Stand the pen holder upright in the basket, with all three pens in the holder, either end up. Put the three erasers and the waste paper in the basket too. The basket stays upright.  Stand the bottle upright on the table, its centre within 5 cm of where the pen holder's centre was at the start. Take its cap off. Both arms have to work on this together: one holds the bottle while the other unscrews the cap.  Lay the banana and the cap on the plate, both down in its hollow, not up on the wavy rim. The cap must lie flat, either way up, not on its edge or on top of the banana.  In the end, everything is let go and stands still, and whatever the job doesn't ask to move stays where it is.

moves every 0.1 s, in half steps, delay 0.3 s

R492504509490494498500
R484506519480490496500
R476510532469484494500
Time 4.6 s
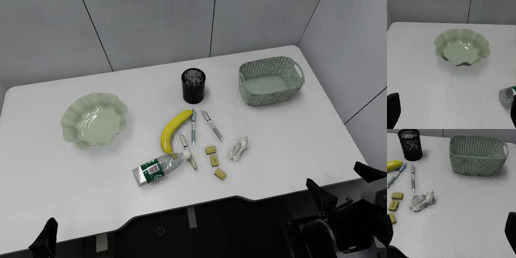C562 R569615286477549584596495529100 L422613262489548587599495515100

R470506539465482493500
R462504550465480491500
R457504555465482489500
R451506564467482490500
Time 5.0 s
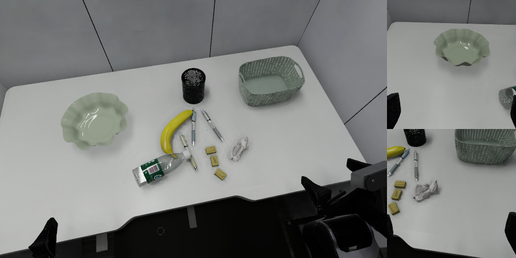C562 R567618289474561575594497534100 L422613262489548587599495515100

R446506569470484488500
R460504560478492490500
R462504562483494491500
R457508565485494493500
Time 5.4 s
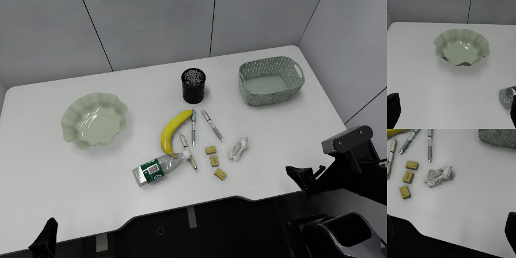C562 R559621297470578555589502546100 L422613262489548587599495515100

R449510574485492491500
R463504554493494495500
R463504556494496497500
R459508564495496495500
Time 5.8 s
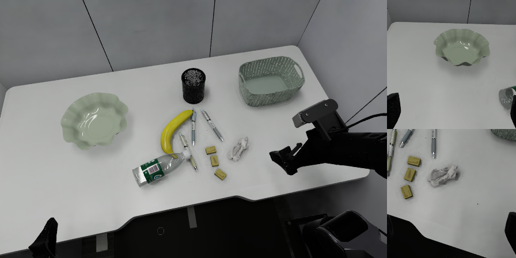C562 R553623306474587543587503549100 L422613262489548587599495515100

R449506574497496495500
R463506554
R463508554
R460506562502498500500
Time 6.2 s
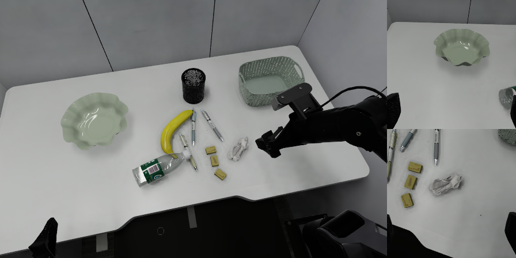C562 R546626315475590536586503551100 L422613262489548587599495515100

R449510576502498498500
R463506556
R461504556
R458506561
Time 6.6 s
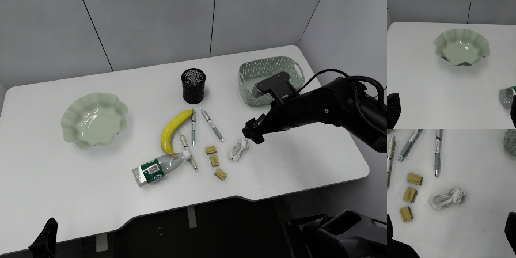C562 R540629324477591533585502552100 L422613262489548587599495515100

R449510574506498501500
R463506554
R463506556507498503500
R458506563507500503500
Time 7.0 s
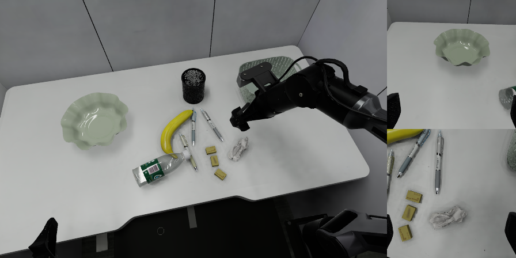C562 R534631333478592533585502553100 L422613262489548587599495515100

R447508575509500504500
R461504554507500503500
R461504556507500503500
R458506563509500504500
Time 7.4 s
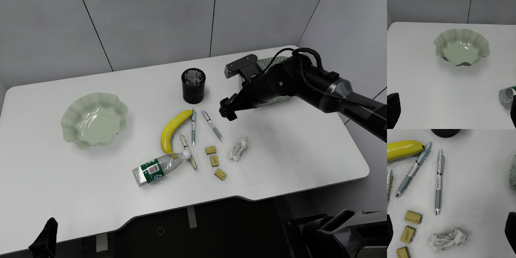C562 R528634342477591534585502553100 L422613262489548587599495515100

R447508575511500504500
R444510579513500505500
R445508577513500507500
R450506572513500507500
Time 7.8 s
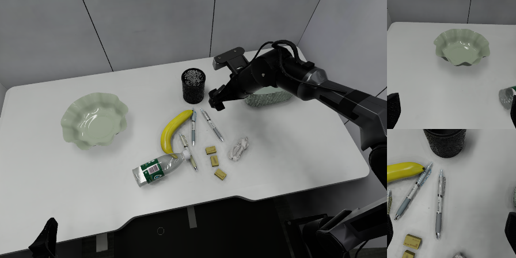C562 R521636352475590537585501553100 L422613262489548587599495515100

R464502550511500506500
R469500543509500504500
R472498541509500504500
R470498541509500504500
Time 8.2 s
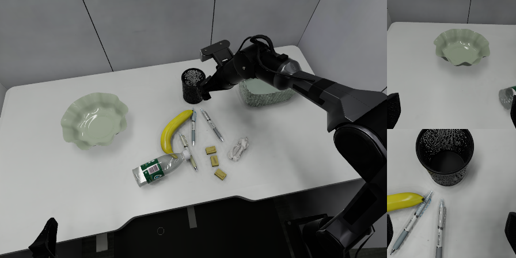C562 R513640363473587541585501553100 L422613262489548587599495515100

R475498536509500506500
R478496528507500503500
R481494525507500503500
R483494523507500503500
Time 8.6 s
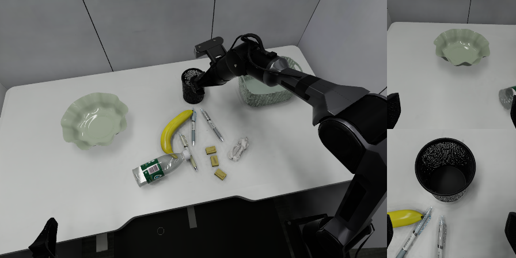C562 R509641368472585544585500553100 L422613262489548587599495515100

R484494521507500503500
R484494521507500503500
R483494523507500503500
R486492520506500503500
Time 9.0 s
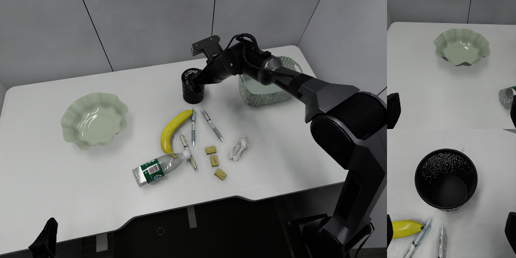C562 R507642371471584546585500553100 L422613262489548587599495515100

R491492515
R492490509
R495490507
R495492507
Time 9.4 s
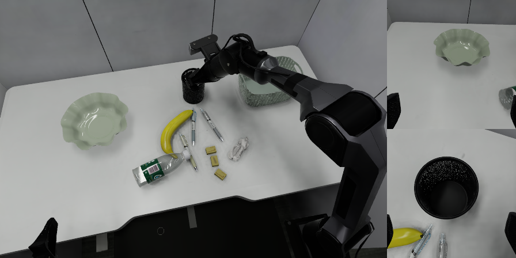C562 R506643373471583547585500553100 L422613262489548587599495515100

R495492507
R495492505
R495492505
R495492505
R495492505
R495492505
R495492505
R497494506
R499496504
hold
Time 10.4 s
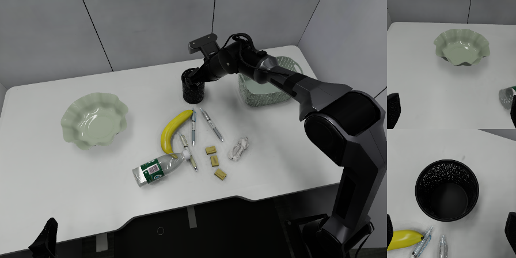C562 R505642374470583547585500553100 L422613262489548587599495515100

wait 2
R492518511
R482538521502498500500
R477550526
R479550525
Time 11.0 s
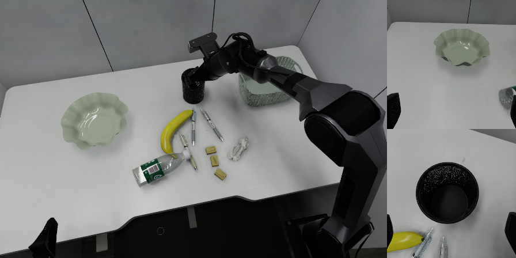C562 R505642374470583548585500553100 L422613262489548587599495515100

R481542523
R481534523
R487520516
R489518514
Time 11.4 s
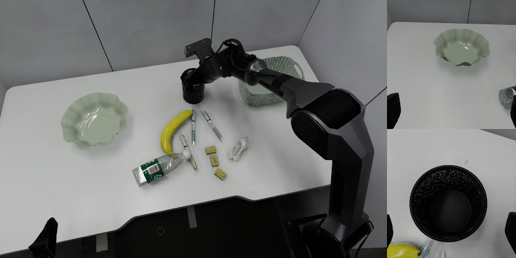C562 R502650378470583548585500553100 L422613262489548587599495515100

R492516513
R492516513
R492514509
R494512509
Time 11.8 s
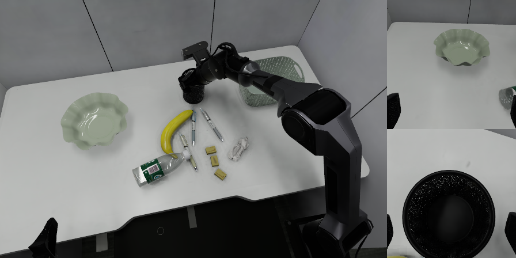C562 R500654381470582548584500554100 L422613262489548587599495515100

R494510509
R494512509
R494514509
R495510507
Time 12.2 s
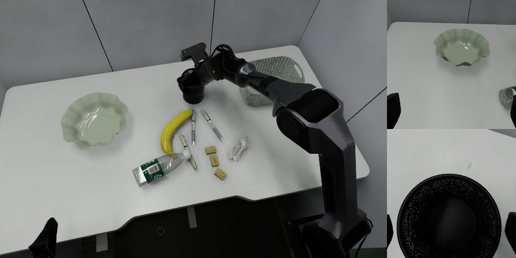C562 R499657383470582548584500554100 L422613262489548587599495515100

R497504506
hold
hold
hold
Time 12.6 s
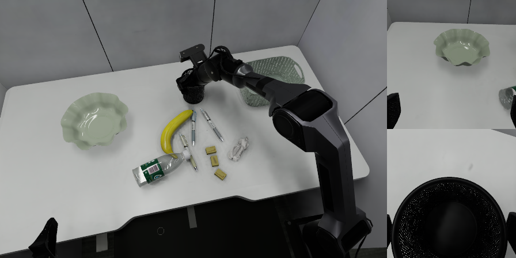C562 R498659384470582548584500554100 L422613262489548587599495515100

hold
hold
R500500500500498500460
R500500500500498500460
R500500500500500500460
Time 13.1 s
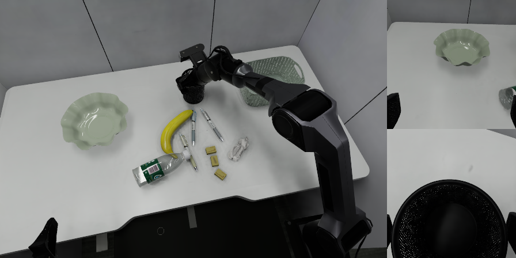C562 R498659384470582548584500554100 L422613262489548587599495515100

R500500500500500500460
R500500500500500500460
R500500500500500500460
hold
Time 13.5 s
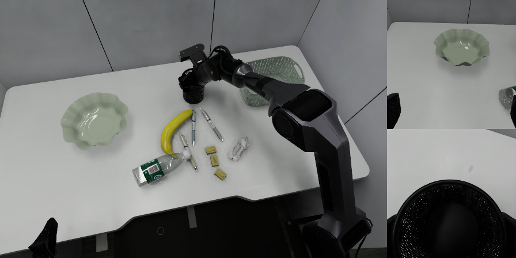C562 R498659384470582548584500554082 L422613262489548587599495515100

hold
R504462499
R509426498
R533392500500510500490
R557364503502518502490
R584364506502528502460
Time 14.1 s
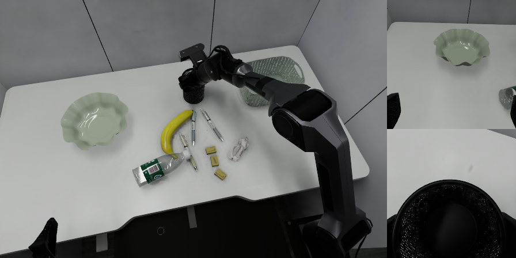C562 R498658384470583547584500554082 L422613262489548587599495515100

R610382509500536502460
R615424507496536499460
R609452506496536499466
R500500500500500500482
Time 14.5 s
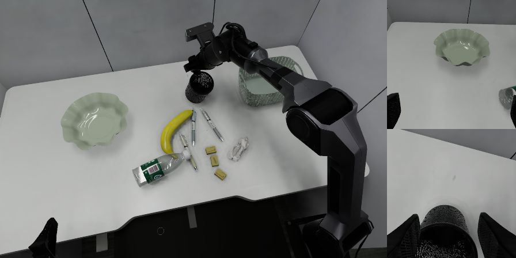C562 R505639385474582551589500546042 L422613262489548587599495515100

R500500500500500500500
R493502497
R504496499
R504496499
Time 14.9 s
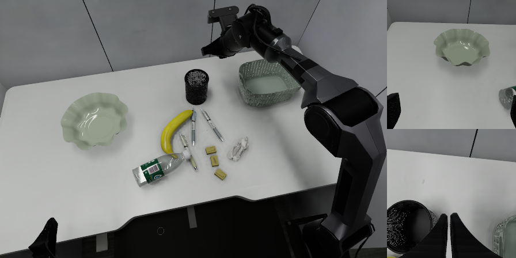C562 R517631387481582554594500533000 L422613262489548587599495515100

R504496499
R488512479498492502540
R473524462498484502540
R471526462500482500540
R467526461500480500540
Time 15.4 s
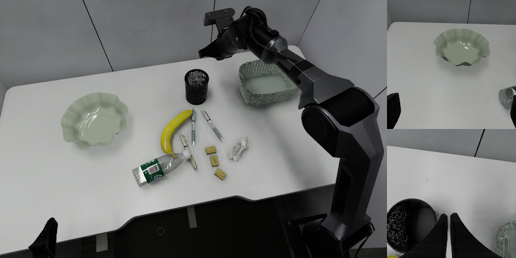C562 R516632387481582554594500534006 L422613262489548587599495515100

R468522463500482500540
R472518466500484502538
R475514471500486502521
R480510476500490502507
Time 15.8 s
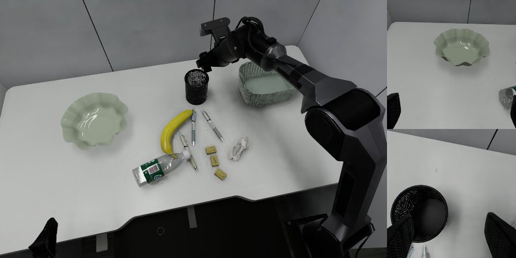C562 R513636382477582551591500542070 L422613262489548587599495515100

R484508479500490500500
R485508481500492500500
R485508481500492500500
R485510481500492502500
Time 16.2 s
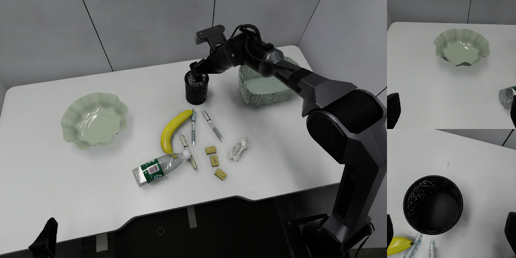C562 R510639378473583550588500548099 L422613262489548587599495515100

R485508481500492502500
R489506484500492502500
R490502488
R494500491
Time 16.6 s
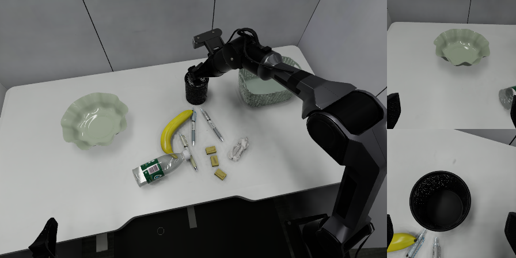C562 R508640376471583549586500551099 L422613262489548587599495515100

R496500491
R496500491
R496500491
R495500493
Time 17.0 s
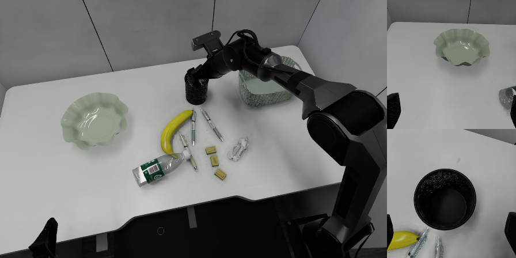C562 R507641375470583548585500552099 L422613262489548587599495515100

R495500493
R497500493
R497500495
R497500495
R497500495
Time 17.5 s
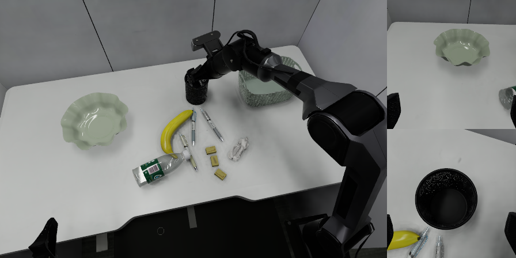C562 R507641375470583548585501553099 L422613262489548587599495515100

R497500495
R499500496
R499500496
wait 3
R493520505
R488542510
R484554517
R484566519
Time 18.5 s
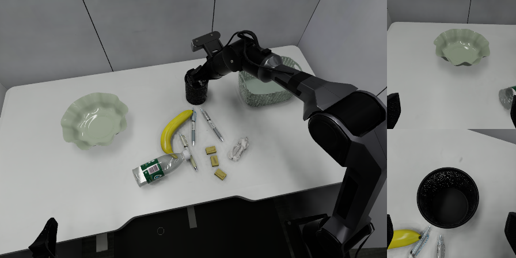C562 R507641374469582548585501553099 L422613262489548587599495515100

R486562522
R485550524
R488528520
R488522520
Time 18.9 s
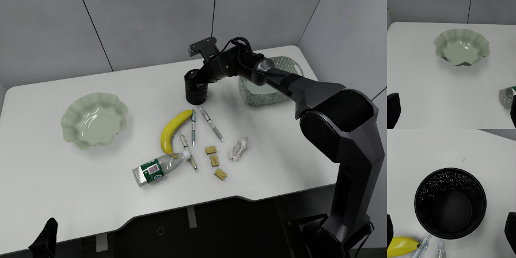C562 R504648376469582547584501554099 L422613262489548587599495515100

R488520520
R490522521
R493518517
R493518515
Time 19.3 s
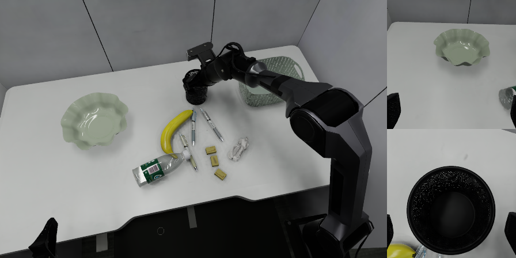C562 R503653378469583547584501554099 L422613262489548587599495515100

R493516517
R493516517
R493518517
R495514513
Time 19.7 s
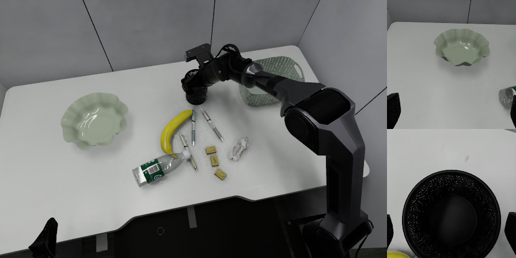C562 R502656380469583547584501554099 L422613262489548587599495515100

R496510511
R499506508
R499504508
R499504508
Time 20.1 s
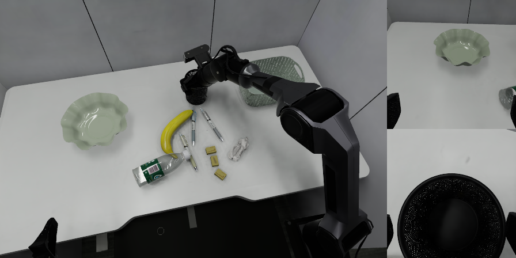C562 R501658381469583547584501554099 L422613262489548587599495515100

R499504508
R499504508
R499504508
R501504504
R502504502
hold
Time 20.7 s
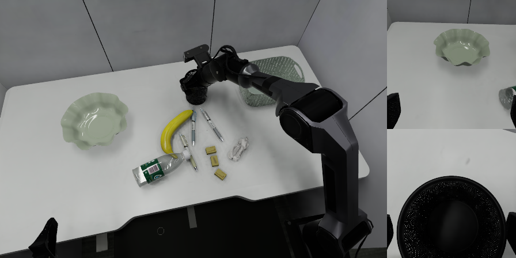C562 R500658382469582547584501554099 L422613262489548587599495515100

hold
R502502502502500498460
R502500502502500498460
R502500500502500500460
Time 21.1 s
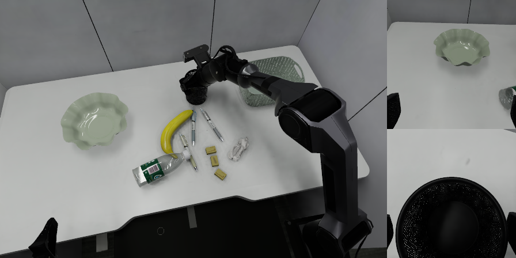C562 R500658382469583547585502553099 L422613262489548587599495515100

R502502500500500500460
R500502500500500500460
R502502498500500500460
hold
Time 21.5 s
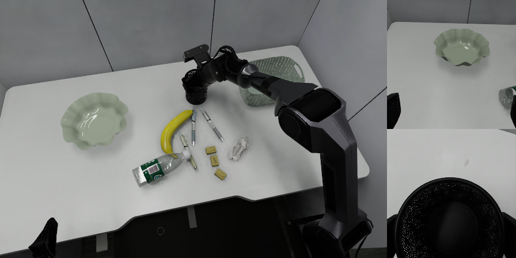C562 R500658382469582548585501553082 L422613262489548587599495515100

hold
R504466499
R509430498
R531394498500504500490
R548364503502508500490
R576364508504514501490
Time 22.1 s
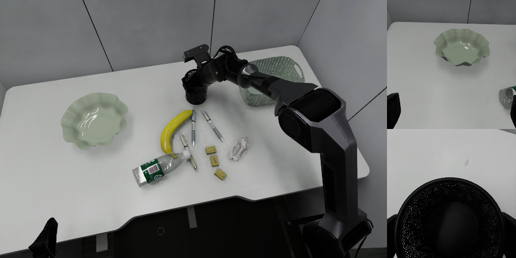C562 R501658382469583547585501553082 L422613262489548587599495515100

R598378510502518500490
R602412507500520500490
R599438506500518500490
R591452505500518500490
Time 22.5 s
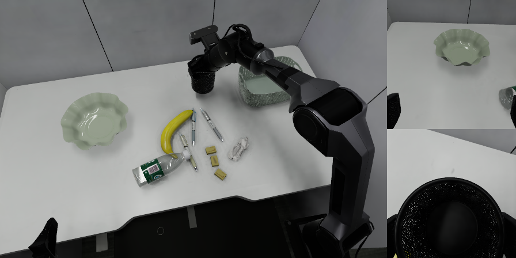C562 R508640383472583549587500549082 L422613262489548587599495515100

R563472500500512500490
R565482498498512500490
R577484500498514500490
R587482500500516500490
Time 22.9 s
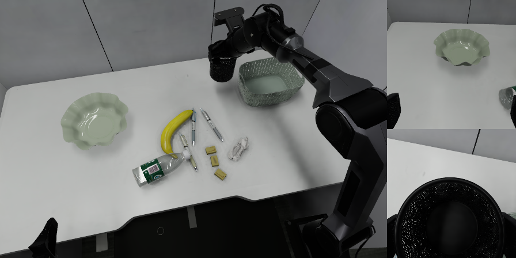C562 R523630385477582553592500540082 L422613262489548587599495515100

R569484501500514500490
R569486501500514500490
R573488502500514500490
R583488501500518500490
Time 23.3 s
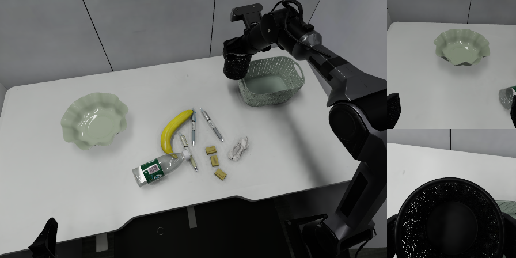C562 R535628386482582554595500532082 L422613262489548587599495515100

R567488502502514500490
R569488503502514500490
R575490504502516500490
R585490504502518500490
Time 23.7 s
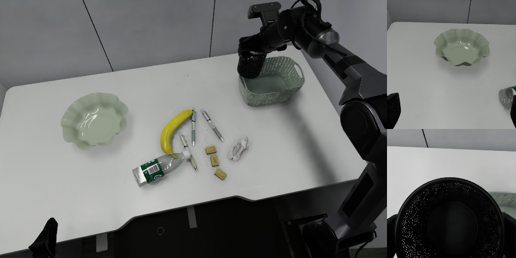C562 R546628387487583554597500524082 L422613262489548587599495515100

R569488503504514501490
R569494503504514501490
R572498506504516501490
R572502506502516500490
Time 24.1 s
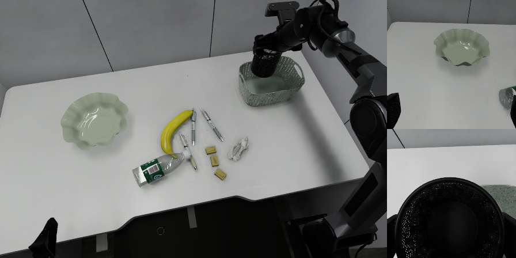C562 R558628388492583555599500515082 L422613262489548587599495515100

R564524504502514500490
R552546504502510500490
R532564502502506500490
R518574503
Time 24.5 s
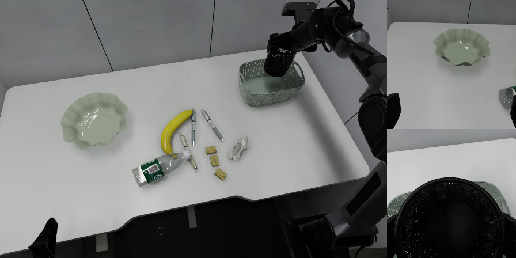C562 R569629389496583556600500507082 L422613262489548587599495515100

R507578503
R504574503
R504550501
R506542501
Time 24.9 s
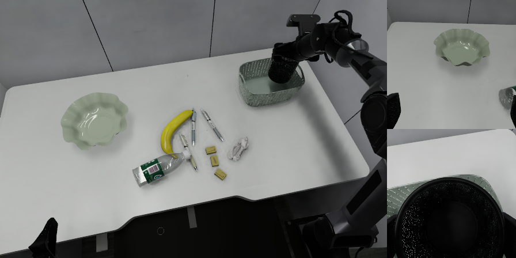C562 R574639390498582557600500503082 L422613262489548587599495515100

R506536501
R506536501
R506536499
R507524497
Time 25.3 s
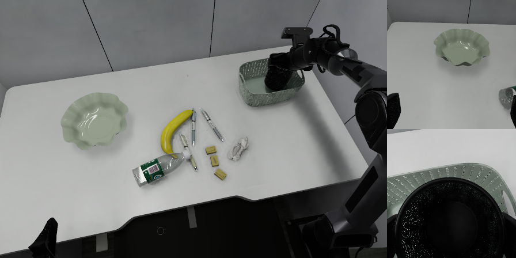C562 R573648390498582557600500504082 L422613262489548587599495515100

R507520497
R506518499
R506520499
R507522497
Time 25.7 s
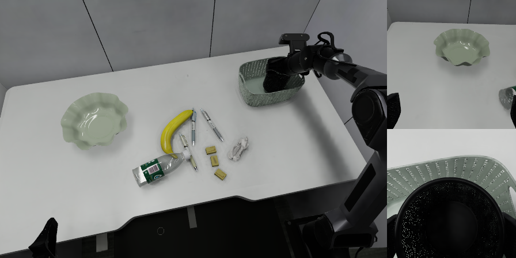C562 R574653390498582557600500504082 L422613262489548587599495515100

R507522497
R507518497
R507510497
R505506497
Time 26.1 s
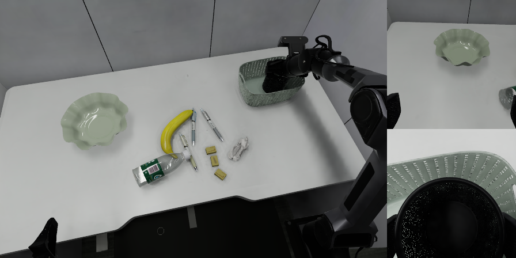C562 R574656390498582557600500504082 L422613262489548587599495515100

R505504497
R505504497
R505504497
R505504497
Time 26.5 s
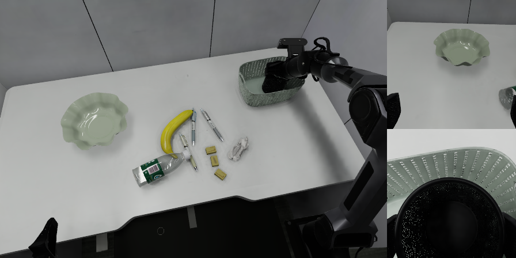C562 R574657390498582557600500504082 L422613262489548587599495515100

R505504497
R504502499
hold
hold
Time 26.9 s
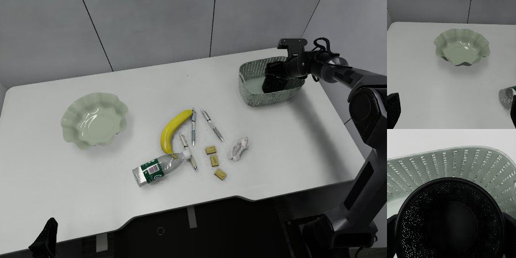C562 R574657390498582557600500503082 L422613262489548587599495515100

hold
R500500500500500500514
R500500500500500500513
R500500500500500500511
hold
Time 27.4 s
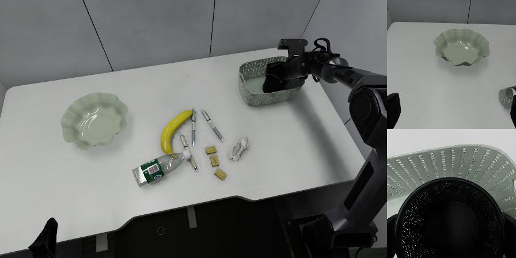C562 R574657390498582557600500503083 L422613262489548587599495515100

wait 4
R499470482
R500438465
R485420438493502503500
R468416423491502506500
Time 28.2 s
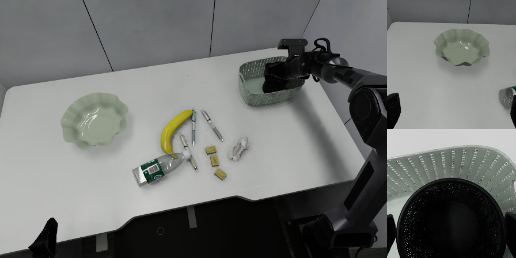C562 R574657390498582557600500503094 L422613262489548587599495515100

R450450419484502509500
R435484423479502512500
R433504426477502512500
R430516428477504512500
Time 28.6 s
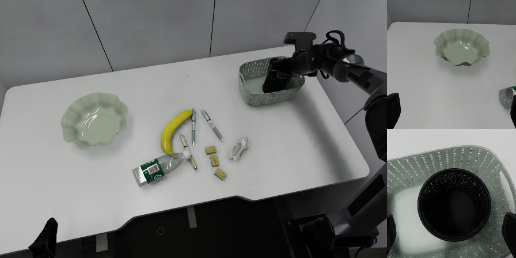C562 R573645381498583556600501502094 L422613262489548587599495515100

R429518432477504512500
R429520434478504510500
R450514452482502507500
R450512450482502507500
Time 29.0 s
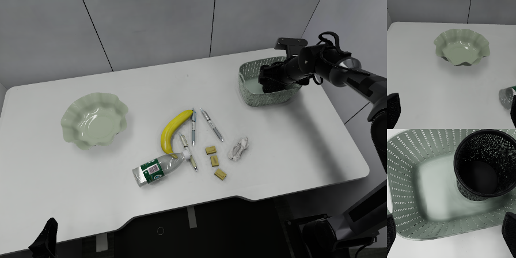C562 R562645371494588546600506501094 L422613262489548587599495515100

R443514446482502507500
R433518436478502506500
R448514450483502505500
R449514448483502503500
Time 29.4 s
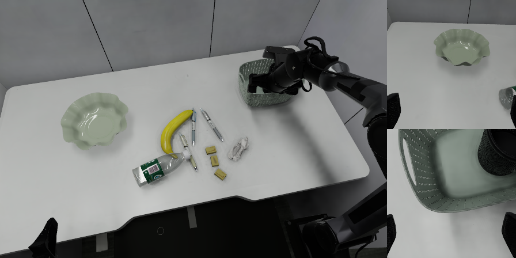C562 R554648363492592538600509499094 L422613262489548587599495515100

R444518443481502503500
R435522435477502502500
R453518448482502501500
R453522448480502498500
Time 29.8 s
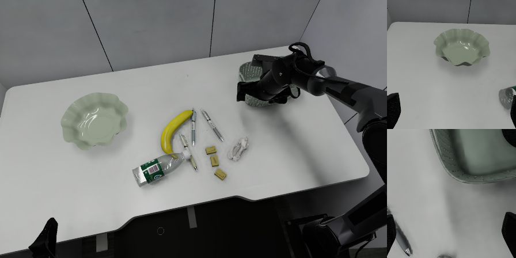C562 R545650356490595531599511498094 L422613262489548587599495515100

R446526443478500498500
R437528435476500498500
R450518452482500499500
R450514454484502497500
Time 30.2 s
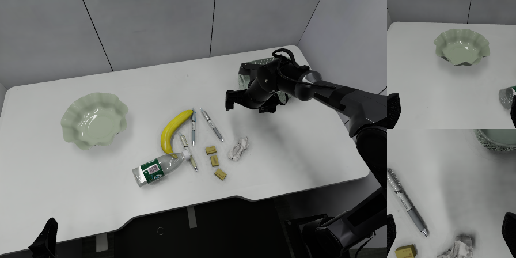C562 R536653348491597522599510496094 L422613262489548587599495515100

R442516450485500495500
R437518445483500495500
R453514457485500495500
R462512462487502495500
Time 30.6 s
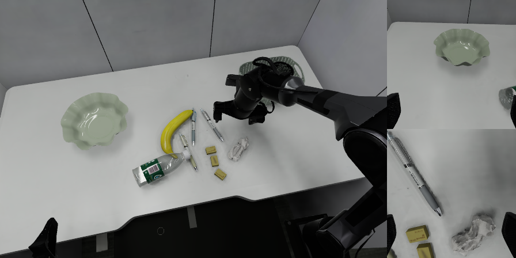C562 R528656340492599514600508496094 L422613262489548587599495515100

R466510465489500496500
R466510467489500496500
R467508467491500496500
R475506473491502496500
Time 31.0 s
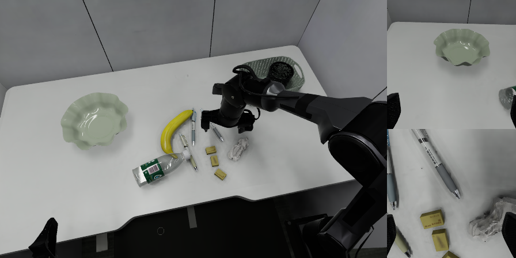C562 R520658334495600508600505496094 L422613262489548587599495515100

R480504478493502497500
R481504480493500497500
R481504480493500497500
R483504481493500497500
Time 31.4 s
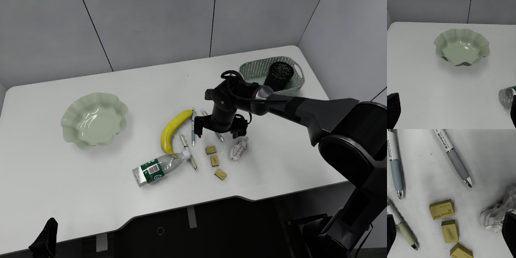C562 R516660330497600505600503496094 L422613262489548587599495515100

R483504481493500497500
R485504481494500497500
R490502486
R494500489
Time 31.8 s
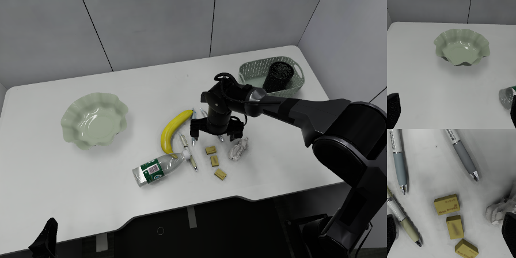C562 R514661328499600503600501497094 L422613262489548587599495515100

R496500491
R496500491
R496500491
R497500493
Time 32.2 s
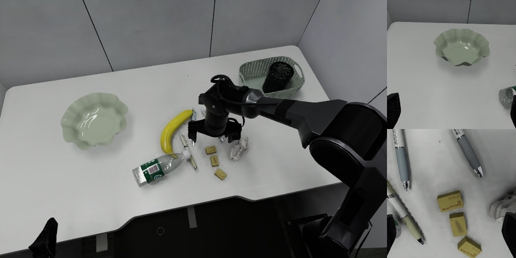C562 R513661327500600502600500497094 L422613262489548587599495515100

R497500493
R497500493
R497500493
R497500493
R497500495
R497500495
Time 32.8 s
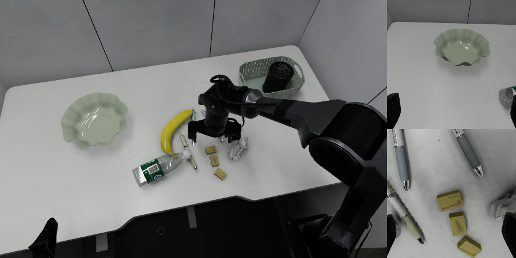C562 R513661327500600502600500497094 L422613262489548587599495515100

R497500495
R497500493
R497500493
R497500495
R499500496
R499500496
R499500496
R499500496
R499500496
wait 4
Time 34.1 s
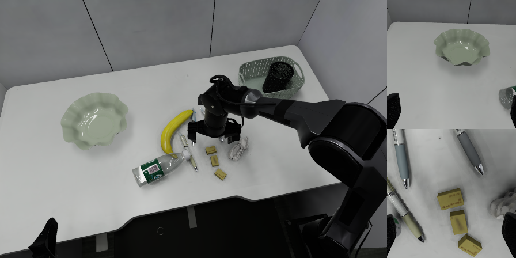C562 R512661326500600501600500497094 L422613262489548587599495515100

hold
R500516500500488500460
R501532496500476500460
R501550494500464500472
R503558493500460500491
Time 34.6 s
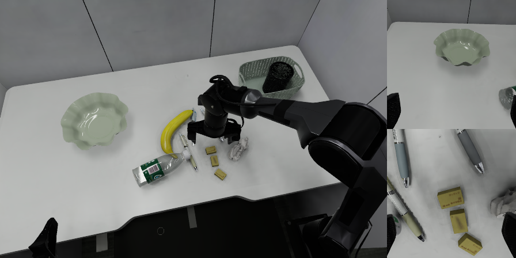C562 R512661326500600501600500497087 L422613262489548587599495515100

R503546493500470500500
R503540494500480500500
R501536496500486500500
R503536496500488500500
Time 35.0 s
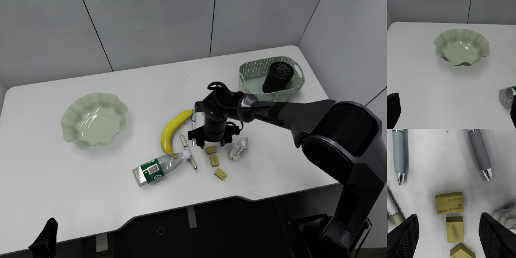C562 R513668325501600500599499513052 L422613262489548587599495515100

R503530496500490500500
R503526496500494500500
R502524498
R505524497
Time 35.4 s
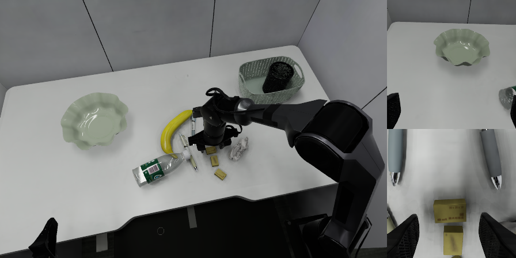C562 R513673325501600499598499520051 L422613262489548587599495515100

R505524497
R505524497
R504518499
R505512497
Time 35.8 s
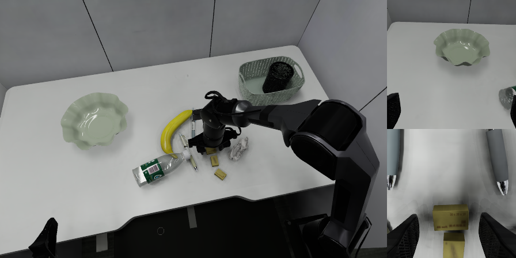C562 R512676325501600499598499521051 L422613262489548587599495515100

R505508497
R505508497
R505506497
R505506497
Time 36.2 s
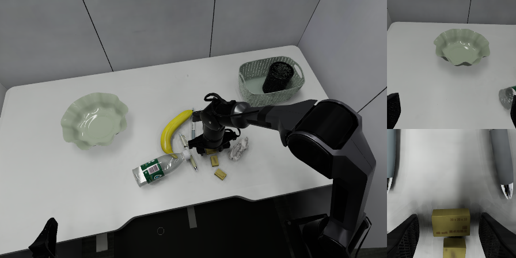C562 R512677325501600499598500521051 L422613262489548587599495515100

R505506497
R505506497
R505506497
R504506499
R504504501
R502502500
hold
R502502500500500500460
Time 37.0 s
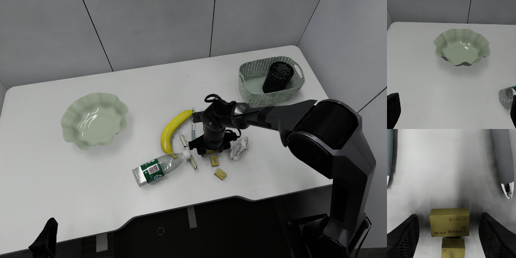C562 R513678324501600499598500521051 L422613262489548587599495515100

R502500500500500500460
R502500500500500500465
R502500500500500500470
R502502500500500500470
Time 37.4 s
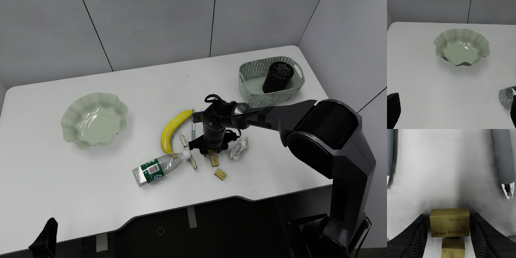C562 R513678324500600499598500522034 L422613262489548587599495515100

R502500500500500500470
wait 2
R505470505502502500490
R510438510502506500490
R524424533506518501490
R538422556510530502490
R545432574511540504490
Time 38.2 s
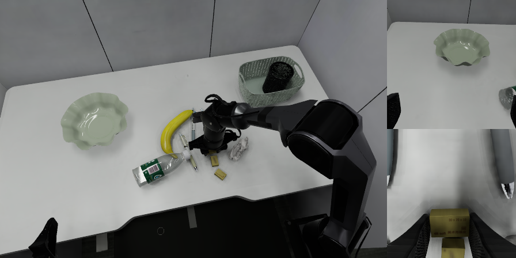C562 R513677324500600499598500521032 L422613262489548587599495515100

R548442578514540503490
R540452567512534502490
R540454567512532500490
R542452569512534500490
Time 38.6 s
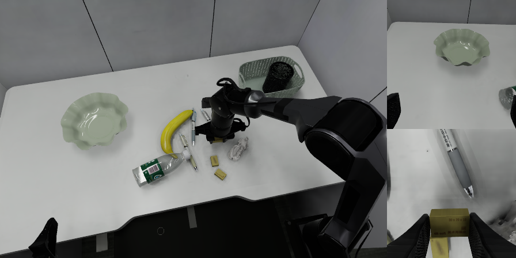C562 R518668332499600503600500507032 L422613262489548587599495515100

R541452565512532500490
R544452567514534503490
R548452570514534501490
R544452567514532501490
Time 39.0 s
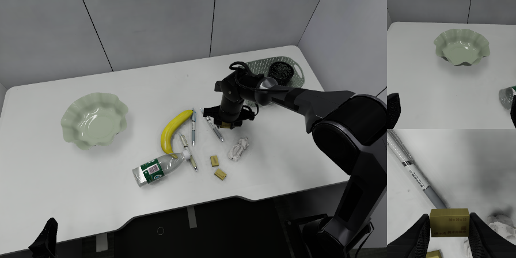C562 R525663342500600508599501489032 L422613262489548587599495515100

R546450570514532501490
R550454570512534500490
R548458568512532500490
R552464569512534500490
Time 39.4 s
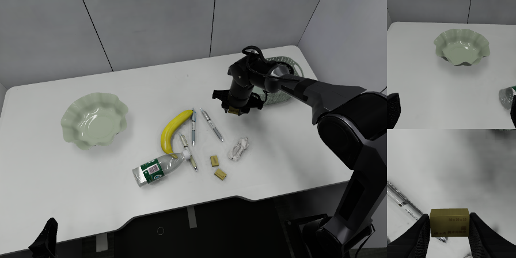C562 R531657352501599514596503472032 L422613262489548587599495515100

R554464571513534498490
R552466569511532498490
R554468571511532498490
R555470574513534498490
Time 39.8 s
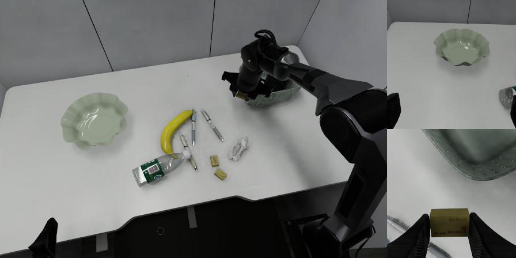C562 R538652363503598520589506456032 L422613262489548587599495515100

R548476558510528500490
R545486553511526498490
R543492553509524498490
R543518555505524497490
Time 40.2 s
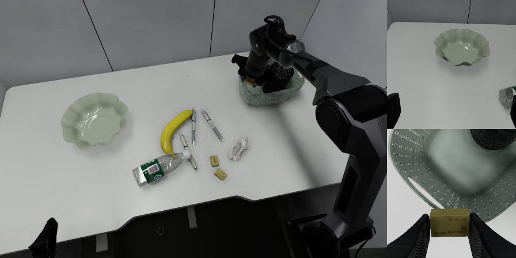C562 R545648374507597524580509441032 L422613262489548587599495515100

R545538555503522496490
R534530537500516498490
R524538523498510498490
R515540517496506497490
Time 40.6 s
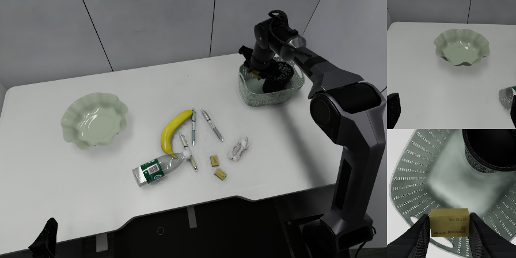C562 R551650382510596526573511432032 L422613262489548587599495515100

R509528516
R507528516500502498490
R507524516500502498490
R509522516
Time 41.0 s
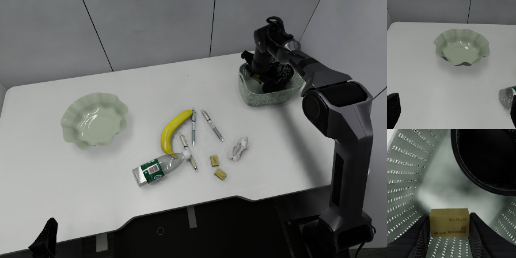C562 R554659384512597521570507429032 L422613262489548587599495515100

R510520514500502498490
R508508514
R508504514
R508502514
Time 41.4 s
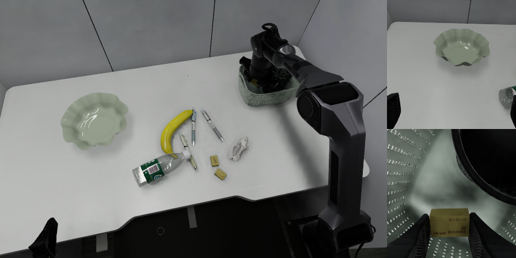C562 R554666384513597518570504429032 L422613262489548587599495515100

R508504514502502498490
R508506514
R508506512
R508502512502502498490
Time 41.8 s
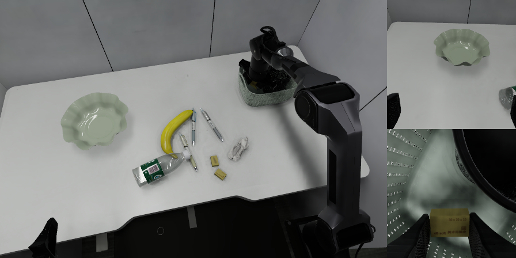C562 R555669385513598517570503428032 L422613262489548587599495515100

R508496512
R508494512
R508490512
R508488512
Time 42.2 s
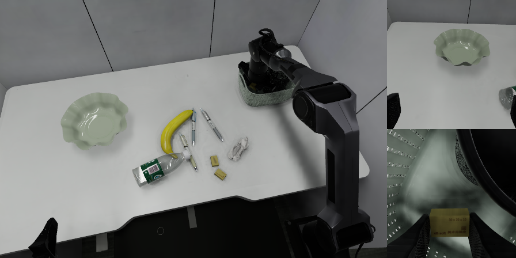C562 R555671385514598516570502428032 L422613262489548587599495515100

R508488512
R506488511
R506488511
R506490509
R507492507
R507492507
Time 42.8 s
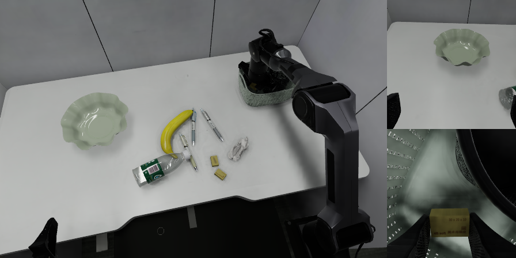C562 R555671385514598516570502428032 L422613262489548587599495515100

R505492507
R505492507
R505492507
R505492507
R505492507
R505492507
R503494505
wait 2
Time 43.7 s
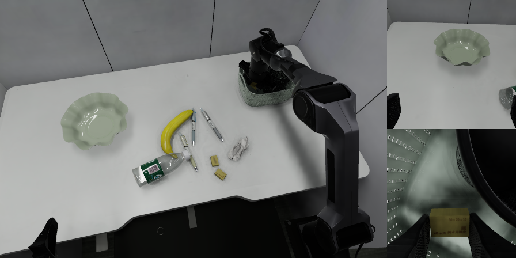C562 R555671386514598517570503428032 L422613262489548587599495515100

hold
R500500500500502500520
R500500500500502500520
R500500498498502500516
hold
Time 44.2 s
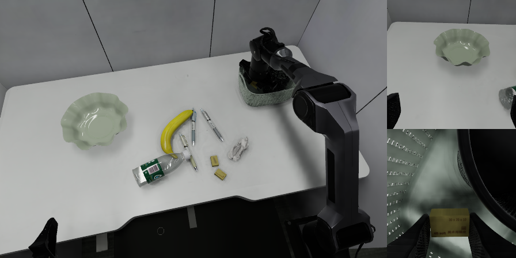C562 R556670386514597518569503428033 L422613262489548587599495515100

hold
R501504496
R501504496
R499468494504500501500
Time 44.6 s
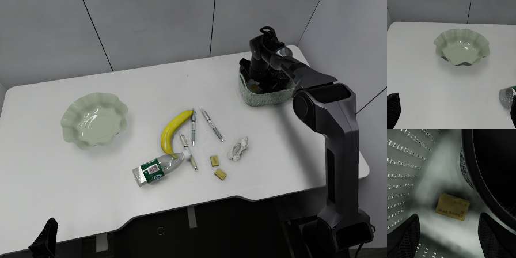C562 R555670387514597519569504428050 L422613262489548587599495515100

R498432491510500502500
R493392484516498503500
R490368480520496504500
R476386457513490505500
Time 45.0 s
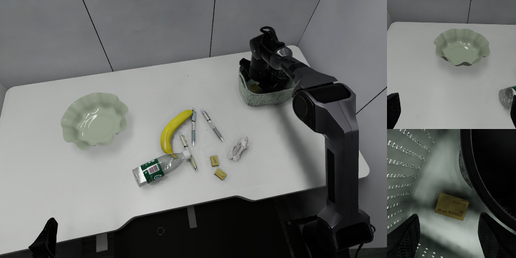C562 R556668387514597519569504428050 L422613262489548587599495515100

R461414436506484503500
R454462420496478501500
R449496413490474500500
R449514413487472502500
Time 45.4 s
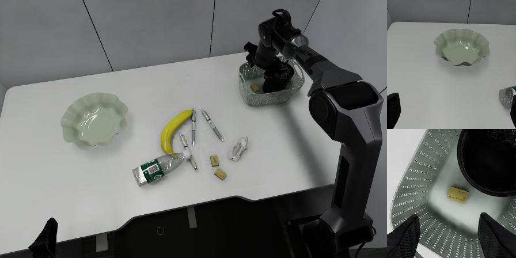C562 R554648384511595529570513430050 L422613262489548587599495515100

R460512442493480503500
R460510444493478503500
R457514437493476503500
R449518423489472504500
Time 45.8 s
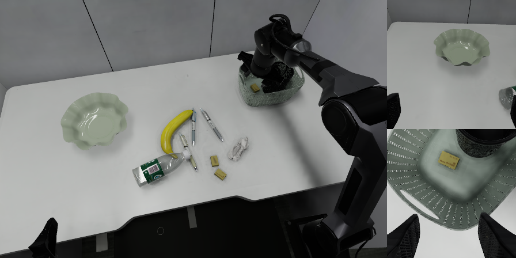C562 R548646371509596526578509438050 L422613262489548587599495515100

R458514441491478504500
R458514441491478502500
R457516435491474502500
R452520422489470502500
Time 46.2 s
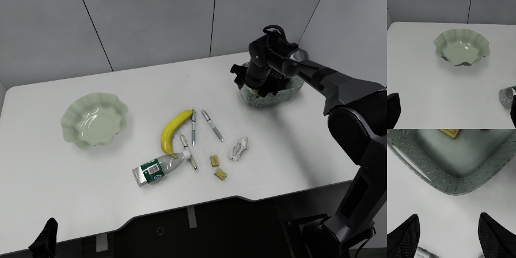C562 R542649362506597522585507447050 L422613262489548587599495515100

R463516440493476503500
R461516440493476503500
R458516433491474502500
R453518424489470502500
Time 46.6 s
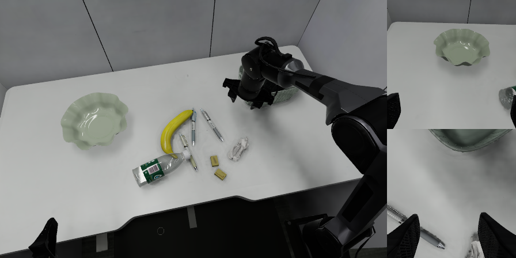C562 R537651352504598517591504458050 L422613262489548587599495515100

R450520417487466502500
R451522415487466502500
R456520422489468502500
R456520422489468502500
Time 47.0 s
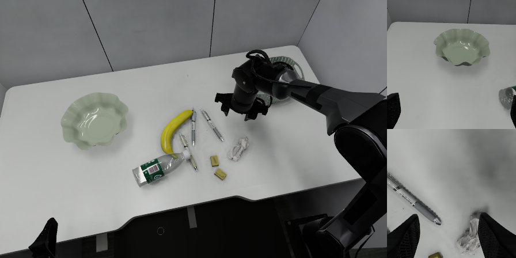C562 R531654342502599513596502471050 L422613262489548587599495515100

R457518425489468502500
R460516429490470500500
R475510450494480501500
R480510457494484501500
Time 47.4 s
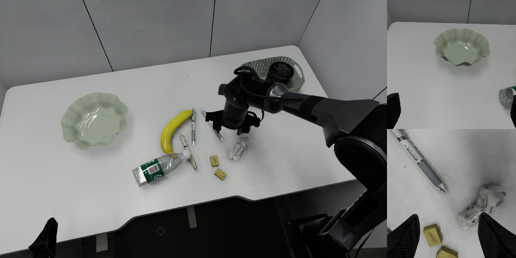C562 R524657331501600507599500489050 L422613262489548587599495515100

R481510460494484501500
R481510460493484503500
R483510462494486501500
R488508467496488501500
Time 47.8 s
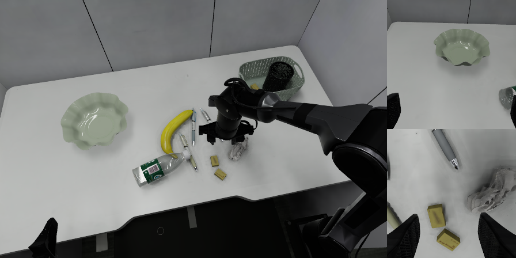C562 R520659324501600504600499500050 L422613262489548587599495515100

R489508471496490501500
R491508472496490501500
R489508473496490501500
R489508471496490501500
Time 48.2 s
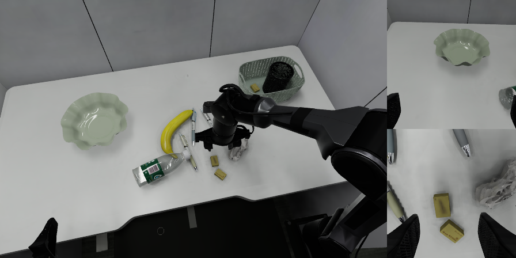C562 R518660320501600502600499507050 L422613262489548587599495515100

R491508474496492501500
R494508478496496501500
R497506485
R498506487
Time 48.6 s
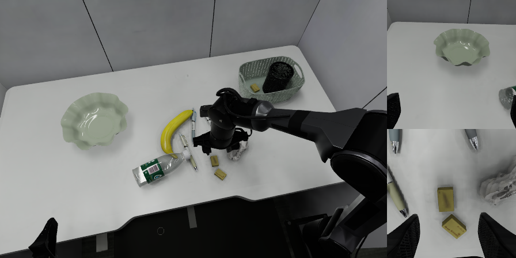C562 R516660317501600502599499512050 L422613262489548587599495515100

R498506487
R498506487
R498506487
R498504489
R499502494
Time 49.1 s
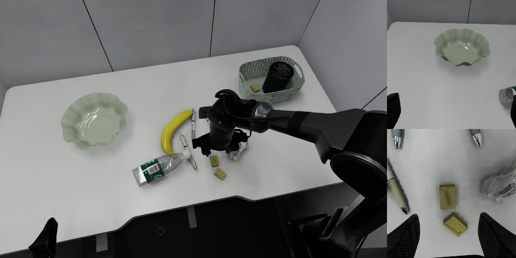C562 R516660316501600501599499512050 L422613262489548587599495515100

hold
hold
hold
R500524500500498500490
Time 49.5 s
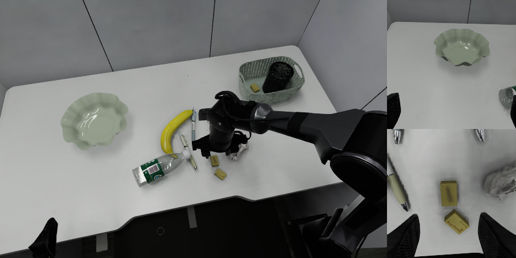C562 R515661315501600500599499513050 L422613262489548587599495515100

R500548500500498500490
R500544502500498500495
R500546502
R500544502
R500540502
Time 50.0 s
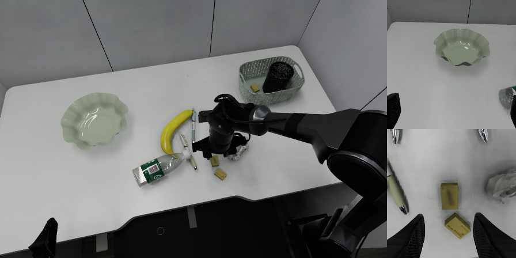C562 R515664315500600500599500513041 L422613262489548587599495515100

R502538502
R502532502
R502530502
R504524501
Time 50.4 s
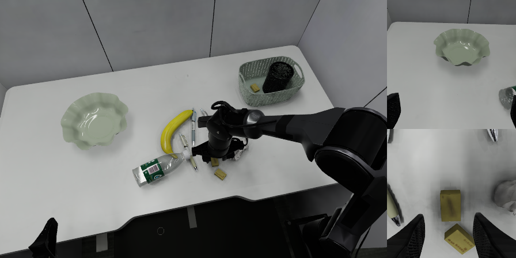C562 R515671315500600500599500514041 L422613262489548587599495515100

R504522501
R504520501
R504522503
R504522503
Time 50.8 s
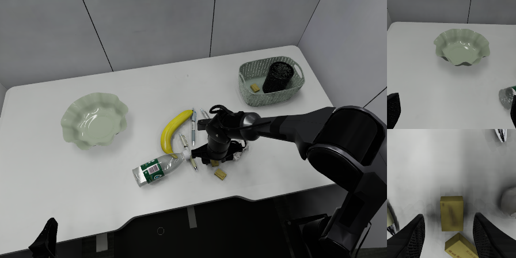C562 R515675315500600500599500514041 L422613262489548587599495515100

R504516501
R506512501
R506508501
R506506501
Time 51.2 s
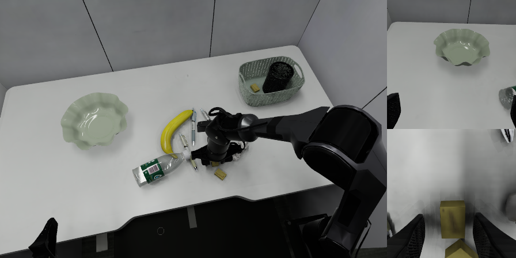C562 R515677315499600500599501514041 L422613262489548587599495515100

R506506501
R506506501
R504506501
R504506501
R504504501
R504504503
R504504503
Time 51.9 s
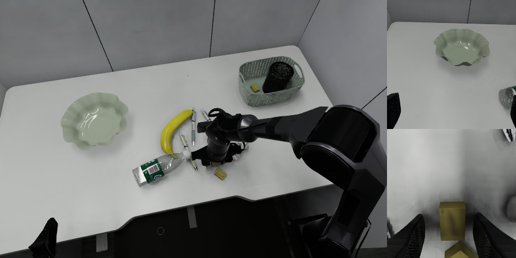C562 R515678315500600500599500514041 L422613262489548587599495515100

R504502503
R504502503
R504502503
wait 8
R500500500500500500460
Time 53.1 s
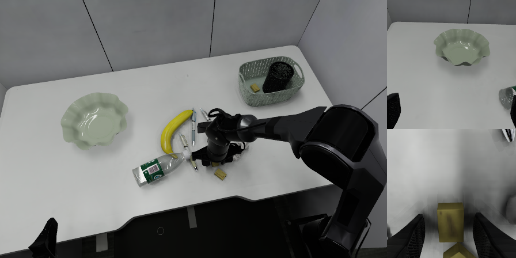C562 R515678315500600500599500514041 L422613262489548587599495515100

R500500500500500500460
R500500500500500500476
R500500500500500500481
R500500500500500500481
R500500500500500500481
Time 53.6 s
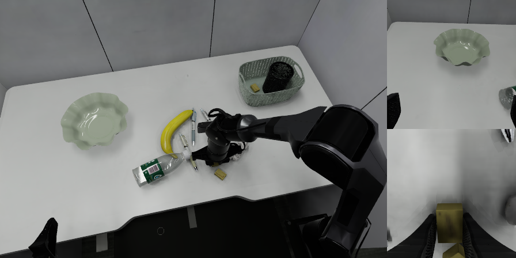C562 R515678315500600500599500514020 L422613262489548587599495515100

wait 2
R503470505
R507440507500504500490
R520424532502516502490
R530420557505528507490
R537434572507536507490
R539446573507538507490
R533454563505532507490
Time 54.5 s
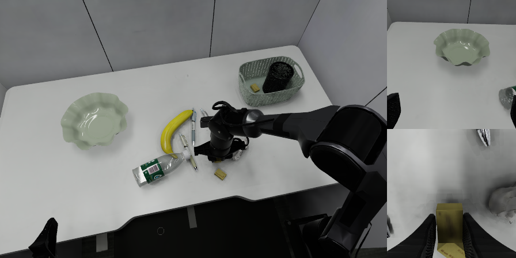C562 R518672318501600500600499510021 L422613262489548587599495515100

R535456564505530507490
R536454566507532507490
R535454564507532507490
R534452566507532507490
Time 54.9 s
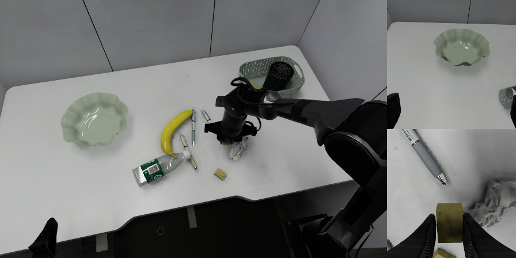C562 R525665329499600502600501491021 L422613262489548587599495515100

R536450568507530507490
R538452570507532507490
R538456568507532507490
R540460569505530505490
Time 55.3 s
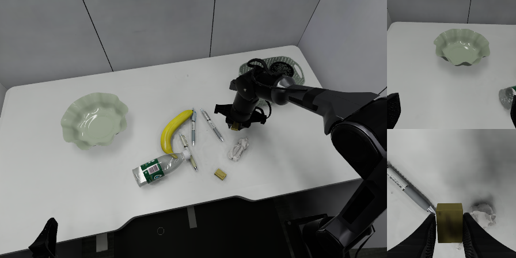C562 R532660340497600506596504474021 L422613262489548587599495515100

R540462569505530505490
R526472546503520505490
R526474548503520505490
R530474555505522505490
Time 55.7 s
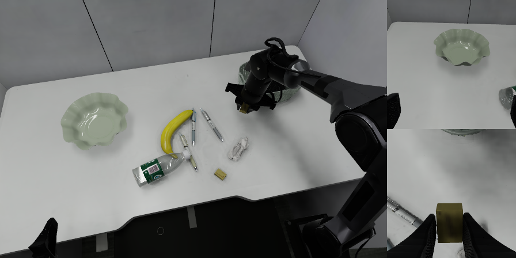C562 R539654352496599511590508458021 L422613262489548587599495515100

R536470566505526505490
R528474548505520505490
R529478550505520505490
R532480557505522505490
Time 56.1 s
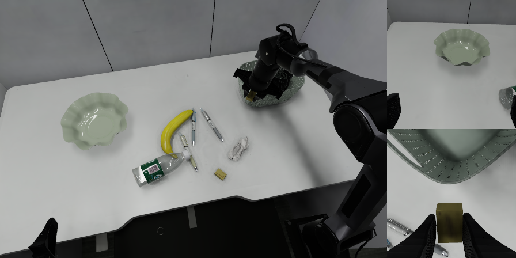C562 R545650361496599514584510447021 L422613262489548587599495515100

R522482547503516505490
R528492546503516505490
R530500548503518505490
R525524550499516504490
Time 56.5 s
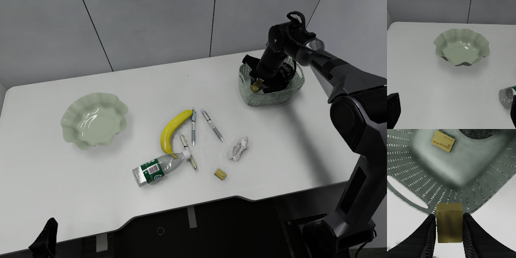C562 R551648370497599517577513438021 L422613262489548587599495515100

R522544547495516503490
R511558530491510502490
R501560516489506502490
R497538506494502501490
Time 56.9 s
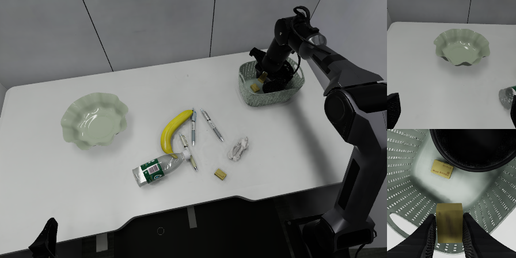C562 R556651378498598517572514432021 L422613262489548587599495515100

R495528505496502501490
R493522507498502502490
R493524507498502502490
R493522507498500502490
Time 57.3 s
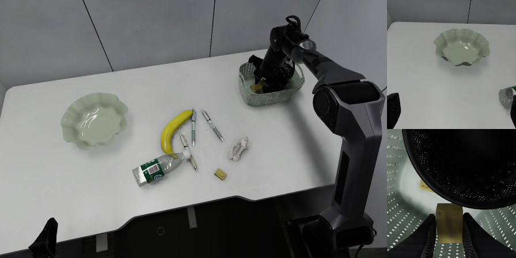C562 R558662380499599511570509429021 L422613262489548587599495515100

R493510507
R494504509
R494502511502500502490
R494506511
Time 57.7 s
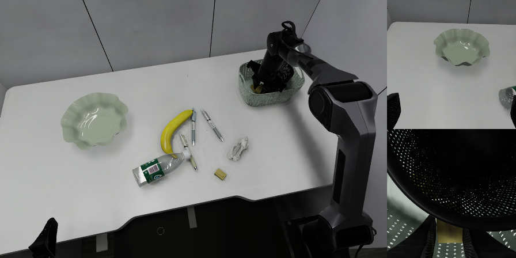C562 R558667379500600507569505428021 L422613262489548587599495515100

R494510509
R495508507500502502490
R494504509
R494498509
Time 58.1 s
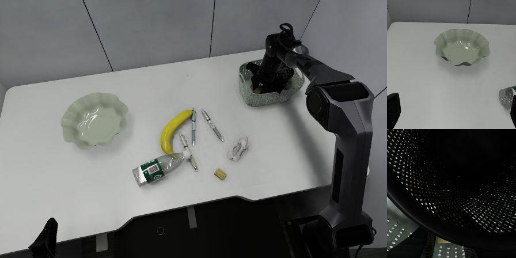C562 R558670379500600506569505428021 L422613262489548587599495515100

R495492507
R495488507
R495488507
R495488507
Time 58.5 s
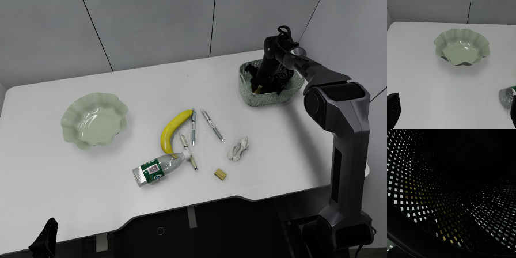C562 R558672379500600505569504428021 L422613262489548587599495515100

R495488507
R495488507
R495488507
R495490505
R497492504
R498494502
R498494502
R498494502
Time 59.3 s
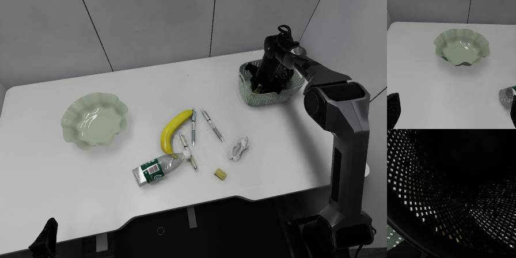C562 R557671380500600506569504428021 L422613262489548587599495515100

R498494502
R498494502
R498496502
R498496502
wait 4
R500498500500500500521 L508508512490508500460
R500498500500500500521 L518514522480516498460
R500468500506500501516 L526520533469520500475
R500438498510498502500 L530522536465522500494
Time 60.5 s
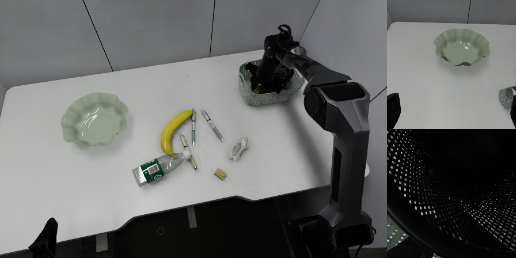C562 R557671380499600506569505428022 L422613262489548587599495515093

R501440496510500502500 L523514529473516501500
R500436490510500502500 L523512529477516502500
R499436484508500501500 L523510529477514502500
R499430482510500502500 L528512534475516501500
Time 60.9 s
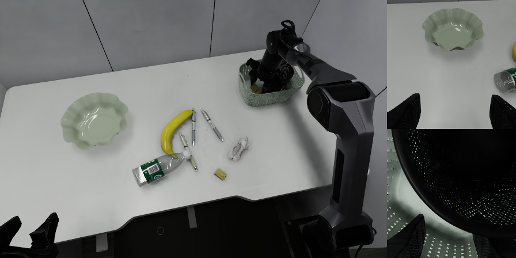C562 R557665382498599511569509428040 L425617266497562578600497506061

R490432466507500505500 L533516541469516502500
R481438448505500507500 L538520546465518504500
R480464454 L530514536475514503500
R472488442495500505500 L527514538477510504500
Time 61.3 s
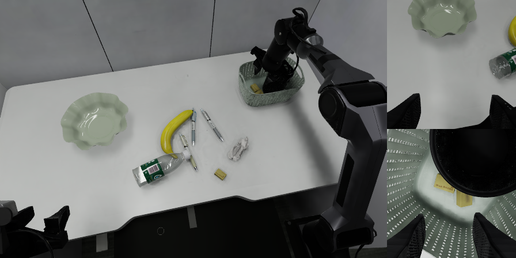C562 R557652381497598519568516429040 L428620270502574567600498499061

R466508431493500507500 L529516542477510506500
R462516424490502508500 L530518544475510505500
R457520425490500508500 L535522551474510507500
R457524425490500508500 L538526556474510507500
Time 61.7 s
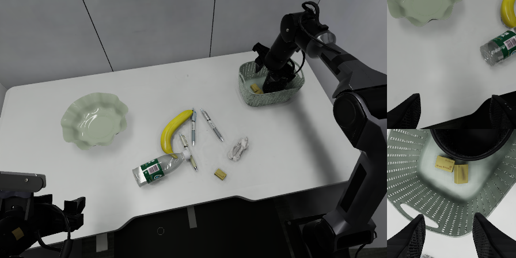C562 R554644373494598520567519428040 L434624276506585553600499491061

R458526421489500506500 L544530559474510507500
R460528421489500506500 L545532563477510506500
R460528421489498506500 L549534566478510506500
R462528424489498506500 L550534569481508505500
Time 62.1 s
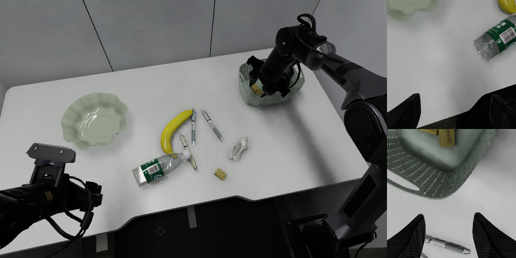C562 R548646361490598514566518427040 L439629284505593537599501485061

R472522442491498504500 L539526550485506503500
R470520441491498502500 L539524550489506502500
R470522435489496502500 L545528555489506502500
R463526426487496502500 L553534563490506500500
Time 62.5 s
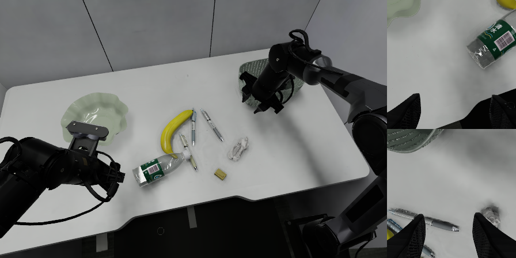C562 R542650348486599508566515426040 L446635294502597523598503480061

R472522442489496502500 L542526549492504500500
R473522440489496502500 L544526549494502499500
R472524434489494502500 L547528554494502499500
R466528422487492502500 L553532563494502497500
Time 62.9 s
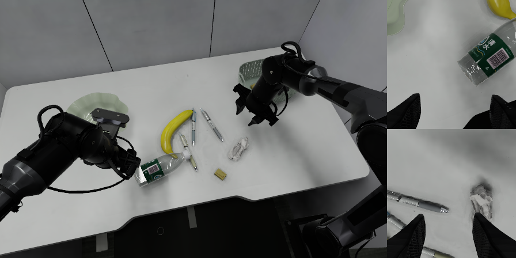C562 R537652339485599503567512427040 L452640303501599517597503476061

R473522438490494500500 L542526547
R475522440490494500500 L542526547
R473522436490492498500 L547528554500502498500
R471524427488492498500 L554532561501502496500
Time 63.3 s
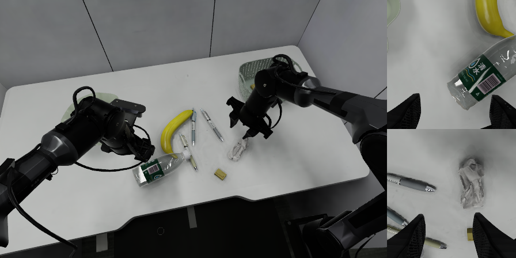C562 R532654329484599497569509428040 L458645311501599513597503475061

R479520441490494498500 L542524547
R483520450490494498500 L535520539
R484518454492494499500 L534518537
R486518457492494499500 L532516535501502496500
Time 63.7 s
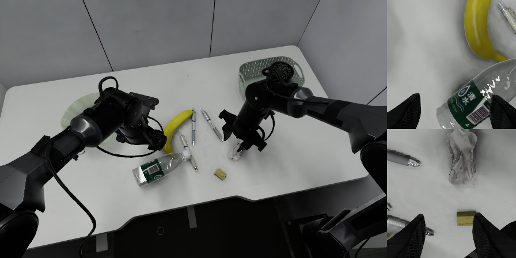C562 R527657319484598492572506431040 L465650320501599512596502474061

R487518459492494499500 L529516528
R492514466494496497500 L525512521
R495514471494496497500 L523508519
R497514475494498497500 L521506516
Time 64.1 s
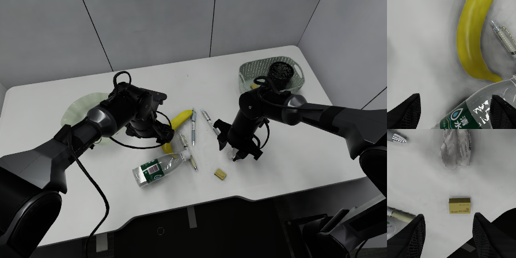C562 R524658313485598488574503433040 L469654326502599513596501473061

R499514475494496497500 L519506516503500496500
R499514475494496497500 L518506512
R499516473494496497500 L518506514
R499516475494498497500 L518504512
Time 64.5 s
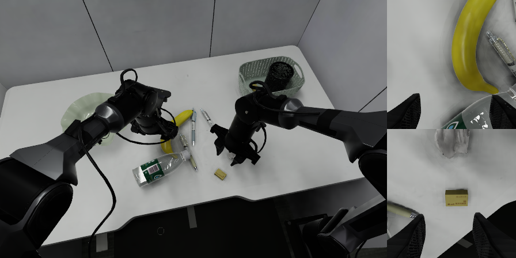C562 R522659310485598486575502434040 L471656329503599513596501473061

R502514480 L515502509
R505514487 L511500504
R506514489 L510500502
R506512489 L510500500
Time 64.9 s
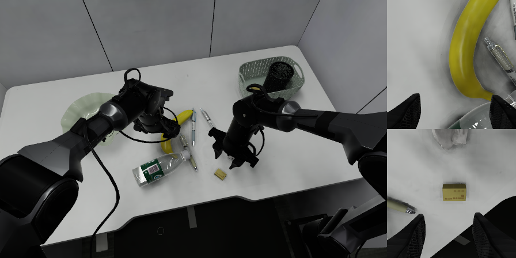C562 R521659308485598485576502436040 L472657331503599514596501473061

R506512489 L510500500
R506512489 L510500500
R506512489 L508500501
R506512489 L508500501
R504512491 L508498501
R503508494 L506498501
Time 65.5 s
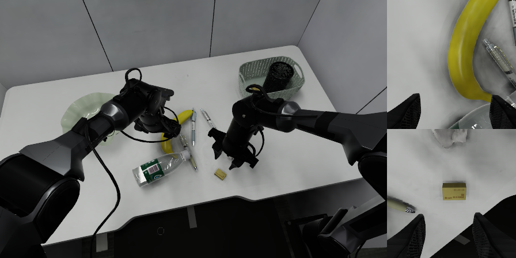C562 R521659308485598485576501435040 L473657331503599514596501473061

R501506496 L506498501
R500506498 L506500501
R500506498 L506500501
R502504498 L506498501
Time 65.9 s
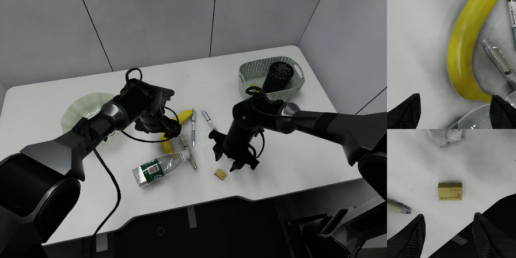C562 R521660307486598484576500436040 L473657331503599514596501473061

R502504498 L506498501
R502506498 L506498499
R500504498 L506500499
R500504498 L504500499
R502504498 L504500501
R502504498 L504500501
R497528495500500498511 L510526512500498498495
R493550493500498498511 L516552525500496498495
R493546493498500500505 L514546523
R493546493 L512546521
R493544493 L510542520502496498500
R495540493 L508536520
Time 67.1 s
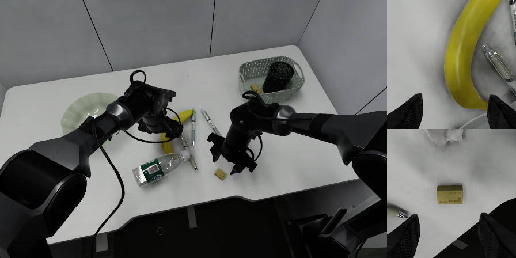C562 R520664306486598484576500435051 L474662333503599513596500473057

R497536495 L507534516
R497532495 L504530513
R497528495 L502526513
R499522494 L502518511
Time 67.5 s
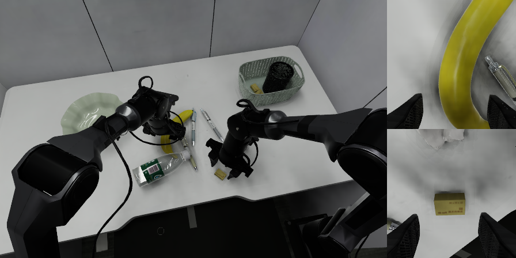C562 R519670305486598484575500434051 L476669335503599513597500475057

R499518496 L500516508
R501518496 L499514508
R501520496 L499516508
R501520494 L499518508
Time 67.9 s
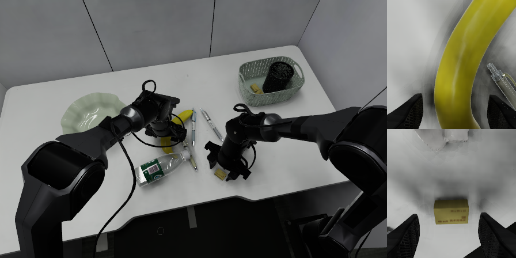C562 R519674305486598484575500434051 L476673336504599513597500475057

R499518494 L497518507
R501514496 L497512506
R501510496 L497506506
R503506496 L497502504
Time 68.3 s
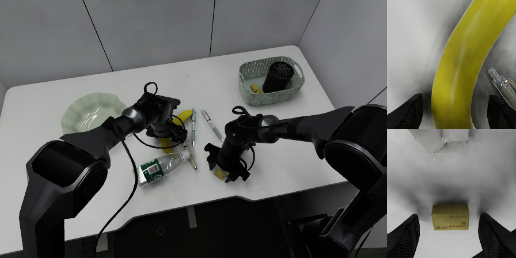C562 R519676304486598484575500434051 L477676337504599514597500475057

R503506496 L497500504
R503506496 L497500504
R503506496 L495500503
R503506496 L497500504
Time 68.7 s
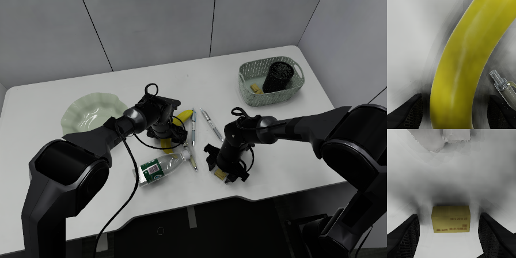C562 R518677304486598484575500434051 L477677337504599514597500475057

R503506496 L497500504
R503504496 L497500504
L497500504
L495500503
L497500504
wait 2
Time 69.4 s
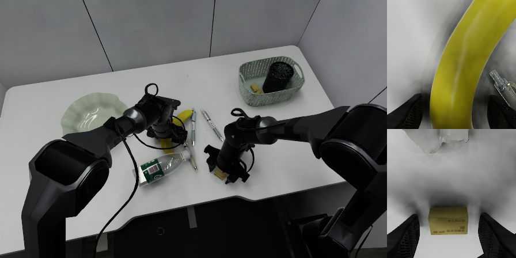C562 R519678304486598483576500435051 L477677337504599514597499475057

hold
R500500500500498500460 L498500502500500500460
R500500500500498500460 L498500502500500500460
R500500500500500500465 L498500502500500500460
R500500502500500500470 L500498502500500500465
R500500502500500500470 L500498502500500500465
R500500502500500500470 L500500500500500500465
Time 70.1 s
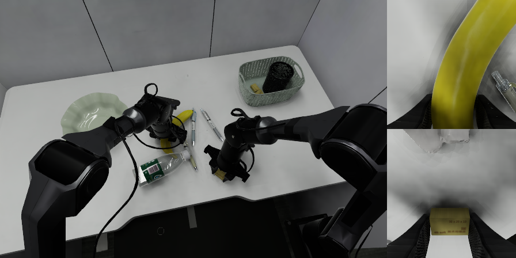C562 R519678304486598483577500436032 L477677337504599514597499476036

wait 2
R501468506502502500490 L488472520
R504438511 L474444540
R517418542508508501490 L451416546
R527412570512512502490 L429406540494502499490
R535426586514514503490 L435424518494502497490
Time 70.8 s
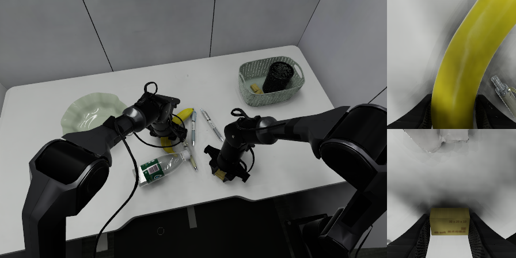C562 R519676303486598483577499436032 L476675340504599515597499476036

R537438584514512503490 L450438505497502495490
R536444580514510501490 L462452495497502495490
R526458556510506500490 L481466492497504495490
R526458558512506500490 L469466492497502493490
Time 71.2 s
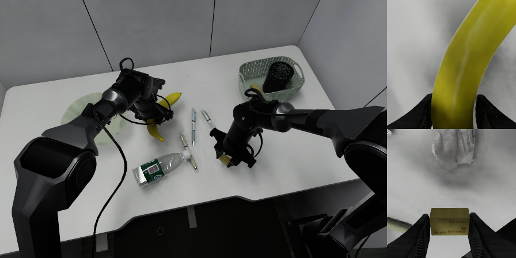C562 R522665313484598488572504431032 L465664347504599514597499477035

R529456564512506500490 L450464493500502492490
R534448578514506499490 L437462490500502492490
R526458558513504498490 L451472489497502493490
R528462558513502498490 L448478486497502493490
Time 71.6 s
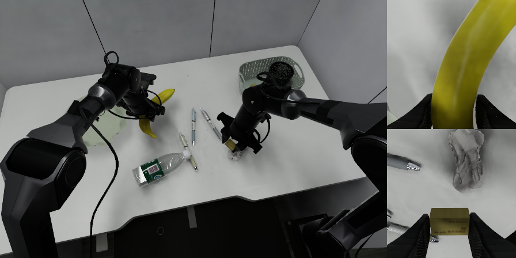C562 R526660323483598494568507427032 L460660347507599513597496476035

R531464563513502496490 L440482483496502491490
R536460576513504496490 L426482482496502489490
R532470559511502496490 L442482485498502491490
R532476559509502496490 L442486485500502492490
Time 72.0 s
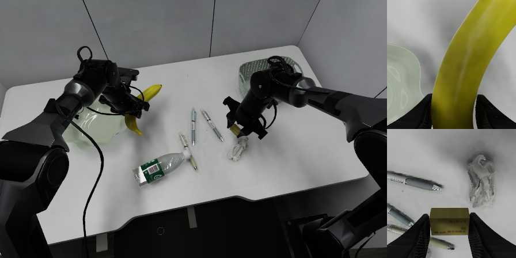C562 R530655333482598500566512426032 L450657348510599514597493477035

R534476566509502494490 L438488484500502492490
R538474576511502494490 L428488484500502490490
R534478559511500494490 L443488487500500492490
R533480561511500494490 L443488487500500490490
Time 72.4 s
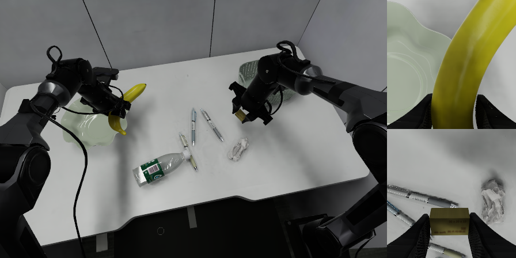C562 R534651343483598506564516425032 L438656347514598513597489478035

R536482568511500494490 L439488487500502490490
R540480581512500492490 L432488485502502488490
R533484561510500492490 L445490488502502490490
R535486562510498492490 L453494489501502492490
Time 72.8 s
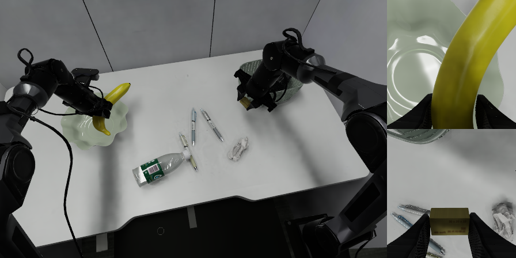C562 R538649353485598511564519425032 L426655346518597515597485480035

R538488568510498492490 L455500491500502492490
R544486582512498490490 L447504492500502490490
R536488560510498492490 L463504493500502492490
R536492560510498492490 L479516492498502491490
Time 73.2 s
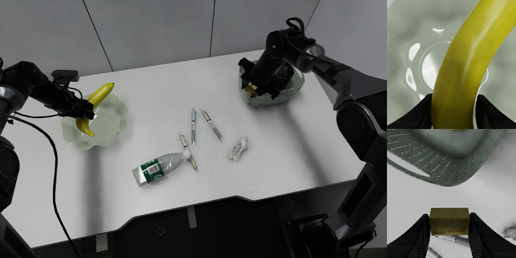C562 R543648364487598516565520426032 L415655345521596517596482481035

R538496566508498489490 L493526495495504493490
R539498573508496489490 L499530496493504493490
R537518564504496489490 L501538496493504495490
R533538553498496489490 L503542496491502494490
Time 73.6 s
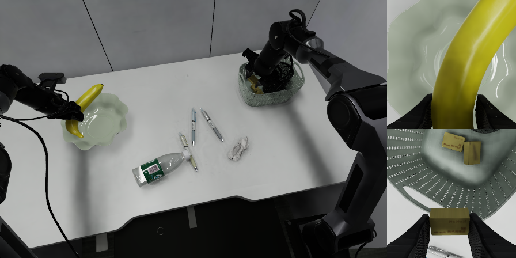C562 R547649374490598520566521428032 L407657345524596517596479482035

R524554535494498491490 L506544499491502494490
R519556520491500492490 L506540499493502495490
R514534511495500495490 L506526499
R511524508495500495490 L506510501
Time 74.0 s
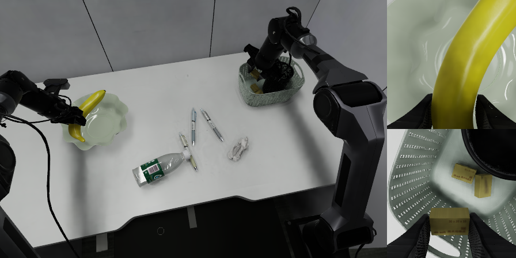C562 R551655384494598520568519429032 L407664344526596512595476482035

R510518510 L506502501
R511518508497500495490 L506498501
R511518508 L506498501
R511506508 L506498501
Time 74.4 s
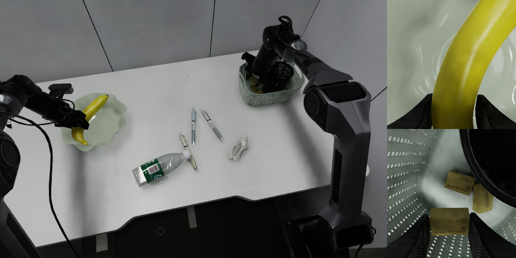C562 R552664385495599514569514429032 L407669344527596509595475482035

R511502508499500496490 L506498501
R511500508 L506498501
R511502508 L504498501
R511504506499500496490 L504500501
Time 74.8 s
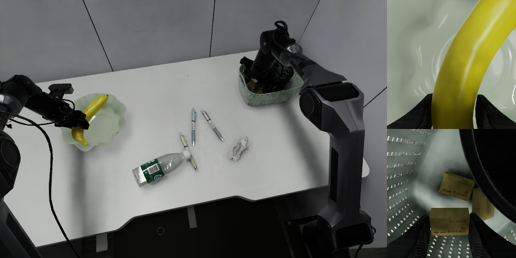C562 R552669385496599511569511428032 L407669344527596509595475482035

R511504508
R511500508
R511494506
R511488508
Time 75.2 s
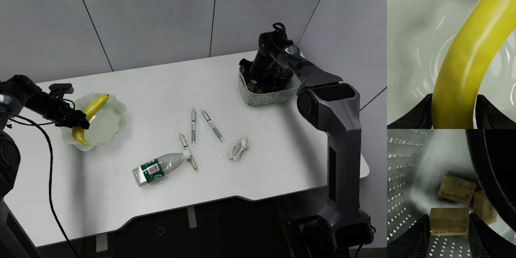C562 R552671385496599510569510428032 L408668344528596510595474482035

R511486508
R511486508
R511486508
R511486508
R511486508
R509488506
R507490503
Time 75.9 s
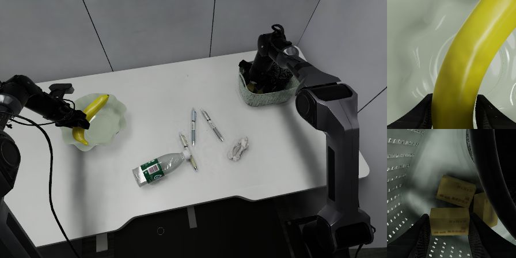C562 R552672385497600509569509428032 L408669344528595510595474482035

R504492503
R502492502
R500494502
R500494500
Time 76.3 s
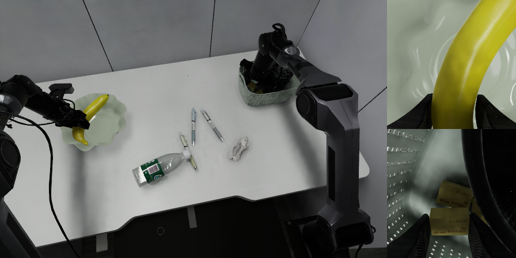C562 R553672386498599510569509428031 L408669344528595510595474482035

R500494500
R500496500
R500494500
R500496500
R500496500
R500496500
R500496500
R500494500
R500496500
R500496500500500500520 L500498500500500500522
R500496500500500500520 L500500500500500500522
R500496500500500500517 L500500500500500500518
hold
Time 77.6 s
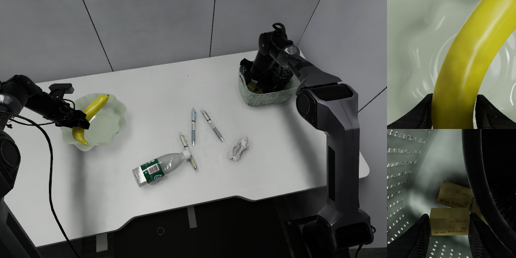C562 R553671386498599510569509428033 L408668344528595510595474482036

hold
hold
hold
R500468500506500501500
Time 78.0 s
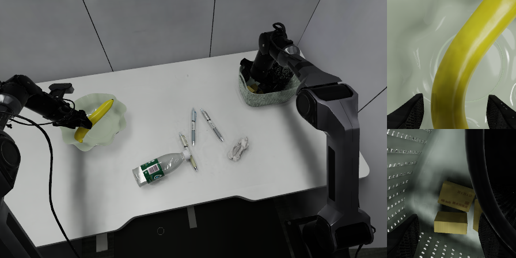C562 R553671386498599510569509428051 L408668344528595510595474482055

R500438498512500502500
R500434498512500502500
R500412492515500505500 L501464496506502503500
R497396485517500505500 L501430494511502504500
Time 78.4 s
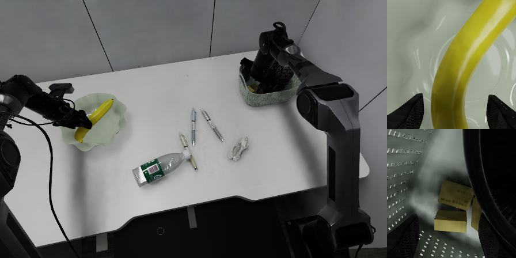C562 R553669386498599511569510428051 L408668344528595510595474482055

R491404460513498507500 L506404481519514510500
R483418442508498510500 L511394465524524515500
R473462426498496510500 L512418458521528516500
R465494418492496511500 L510442457517528516500
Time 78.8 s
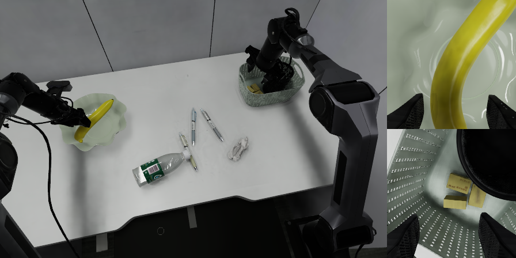C562 R554653384496598519569517429051 L408663344527595513595476480055

R461512415488494510500 L507460463515528517500
R470514443492496509500 L505476474510520514500
R470514443490496508500 L505478474510520514500
R469518437488496508500 L508478471510520514500
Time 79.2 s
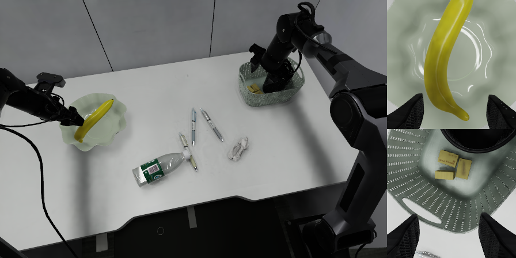C562 R552645373493598518569518430051 L410650338524595520592484465055

R466522422484494507500 L509474465511524516500
R470518441489496506500 L505478474510520514500
R471518440489494506500 L505478474510520514500
R470520431489494506500 L506478471509522516500
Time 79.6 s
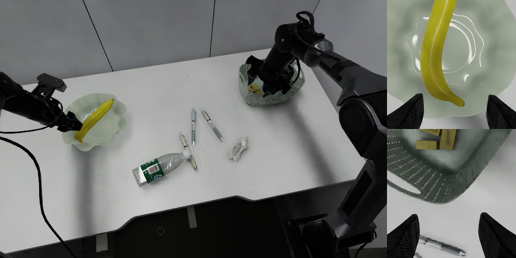C562 R549647362490599511570515431051 L411647334521595522588492454055

R467522418485492505500 L509474465511524518500
R473518440489494506500 L507480473508520514500
R473518440489494506500 L505480472507520516500
R471520429487492504500 L506478469509522516500
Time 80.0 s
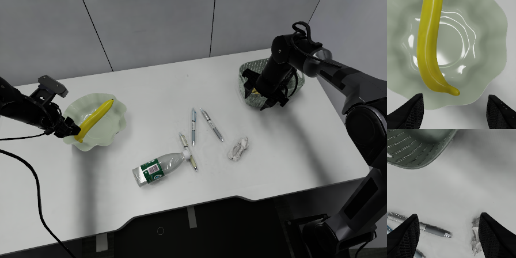C562 R545650351489599503573511432051 L412643329518595525583499444055

R467524418483490503500 L509474463511526518500
R466524412483490503500 L510468457512530523500
R468524411481490503500 L511466451514534525500
R475518436487492504500 L507474465510526520500
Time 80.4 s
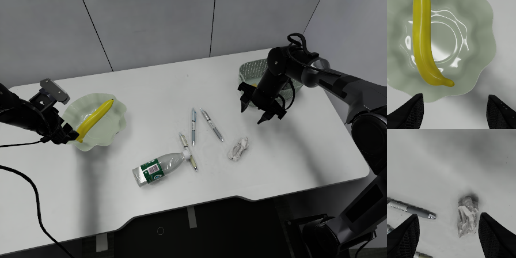C562 R542652340488599495576506435051 L414640325514595527576507435055

R479516449489494502500 L509474463510528520500
R480514454491494502500 L511470455510532524500
R484510464493496503500 L514464446511538529500
R488508477 L513462443511540529500
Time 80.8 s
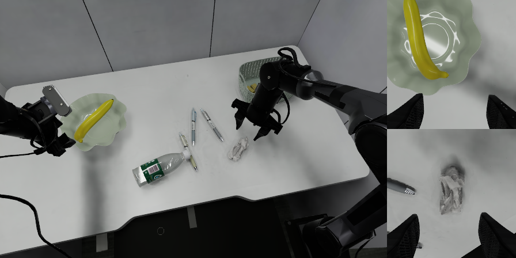C562 R538655329488598487579501439051 L416635319510595531563519424055

R492506490 L507476461508526520500
R493504493 L507480463505524519500
R493504493 L507482463505522519500
R493506493 L507482461505522519500
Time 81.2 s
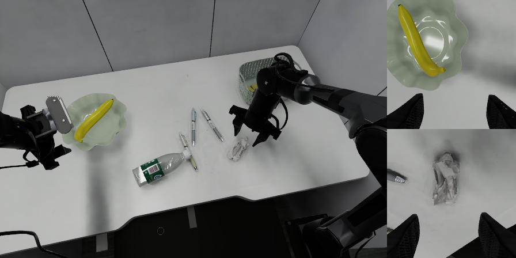C562 R537656324489598484581500441051 L418629312504593536544531416055

R493506493 L505484462503520517500
R493504493 L504488466501516514500
R493504493 L504490470500514512500
R493506493 L503492474500512512500
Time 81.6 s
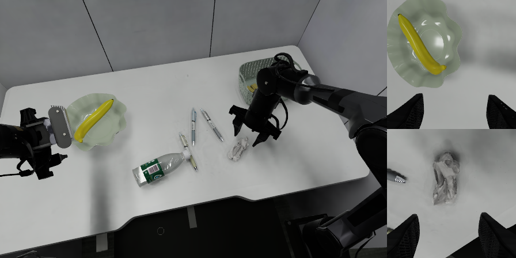C562 R537656324489598484581500441051 L420626307501592540530538412055

R493504493 L502496478499510508500
R493504493 L502496478499508508500
R493506493 L502496478498510510500
R493506493 L500496478498510510500
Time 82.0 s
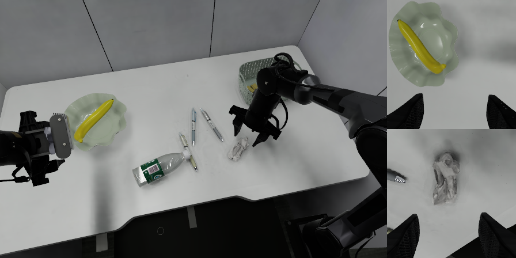C562 R537656324489598484581500441051 L421623304499591542521541411055

R493504493 L499498482499506508500
R493504493 L499502486
R493506493 L498504487
R493506493 L496504487
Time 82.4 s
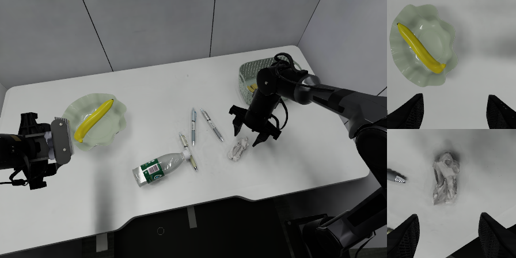C562 R537656324489598484581500442051 L421622302498591542516542411055

R493504493 L498502489
R493504493 L498502489
R493506493 L496502489
R493506493 L496502489
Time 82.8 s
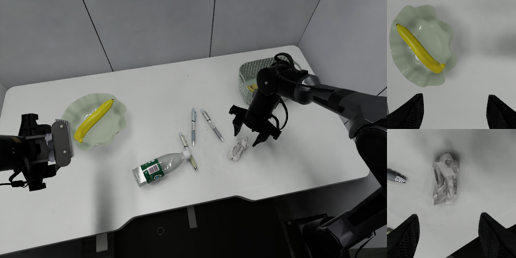C562 R537656324489598484581500442051 L421622302498591542514542410055

R493504493 L498502489
R493504493 L496502489
R493506493 L496502491
R493506493 L496504491
R493504493 L496504489
R494532499498510502516 L496502491
R495560505498518502516 L496502491
R495556503498516502507 L496502491
R494562501498516502500 L496502491
R494560499498514502500 L496502491
R497554495496514501500 L498502491
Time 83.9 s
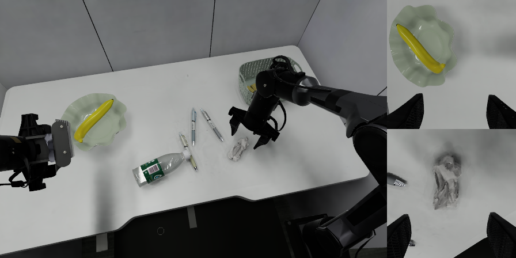C562 R536659325488598484580500440066 L421622302498591542514542410055

R495550493496510501500 L499502494
R494544491496508501500 L501502496
R494542489496506501500
R496534489496506501500
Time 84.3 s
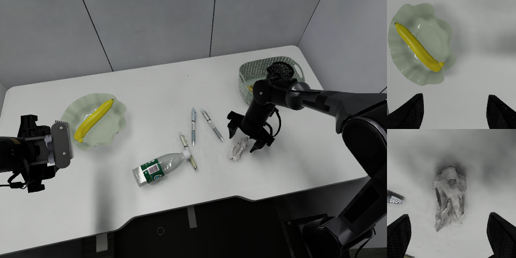C562 R536667326487598486577501436066 L421622301497591542514542410055

R496530489496506501500
R494530489
R494530489
R496532487
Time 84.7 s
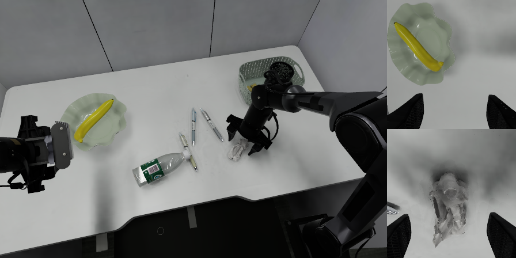C562 R536671326486598485575500434066 L421622301497591542514542410055

R496530487
R496524487
R496518489
R496516489
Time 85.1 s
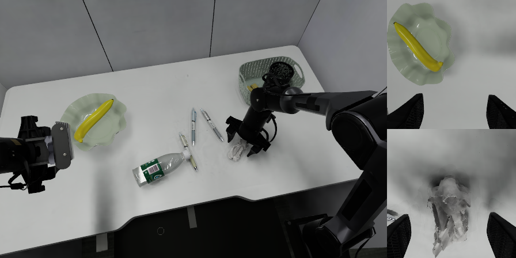C562 R536674325486598485575500433066 L421622301497591542514542410055

R496514487
R496514487
R496514487
R496514487
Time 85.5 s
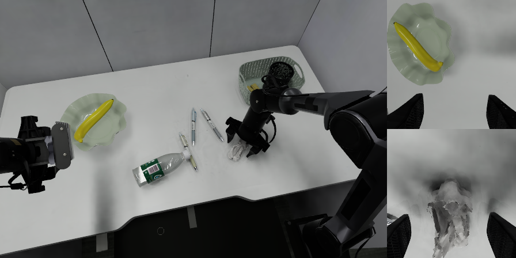C562 R535675326486598485574501433066 L421622301497591542514542410055

R496512487
R498510489
R499506496
R498504498
R498504498
R498504498
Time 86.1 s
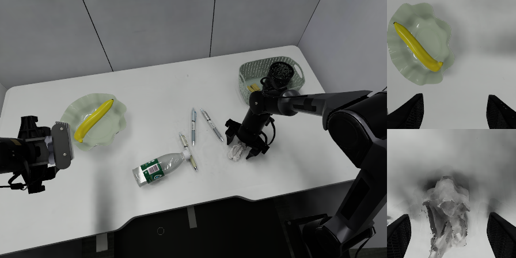C562 R535676324486598484574500433066 L421622301497591541514542410055

R498504498
R498504498
R498504498
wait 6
R500500500500500498495
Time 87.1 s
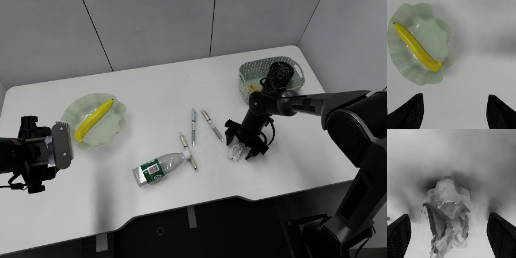C562 R535676324485598484574500433066 L421622301497591541514542410056

R500500500500500498495
R502500500500500500492
R504498501500500500492
R504498501500500500492
R502500500500500500492
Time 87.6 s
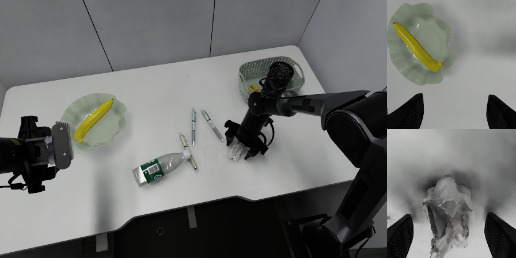C562 R534677324486598484574500433061 L421622301497591541514542410056

R502498500502500500492
R502498502502500500492
R504498503500500500492
R501496504502500500492
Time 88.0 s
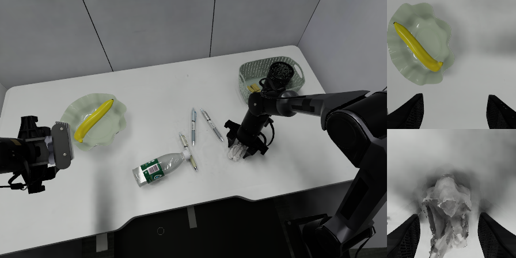C562 R535677324486598484574500433048 L421622301497591541514542410056

R501496504502500500492
R501496504502500500492
R501496504502500500492
R501496504500500500492
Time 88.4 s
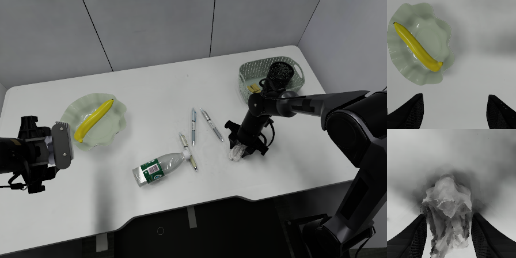C562 R535677324486598484574500433036 L421622301497591541514542410056

R501496504500500500495
R501496504502500500495
R502496502502500500506
R501496504
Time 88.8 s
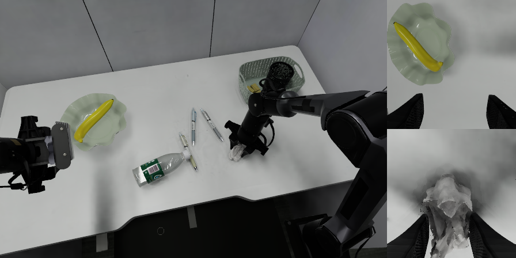C562 R535677324486598484574500433033 L421622301497591541514542410056

R501498504
R502498502
R504466509
R506434513
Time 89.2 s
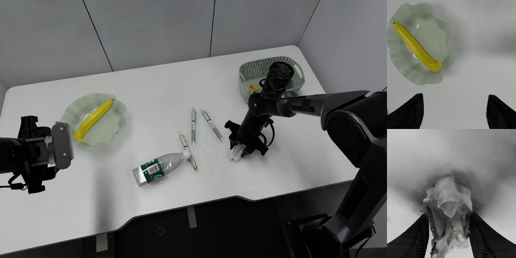C562 R535677324486598484574500433033 L421622301497591541514542410056

R516414544509500504500
R527408574515500505500
R536422588520500504500
R537434586518496503500
R536442580518494501506
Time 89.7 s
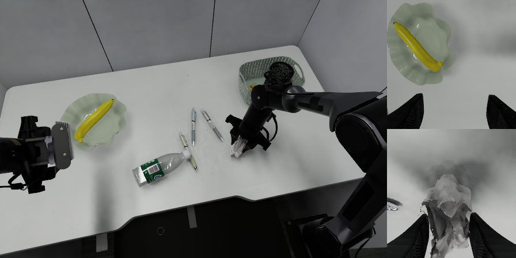C562 R535669327484598485574502433033 L421622301497591541514542410056

R526458556514494501500
R526460556512494500506
R529458564514492499500
R533452575516492499506
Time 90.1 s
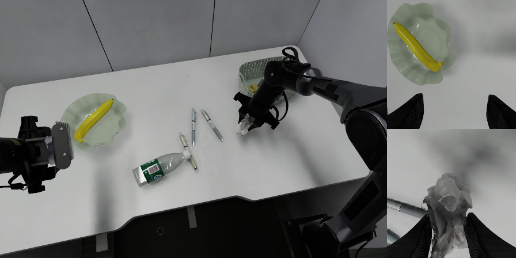C562 R540660340481598495574511433028 L421622301497591541514542410056

R526464556513494498500
R528466556511492498500
R531466563513492496500
R536460576515490497500
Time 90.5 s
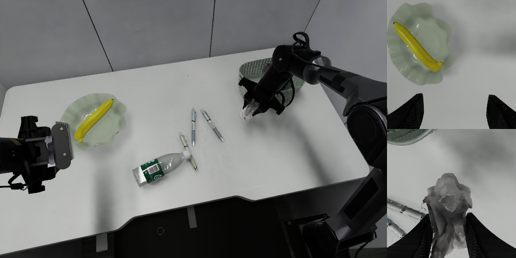C562 R543654350480598502576517437026 L421622301497591541514542410056

R530468557513492496500
R530470559513490494500
R532470565515490495500
R532472567515490495500
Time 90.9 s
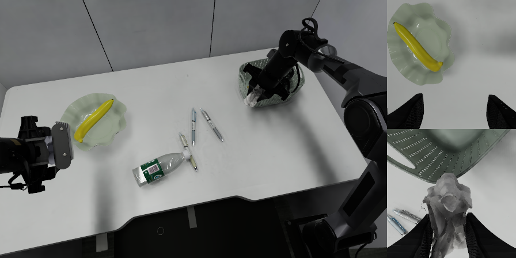C562 R546649360479598507578521441026 L421622301497591541514542410056

R534482566513490494500
R533492563512490492500
R528520556507492493500
R523544549503492493500
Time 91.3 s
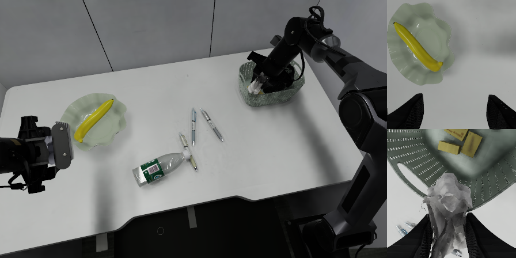C562 R550646370479597513581524446026 L421622301497591541514542410056

R516560534497494493500
R512560525497496493500
R511538518
R509528518501500496500
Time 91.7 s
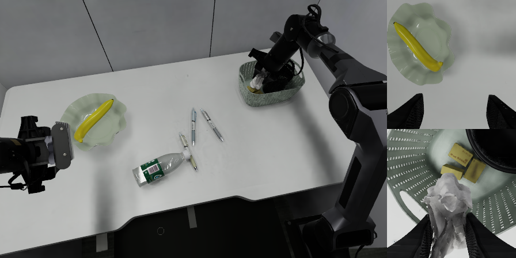C562 R553652377481597513584523450026 L421622301497591541514542410056

R507524516
R508524514501500496500
R508522514
R508512512
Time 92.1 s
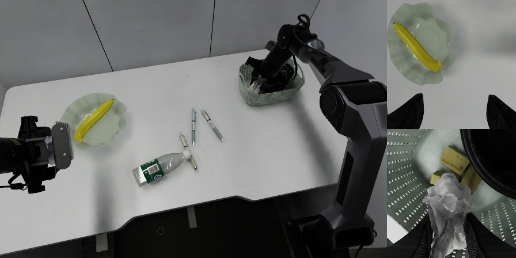C562 R553661378482598509584520450026 L421622301497591541514542410056

R508506514503500496500
R508506512
R508508512500500498500
R506508511
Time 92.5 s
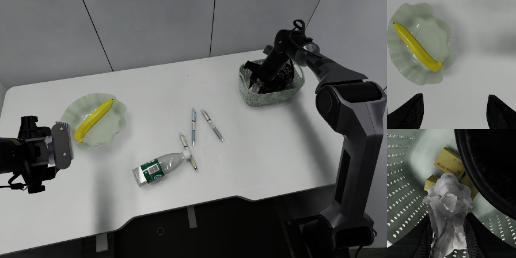C562 R553665378483598507584519450026 L421622301497591541514542410056

R506508513
R506504511
R506498513
R506494511
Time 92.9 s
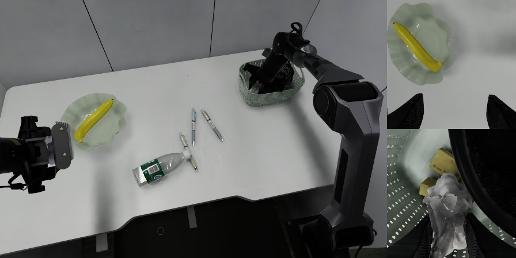C562 R553668378483598506585517450026 L421622301497591541514542410056

R506492511
R506492511
R506492509
R506492509
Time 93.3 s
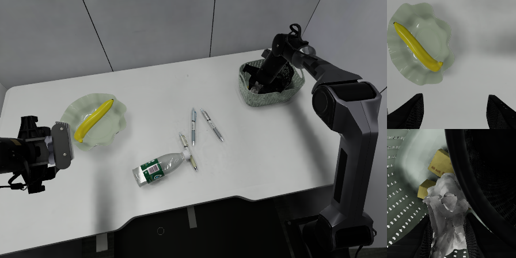C562 R553669378483598506585517450026 L421622301497591541514542410056

R506492509
R506492509
R506492509
R504492509
R504492509
R504492509
R505494507
R505494507
R505494507
R505494507
R505494505
R505494505
R505496505
R505496505
R503496505
R503496505
R503496505
R503494505500500498528
R503496505500500498528
R504496503500500498516
hold
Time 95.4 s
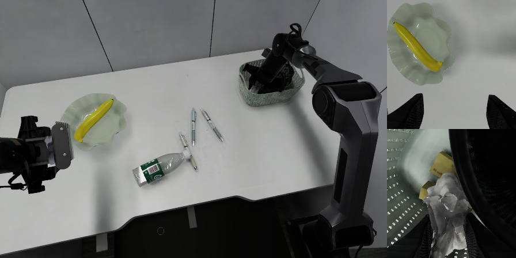C562 R553669379483598507585518450032 L421622301497591541514542410056

R503502496
R501502496
R501502496
R503468494504500501500
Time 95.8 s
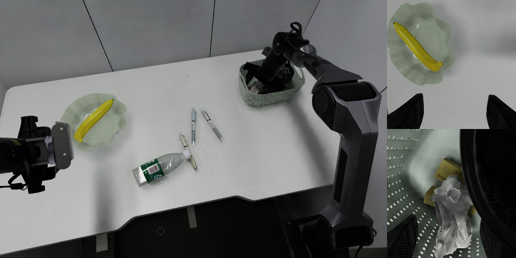C562 R553668380484598508585518450054 L421622301497591541514542410056

R505434495510500502500
R504396491516498503500
R502372488520496504500
R486392477518488499500
R470418466515478497500
R451462456508468491500
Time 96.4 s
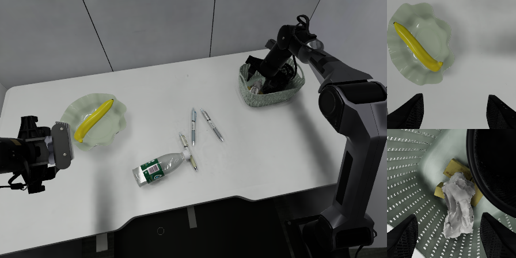C562 R554658381483597515585522452054 L421622301497591541514542410056

R436490451506458489500
R430514452505456487500
R429524454503454484500
R431528458503456484500
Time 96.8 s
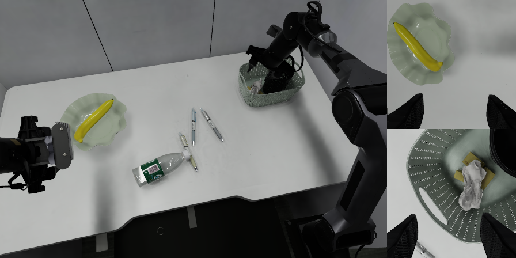C562 R549645377482596521590524465054 L421622301497591541514542410056

R432528459505454485500
R432530459505454487500
R433532457505454487500
R433532457503456484500
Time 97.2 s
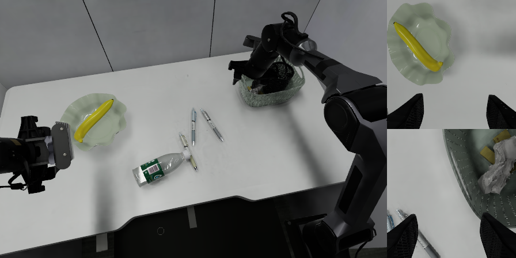C562 R537649370485597518598518489054 L421622301497591541514542410056

R435536457503456484500
R457528469500470490500
R462528473500472490500
R464528473500474490500
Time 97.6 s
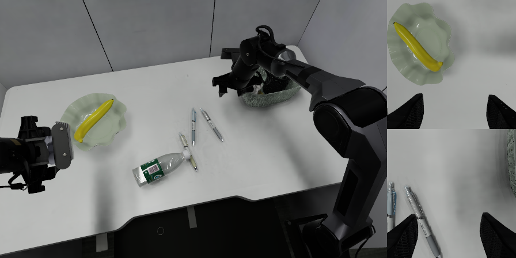C562 R526653363487598517598510515054 L421622301497591541514542410056

R466526475502474490500
R466526475500476492500
R473522479499480494500
R479520482499484494500
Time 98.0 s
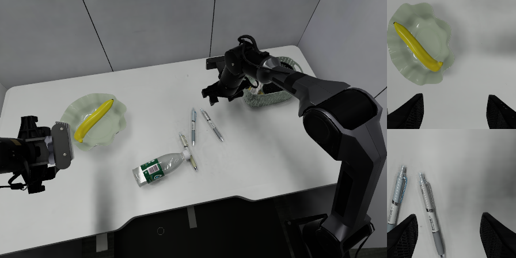C562 R519657359489598516595505530054 L421622301497591541514542410056

R483516484501486494500
R486514487501490496500
R488512488499490496500
R488514486499490496500
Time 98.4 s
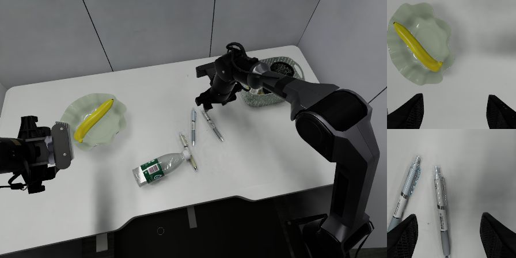C562 R515659357490598515591503540054 L421622301497591541514542410056

R487514485499490496500
R488512488499492496500
R494510491499494496500
R497508493
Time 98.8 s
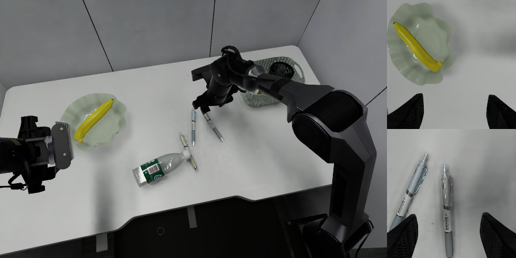C562 R513660355491598515589501545054 L421622301497591541514542410056

R499504496
R499502496
R499502496
R499504496
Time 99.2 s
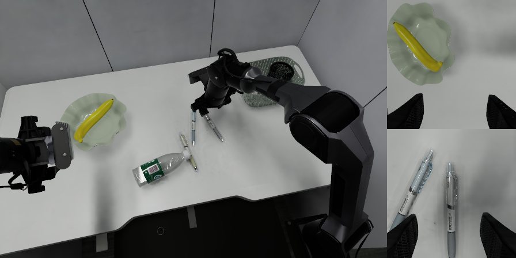C562 R512661355492599515588500547054 L421622301497591541514542410056

R499504496
R499502496
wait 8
R501526506500500500475
R498548512500502500475
R498542512500502502487
R497544514
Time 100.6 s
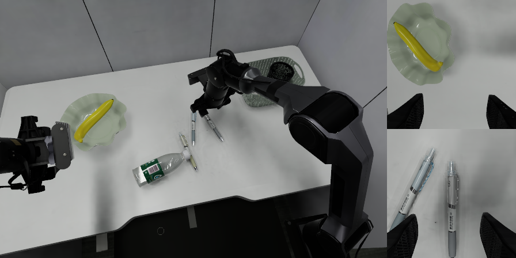C562 R511662354492599515588500548048 L421622301497591541514542410056

R497540514
R497536514
R498532512
R500528512
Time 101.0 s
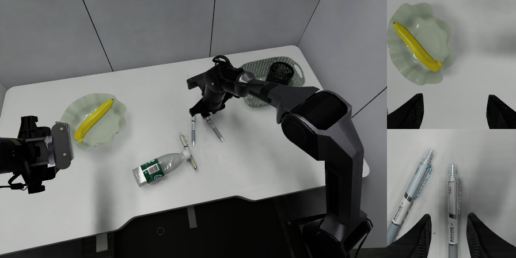C562 R510669355493599514588500548029 L421622301497591541514542410056

R500524512
R500518510
R500516510
R500516510
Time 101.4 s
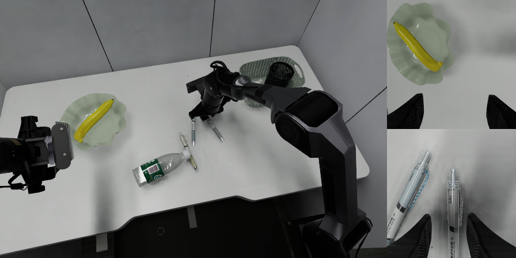C562 R510674356493599513588500548029 L421622301497591541514542410056

R500516510
R500516510
R500510510
R500504508
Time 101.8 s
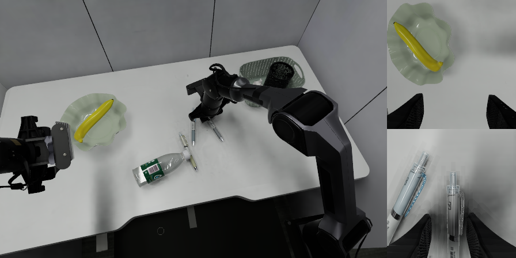C562 R510677356493599513588500548029 L421622301497591541514542410056

R500504508
R500504508
R500504508
R500504508
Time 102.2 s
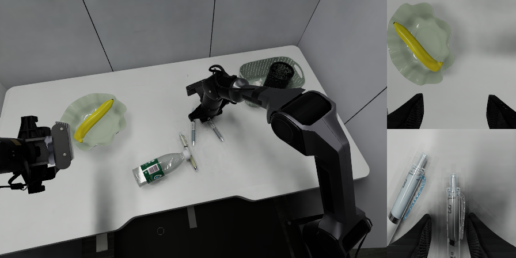C562 R510678356492599514588500548029 L421622301497591541514542410056

R500504508
R500504508
R501504506
R501504504
R502504500
R502504500
R502504500
R502504500
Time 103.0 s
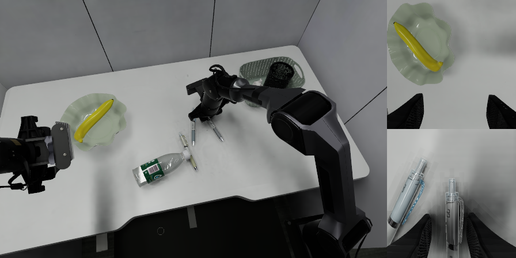C562 R509678357492599515588500548029 L421622301497591541514542410056

R502504498
R502504498
R502504498
R502504498
R502504498
R502504498500502500472
R502504498500502500472
R501504496498500498487
R501504494498500498487
R501504494498500498487
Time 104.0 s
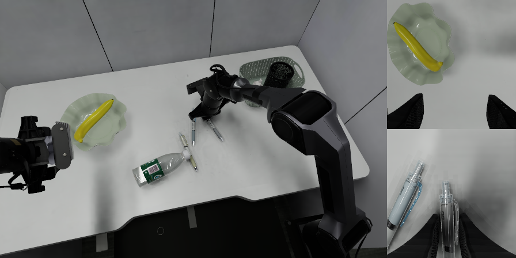C562 R510678358491598515588500548015 L421622301497591541514542410056

R501504494
R501504494
R505468497500500500490
R509434498
R530404512511506508490
R549376530523510517490
R563378544536514525490
R570392550540514526490
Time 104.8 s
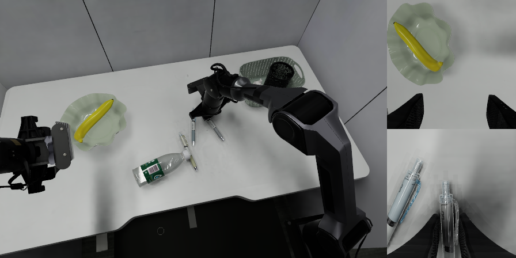C562 R511676358492599515588500547014 L421622301497591541514542410056

R570404550542514526490
R568408548544514525490
R566406547544514525490
R566404547547516523490
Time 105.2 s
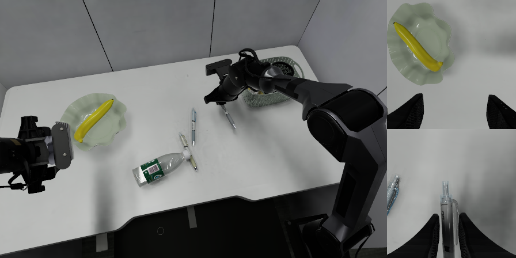C562 R522660365484593532592502540014 L421622301497591541514542410056

R566404549547516519490
R566404547550516518490
R568406548550516516490
R571406546550516514490
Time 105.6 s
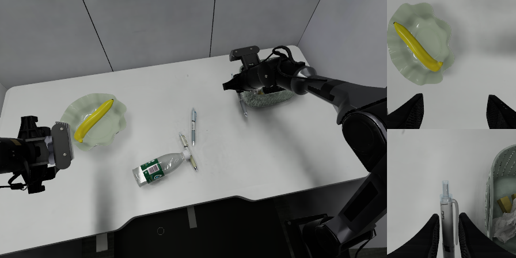C562 R534648373478581554595505532014 L421622301497591541514542410056

R575406547551518510490
R577406547551518508490
R575414547550516507490
R569420542548516507490
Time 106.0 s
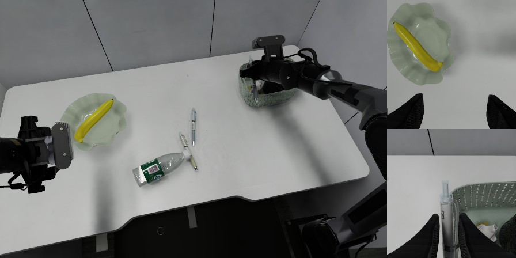C562 R546637381478564574597505524014 L421622301497591541514542410056

R553432532538512505490
R555448533535512500490
R564460537535514500490
R561472534531514500490
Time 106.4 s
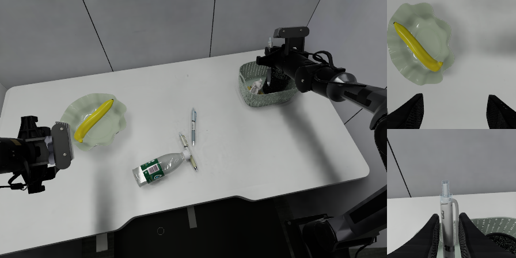C562 R558627389485543589599503515014 L421622301497591541514542410056

R556494527528512501490
R550512524527512499490
R535536511518508499490
R516548499513504498490
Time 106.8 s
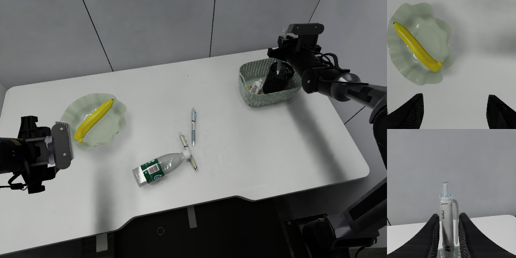C562 R568624395491528596600501509014 L421622301497591541514542410056

R506554491508502500490
R500552490506502499490
R501530492
R501522494
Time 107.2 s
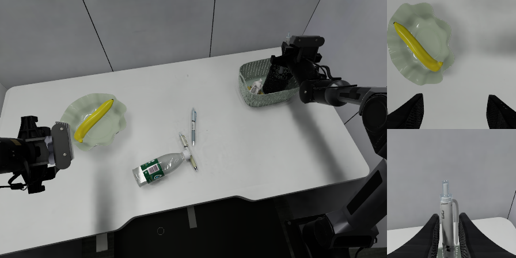C562 R573632396495521598600501505014 L421622301497591541514542410056

R501518494506502499490
R501518494
R501516494
R501506496
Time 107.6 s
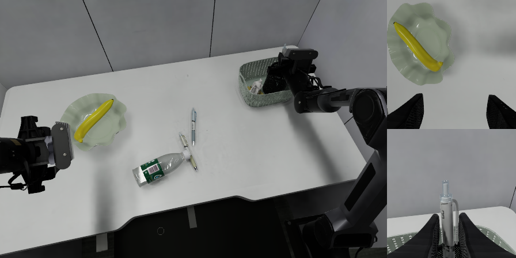C562 R573641395495520598600500505014 L421622301497591541514542410056

R500502498
R500500498
R501502496
R501504496
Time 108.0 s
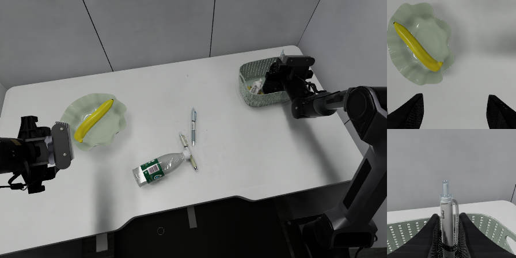C562 R573646394495520598600500505014 L421622301497591541514542410056

R501504496
R500500498
hold
hold
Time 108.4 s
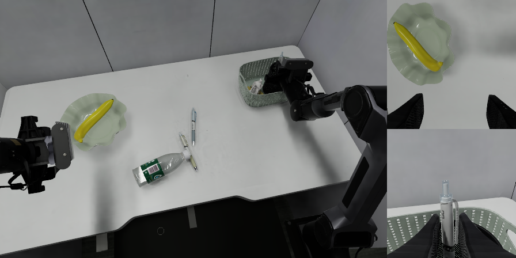C562 R573648394495519598600500505014 L421622301497591541514542410056

hold
hold
hold
hold
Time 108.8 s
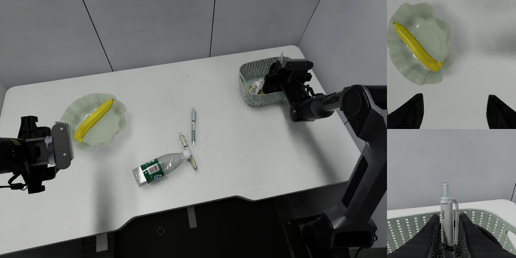C562 R573648394495518598600500505014 L421622301497591541514542410056

hold
hold
R500500498500500500517
R500500498500500500517
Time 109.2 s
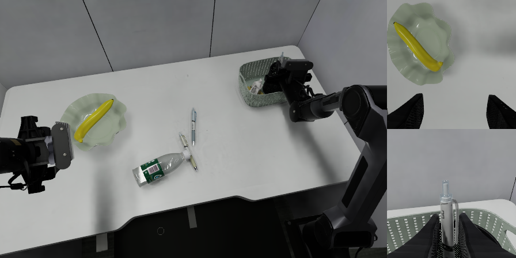C562 R573648394496518598600500504014 L421622301497591541514542410056

R500500498500500500513
hold
hold
hold
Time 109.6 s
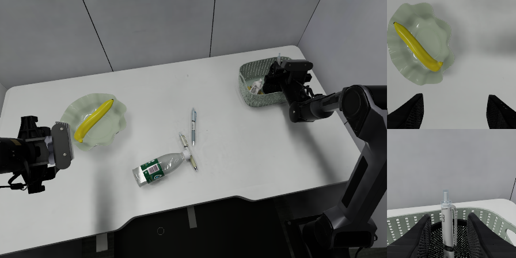C562 R573648393496518598600500504030 L421622301497591541514542410056

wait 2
R501484474498500502500
R500470447
R499466449
R483458450495496507500
R465458447490492510500
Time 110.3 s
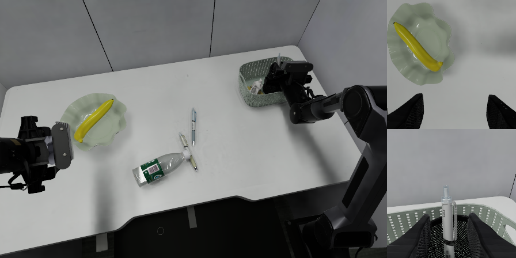C562 R573648390496520598600500504030 L421622301497591541514542410056

R462464452488490512500
R456474463486490512500
R452482475484490511500
R441492479477486512500
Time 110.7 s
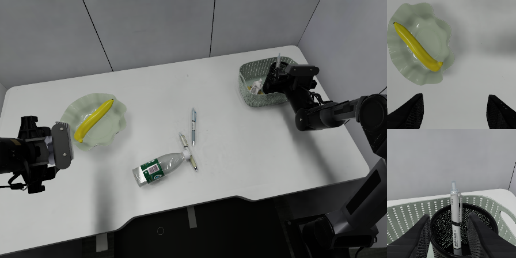C562 R571643381494525597600503506030 L421622301497591541514542410056

R437496480475486514500
R426502480469486512500
R418500482465486512500
R438492492476490508500
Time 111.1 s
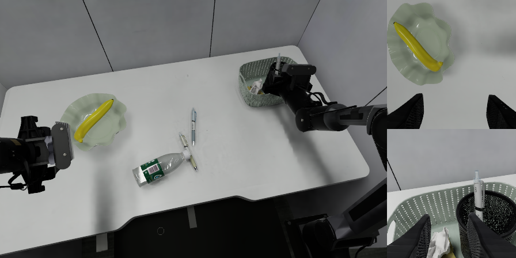C562 R563643375487536593599510510030 L421622301497591541514542410056

R439496490476492508500
R431498487472490507500
R444494494479492504500
R439494490475494503500
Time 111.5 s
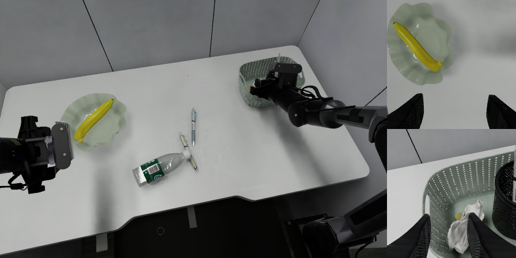C562 R552646371479552583597518513030 L421622301497591541514542410056

R431498489471492503500
R444494494477494502500
R441504489473494501500
R434514485467494500500
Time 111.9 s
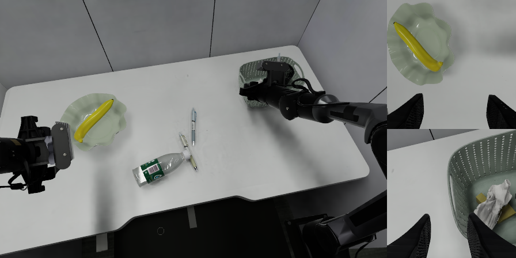C562 R543648368475565572597522514030 L421622301497591541514542410056

R445510490473496501500
R441510487472496495500
R434512485469498490500
R445508490475500493500
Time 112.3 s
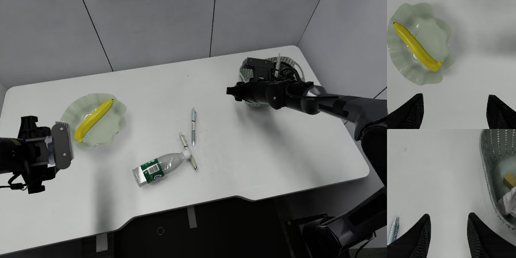C562 R533651365472576559596525513030 L421622301497591541514542410056

R443512487476500487500
R436516484475500483500
R445512490479502484500
R442512485477502481500
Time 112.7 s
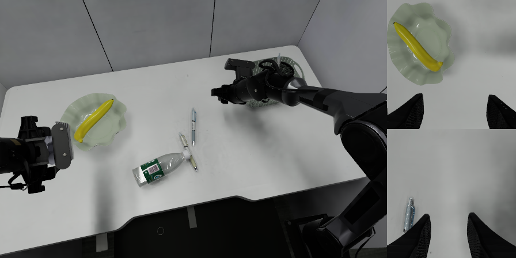C562 R523654361475586545597523510030 L421622301497591541514542410056

R441512487479504480500
R447510488481504482500
R454508487485504485500
R461506491488504486500
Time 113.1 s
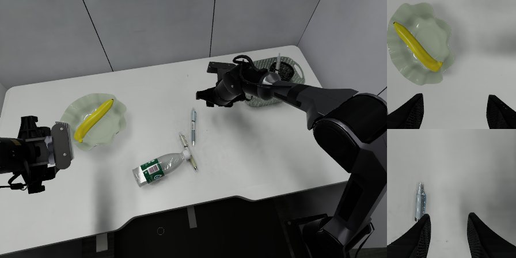C562 R513658358483593531599516507030 L421622301497591541514542410056

R466504496492506488500
R472502497494506489500
R482498501498504491500
R485496503499502494500
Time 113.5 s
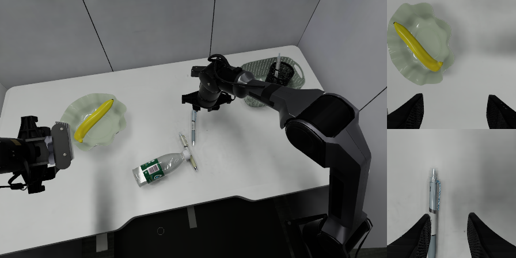C562 R505661355492597522600508505030 L421622301497591541514542410056

R485494503499502494500
R485494505499504494500
R483496503499504494500
R486496501499504494500
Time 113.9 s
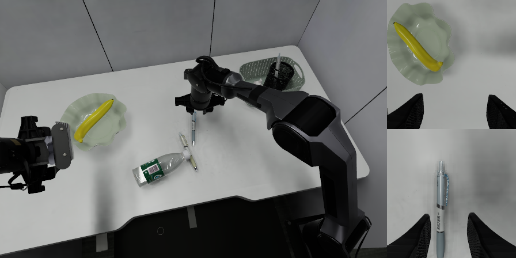C562 R502662353496598518600504503030 L421622301497591541514542410056

R489494504
R495492507
R499490508
R500490510
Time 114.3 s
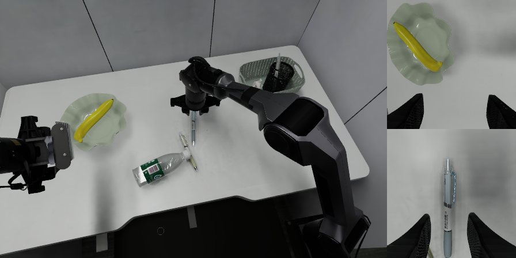C562 R499663353499599516600501501030 L421622301497591541514542410056

R500490510
R500490508
R500490508
R500490510
R500490508
R500490508
R500490508
R500490510
R500490510
R499490508
R499492506
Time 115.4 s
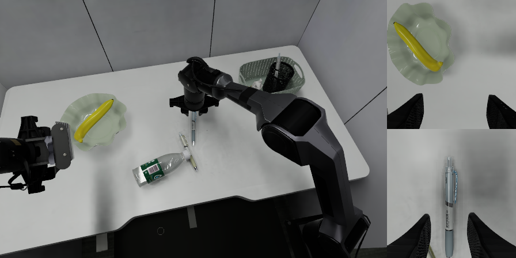C562 R499663352499599515600500501030 L421622301497591541514542410056

R499494506
R499494506
R499494506
R499494506
R499494506
R499494504
R500496502
hold
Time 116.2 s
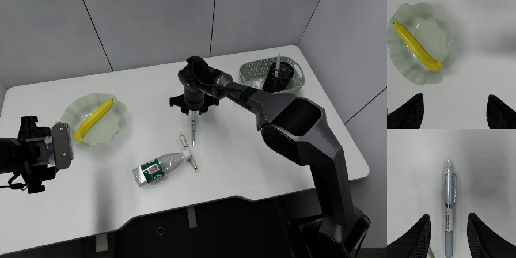C562 R499662353500599516600500501030 L421622301496591541514542410056

hold
R499522508
R498544512500502500500
R498542512
R499544514
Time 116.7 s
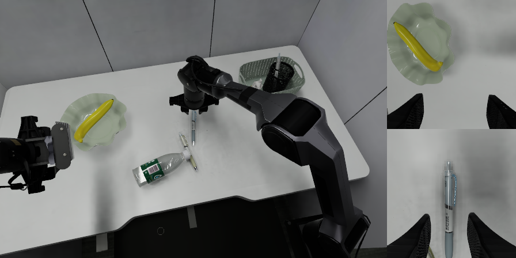C562 R499662353500599517600500501030 L421622301496591541514542410056

R499540514502504502500
R499536514
R502534513
R504532511
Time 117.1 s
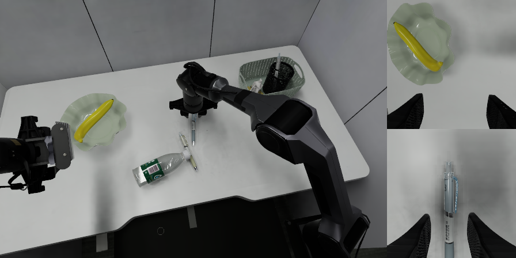C562 R498669354501599516600499500030 L421622301496591541514542410056

R504528511
R504522509
R505522507
R505522507
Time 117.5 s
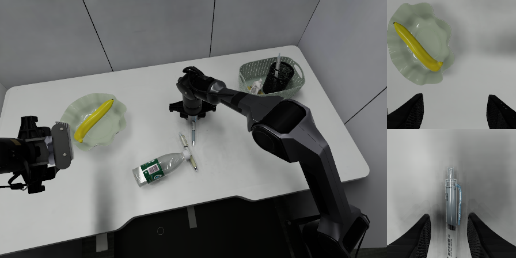C562 R498674355501599516600499499030 L421622301496591541514542410056

R505524507
R507524507
R507518505
R506512503
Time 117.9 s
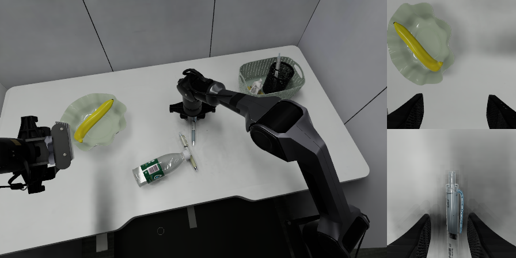C562 R498676356500599517600500499030 L421622301496591541514542410056

R506508503
R506506503
R506506503
R506506503
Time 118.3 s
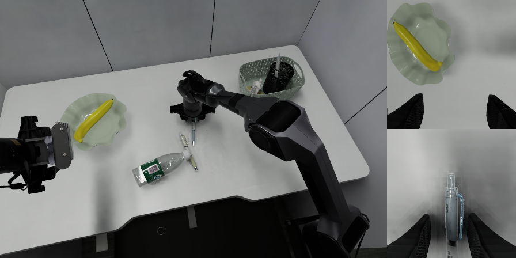C562 R498678356501599516600500499030 L421622301496591541514542410056

R506506503
R506506503
R506506503
R506506501
R504506501
R504506499
R504506499
R504506499500500500470
R504506499500500500470
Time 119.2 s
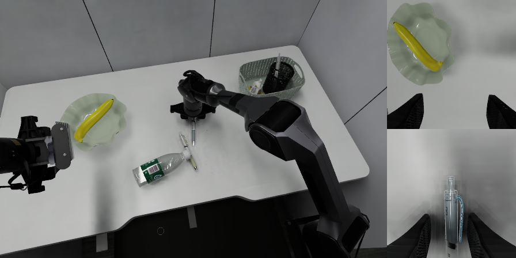C562 R498678357500599517600500499030 L421622301496591541514542410056

R503506496500500500485
R503506496498500500487
R503506496498500500487
R503506496498500500487
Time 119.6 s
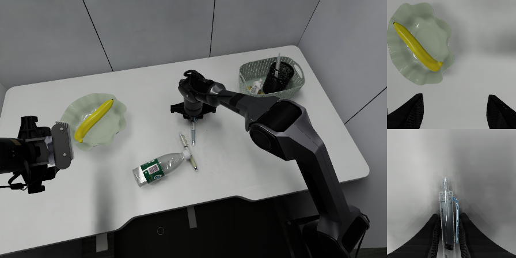C562 R498678357500598517600500499014 L421622301496591541514542410056

R503506496
R503506496
R507470497
R512432500500500500490
R540402516508498510490
R560380530519496520490
R581382548530494526490
R589394558537494529490
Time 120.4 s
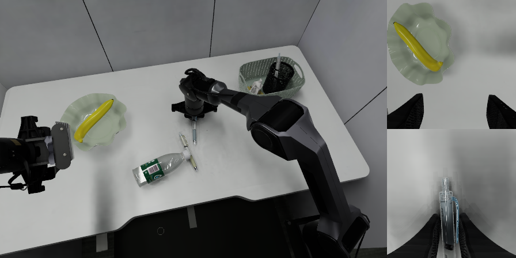C562 R500675357501599517600500499014 L421622301496591541514542410056

R591404558543494529490
R589406558546496527490
R583404554550496524490
R581404554551498520490
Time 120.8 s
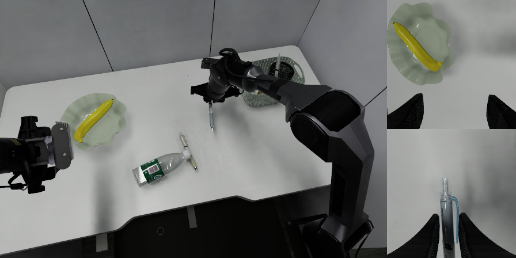C562 R515658364489594531599512501014 L421622301496591541514542410056

R579406554554500514490
R579408554555502510490
R580410552556504505490
R582412552555506500490
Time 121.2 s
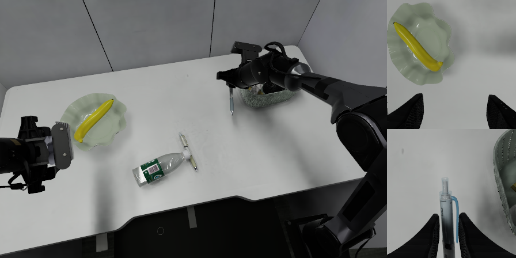C562 R531646373478582553597522506014 L421622301496591541514542410056

R576418549551506498490
R571424544550506495490
R556434535542506496490
R556438535540506495490
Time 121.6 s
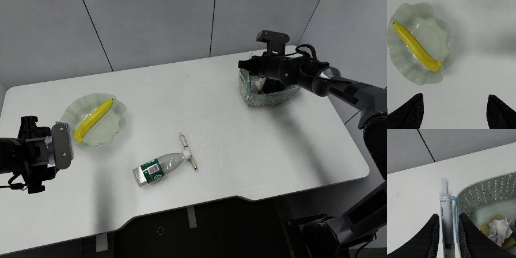C562 R545636381478564574597522509014 L421622301496591541514542410056

R562438536541506489490
R557444531537506489490
R561454534537508487490
R566464537536510484490
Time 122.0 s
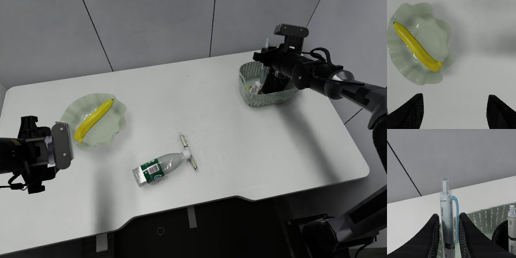C562 R556628388483548586598518509014 L421622301496591541514542410056

R562474536531512486490
R561494532529512485490
R562510528529514485490
R546536517523510488490
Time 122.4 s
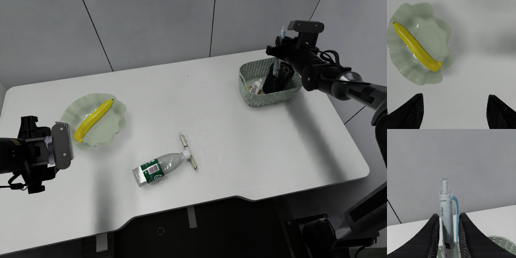C562 R566623394490532594599509507014 L421622301496591541514542410056

R529552506514508492490
R515560497509504496490
R507558493506502499490
R505536495506502499490
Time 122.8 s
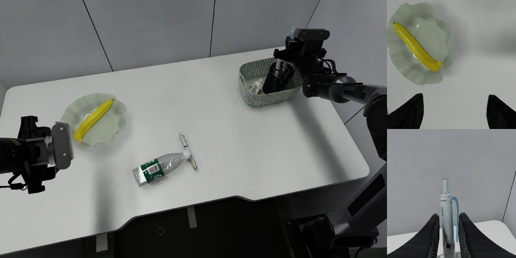C562 R575628397498521598600501502014 L421622301496591541514542410056

R503528496
R503522496
R503524496
R503522496
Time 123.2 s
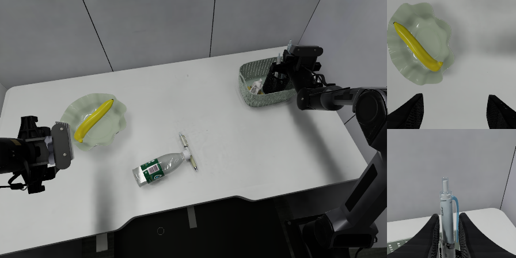C562 R577639396499521598600500501014 L421622301496591541514542410056

R502510498
R500506500
R500504500
R498506500
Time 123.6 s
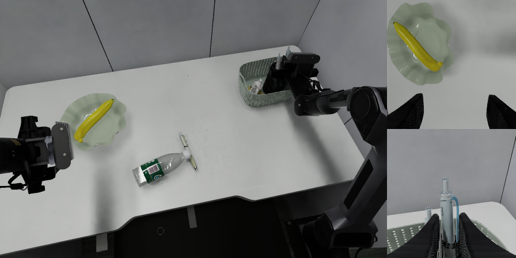C562 R577644395500520598600500500014 L421622301496591541514542410056

R498508500
R500508500
R500506500
hold
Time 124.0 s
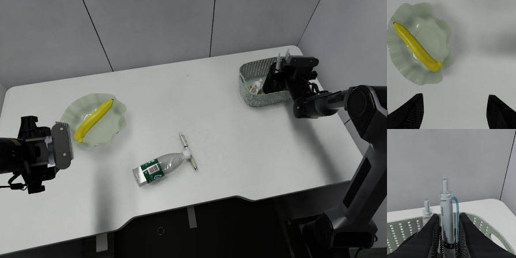C562 R578647394500520598600500500014 L421622301496591541514542410056

hold
hold
hold
R498500500500498500517
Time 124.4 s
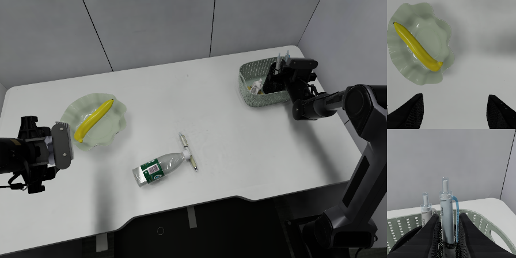C562 R578648394500518598600500500014 L421622301496591541514542410056

R498500500500498500517
R498500500500498500513
hold
hold
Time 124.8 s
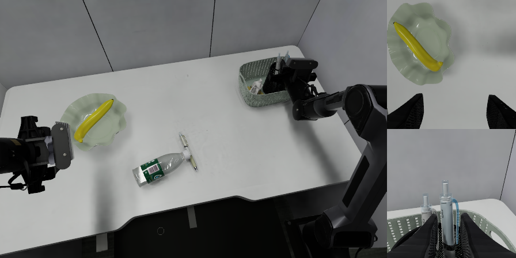C562 R578648394500518598600500500023 L421622301496591541514542410056

hold
hold
hold
hold
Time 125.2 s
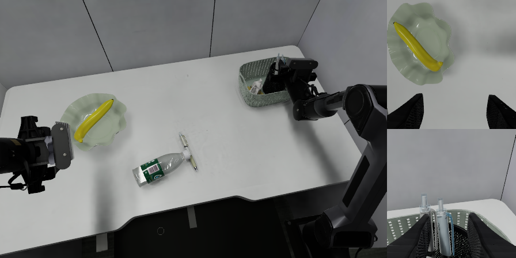C562 R578648394499518598600499501030 L421622301496591541514542410056

R497486473
R496474446498500502500
R495468442
R481462441495496505500
R464464440491492506500
R453472436484490509500
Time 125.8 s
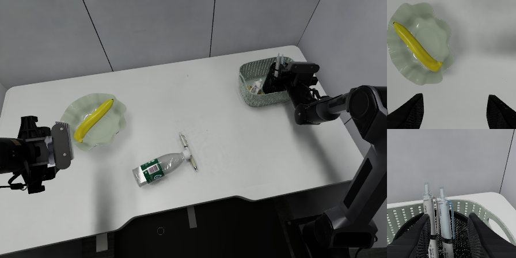C562 R578648389499521598600500501030 L421622301496591541514542410056

R440488442478486510500
R430500448472484509500
R434506459474484509500
R430510460472484507500
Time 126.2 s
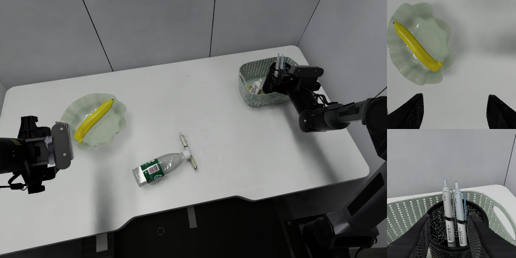C562 R573643379495527596600504504030 L421622301496591541514542410056

R426512460470484507500
R430510460473486505500
R430510460473486505500
R426506460473486503500
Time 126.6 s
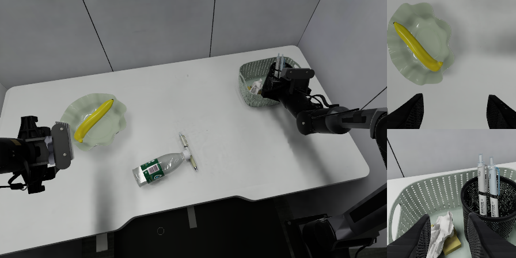C562 R562645371485542590599510512030 L421622301496591541514542410056

R429502464473486503500
R427500466473486501500
R427500468473486501500
R429498468475488501500
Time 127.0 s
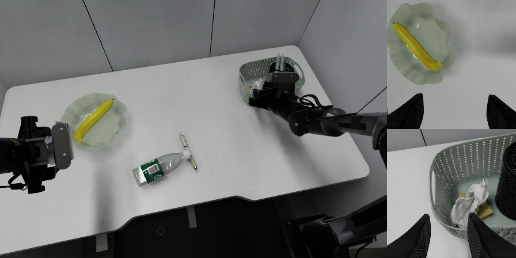C562 R550650363477557579597514519030 L421622301496591541514542410056

R429498466474488499500
R425498464472486499500
R429498466474488497500
R427500464472488497500
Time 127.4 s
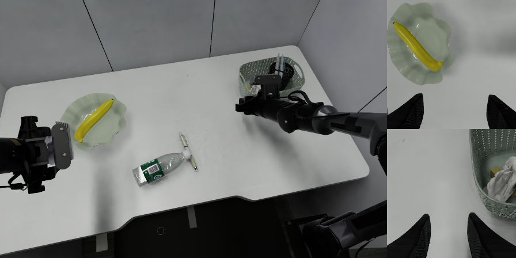C562 R539653357471569566596517523030 L421622301496591541514542410056

R424508461471488494500
R428510462471488492500
R428510460474490489500
R426510460474490485500
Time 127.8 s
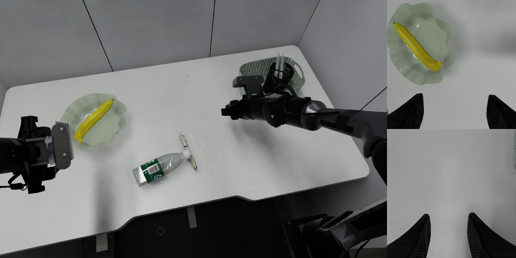C562 R527654350469579552594519528030 L421622301496591541514542410056

R426510460475490483500
R426510460477490479500
R427510458480490478500
R429510458482492476500
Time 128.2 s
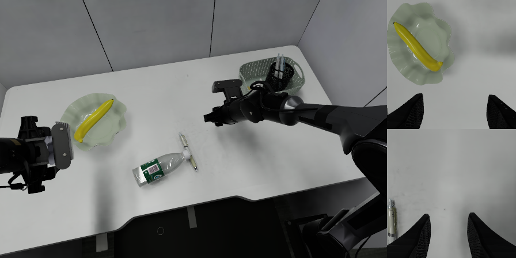C562 R516657344471588537594517531030 L421622301496591541514542410056

R453504471487496483500
R460502474490498486500
R461500478492498488500
R461500480492498488500
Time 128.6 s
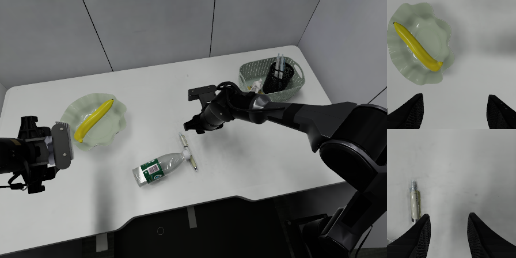C562 R504660337481595525593510535030 L421622301496591541514542410056

R463500479492496490500
R471498482494498491500
R476496485495498493500
R480494488497500495500
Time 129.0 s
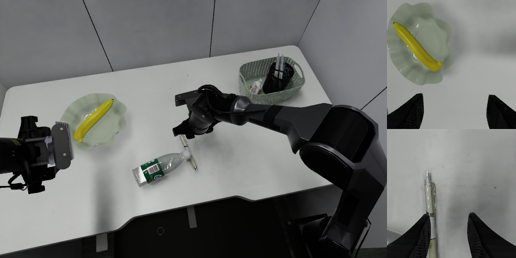C562 R498661333487597520593505536030 L421622301496591541514542410056

R479494490497498495500
R479494490497498495500
R479494490497498495500
R483494491
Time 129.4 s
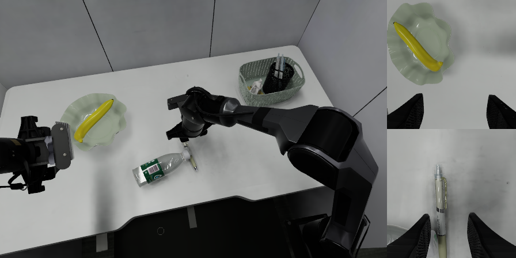C562 R495662331491598517593502536030 L421622301496591541514542410056

R487492493
R493492497
R494490499
R494490499
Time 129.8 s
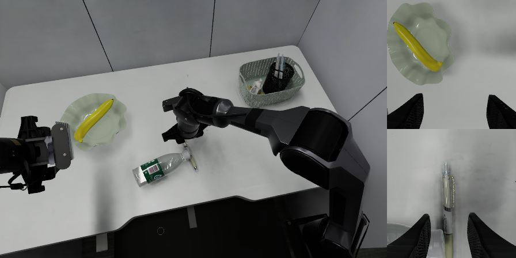C562 R493663330493599516593501537030 L421622301496591541514542410056

R494490499
R494490499
R494490499
R494490499
R494490499
R494492499
R496496497
hold
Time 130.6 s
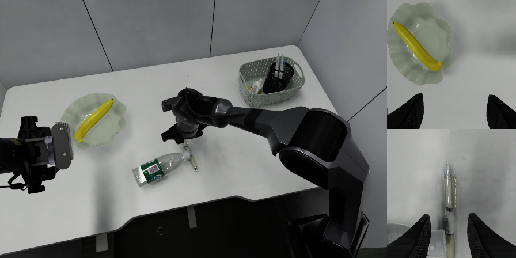C562 R492663330493598516593501537030 L421622301496591541514542410056

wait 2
R499522504
R498546510
R498542510
R498546510500500498500
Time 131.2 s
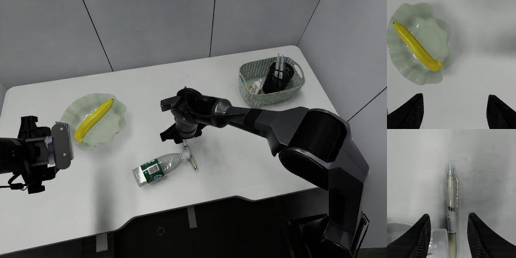C562 R492662330493598516593501537030 L421622301496591541514542410056

R500544510
R502540511
R500536510
R502530511
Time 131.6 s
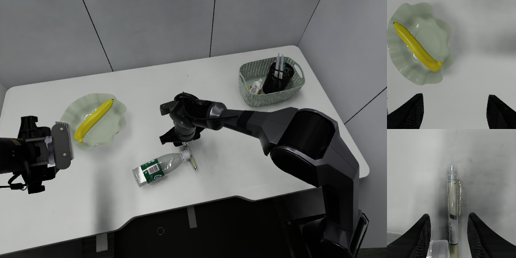C562 R491668330494599515593500538030 L421622301496591541514542410056

R502528511
R504524509
R505522507
R503520507
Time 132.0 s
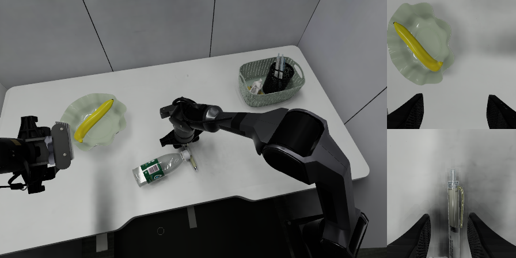C562 R490674331494599515593500538030 L421622301496591541514542410056

R505522507
R505522507
R505516507
R505512505
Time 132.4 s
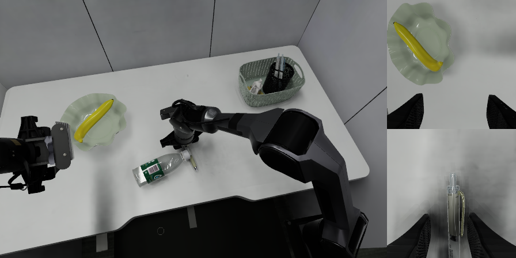C562 R490676332494599515593500538030 L421622301496591541514542410056

R506508503
R506506503
R506506503
R506506503
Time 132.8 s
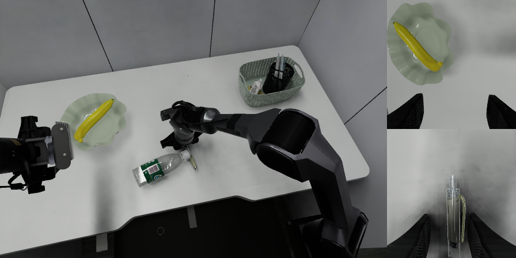C562 R490678332494599515593500538031 L421622301496591541514542410056

R506506503
R506506503
R506504501
R506504501
R506504501
R506504501
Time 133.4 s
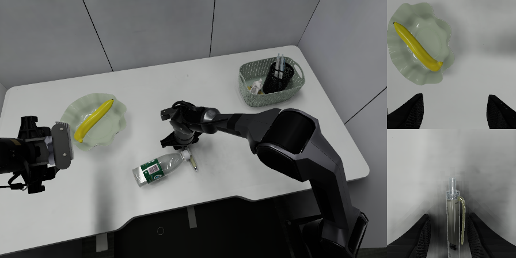C562 R490678332494599516593500538031 L421622301496591541514542410056

R506506501
R506506501500502500470
R506504501500502500470
R504504499500500500485
R503506496500500500487
R503504496500500500487
R503504496498500500487
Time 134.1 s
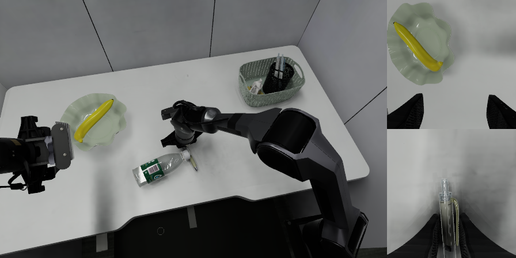C562 R490678333494598516593500537014 L421622301496591541514542410056

R503504496
R503504496
R523478508
R541450520500502500490
R566424537505504507490
R576404551512506514490
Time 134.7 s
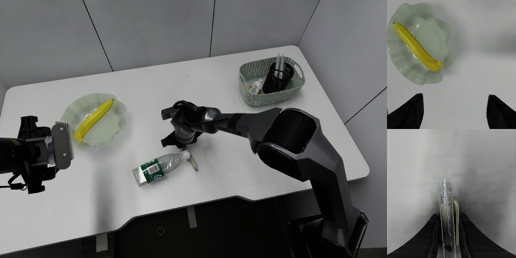C562 R490678333494598516593500537014 L421622301496591541514542410056

R582404560520508524490
R581408568527508531490
R580412574533510533490
R578414574536512533490
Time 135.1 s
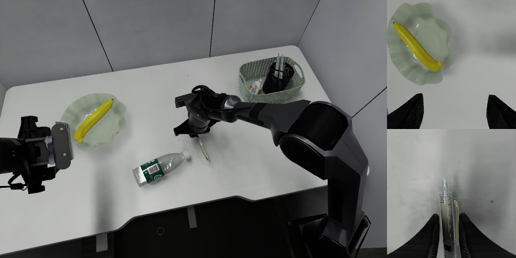C562 R502668339491598520594502534014 L421622301496591541514542410056

R576414573541512530490
R576414573544512527490
R576412573545512523490
R576412573547512519490
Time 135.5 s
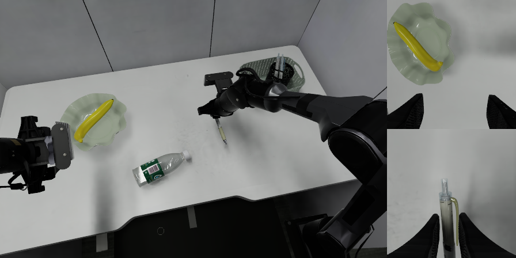C562 R517656351478591536595512528014 L421622301496591541514542410056

R576412571548514513490
R578412572549514511490
R571420566545514509490
R566426561542512504490
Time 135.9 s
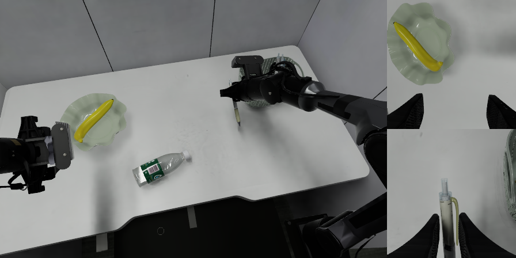C562 R530645363472577557596517524014 L421622301496591541514542410056

R557434552538510503490
R556438549536510501490
R558438550536512501490
R558440550537510499490
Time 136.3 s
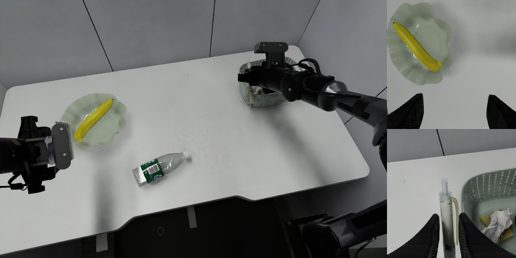C562 R542635373475562575597516520014 L421622301496591541514542410056

R559444552535512496490
R563452553535512496490
R563458553534512494490
R565462557534514494490
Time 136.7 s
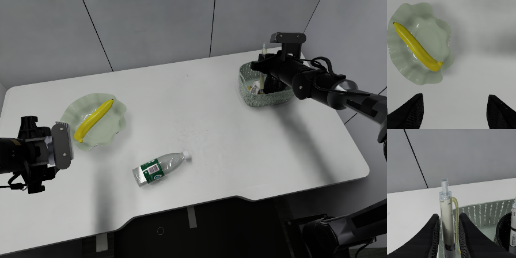C562 R552627381480547586598513516014 L421622301496591541514542410056

R566466559532514490490
R566468561533512488490
R559488552530512491490
R553506543526512491490
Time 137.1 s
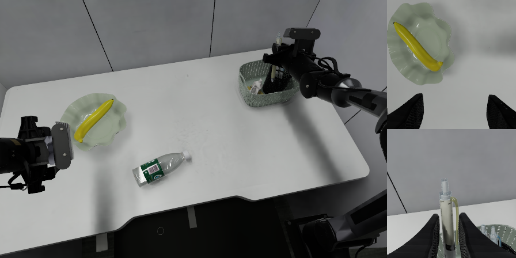C562 R563625389488534593599507510014 L421622301496591541514542410056

R532528524520508494490
R516540511513504494490
R508550500509502498490
R505554495506502499490
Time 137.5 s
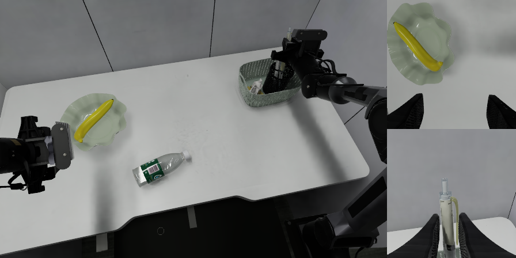C562 R573627396495523597600501504014 L421622301496591541514542410056

R503536494
R503528496
R502524498506502499490
R502524498
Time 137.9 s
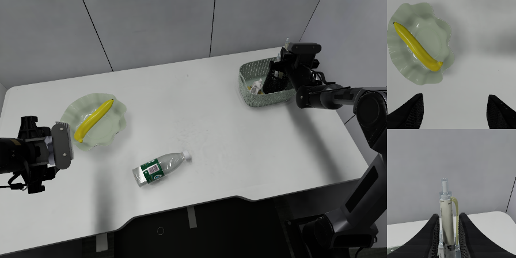C562 R574637396497521598600500503014 L421622301496591541514542410056

R502522498
R502510498
R502504500
R502504500
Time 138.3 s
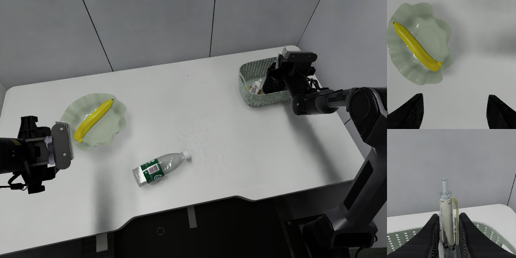C562 R574643395497520598600500503014 L421622301496591541514542410056

R502508500
R502510498
R502510498
R502506500
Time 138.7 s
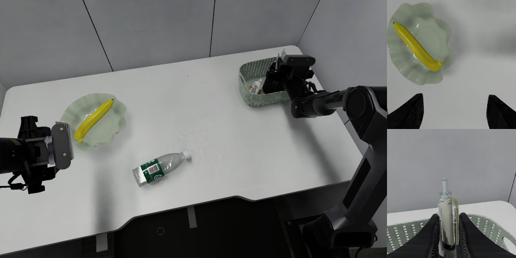C562 R574646394497519598600500503014 L421622301496591541514542410056

R504500501
R504496501
hold
R502498500
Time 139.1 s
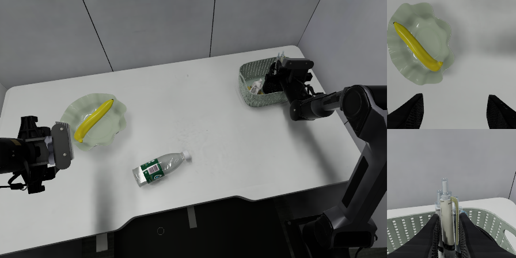C562 R574648394497519598600500503014 L421622301496591541514542410056

R504498501
R504498501
hold
R502496500
R504498501
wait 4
R502498500500500500517
R502498500500500500517
R500498500500500500513
hold
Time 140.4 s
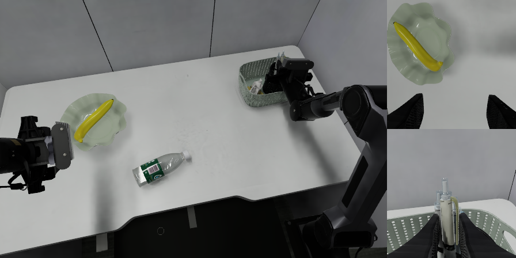C562 R574648394497518598600500503016 L421622301496591541514542410056

hold
hold
hold
hold
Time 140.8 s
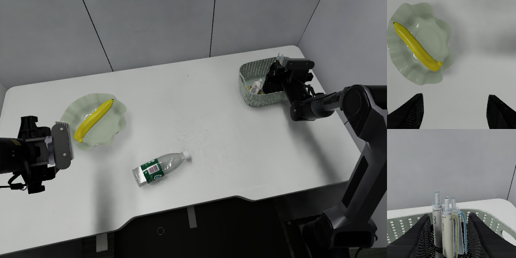C562 R575648394497518598600500503030 L421622301496591541514542410056

hold
R497486473
R498472447498500502500
R498464445
R484460444498498510500
R469466439493494517500
R462472434488494522500
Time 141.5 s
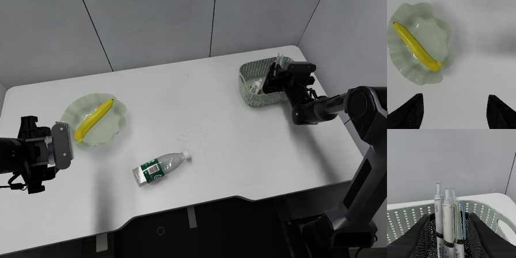C562 R575647389497521598600500503030 L421622301496591541514542410056

R449484437481492527500
R435494443476490532500
R449500460481494527500
R444502461479494527500
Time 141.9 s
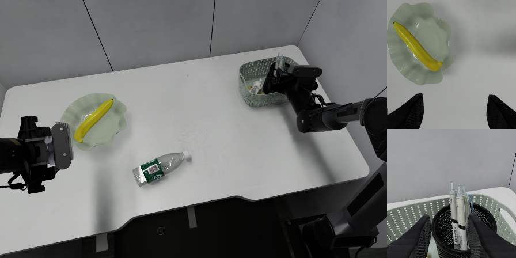C562 R571642379494525597600508505030 L421622301496591541514542410056

R437504458474492528500
R447502466479494523500
R444504461477494524500
R439504456475494526500
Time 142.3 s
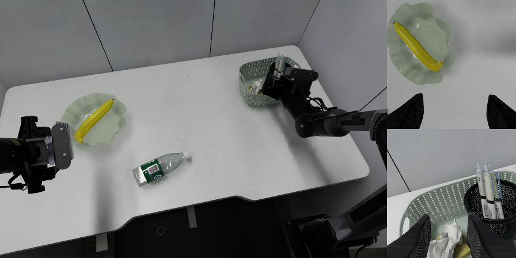C562 R561642371485535593597523507030 L421622301496591541514542410056

R446502463477496522500
R442504461475496524500
R437504456471496523500
R446500461476496520500
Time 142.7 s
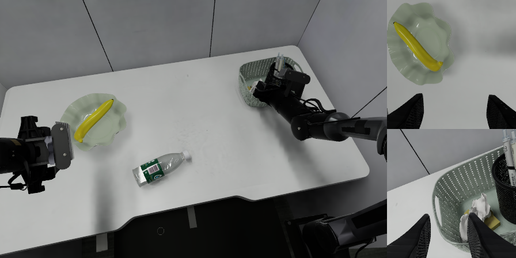C562 R552643365477544587593537506030 L421622301496591541514542410056

R442500461474498519500
R434496459472498521500
R439492466476498520500
R437492466474500519500
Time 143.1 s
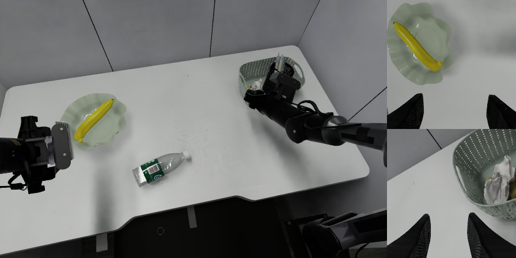C562 R543645357470554579588547501030 L421622301496591541514542410056

R432492461472500517500
R436492463475498516500
R434492461471500515500
R431492458469502514500
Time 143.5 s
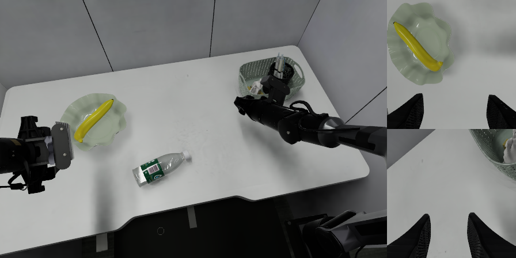C562 R533647350464563569584554494030 L421622301496591541514542410056

R434490461471502511500
R432494459470504509500
R431498456466506506500
R433502457469504504500
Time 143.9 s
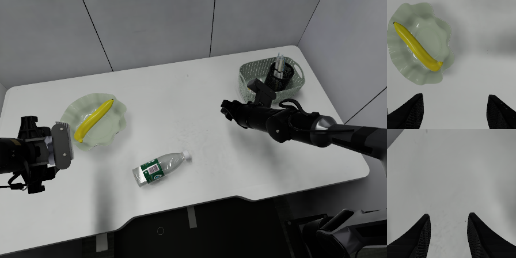C562 R523647343459571557580558485030 L421622301496591541514542410056

R433504455467502500500
R430506452465506500500
R432504452465508500500
R430504450466510498500
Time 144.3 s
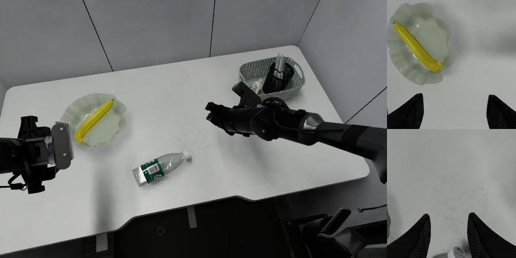C562 R512647335458579545578557473030 L421622301496591541514542410056

R430504450467510494500
R428506448469510494500
R428506448469512492500
R429506446469514490500
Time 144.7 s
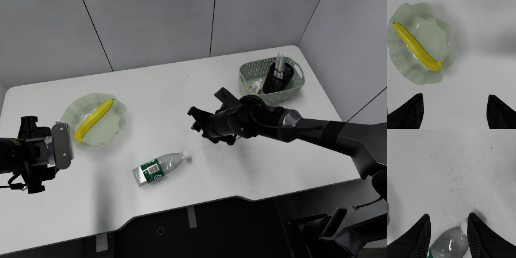C562 R501648328460586532577550461030 L421622301496591541514542410056

R427504445470516488500
R451502460479512492500
R451502460481514490500
R443502455480514488500
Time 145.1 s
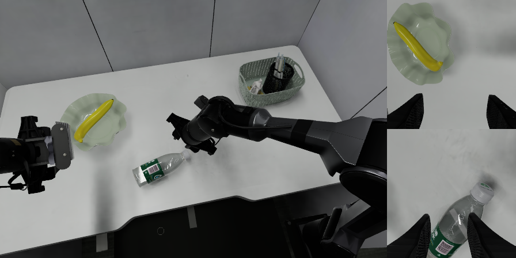C562 R489649319466592520577539449030 L421622301496591541514542410056

R436502451478518488500
R453502459483514491500
R462502464487512492500
R463500469489512492500
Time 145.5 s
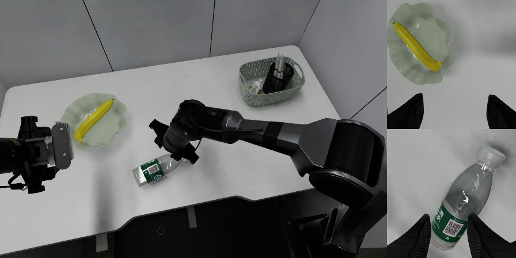C562 R479650313472595512575530441030 L421622301496591541514542410056

R465500471489512492500
R470500474491510492500
R477500479493508493500
R481498482493508495500
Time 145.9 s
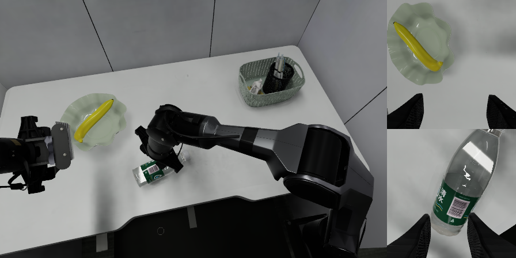C562 R471651308477597508572523435030 L421622301496591541514542410056

R485498485495506495500
R487498485494506497500
R485498485494506497500
R485498483496506497500
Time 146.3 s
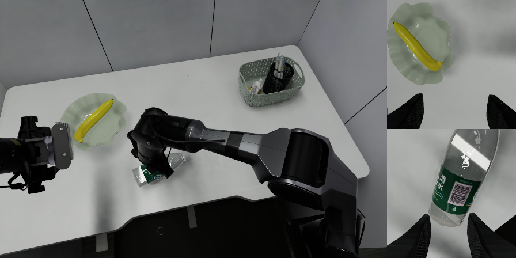C562 R467652305480598505570518431030 L421622301496591541514542410056

R487498485496506497500
R492496488496504497500
R497496493
R499496496
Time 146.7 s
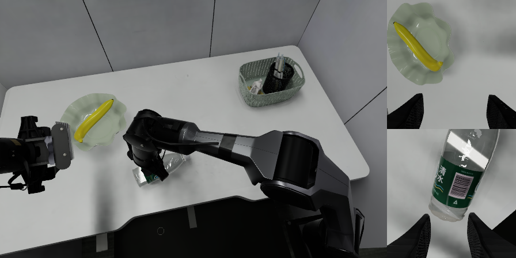C562 R465652303481598504569516429030 L421622301496591541514542410056

R499496496
R499496496
R501496496
R501496496
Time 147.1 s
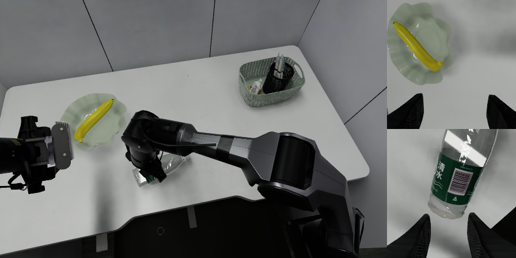C562 R464652302482598504569516429030 L421622301496591541514542410056

R499496496
R499496496
R501496496
R501496496
R501496496
R501496496
R519516510495510493540
R536534525490516488540
R534534525490514488540
R543548529488516486523
R546556527488518486511
R535546519490514488500
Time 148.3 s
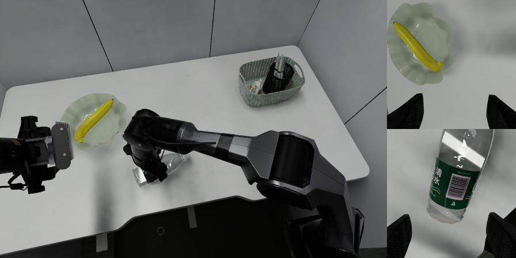C562 R466653304484599502566513426072 L421622301496591541514542410056

R526550515494510491500
R517550509495506493500
R511542504497506495500
R506540503
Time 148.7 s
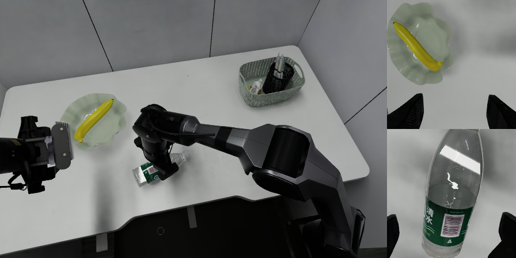C562 R472660308491600498560504420088 L421622301496591541514542410056

R504536503
R502534502
R502530500498502498500
R504526501
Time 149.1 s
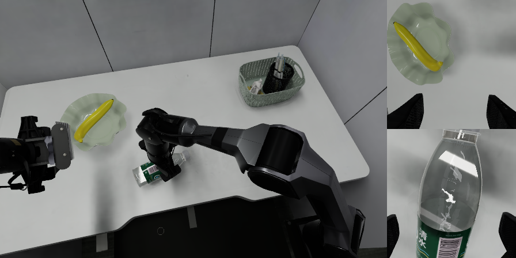C562 R474666309493600497559501419088 L421622301496591541514542410056

R504524501
R502524500
R502524500
R502524500
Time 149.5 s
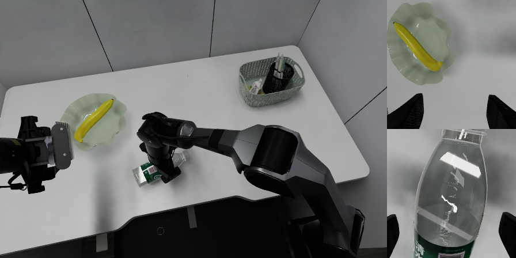C562 R474670308494600497559501419088 L421622301496591541514542410056

R502520500
R504514501
R504510499
R504508499
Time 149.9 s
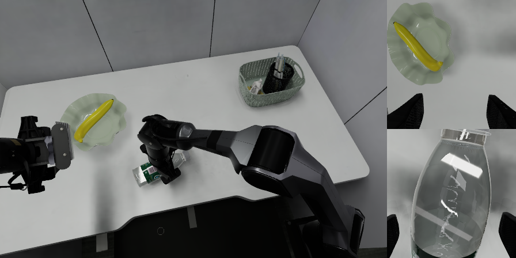C562 R474673309494600497559501419088 L421622301496591541514542410056

R504508499
R504506499
R504506501
R504506501
R504504501
R504504501
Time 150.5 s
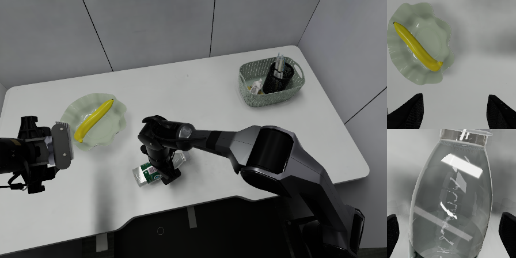C562 R474674308494600496559501419088 L421622301496591541514542410056

R504504501
R502504500
R502504500
R502504500
R502504500
R502504500
hold
R502504500
R502502500498500498460 L500500500500500500491
R502502500498500498460 L500500500500500500491
R500500502500500500460 L500500500500500500494
R500498500500500500460
R500498500500500500460
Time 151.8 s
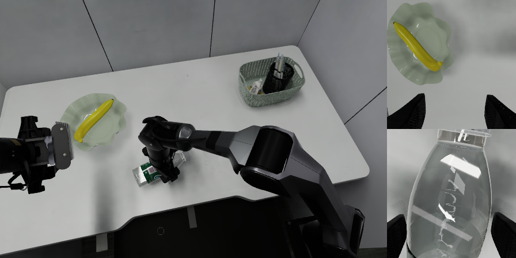C562 R474674308494600496558500419070 L421622301496591541514542410050

R500500500500500500460
hold
hold
R500484502505490505490
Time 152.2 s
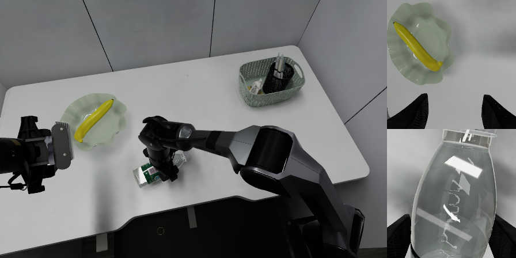C562 R474674309494600496558500419064 L421622301496591541514542410047

R500470502510482510490
R500454502517470516490
R495440503525462521490
R488428508530458526490
R479422512533456531490
R475426514533456529490
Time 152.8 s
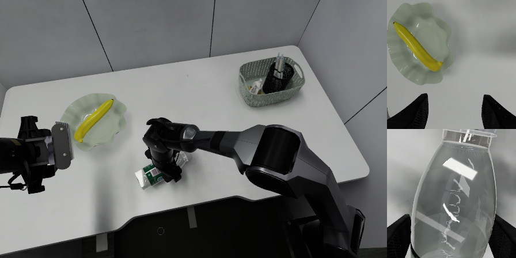C562 R476674308492600498564504424064 L421622301496591541514542410047

R477432514534456527490
R477440514534456525490
R475444514536454523490
R473448513536454523490
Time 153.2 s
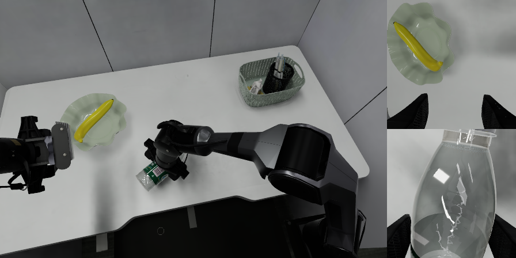C562 R476667308480598507578520440064 L421622301496591541514542410047

R471450515536454523490
R471450515536454525490
R470448517536454525490
R470448517538454524490
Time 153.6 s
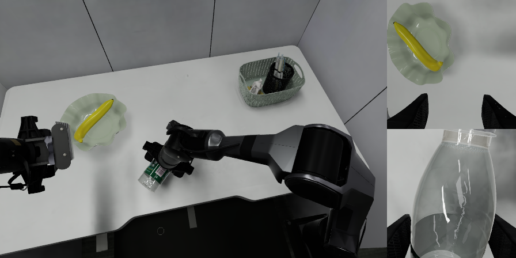C562 R476665309470594515587533463064 L421622301496591541514542410047

R470446519538456524490
R470446519540458524490
R470444519542460524490
R470444519543462522490
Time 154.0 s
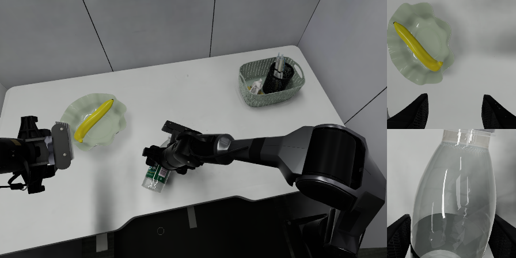C562 R474664310459589519590543491064 L421622301496591541514542410047

R470442519545462523490
R470442521547462521490
R470440521549462521490
R468440518549462519490
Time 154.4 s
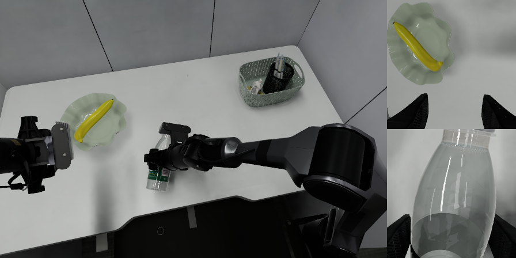C562 R473663311450583523586548516064 L421622301496591541514542410047

R468438516551464520490
R468436516554466518490
R470436519555468521490
R470434521553470520490
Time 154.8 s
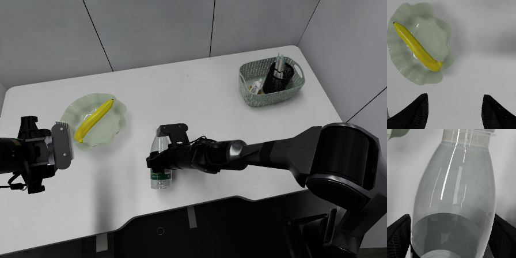C562 R472662312441576527578545543064 L421622301496591541514542410047

R470434519553470522490
R470434519553468522490
R470438517553466522490
R471440515551466522490
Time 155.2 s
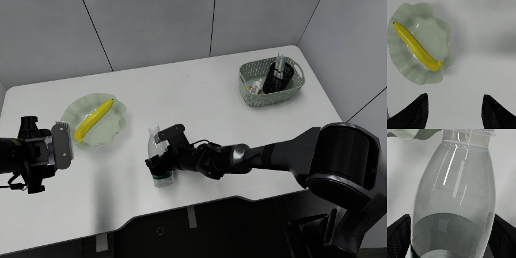C562 R471660314433567532567536564064 L421622301496591541514542410047

R471444513548464523490
R471444511548464523490
R471442511548464523490
R470440509552466524490 L529502508498512498500
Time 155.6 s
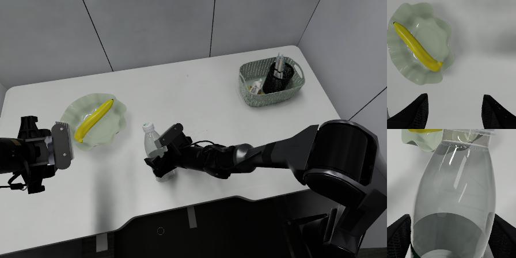C562 R470657316424556534553523581064 L421622301496591541514542410047

R472440507554468527490 L558506515495522495500
R475444503540478524490 L550506514495518495500
R477446504537482521490 L560508517493520493500
R479446504535484521490 L572508520491524492500
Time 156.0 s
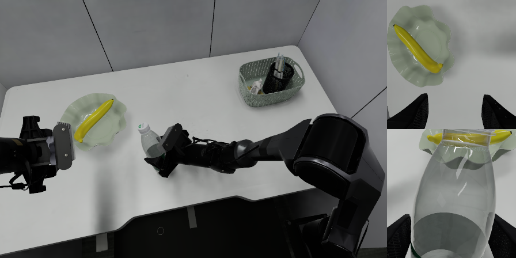C562 R468656317416545530537507593064 L423623301498591541511541410047

R479446504539482522490 L583508522489528492500
R481454505539484522490 L587510523489528492500
R481460505537484521490 L588510521487526492500
R481466503535484521490 L584510520489524492500
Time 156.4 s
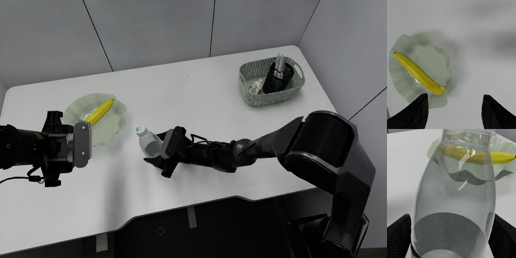C562 R467655318411536528528494596064 L433623304505592539500539408047

R483462503527488519490 L559508513491516494500
R481466503521490516490 L549506509493512495500
R481468503517492516490 L545506509493510497500
R481470503515492515490 L545506509493510497500
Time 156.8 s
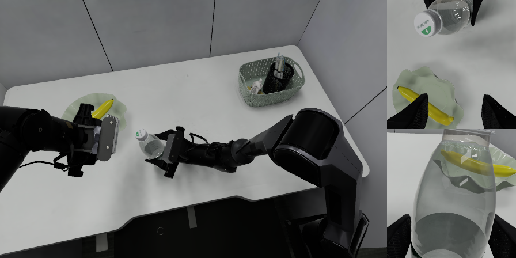C562 R466657319408530526521482596064 L446625308513593533488535407047

R483476505514494513490 L541506508493508497500
R483478505512494510490 L531506506493506495500
R485482503512494510490 L528504505493504495500
R487488504511494508490 L526504503493504497500
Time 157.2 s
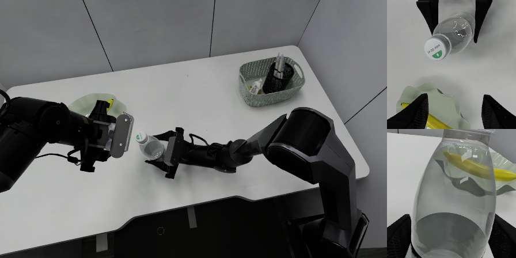C562 R466658318407527525519478596064 L452625309516594530482533407047

R487494502511496506490 L526504503494504497500
R489500502509496504490 L524504502494504497500
R489504502510496502490 L524504502494504497500
R492504500508496501490 L520504502494502497500
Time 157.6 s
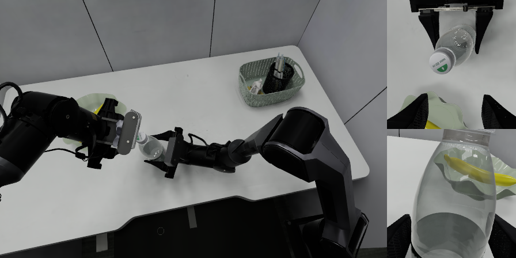C562 R465658319406524524519477595064 L456626310518594528480531407047

R494504501506496499490 L514504501
R494504501 L508502500
R494504501 L506502499
R494504501 L506502499
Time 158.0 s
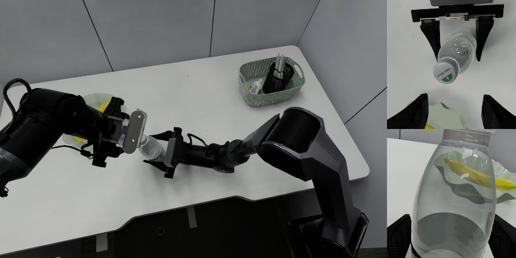C562 R464658319405521524518475595064 L458626311518595527478530407047

R496504501 L506502499
R496504501 L506502499
R496504501 L506502499
R496504501 L504502499
R496504501
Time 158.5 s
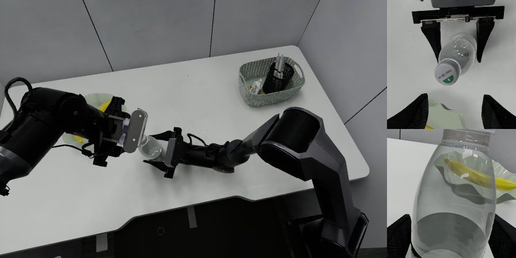C562 R464658319405521524518475595064 L459626311519595526478530407047

R496504501
R498504502
R500504500
hold
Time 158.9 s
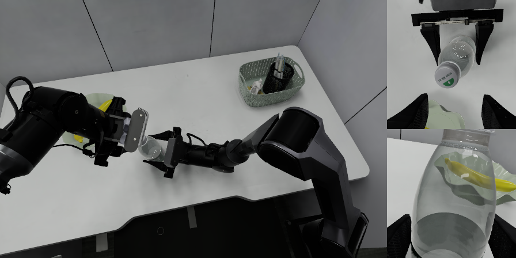C562 R464658319405521523517473595064 L459626311519595525478529407047

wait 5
L508510510489502502500
L517522519479504502500
L513520515481502503500
L512524510485502503500
L508522510489502502500
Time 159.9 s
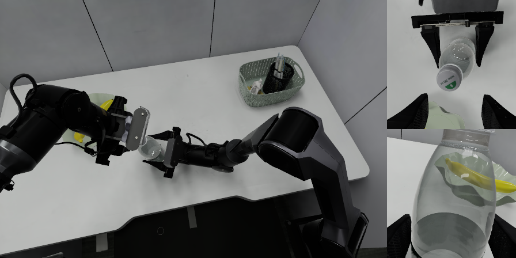C562 R464658319405521523517473595064 L460627312519596523478527406047

L510522510489502502500
L509520508492502500500
L505512505
L504510503
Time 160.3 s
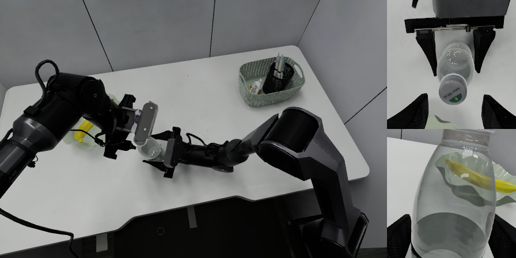C562 R464658319405521523517473595064 L463631314518597513477517404047

L502512502
L504514503
L504518503
L504520503
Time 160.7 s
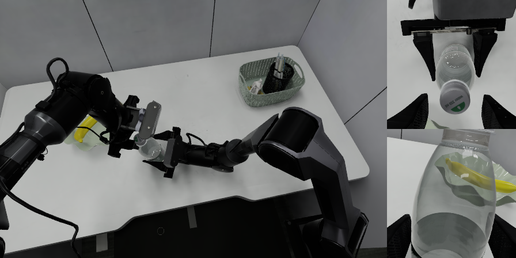C562 R464658319405521523517473595064 L464634315518598510477514404047

L502516502
L500510500
L500506500
L500504500
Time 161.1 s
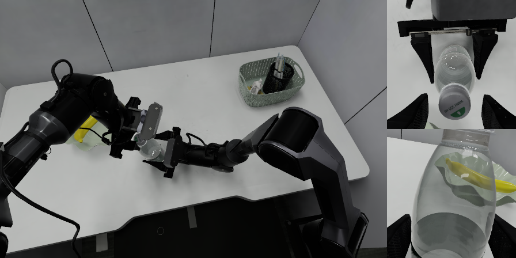C562 R464658319405521523517473595064 L464636315518598509477514404047

L500504500
L500504500
L500504500
L500504502
L500504500
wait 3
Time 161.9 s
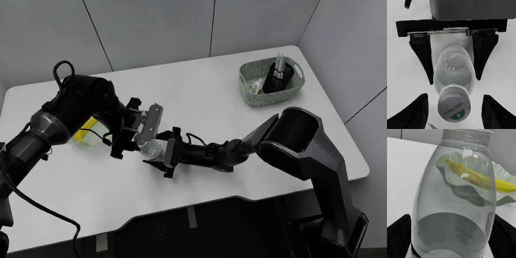C562 R464658319405521523517472595064 L464636315518598509477513404047

hold
hold
hold
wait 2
L500498500500500500460
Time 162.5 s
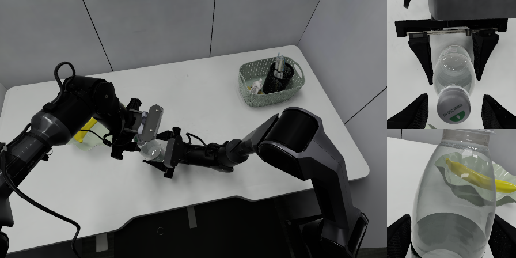C562 R464658319405521523517472595064 L464637315518598510477514404047

L500498500500500500460
L500498500500500500469
L500498500500500500471
L500498500500500500471
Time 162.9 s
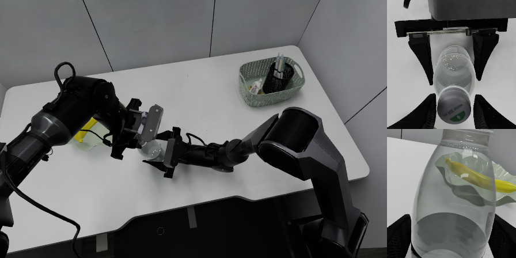C562 R464658319405521523517472595064 L464637315518598510477514404031

L500498500500500500471
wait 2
L498498500491456496490
L500498500481412490490
L500498500476376485490
L500498502475364483490
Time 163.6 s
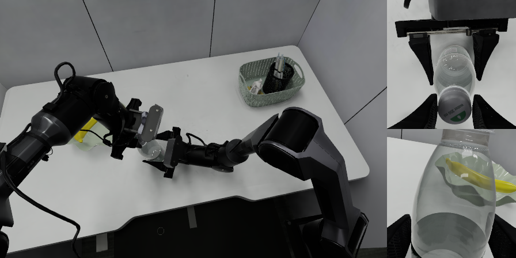C562 R464658319405521523517472595064 L464637315518598510478514403030

L500500502473362483490
L498500500473362483490
L498500498473362483490
L500500498473362483490
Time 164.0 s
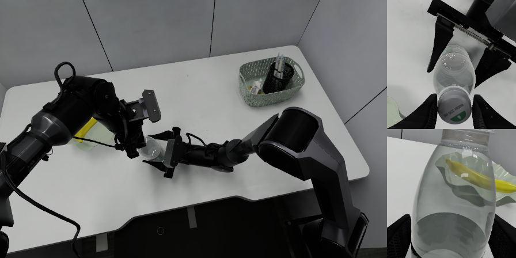C562 R464658319405521523517472595064 L464637316518598510540502408030

L501500496473362483490
L501500496473364483490
L503500496473364483490
L503504496471362482490
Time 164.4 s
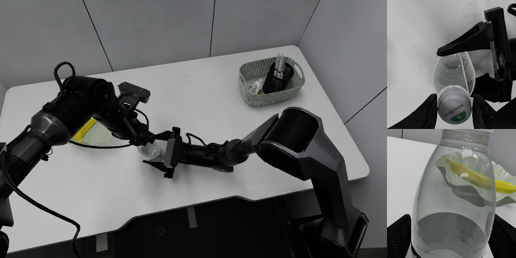C562 R464658319405521523516472595064 L464637316518598510592487463030

L505506495471362482490
L505506495471362482490
L505506497471364482490
L507506497471364482490
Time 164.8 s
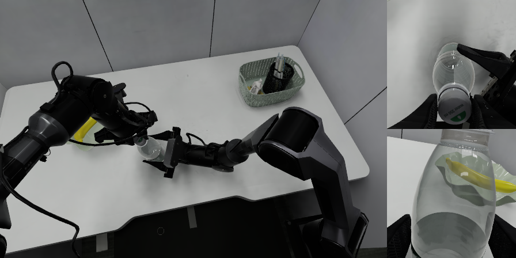C562 R464658319405521523517472595064 L464636316518598511590479539030

L505500497480408488490
L505494497489452494490
L503488496494486499490
L502482498
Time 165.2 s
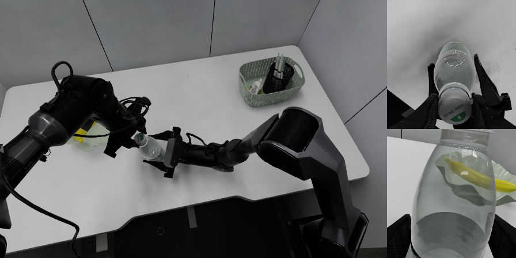C562 R464658319405521523517472595064 L463636316517598511537483592030

L502484498
L502490498
L500496500
hold
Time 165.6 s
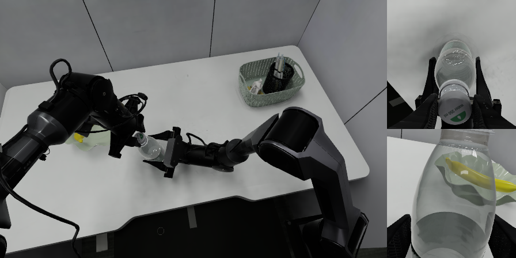C562 R464658319405521523517473595063 L463634316517598510524485596030

hold
hold
hold
hold
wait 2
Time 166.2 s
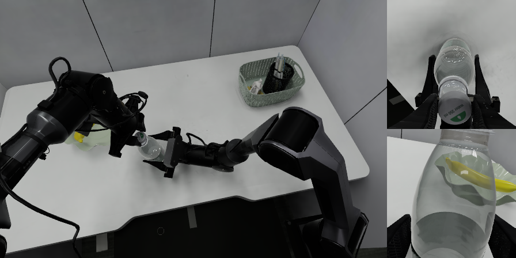C562 R464658319405521523517473595063 L464634316518598510524485596030

hold
L492484500509500498490
L483466503515500495490
L464480520516506499490
L446504537515510505490
R500478502 L440532548510512510490
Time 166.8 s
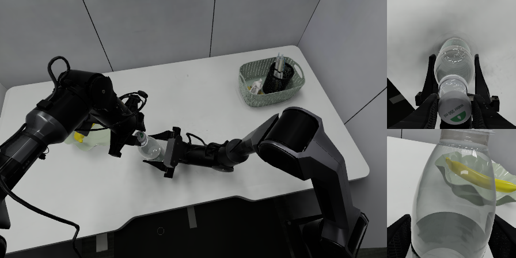C562 R464658319405521523517472595063 L464632315518598511524485596030

R503458507500502502490 L437546551506514513490
R503438507 L437556551503516515490
R501438504499502506490 L451542542504512513490
R508430522500508512490 L451536546506514513490
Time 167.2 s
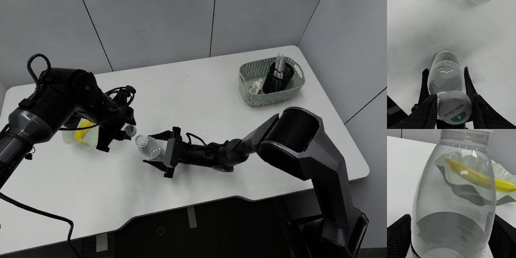C562 R464658319405522523516472595063 L457632320517597516528480594030

R511420537501512518490 L446538551504514513490
R517412552502516521490 L439544556503518515490
R510412545504514523490 L449534543504514511490
R514412558505520527490 L449534543502516511490
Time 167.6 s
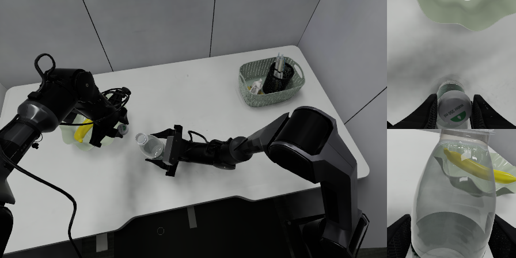C562 R466658320408530525517473595063 L449640326513598513535483592030

R517414570507524530490 L446536549502516511490
R525416584507528530490 L439544554502520513490
R519416573509524530490 L447536541500516512490
R518416575511524530490 L447536541500516510490
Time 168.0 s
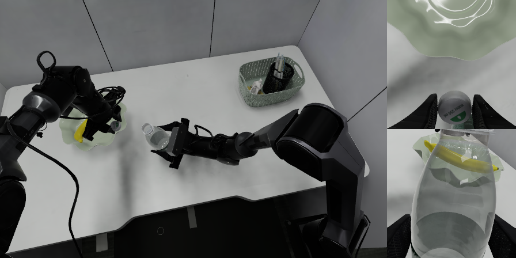C562 R470657327411532533525474593063 L441647332509599512543486589030

R519414581512524531490 L442538546500518510490
R524414590512528531490 L438544547498522512490
R516414578514522531490 L447534535498518510490
R515412580514524531490 L454536528496516509490
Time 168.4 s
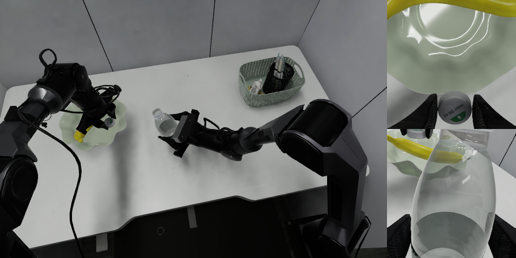C562 R477657338416531545539477589063 L434653339505599510551489586030

R519412585516524532490 L459540525495514507490
R523412594516528532490 L459548525495514507490
R517412581519522530490 L466540518495512507490
R519412581519522530490 L474538509495508505490
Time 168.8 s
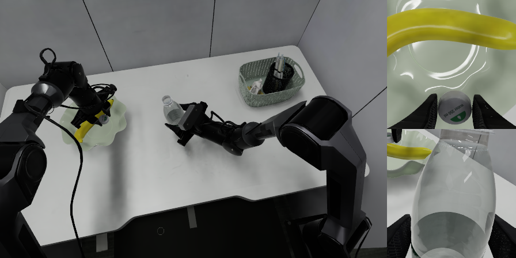C562 R482657348422530555551479583063 L427660345503600508558492581030

R522410586519524528490 L480538506495506503490
R527408595521526528490 L485544505495504503490
R522410579521522526490 L487536506
R523412582521522526490 L487532506
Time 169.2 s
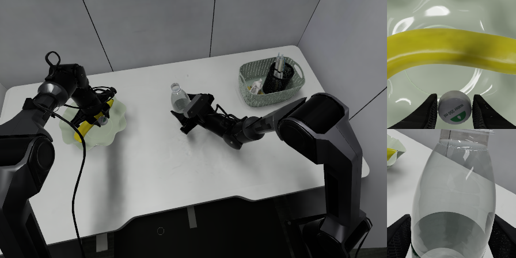C562 R487657359429527565562481576063 L423667348501600505562496578030

R524414586521524526490 L487528506500502502490
R527414593521524526490 L488530508
R525430582521522526490 L488522508
R522442569522518524490 L488512508
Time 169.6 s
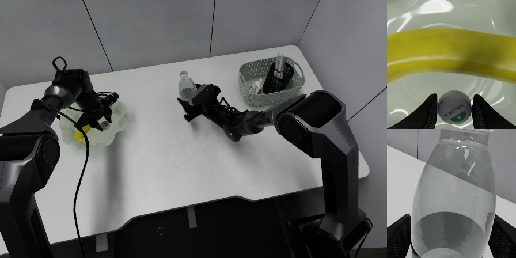C562 R493656370437525574572482567063 L423673347501600500563499578030

R511442549522512523490 L488502508
R502450531521506518490 L488500508
R500462522519504516490 L490500508
R499468518517504516490 L488500508
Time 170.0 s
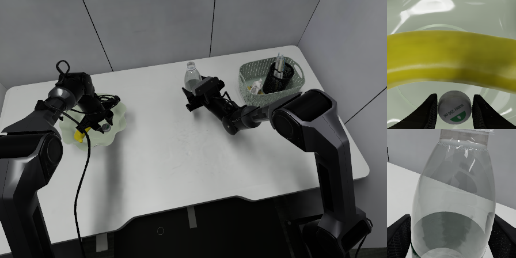C562 R497658381445521581580485559063 L423677347501600499563500578030

R499472516516502513490 L488500508
R502478513512502510490 L490500508
R502482513510502510490 L490500508
R502486511508502510490 L490500508
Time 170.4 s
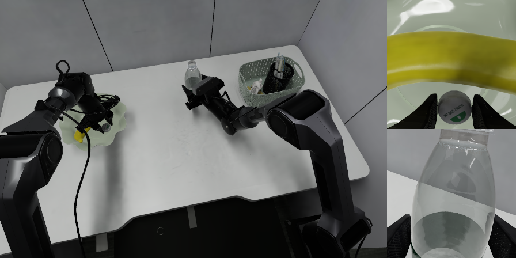C562 R497658383445516582581485557063 L423677347501600499563500578030

R502492511509502508490 L490500508
R502498509507502507490 L490500508
R502498509505502507490 L491500506
R503498507503502505490 L493500503
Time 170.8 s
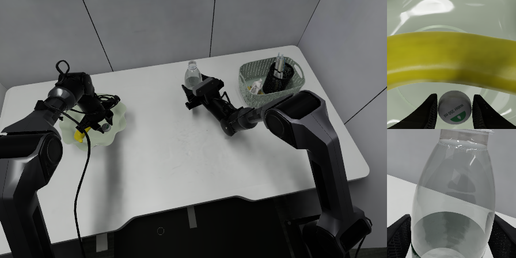C562 R497658383445513583581485556063 L423677347501600499563500578030

R503496505 L496500501
R503498505
R503498505
R503498505
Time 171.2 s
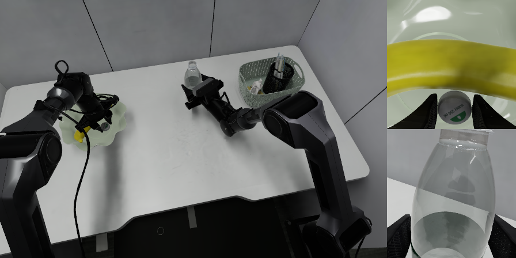C562 R497658384445510583582485556063 L422677348501600501563499577030

R503498505
R503498505
R503498505
R503496505
R504496503
R504498503
R504498503
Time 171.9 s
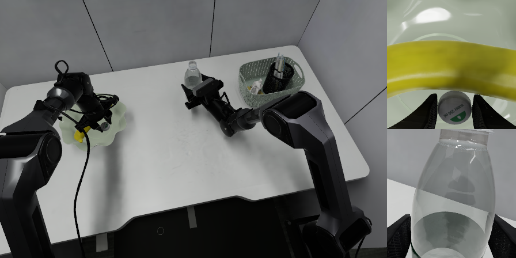C562 R497658384445509583582485555063 L422677348501600501564499577030

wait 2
R502498500500500502530 L500500498498500500514
R500498500500500502530 L500500498500500500511
R500498500500500502524 L500500498500500500509
R496480499504500503505
R508458479507500505500 L500470498502500500500
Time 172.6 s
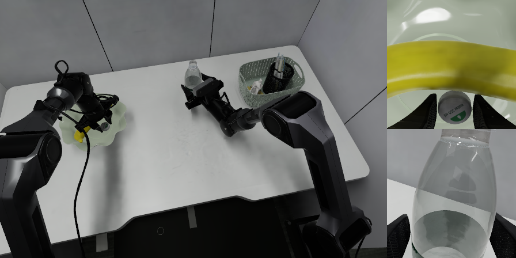C562 R497660384446511583582486555078 L422677348501600501564499577035

R519450463507500505500 L500446498504500501500
R519444463509500506500 L500442498
R516432468511498508500 L501438496504500501500
R513432472513498508500 L501444496504500501500
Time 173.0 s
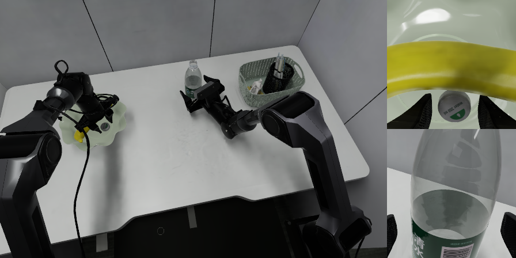C562 R499664382446515583582486556092 L422676349500600502564498577040

R511434472513498508500 L501446496
R508438477513500508500 L501452496504500501500
R505442483511498508500 L501460496
R501444484511498508500 L502464498
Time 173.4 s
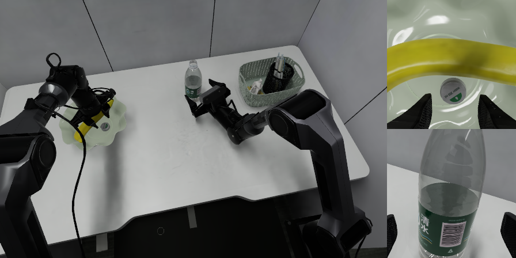C562 R503661376447516583582486555092 L421668349500600505564496577040

R501446486511498508500 L502468498
R501446486511498508500 L502468498502500500500
R501446486513498508500 L500466498
R501446486513498508500 L500464498504500499500
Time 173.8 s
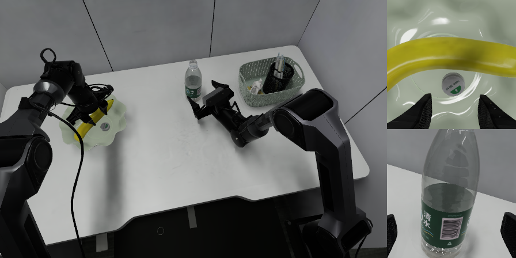C562 R505659374447516583582486555092 L421664349500600506564495577040

R498448489511498508500 L500472498
R495450493511498508500 L502478498
R495452495511498508500 L505486497
R494456497511498508500 L503486496
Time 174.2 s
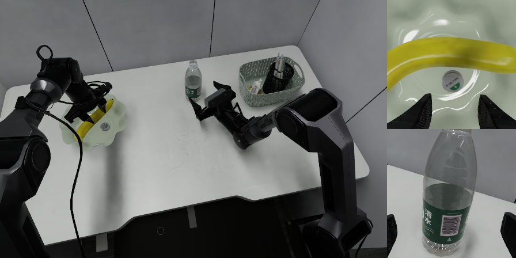C562 R506658372447515583582486555092 L421660349500600508564494577040

R494456497511498508500 L503486496
R493454497511498508500 L505486497
R493456497511498508500 L505486497
R493456497511498508500 L503486496
R494456497511498508500 L503486496
R494456499511498508500 L505486497
R494456497511498508500 L505486497
R493456497511498508500 L503486496
R493456497511498508500 L503486496
R493456497511498508500 L505486497
R500500500500500500500 L500500500
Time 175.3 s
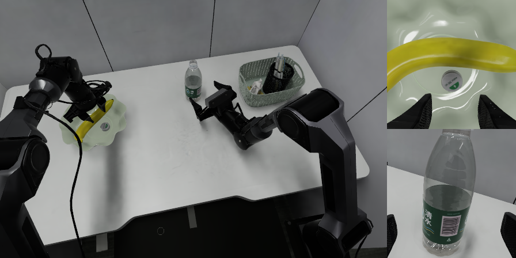C562 R506657371447515583582486555092 L421660349499600508564494576040

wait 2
R498494500
R498492500 L502498498
R498492500
R498492500
R498492500
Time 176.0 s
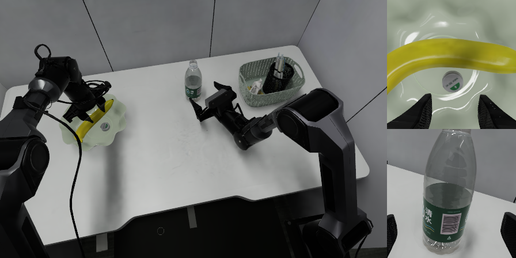C562 R506658371447515583582486555092 L421660349499600508564494576040

R498492500
R498492500
R498492500
R500494500
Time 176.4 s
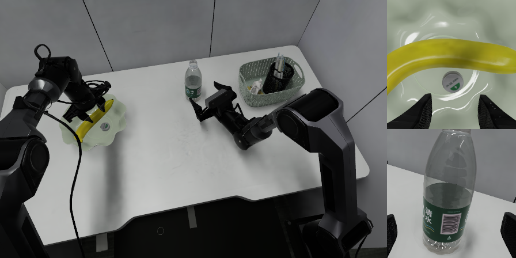C562 R506658371447515583582486555092 L421660349499600508564494576040

R500494500
R500494502
R500494500
R500494500
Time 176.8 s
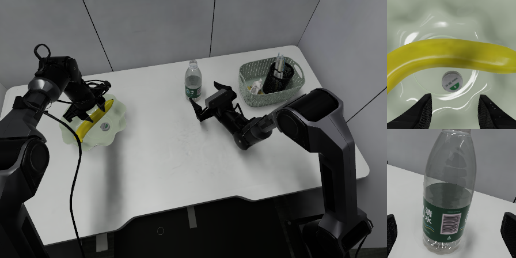C562 R506658371447515583582486555092 L421660349500600508564494576040

done
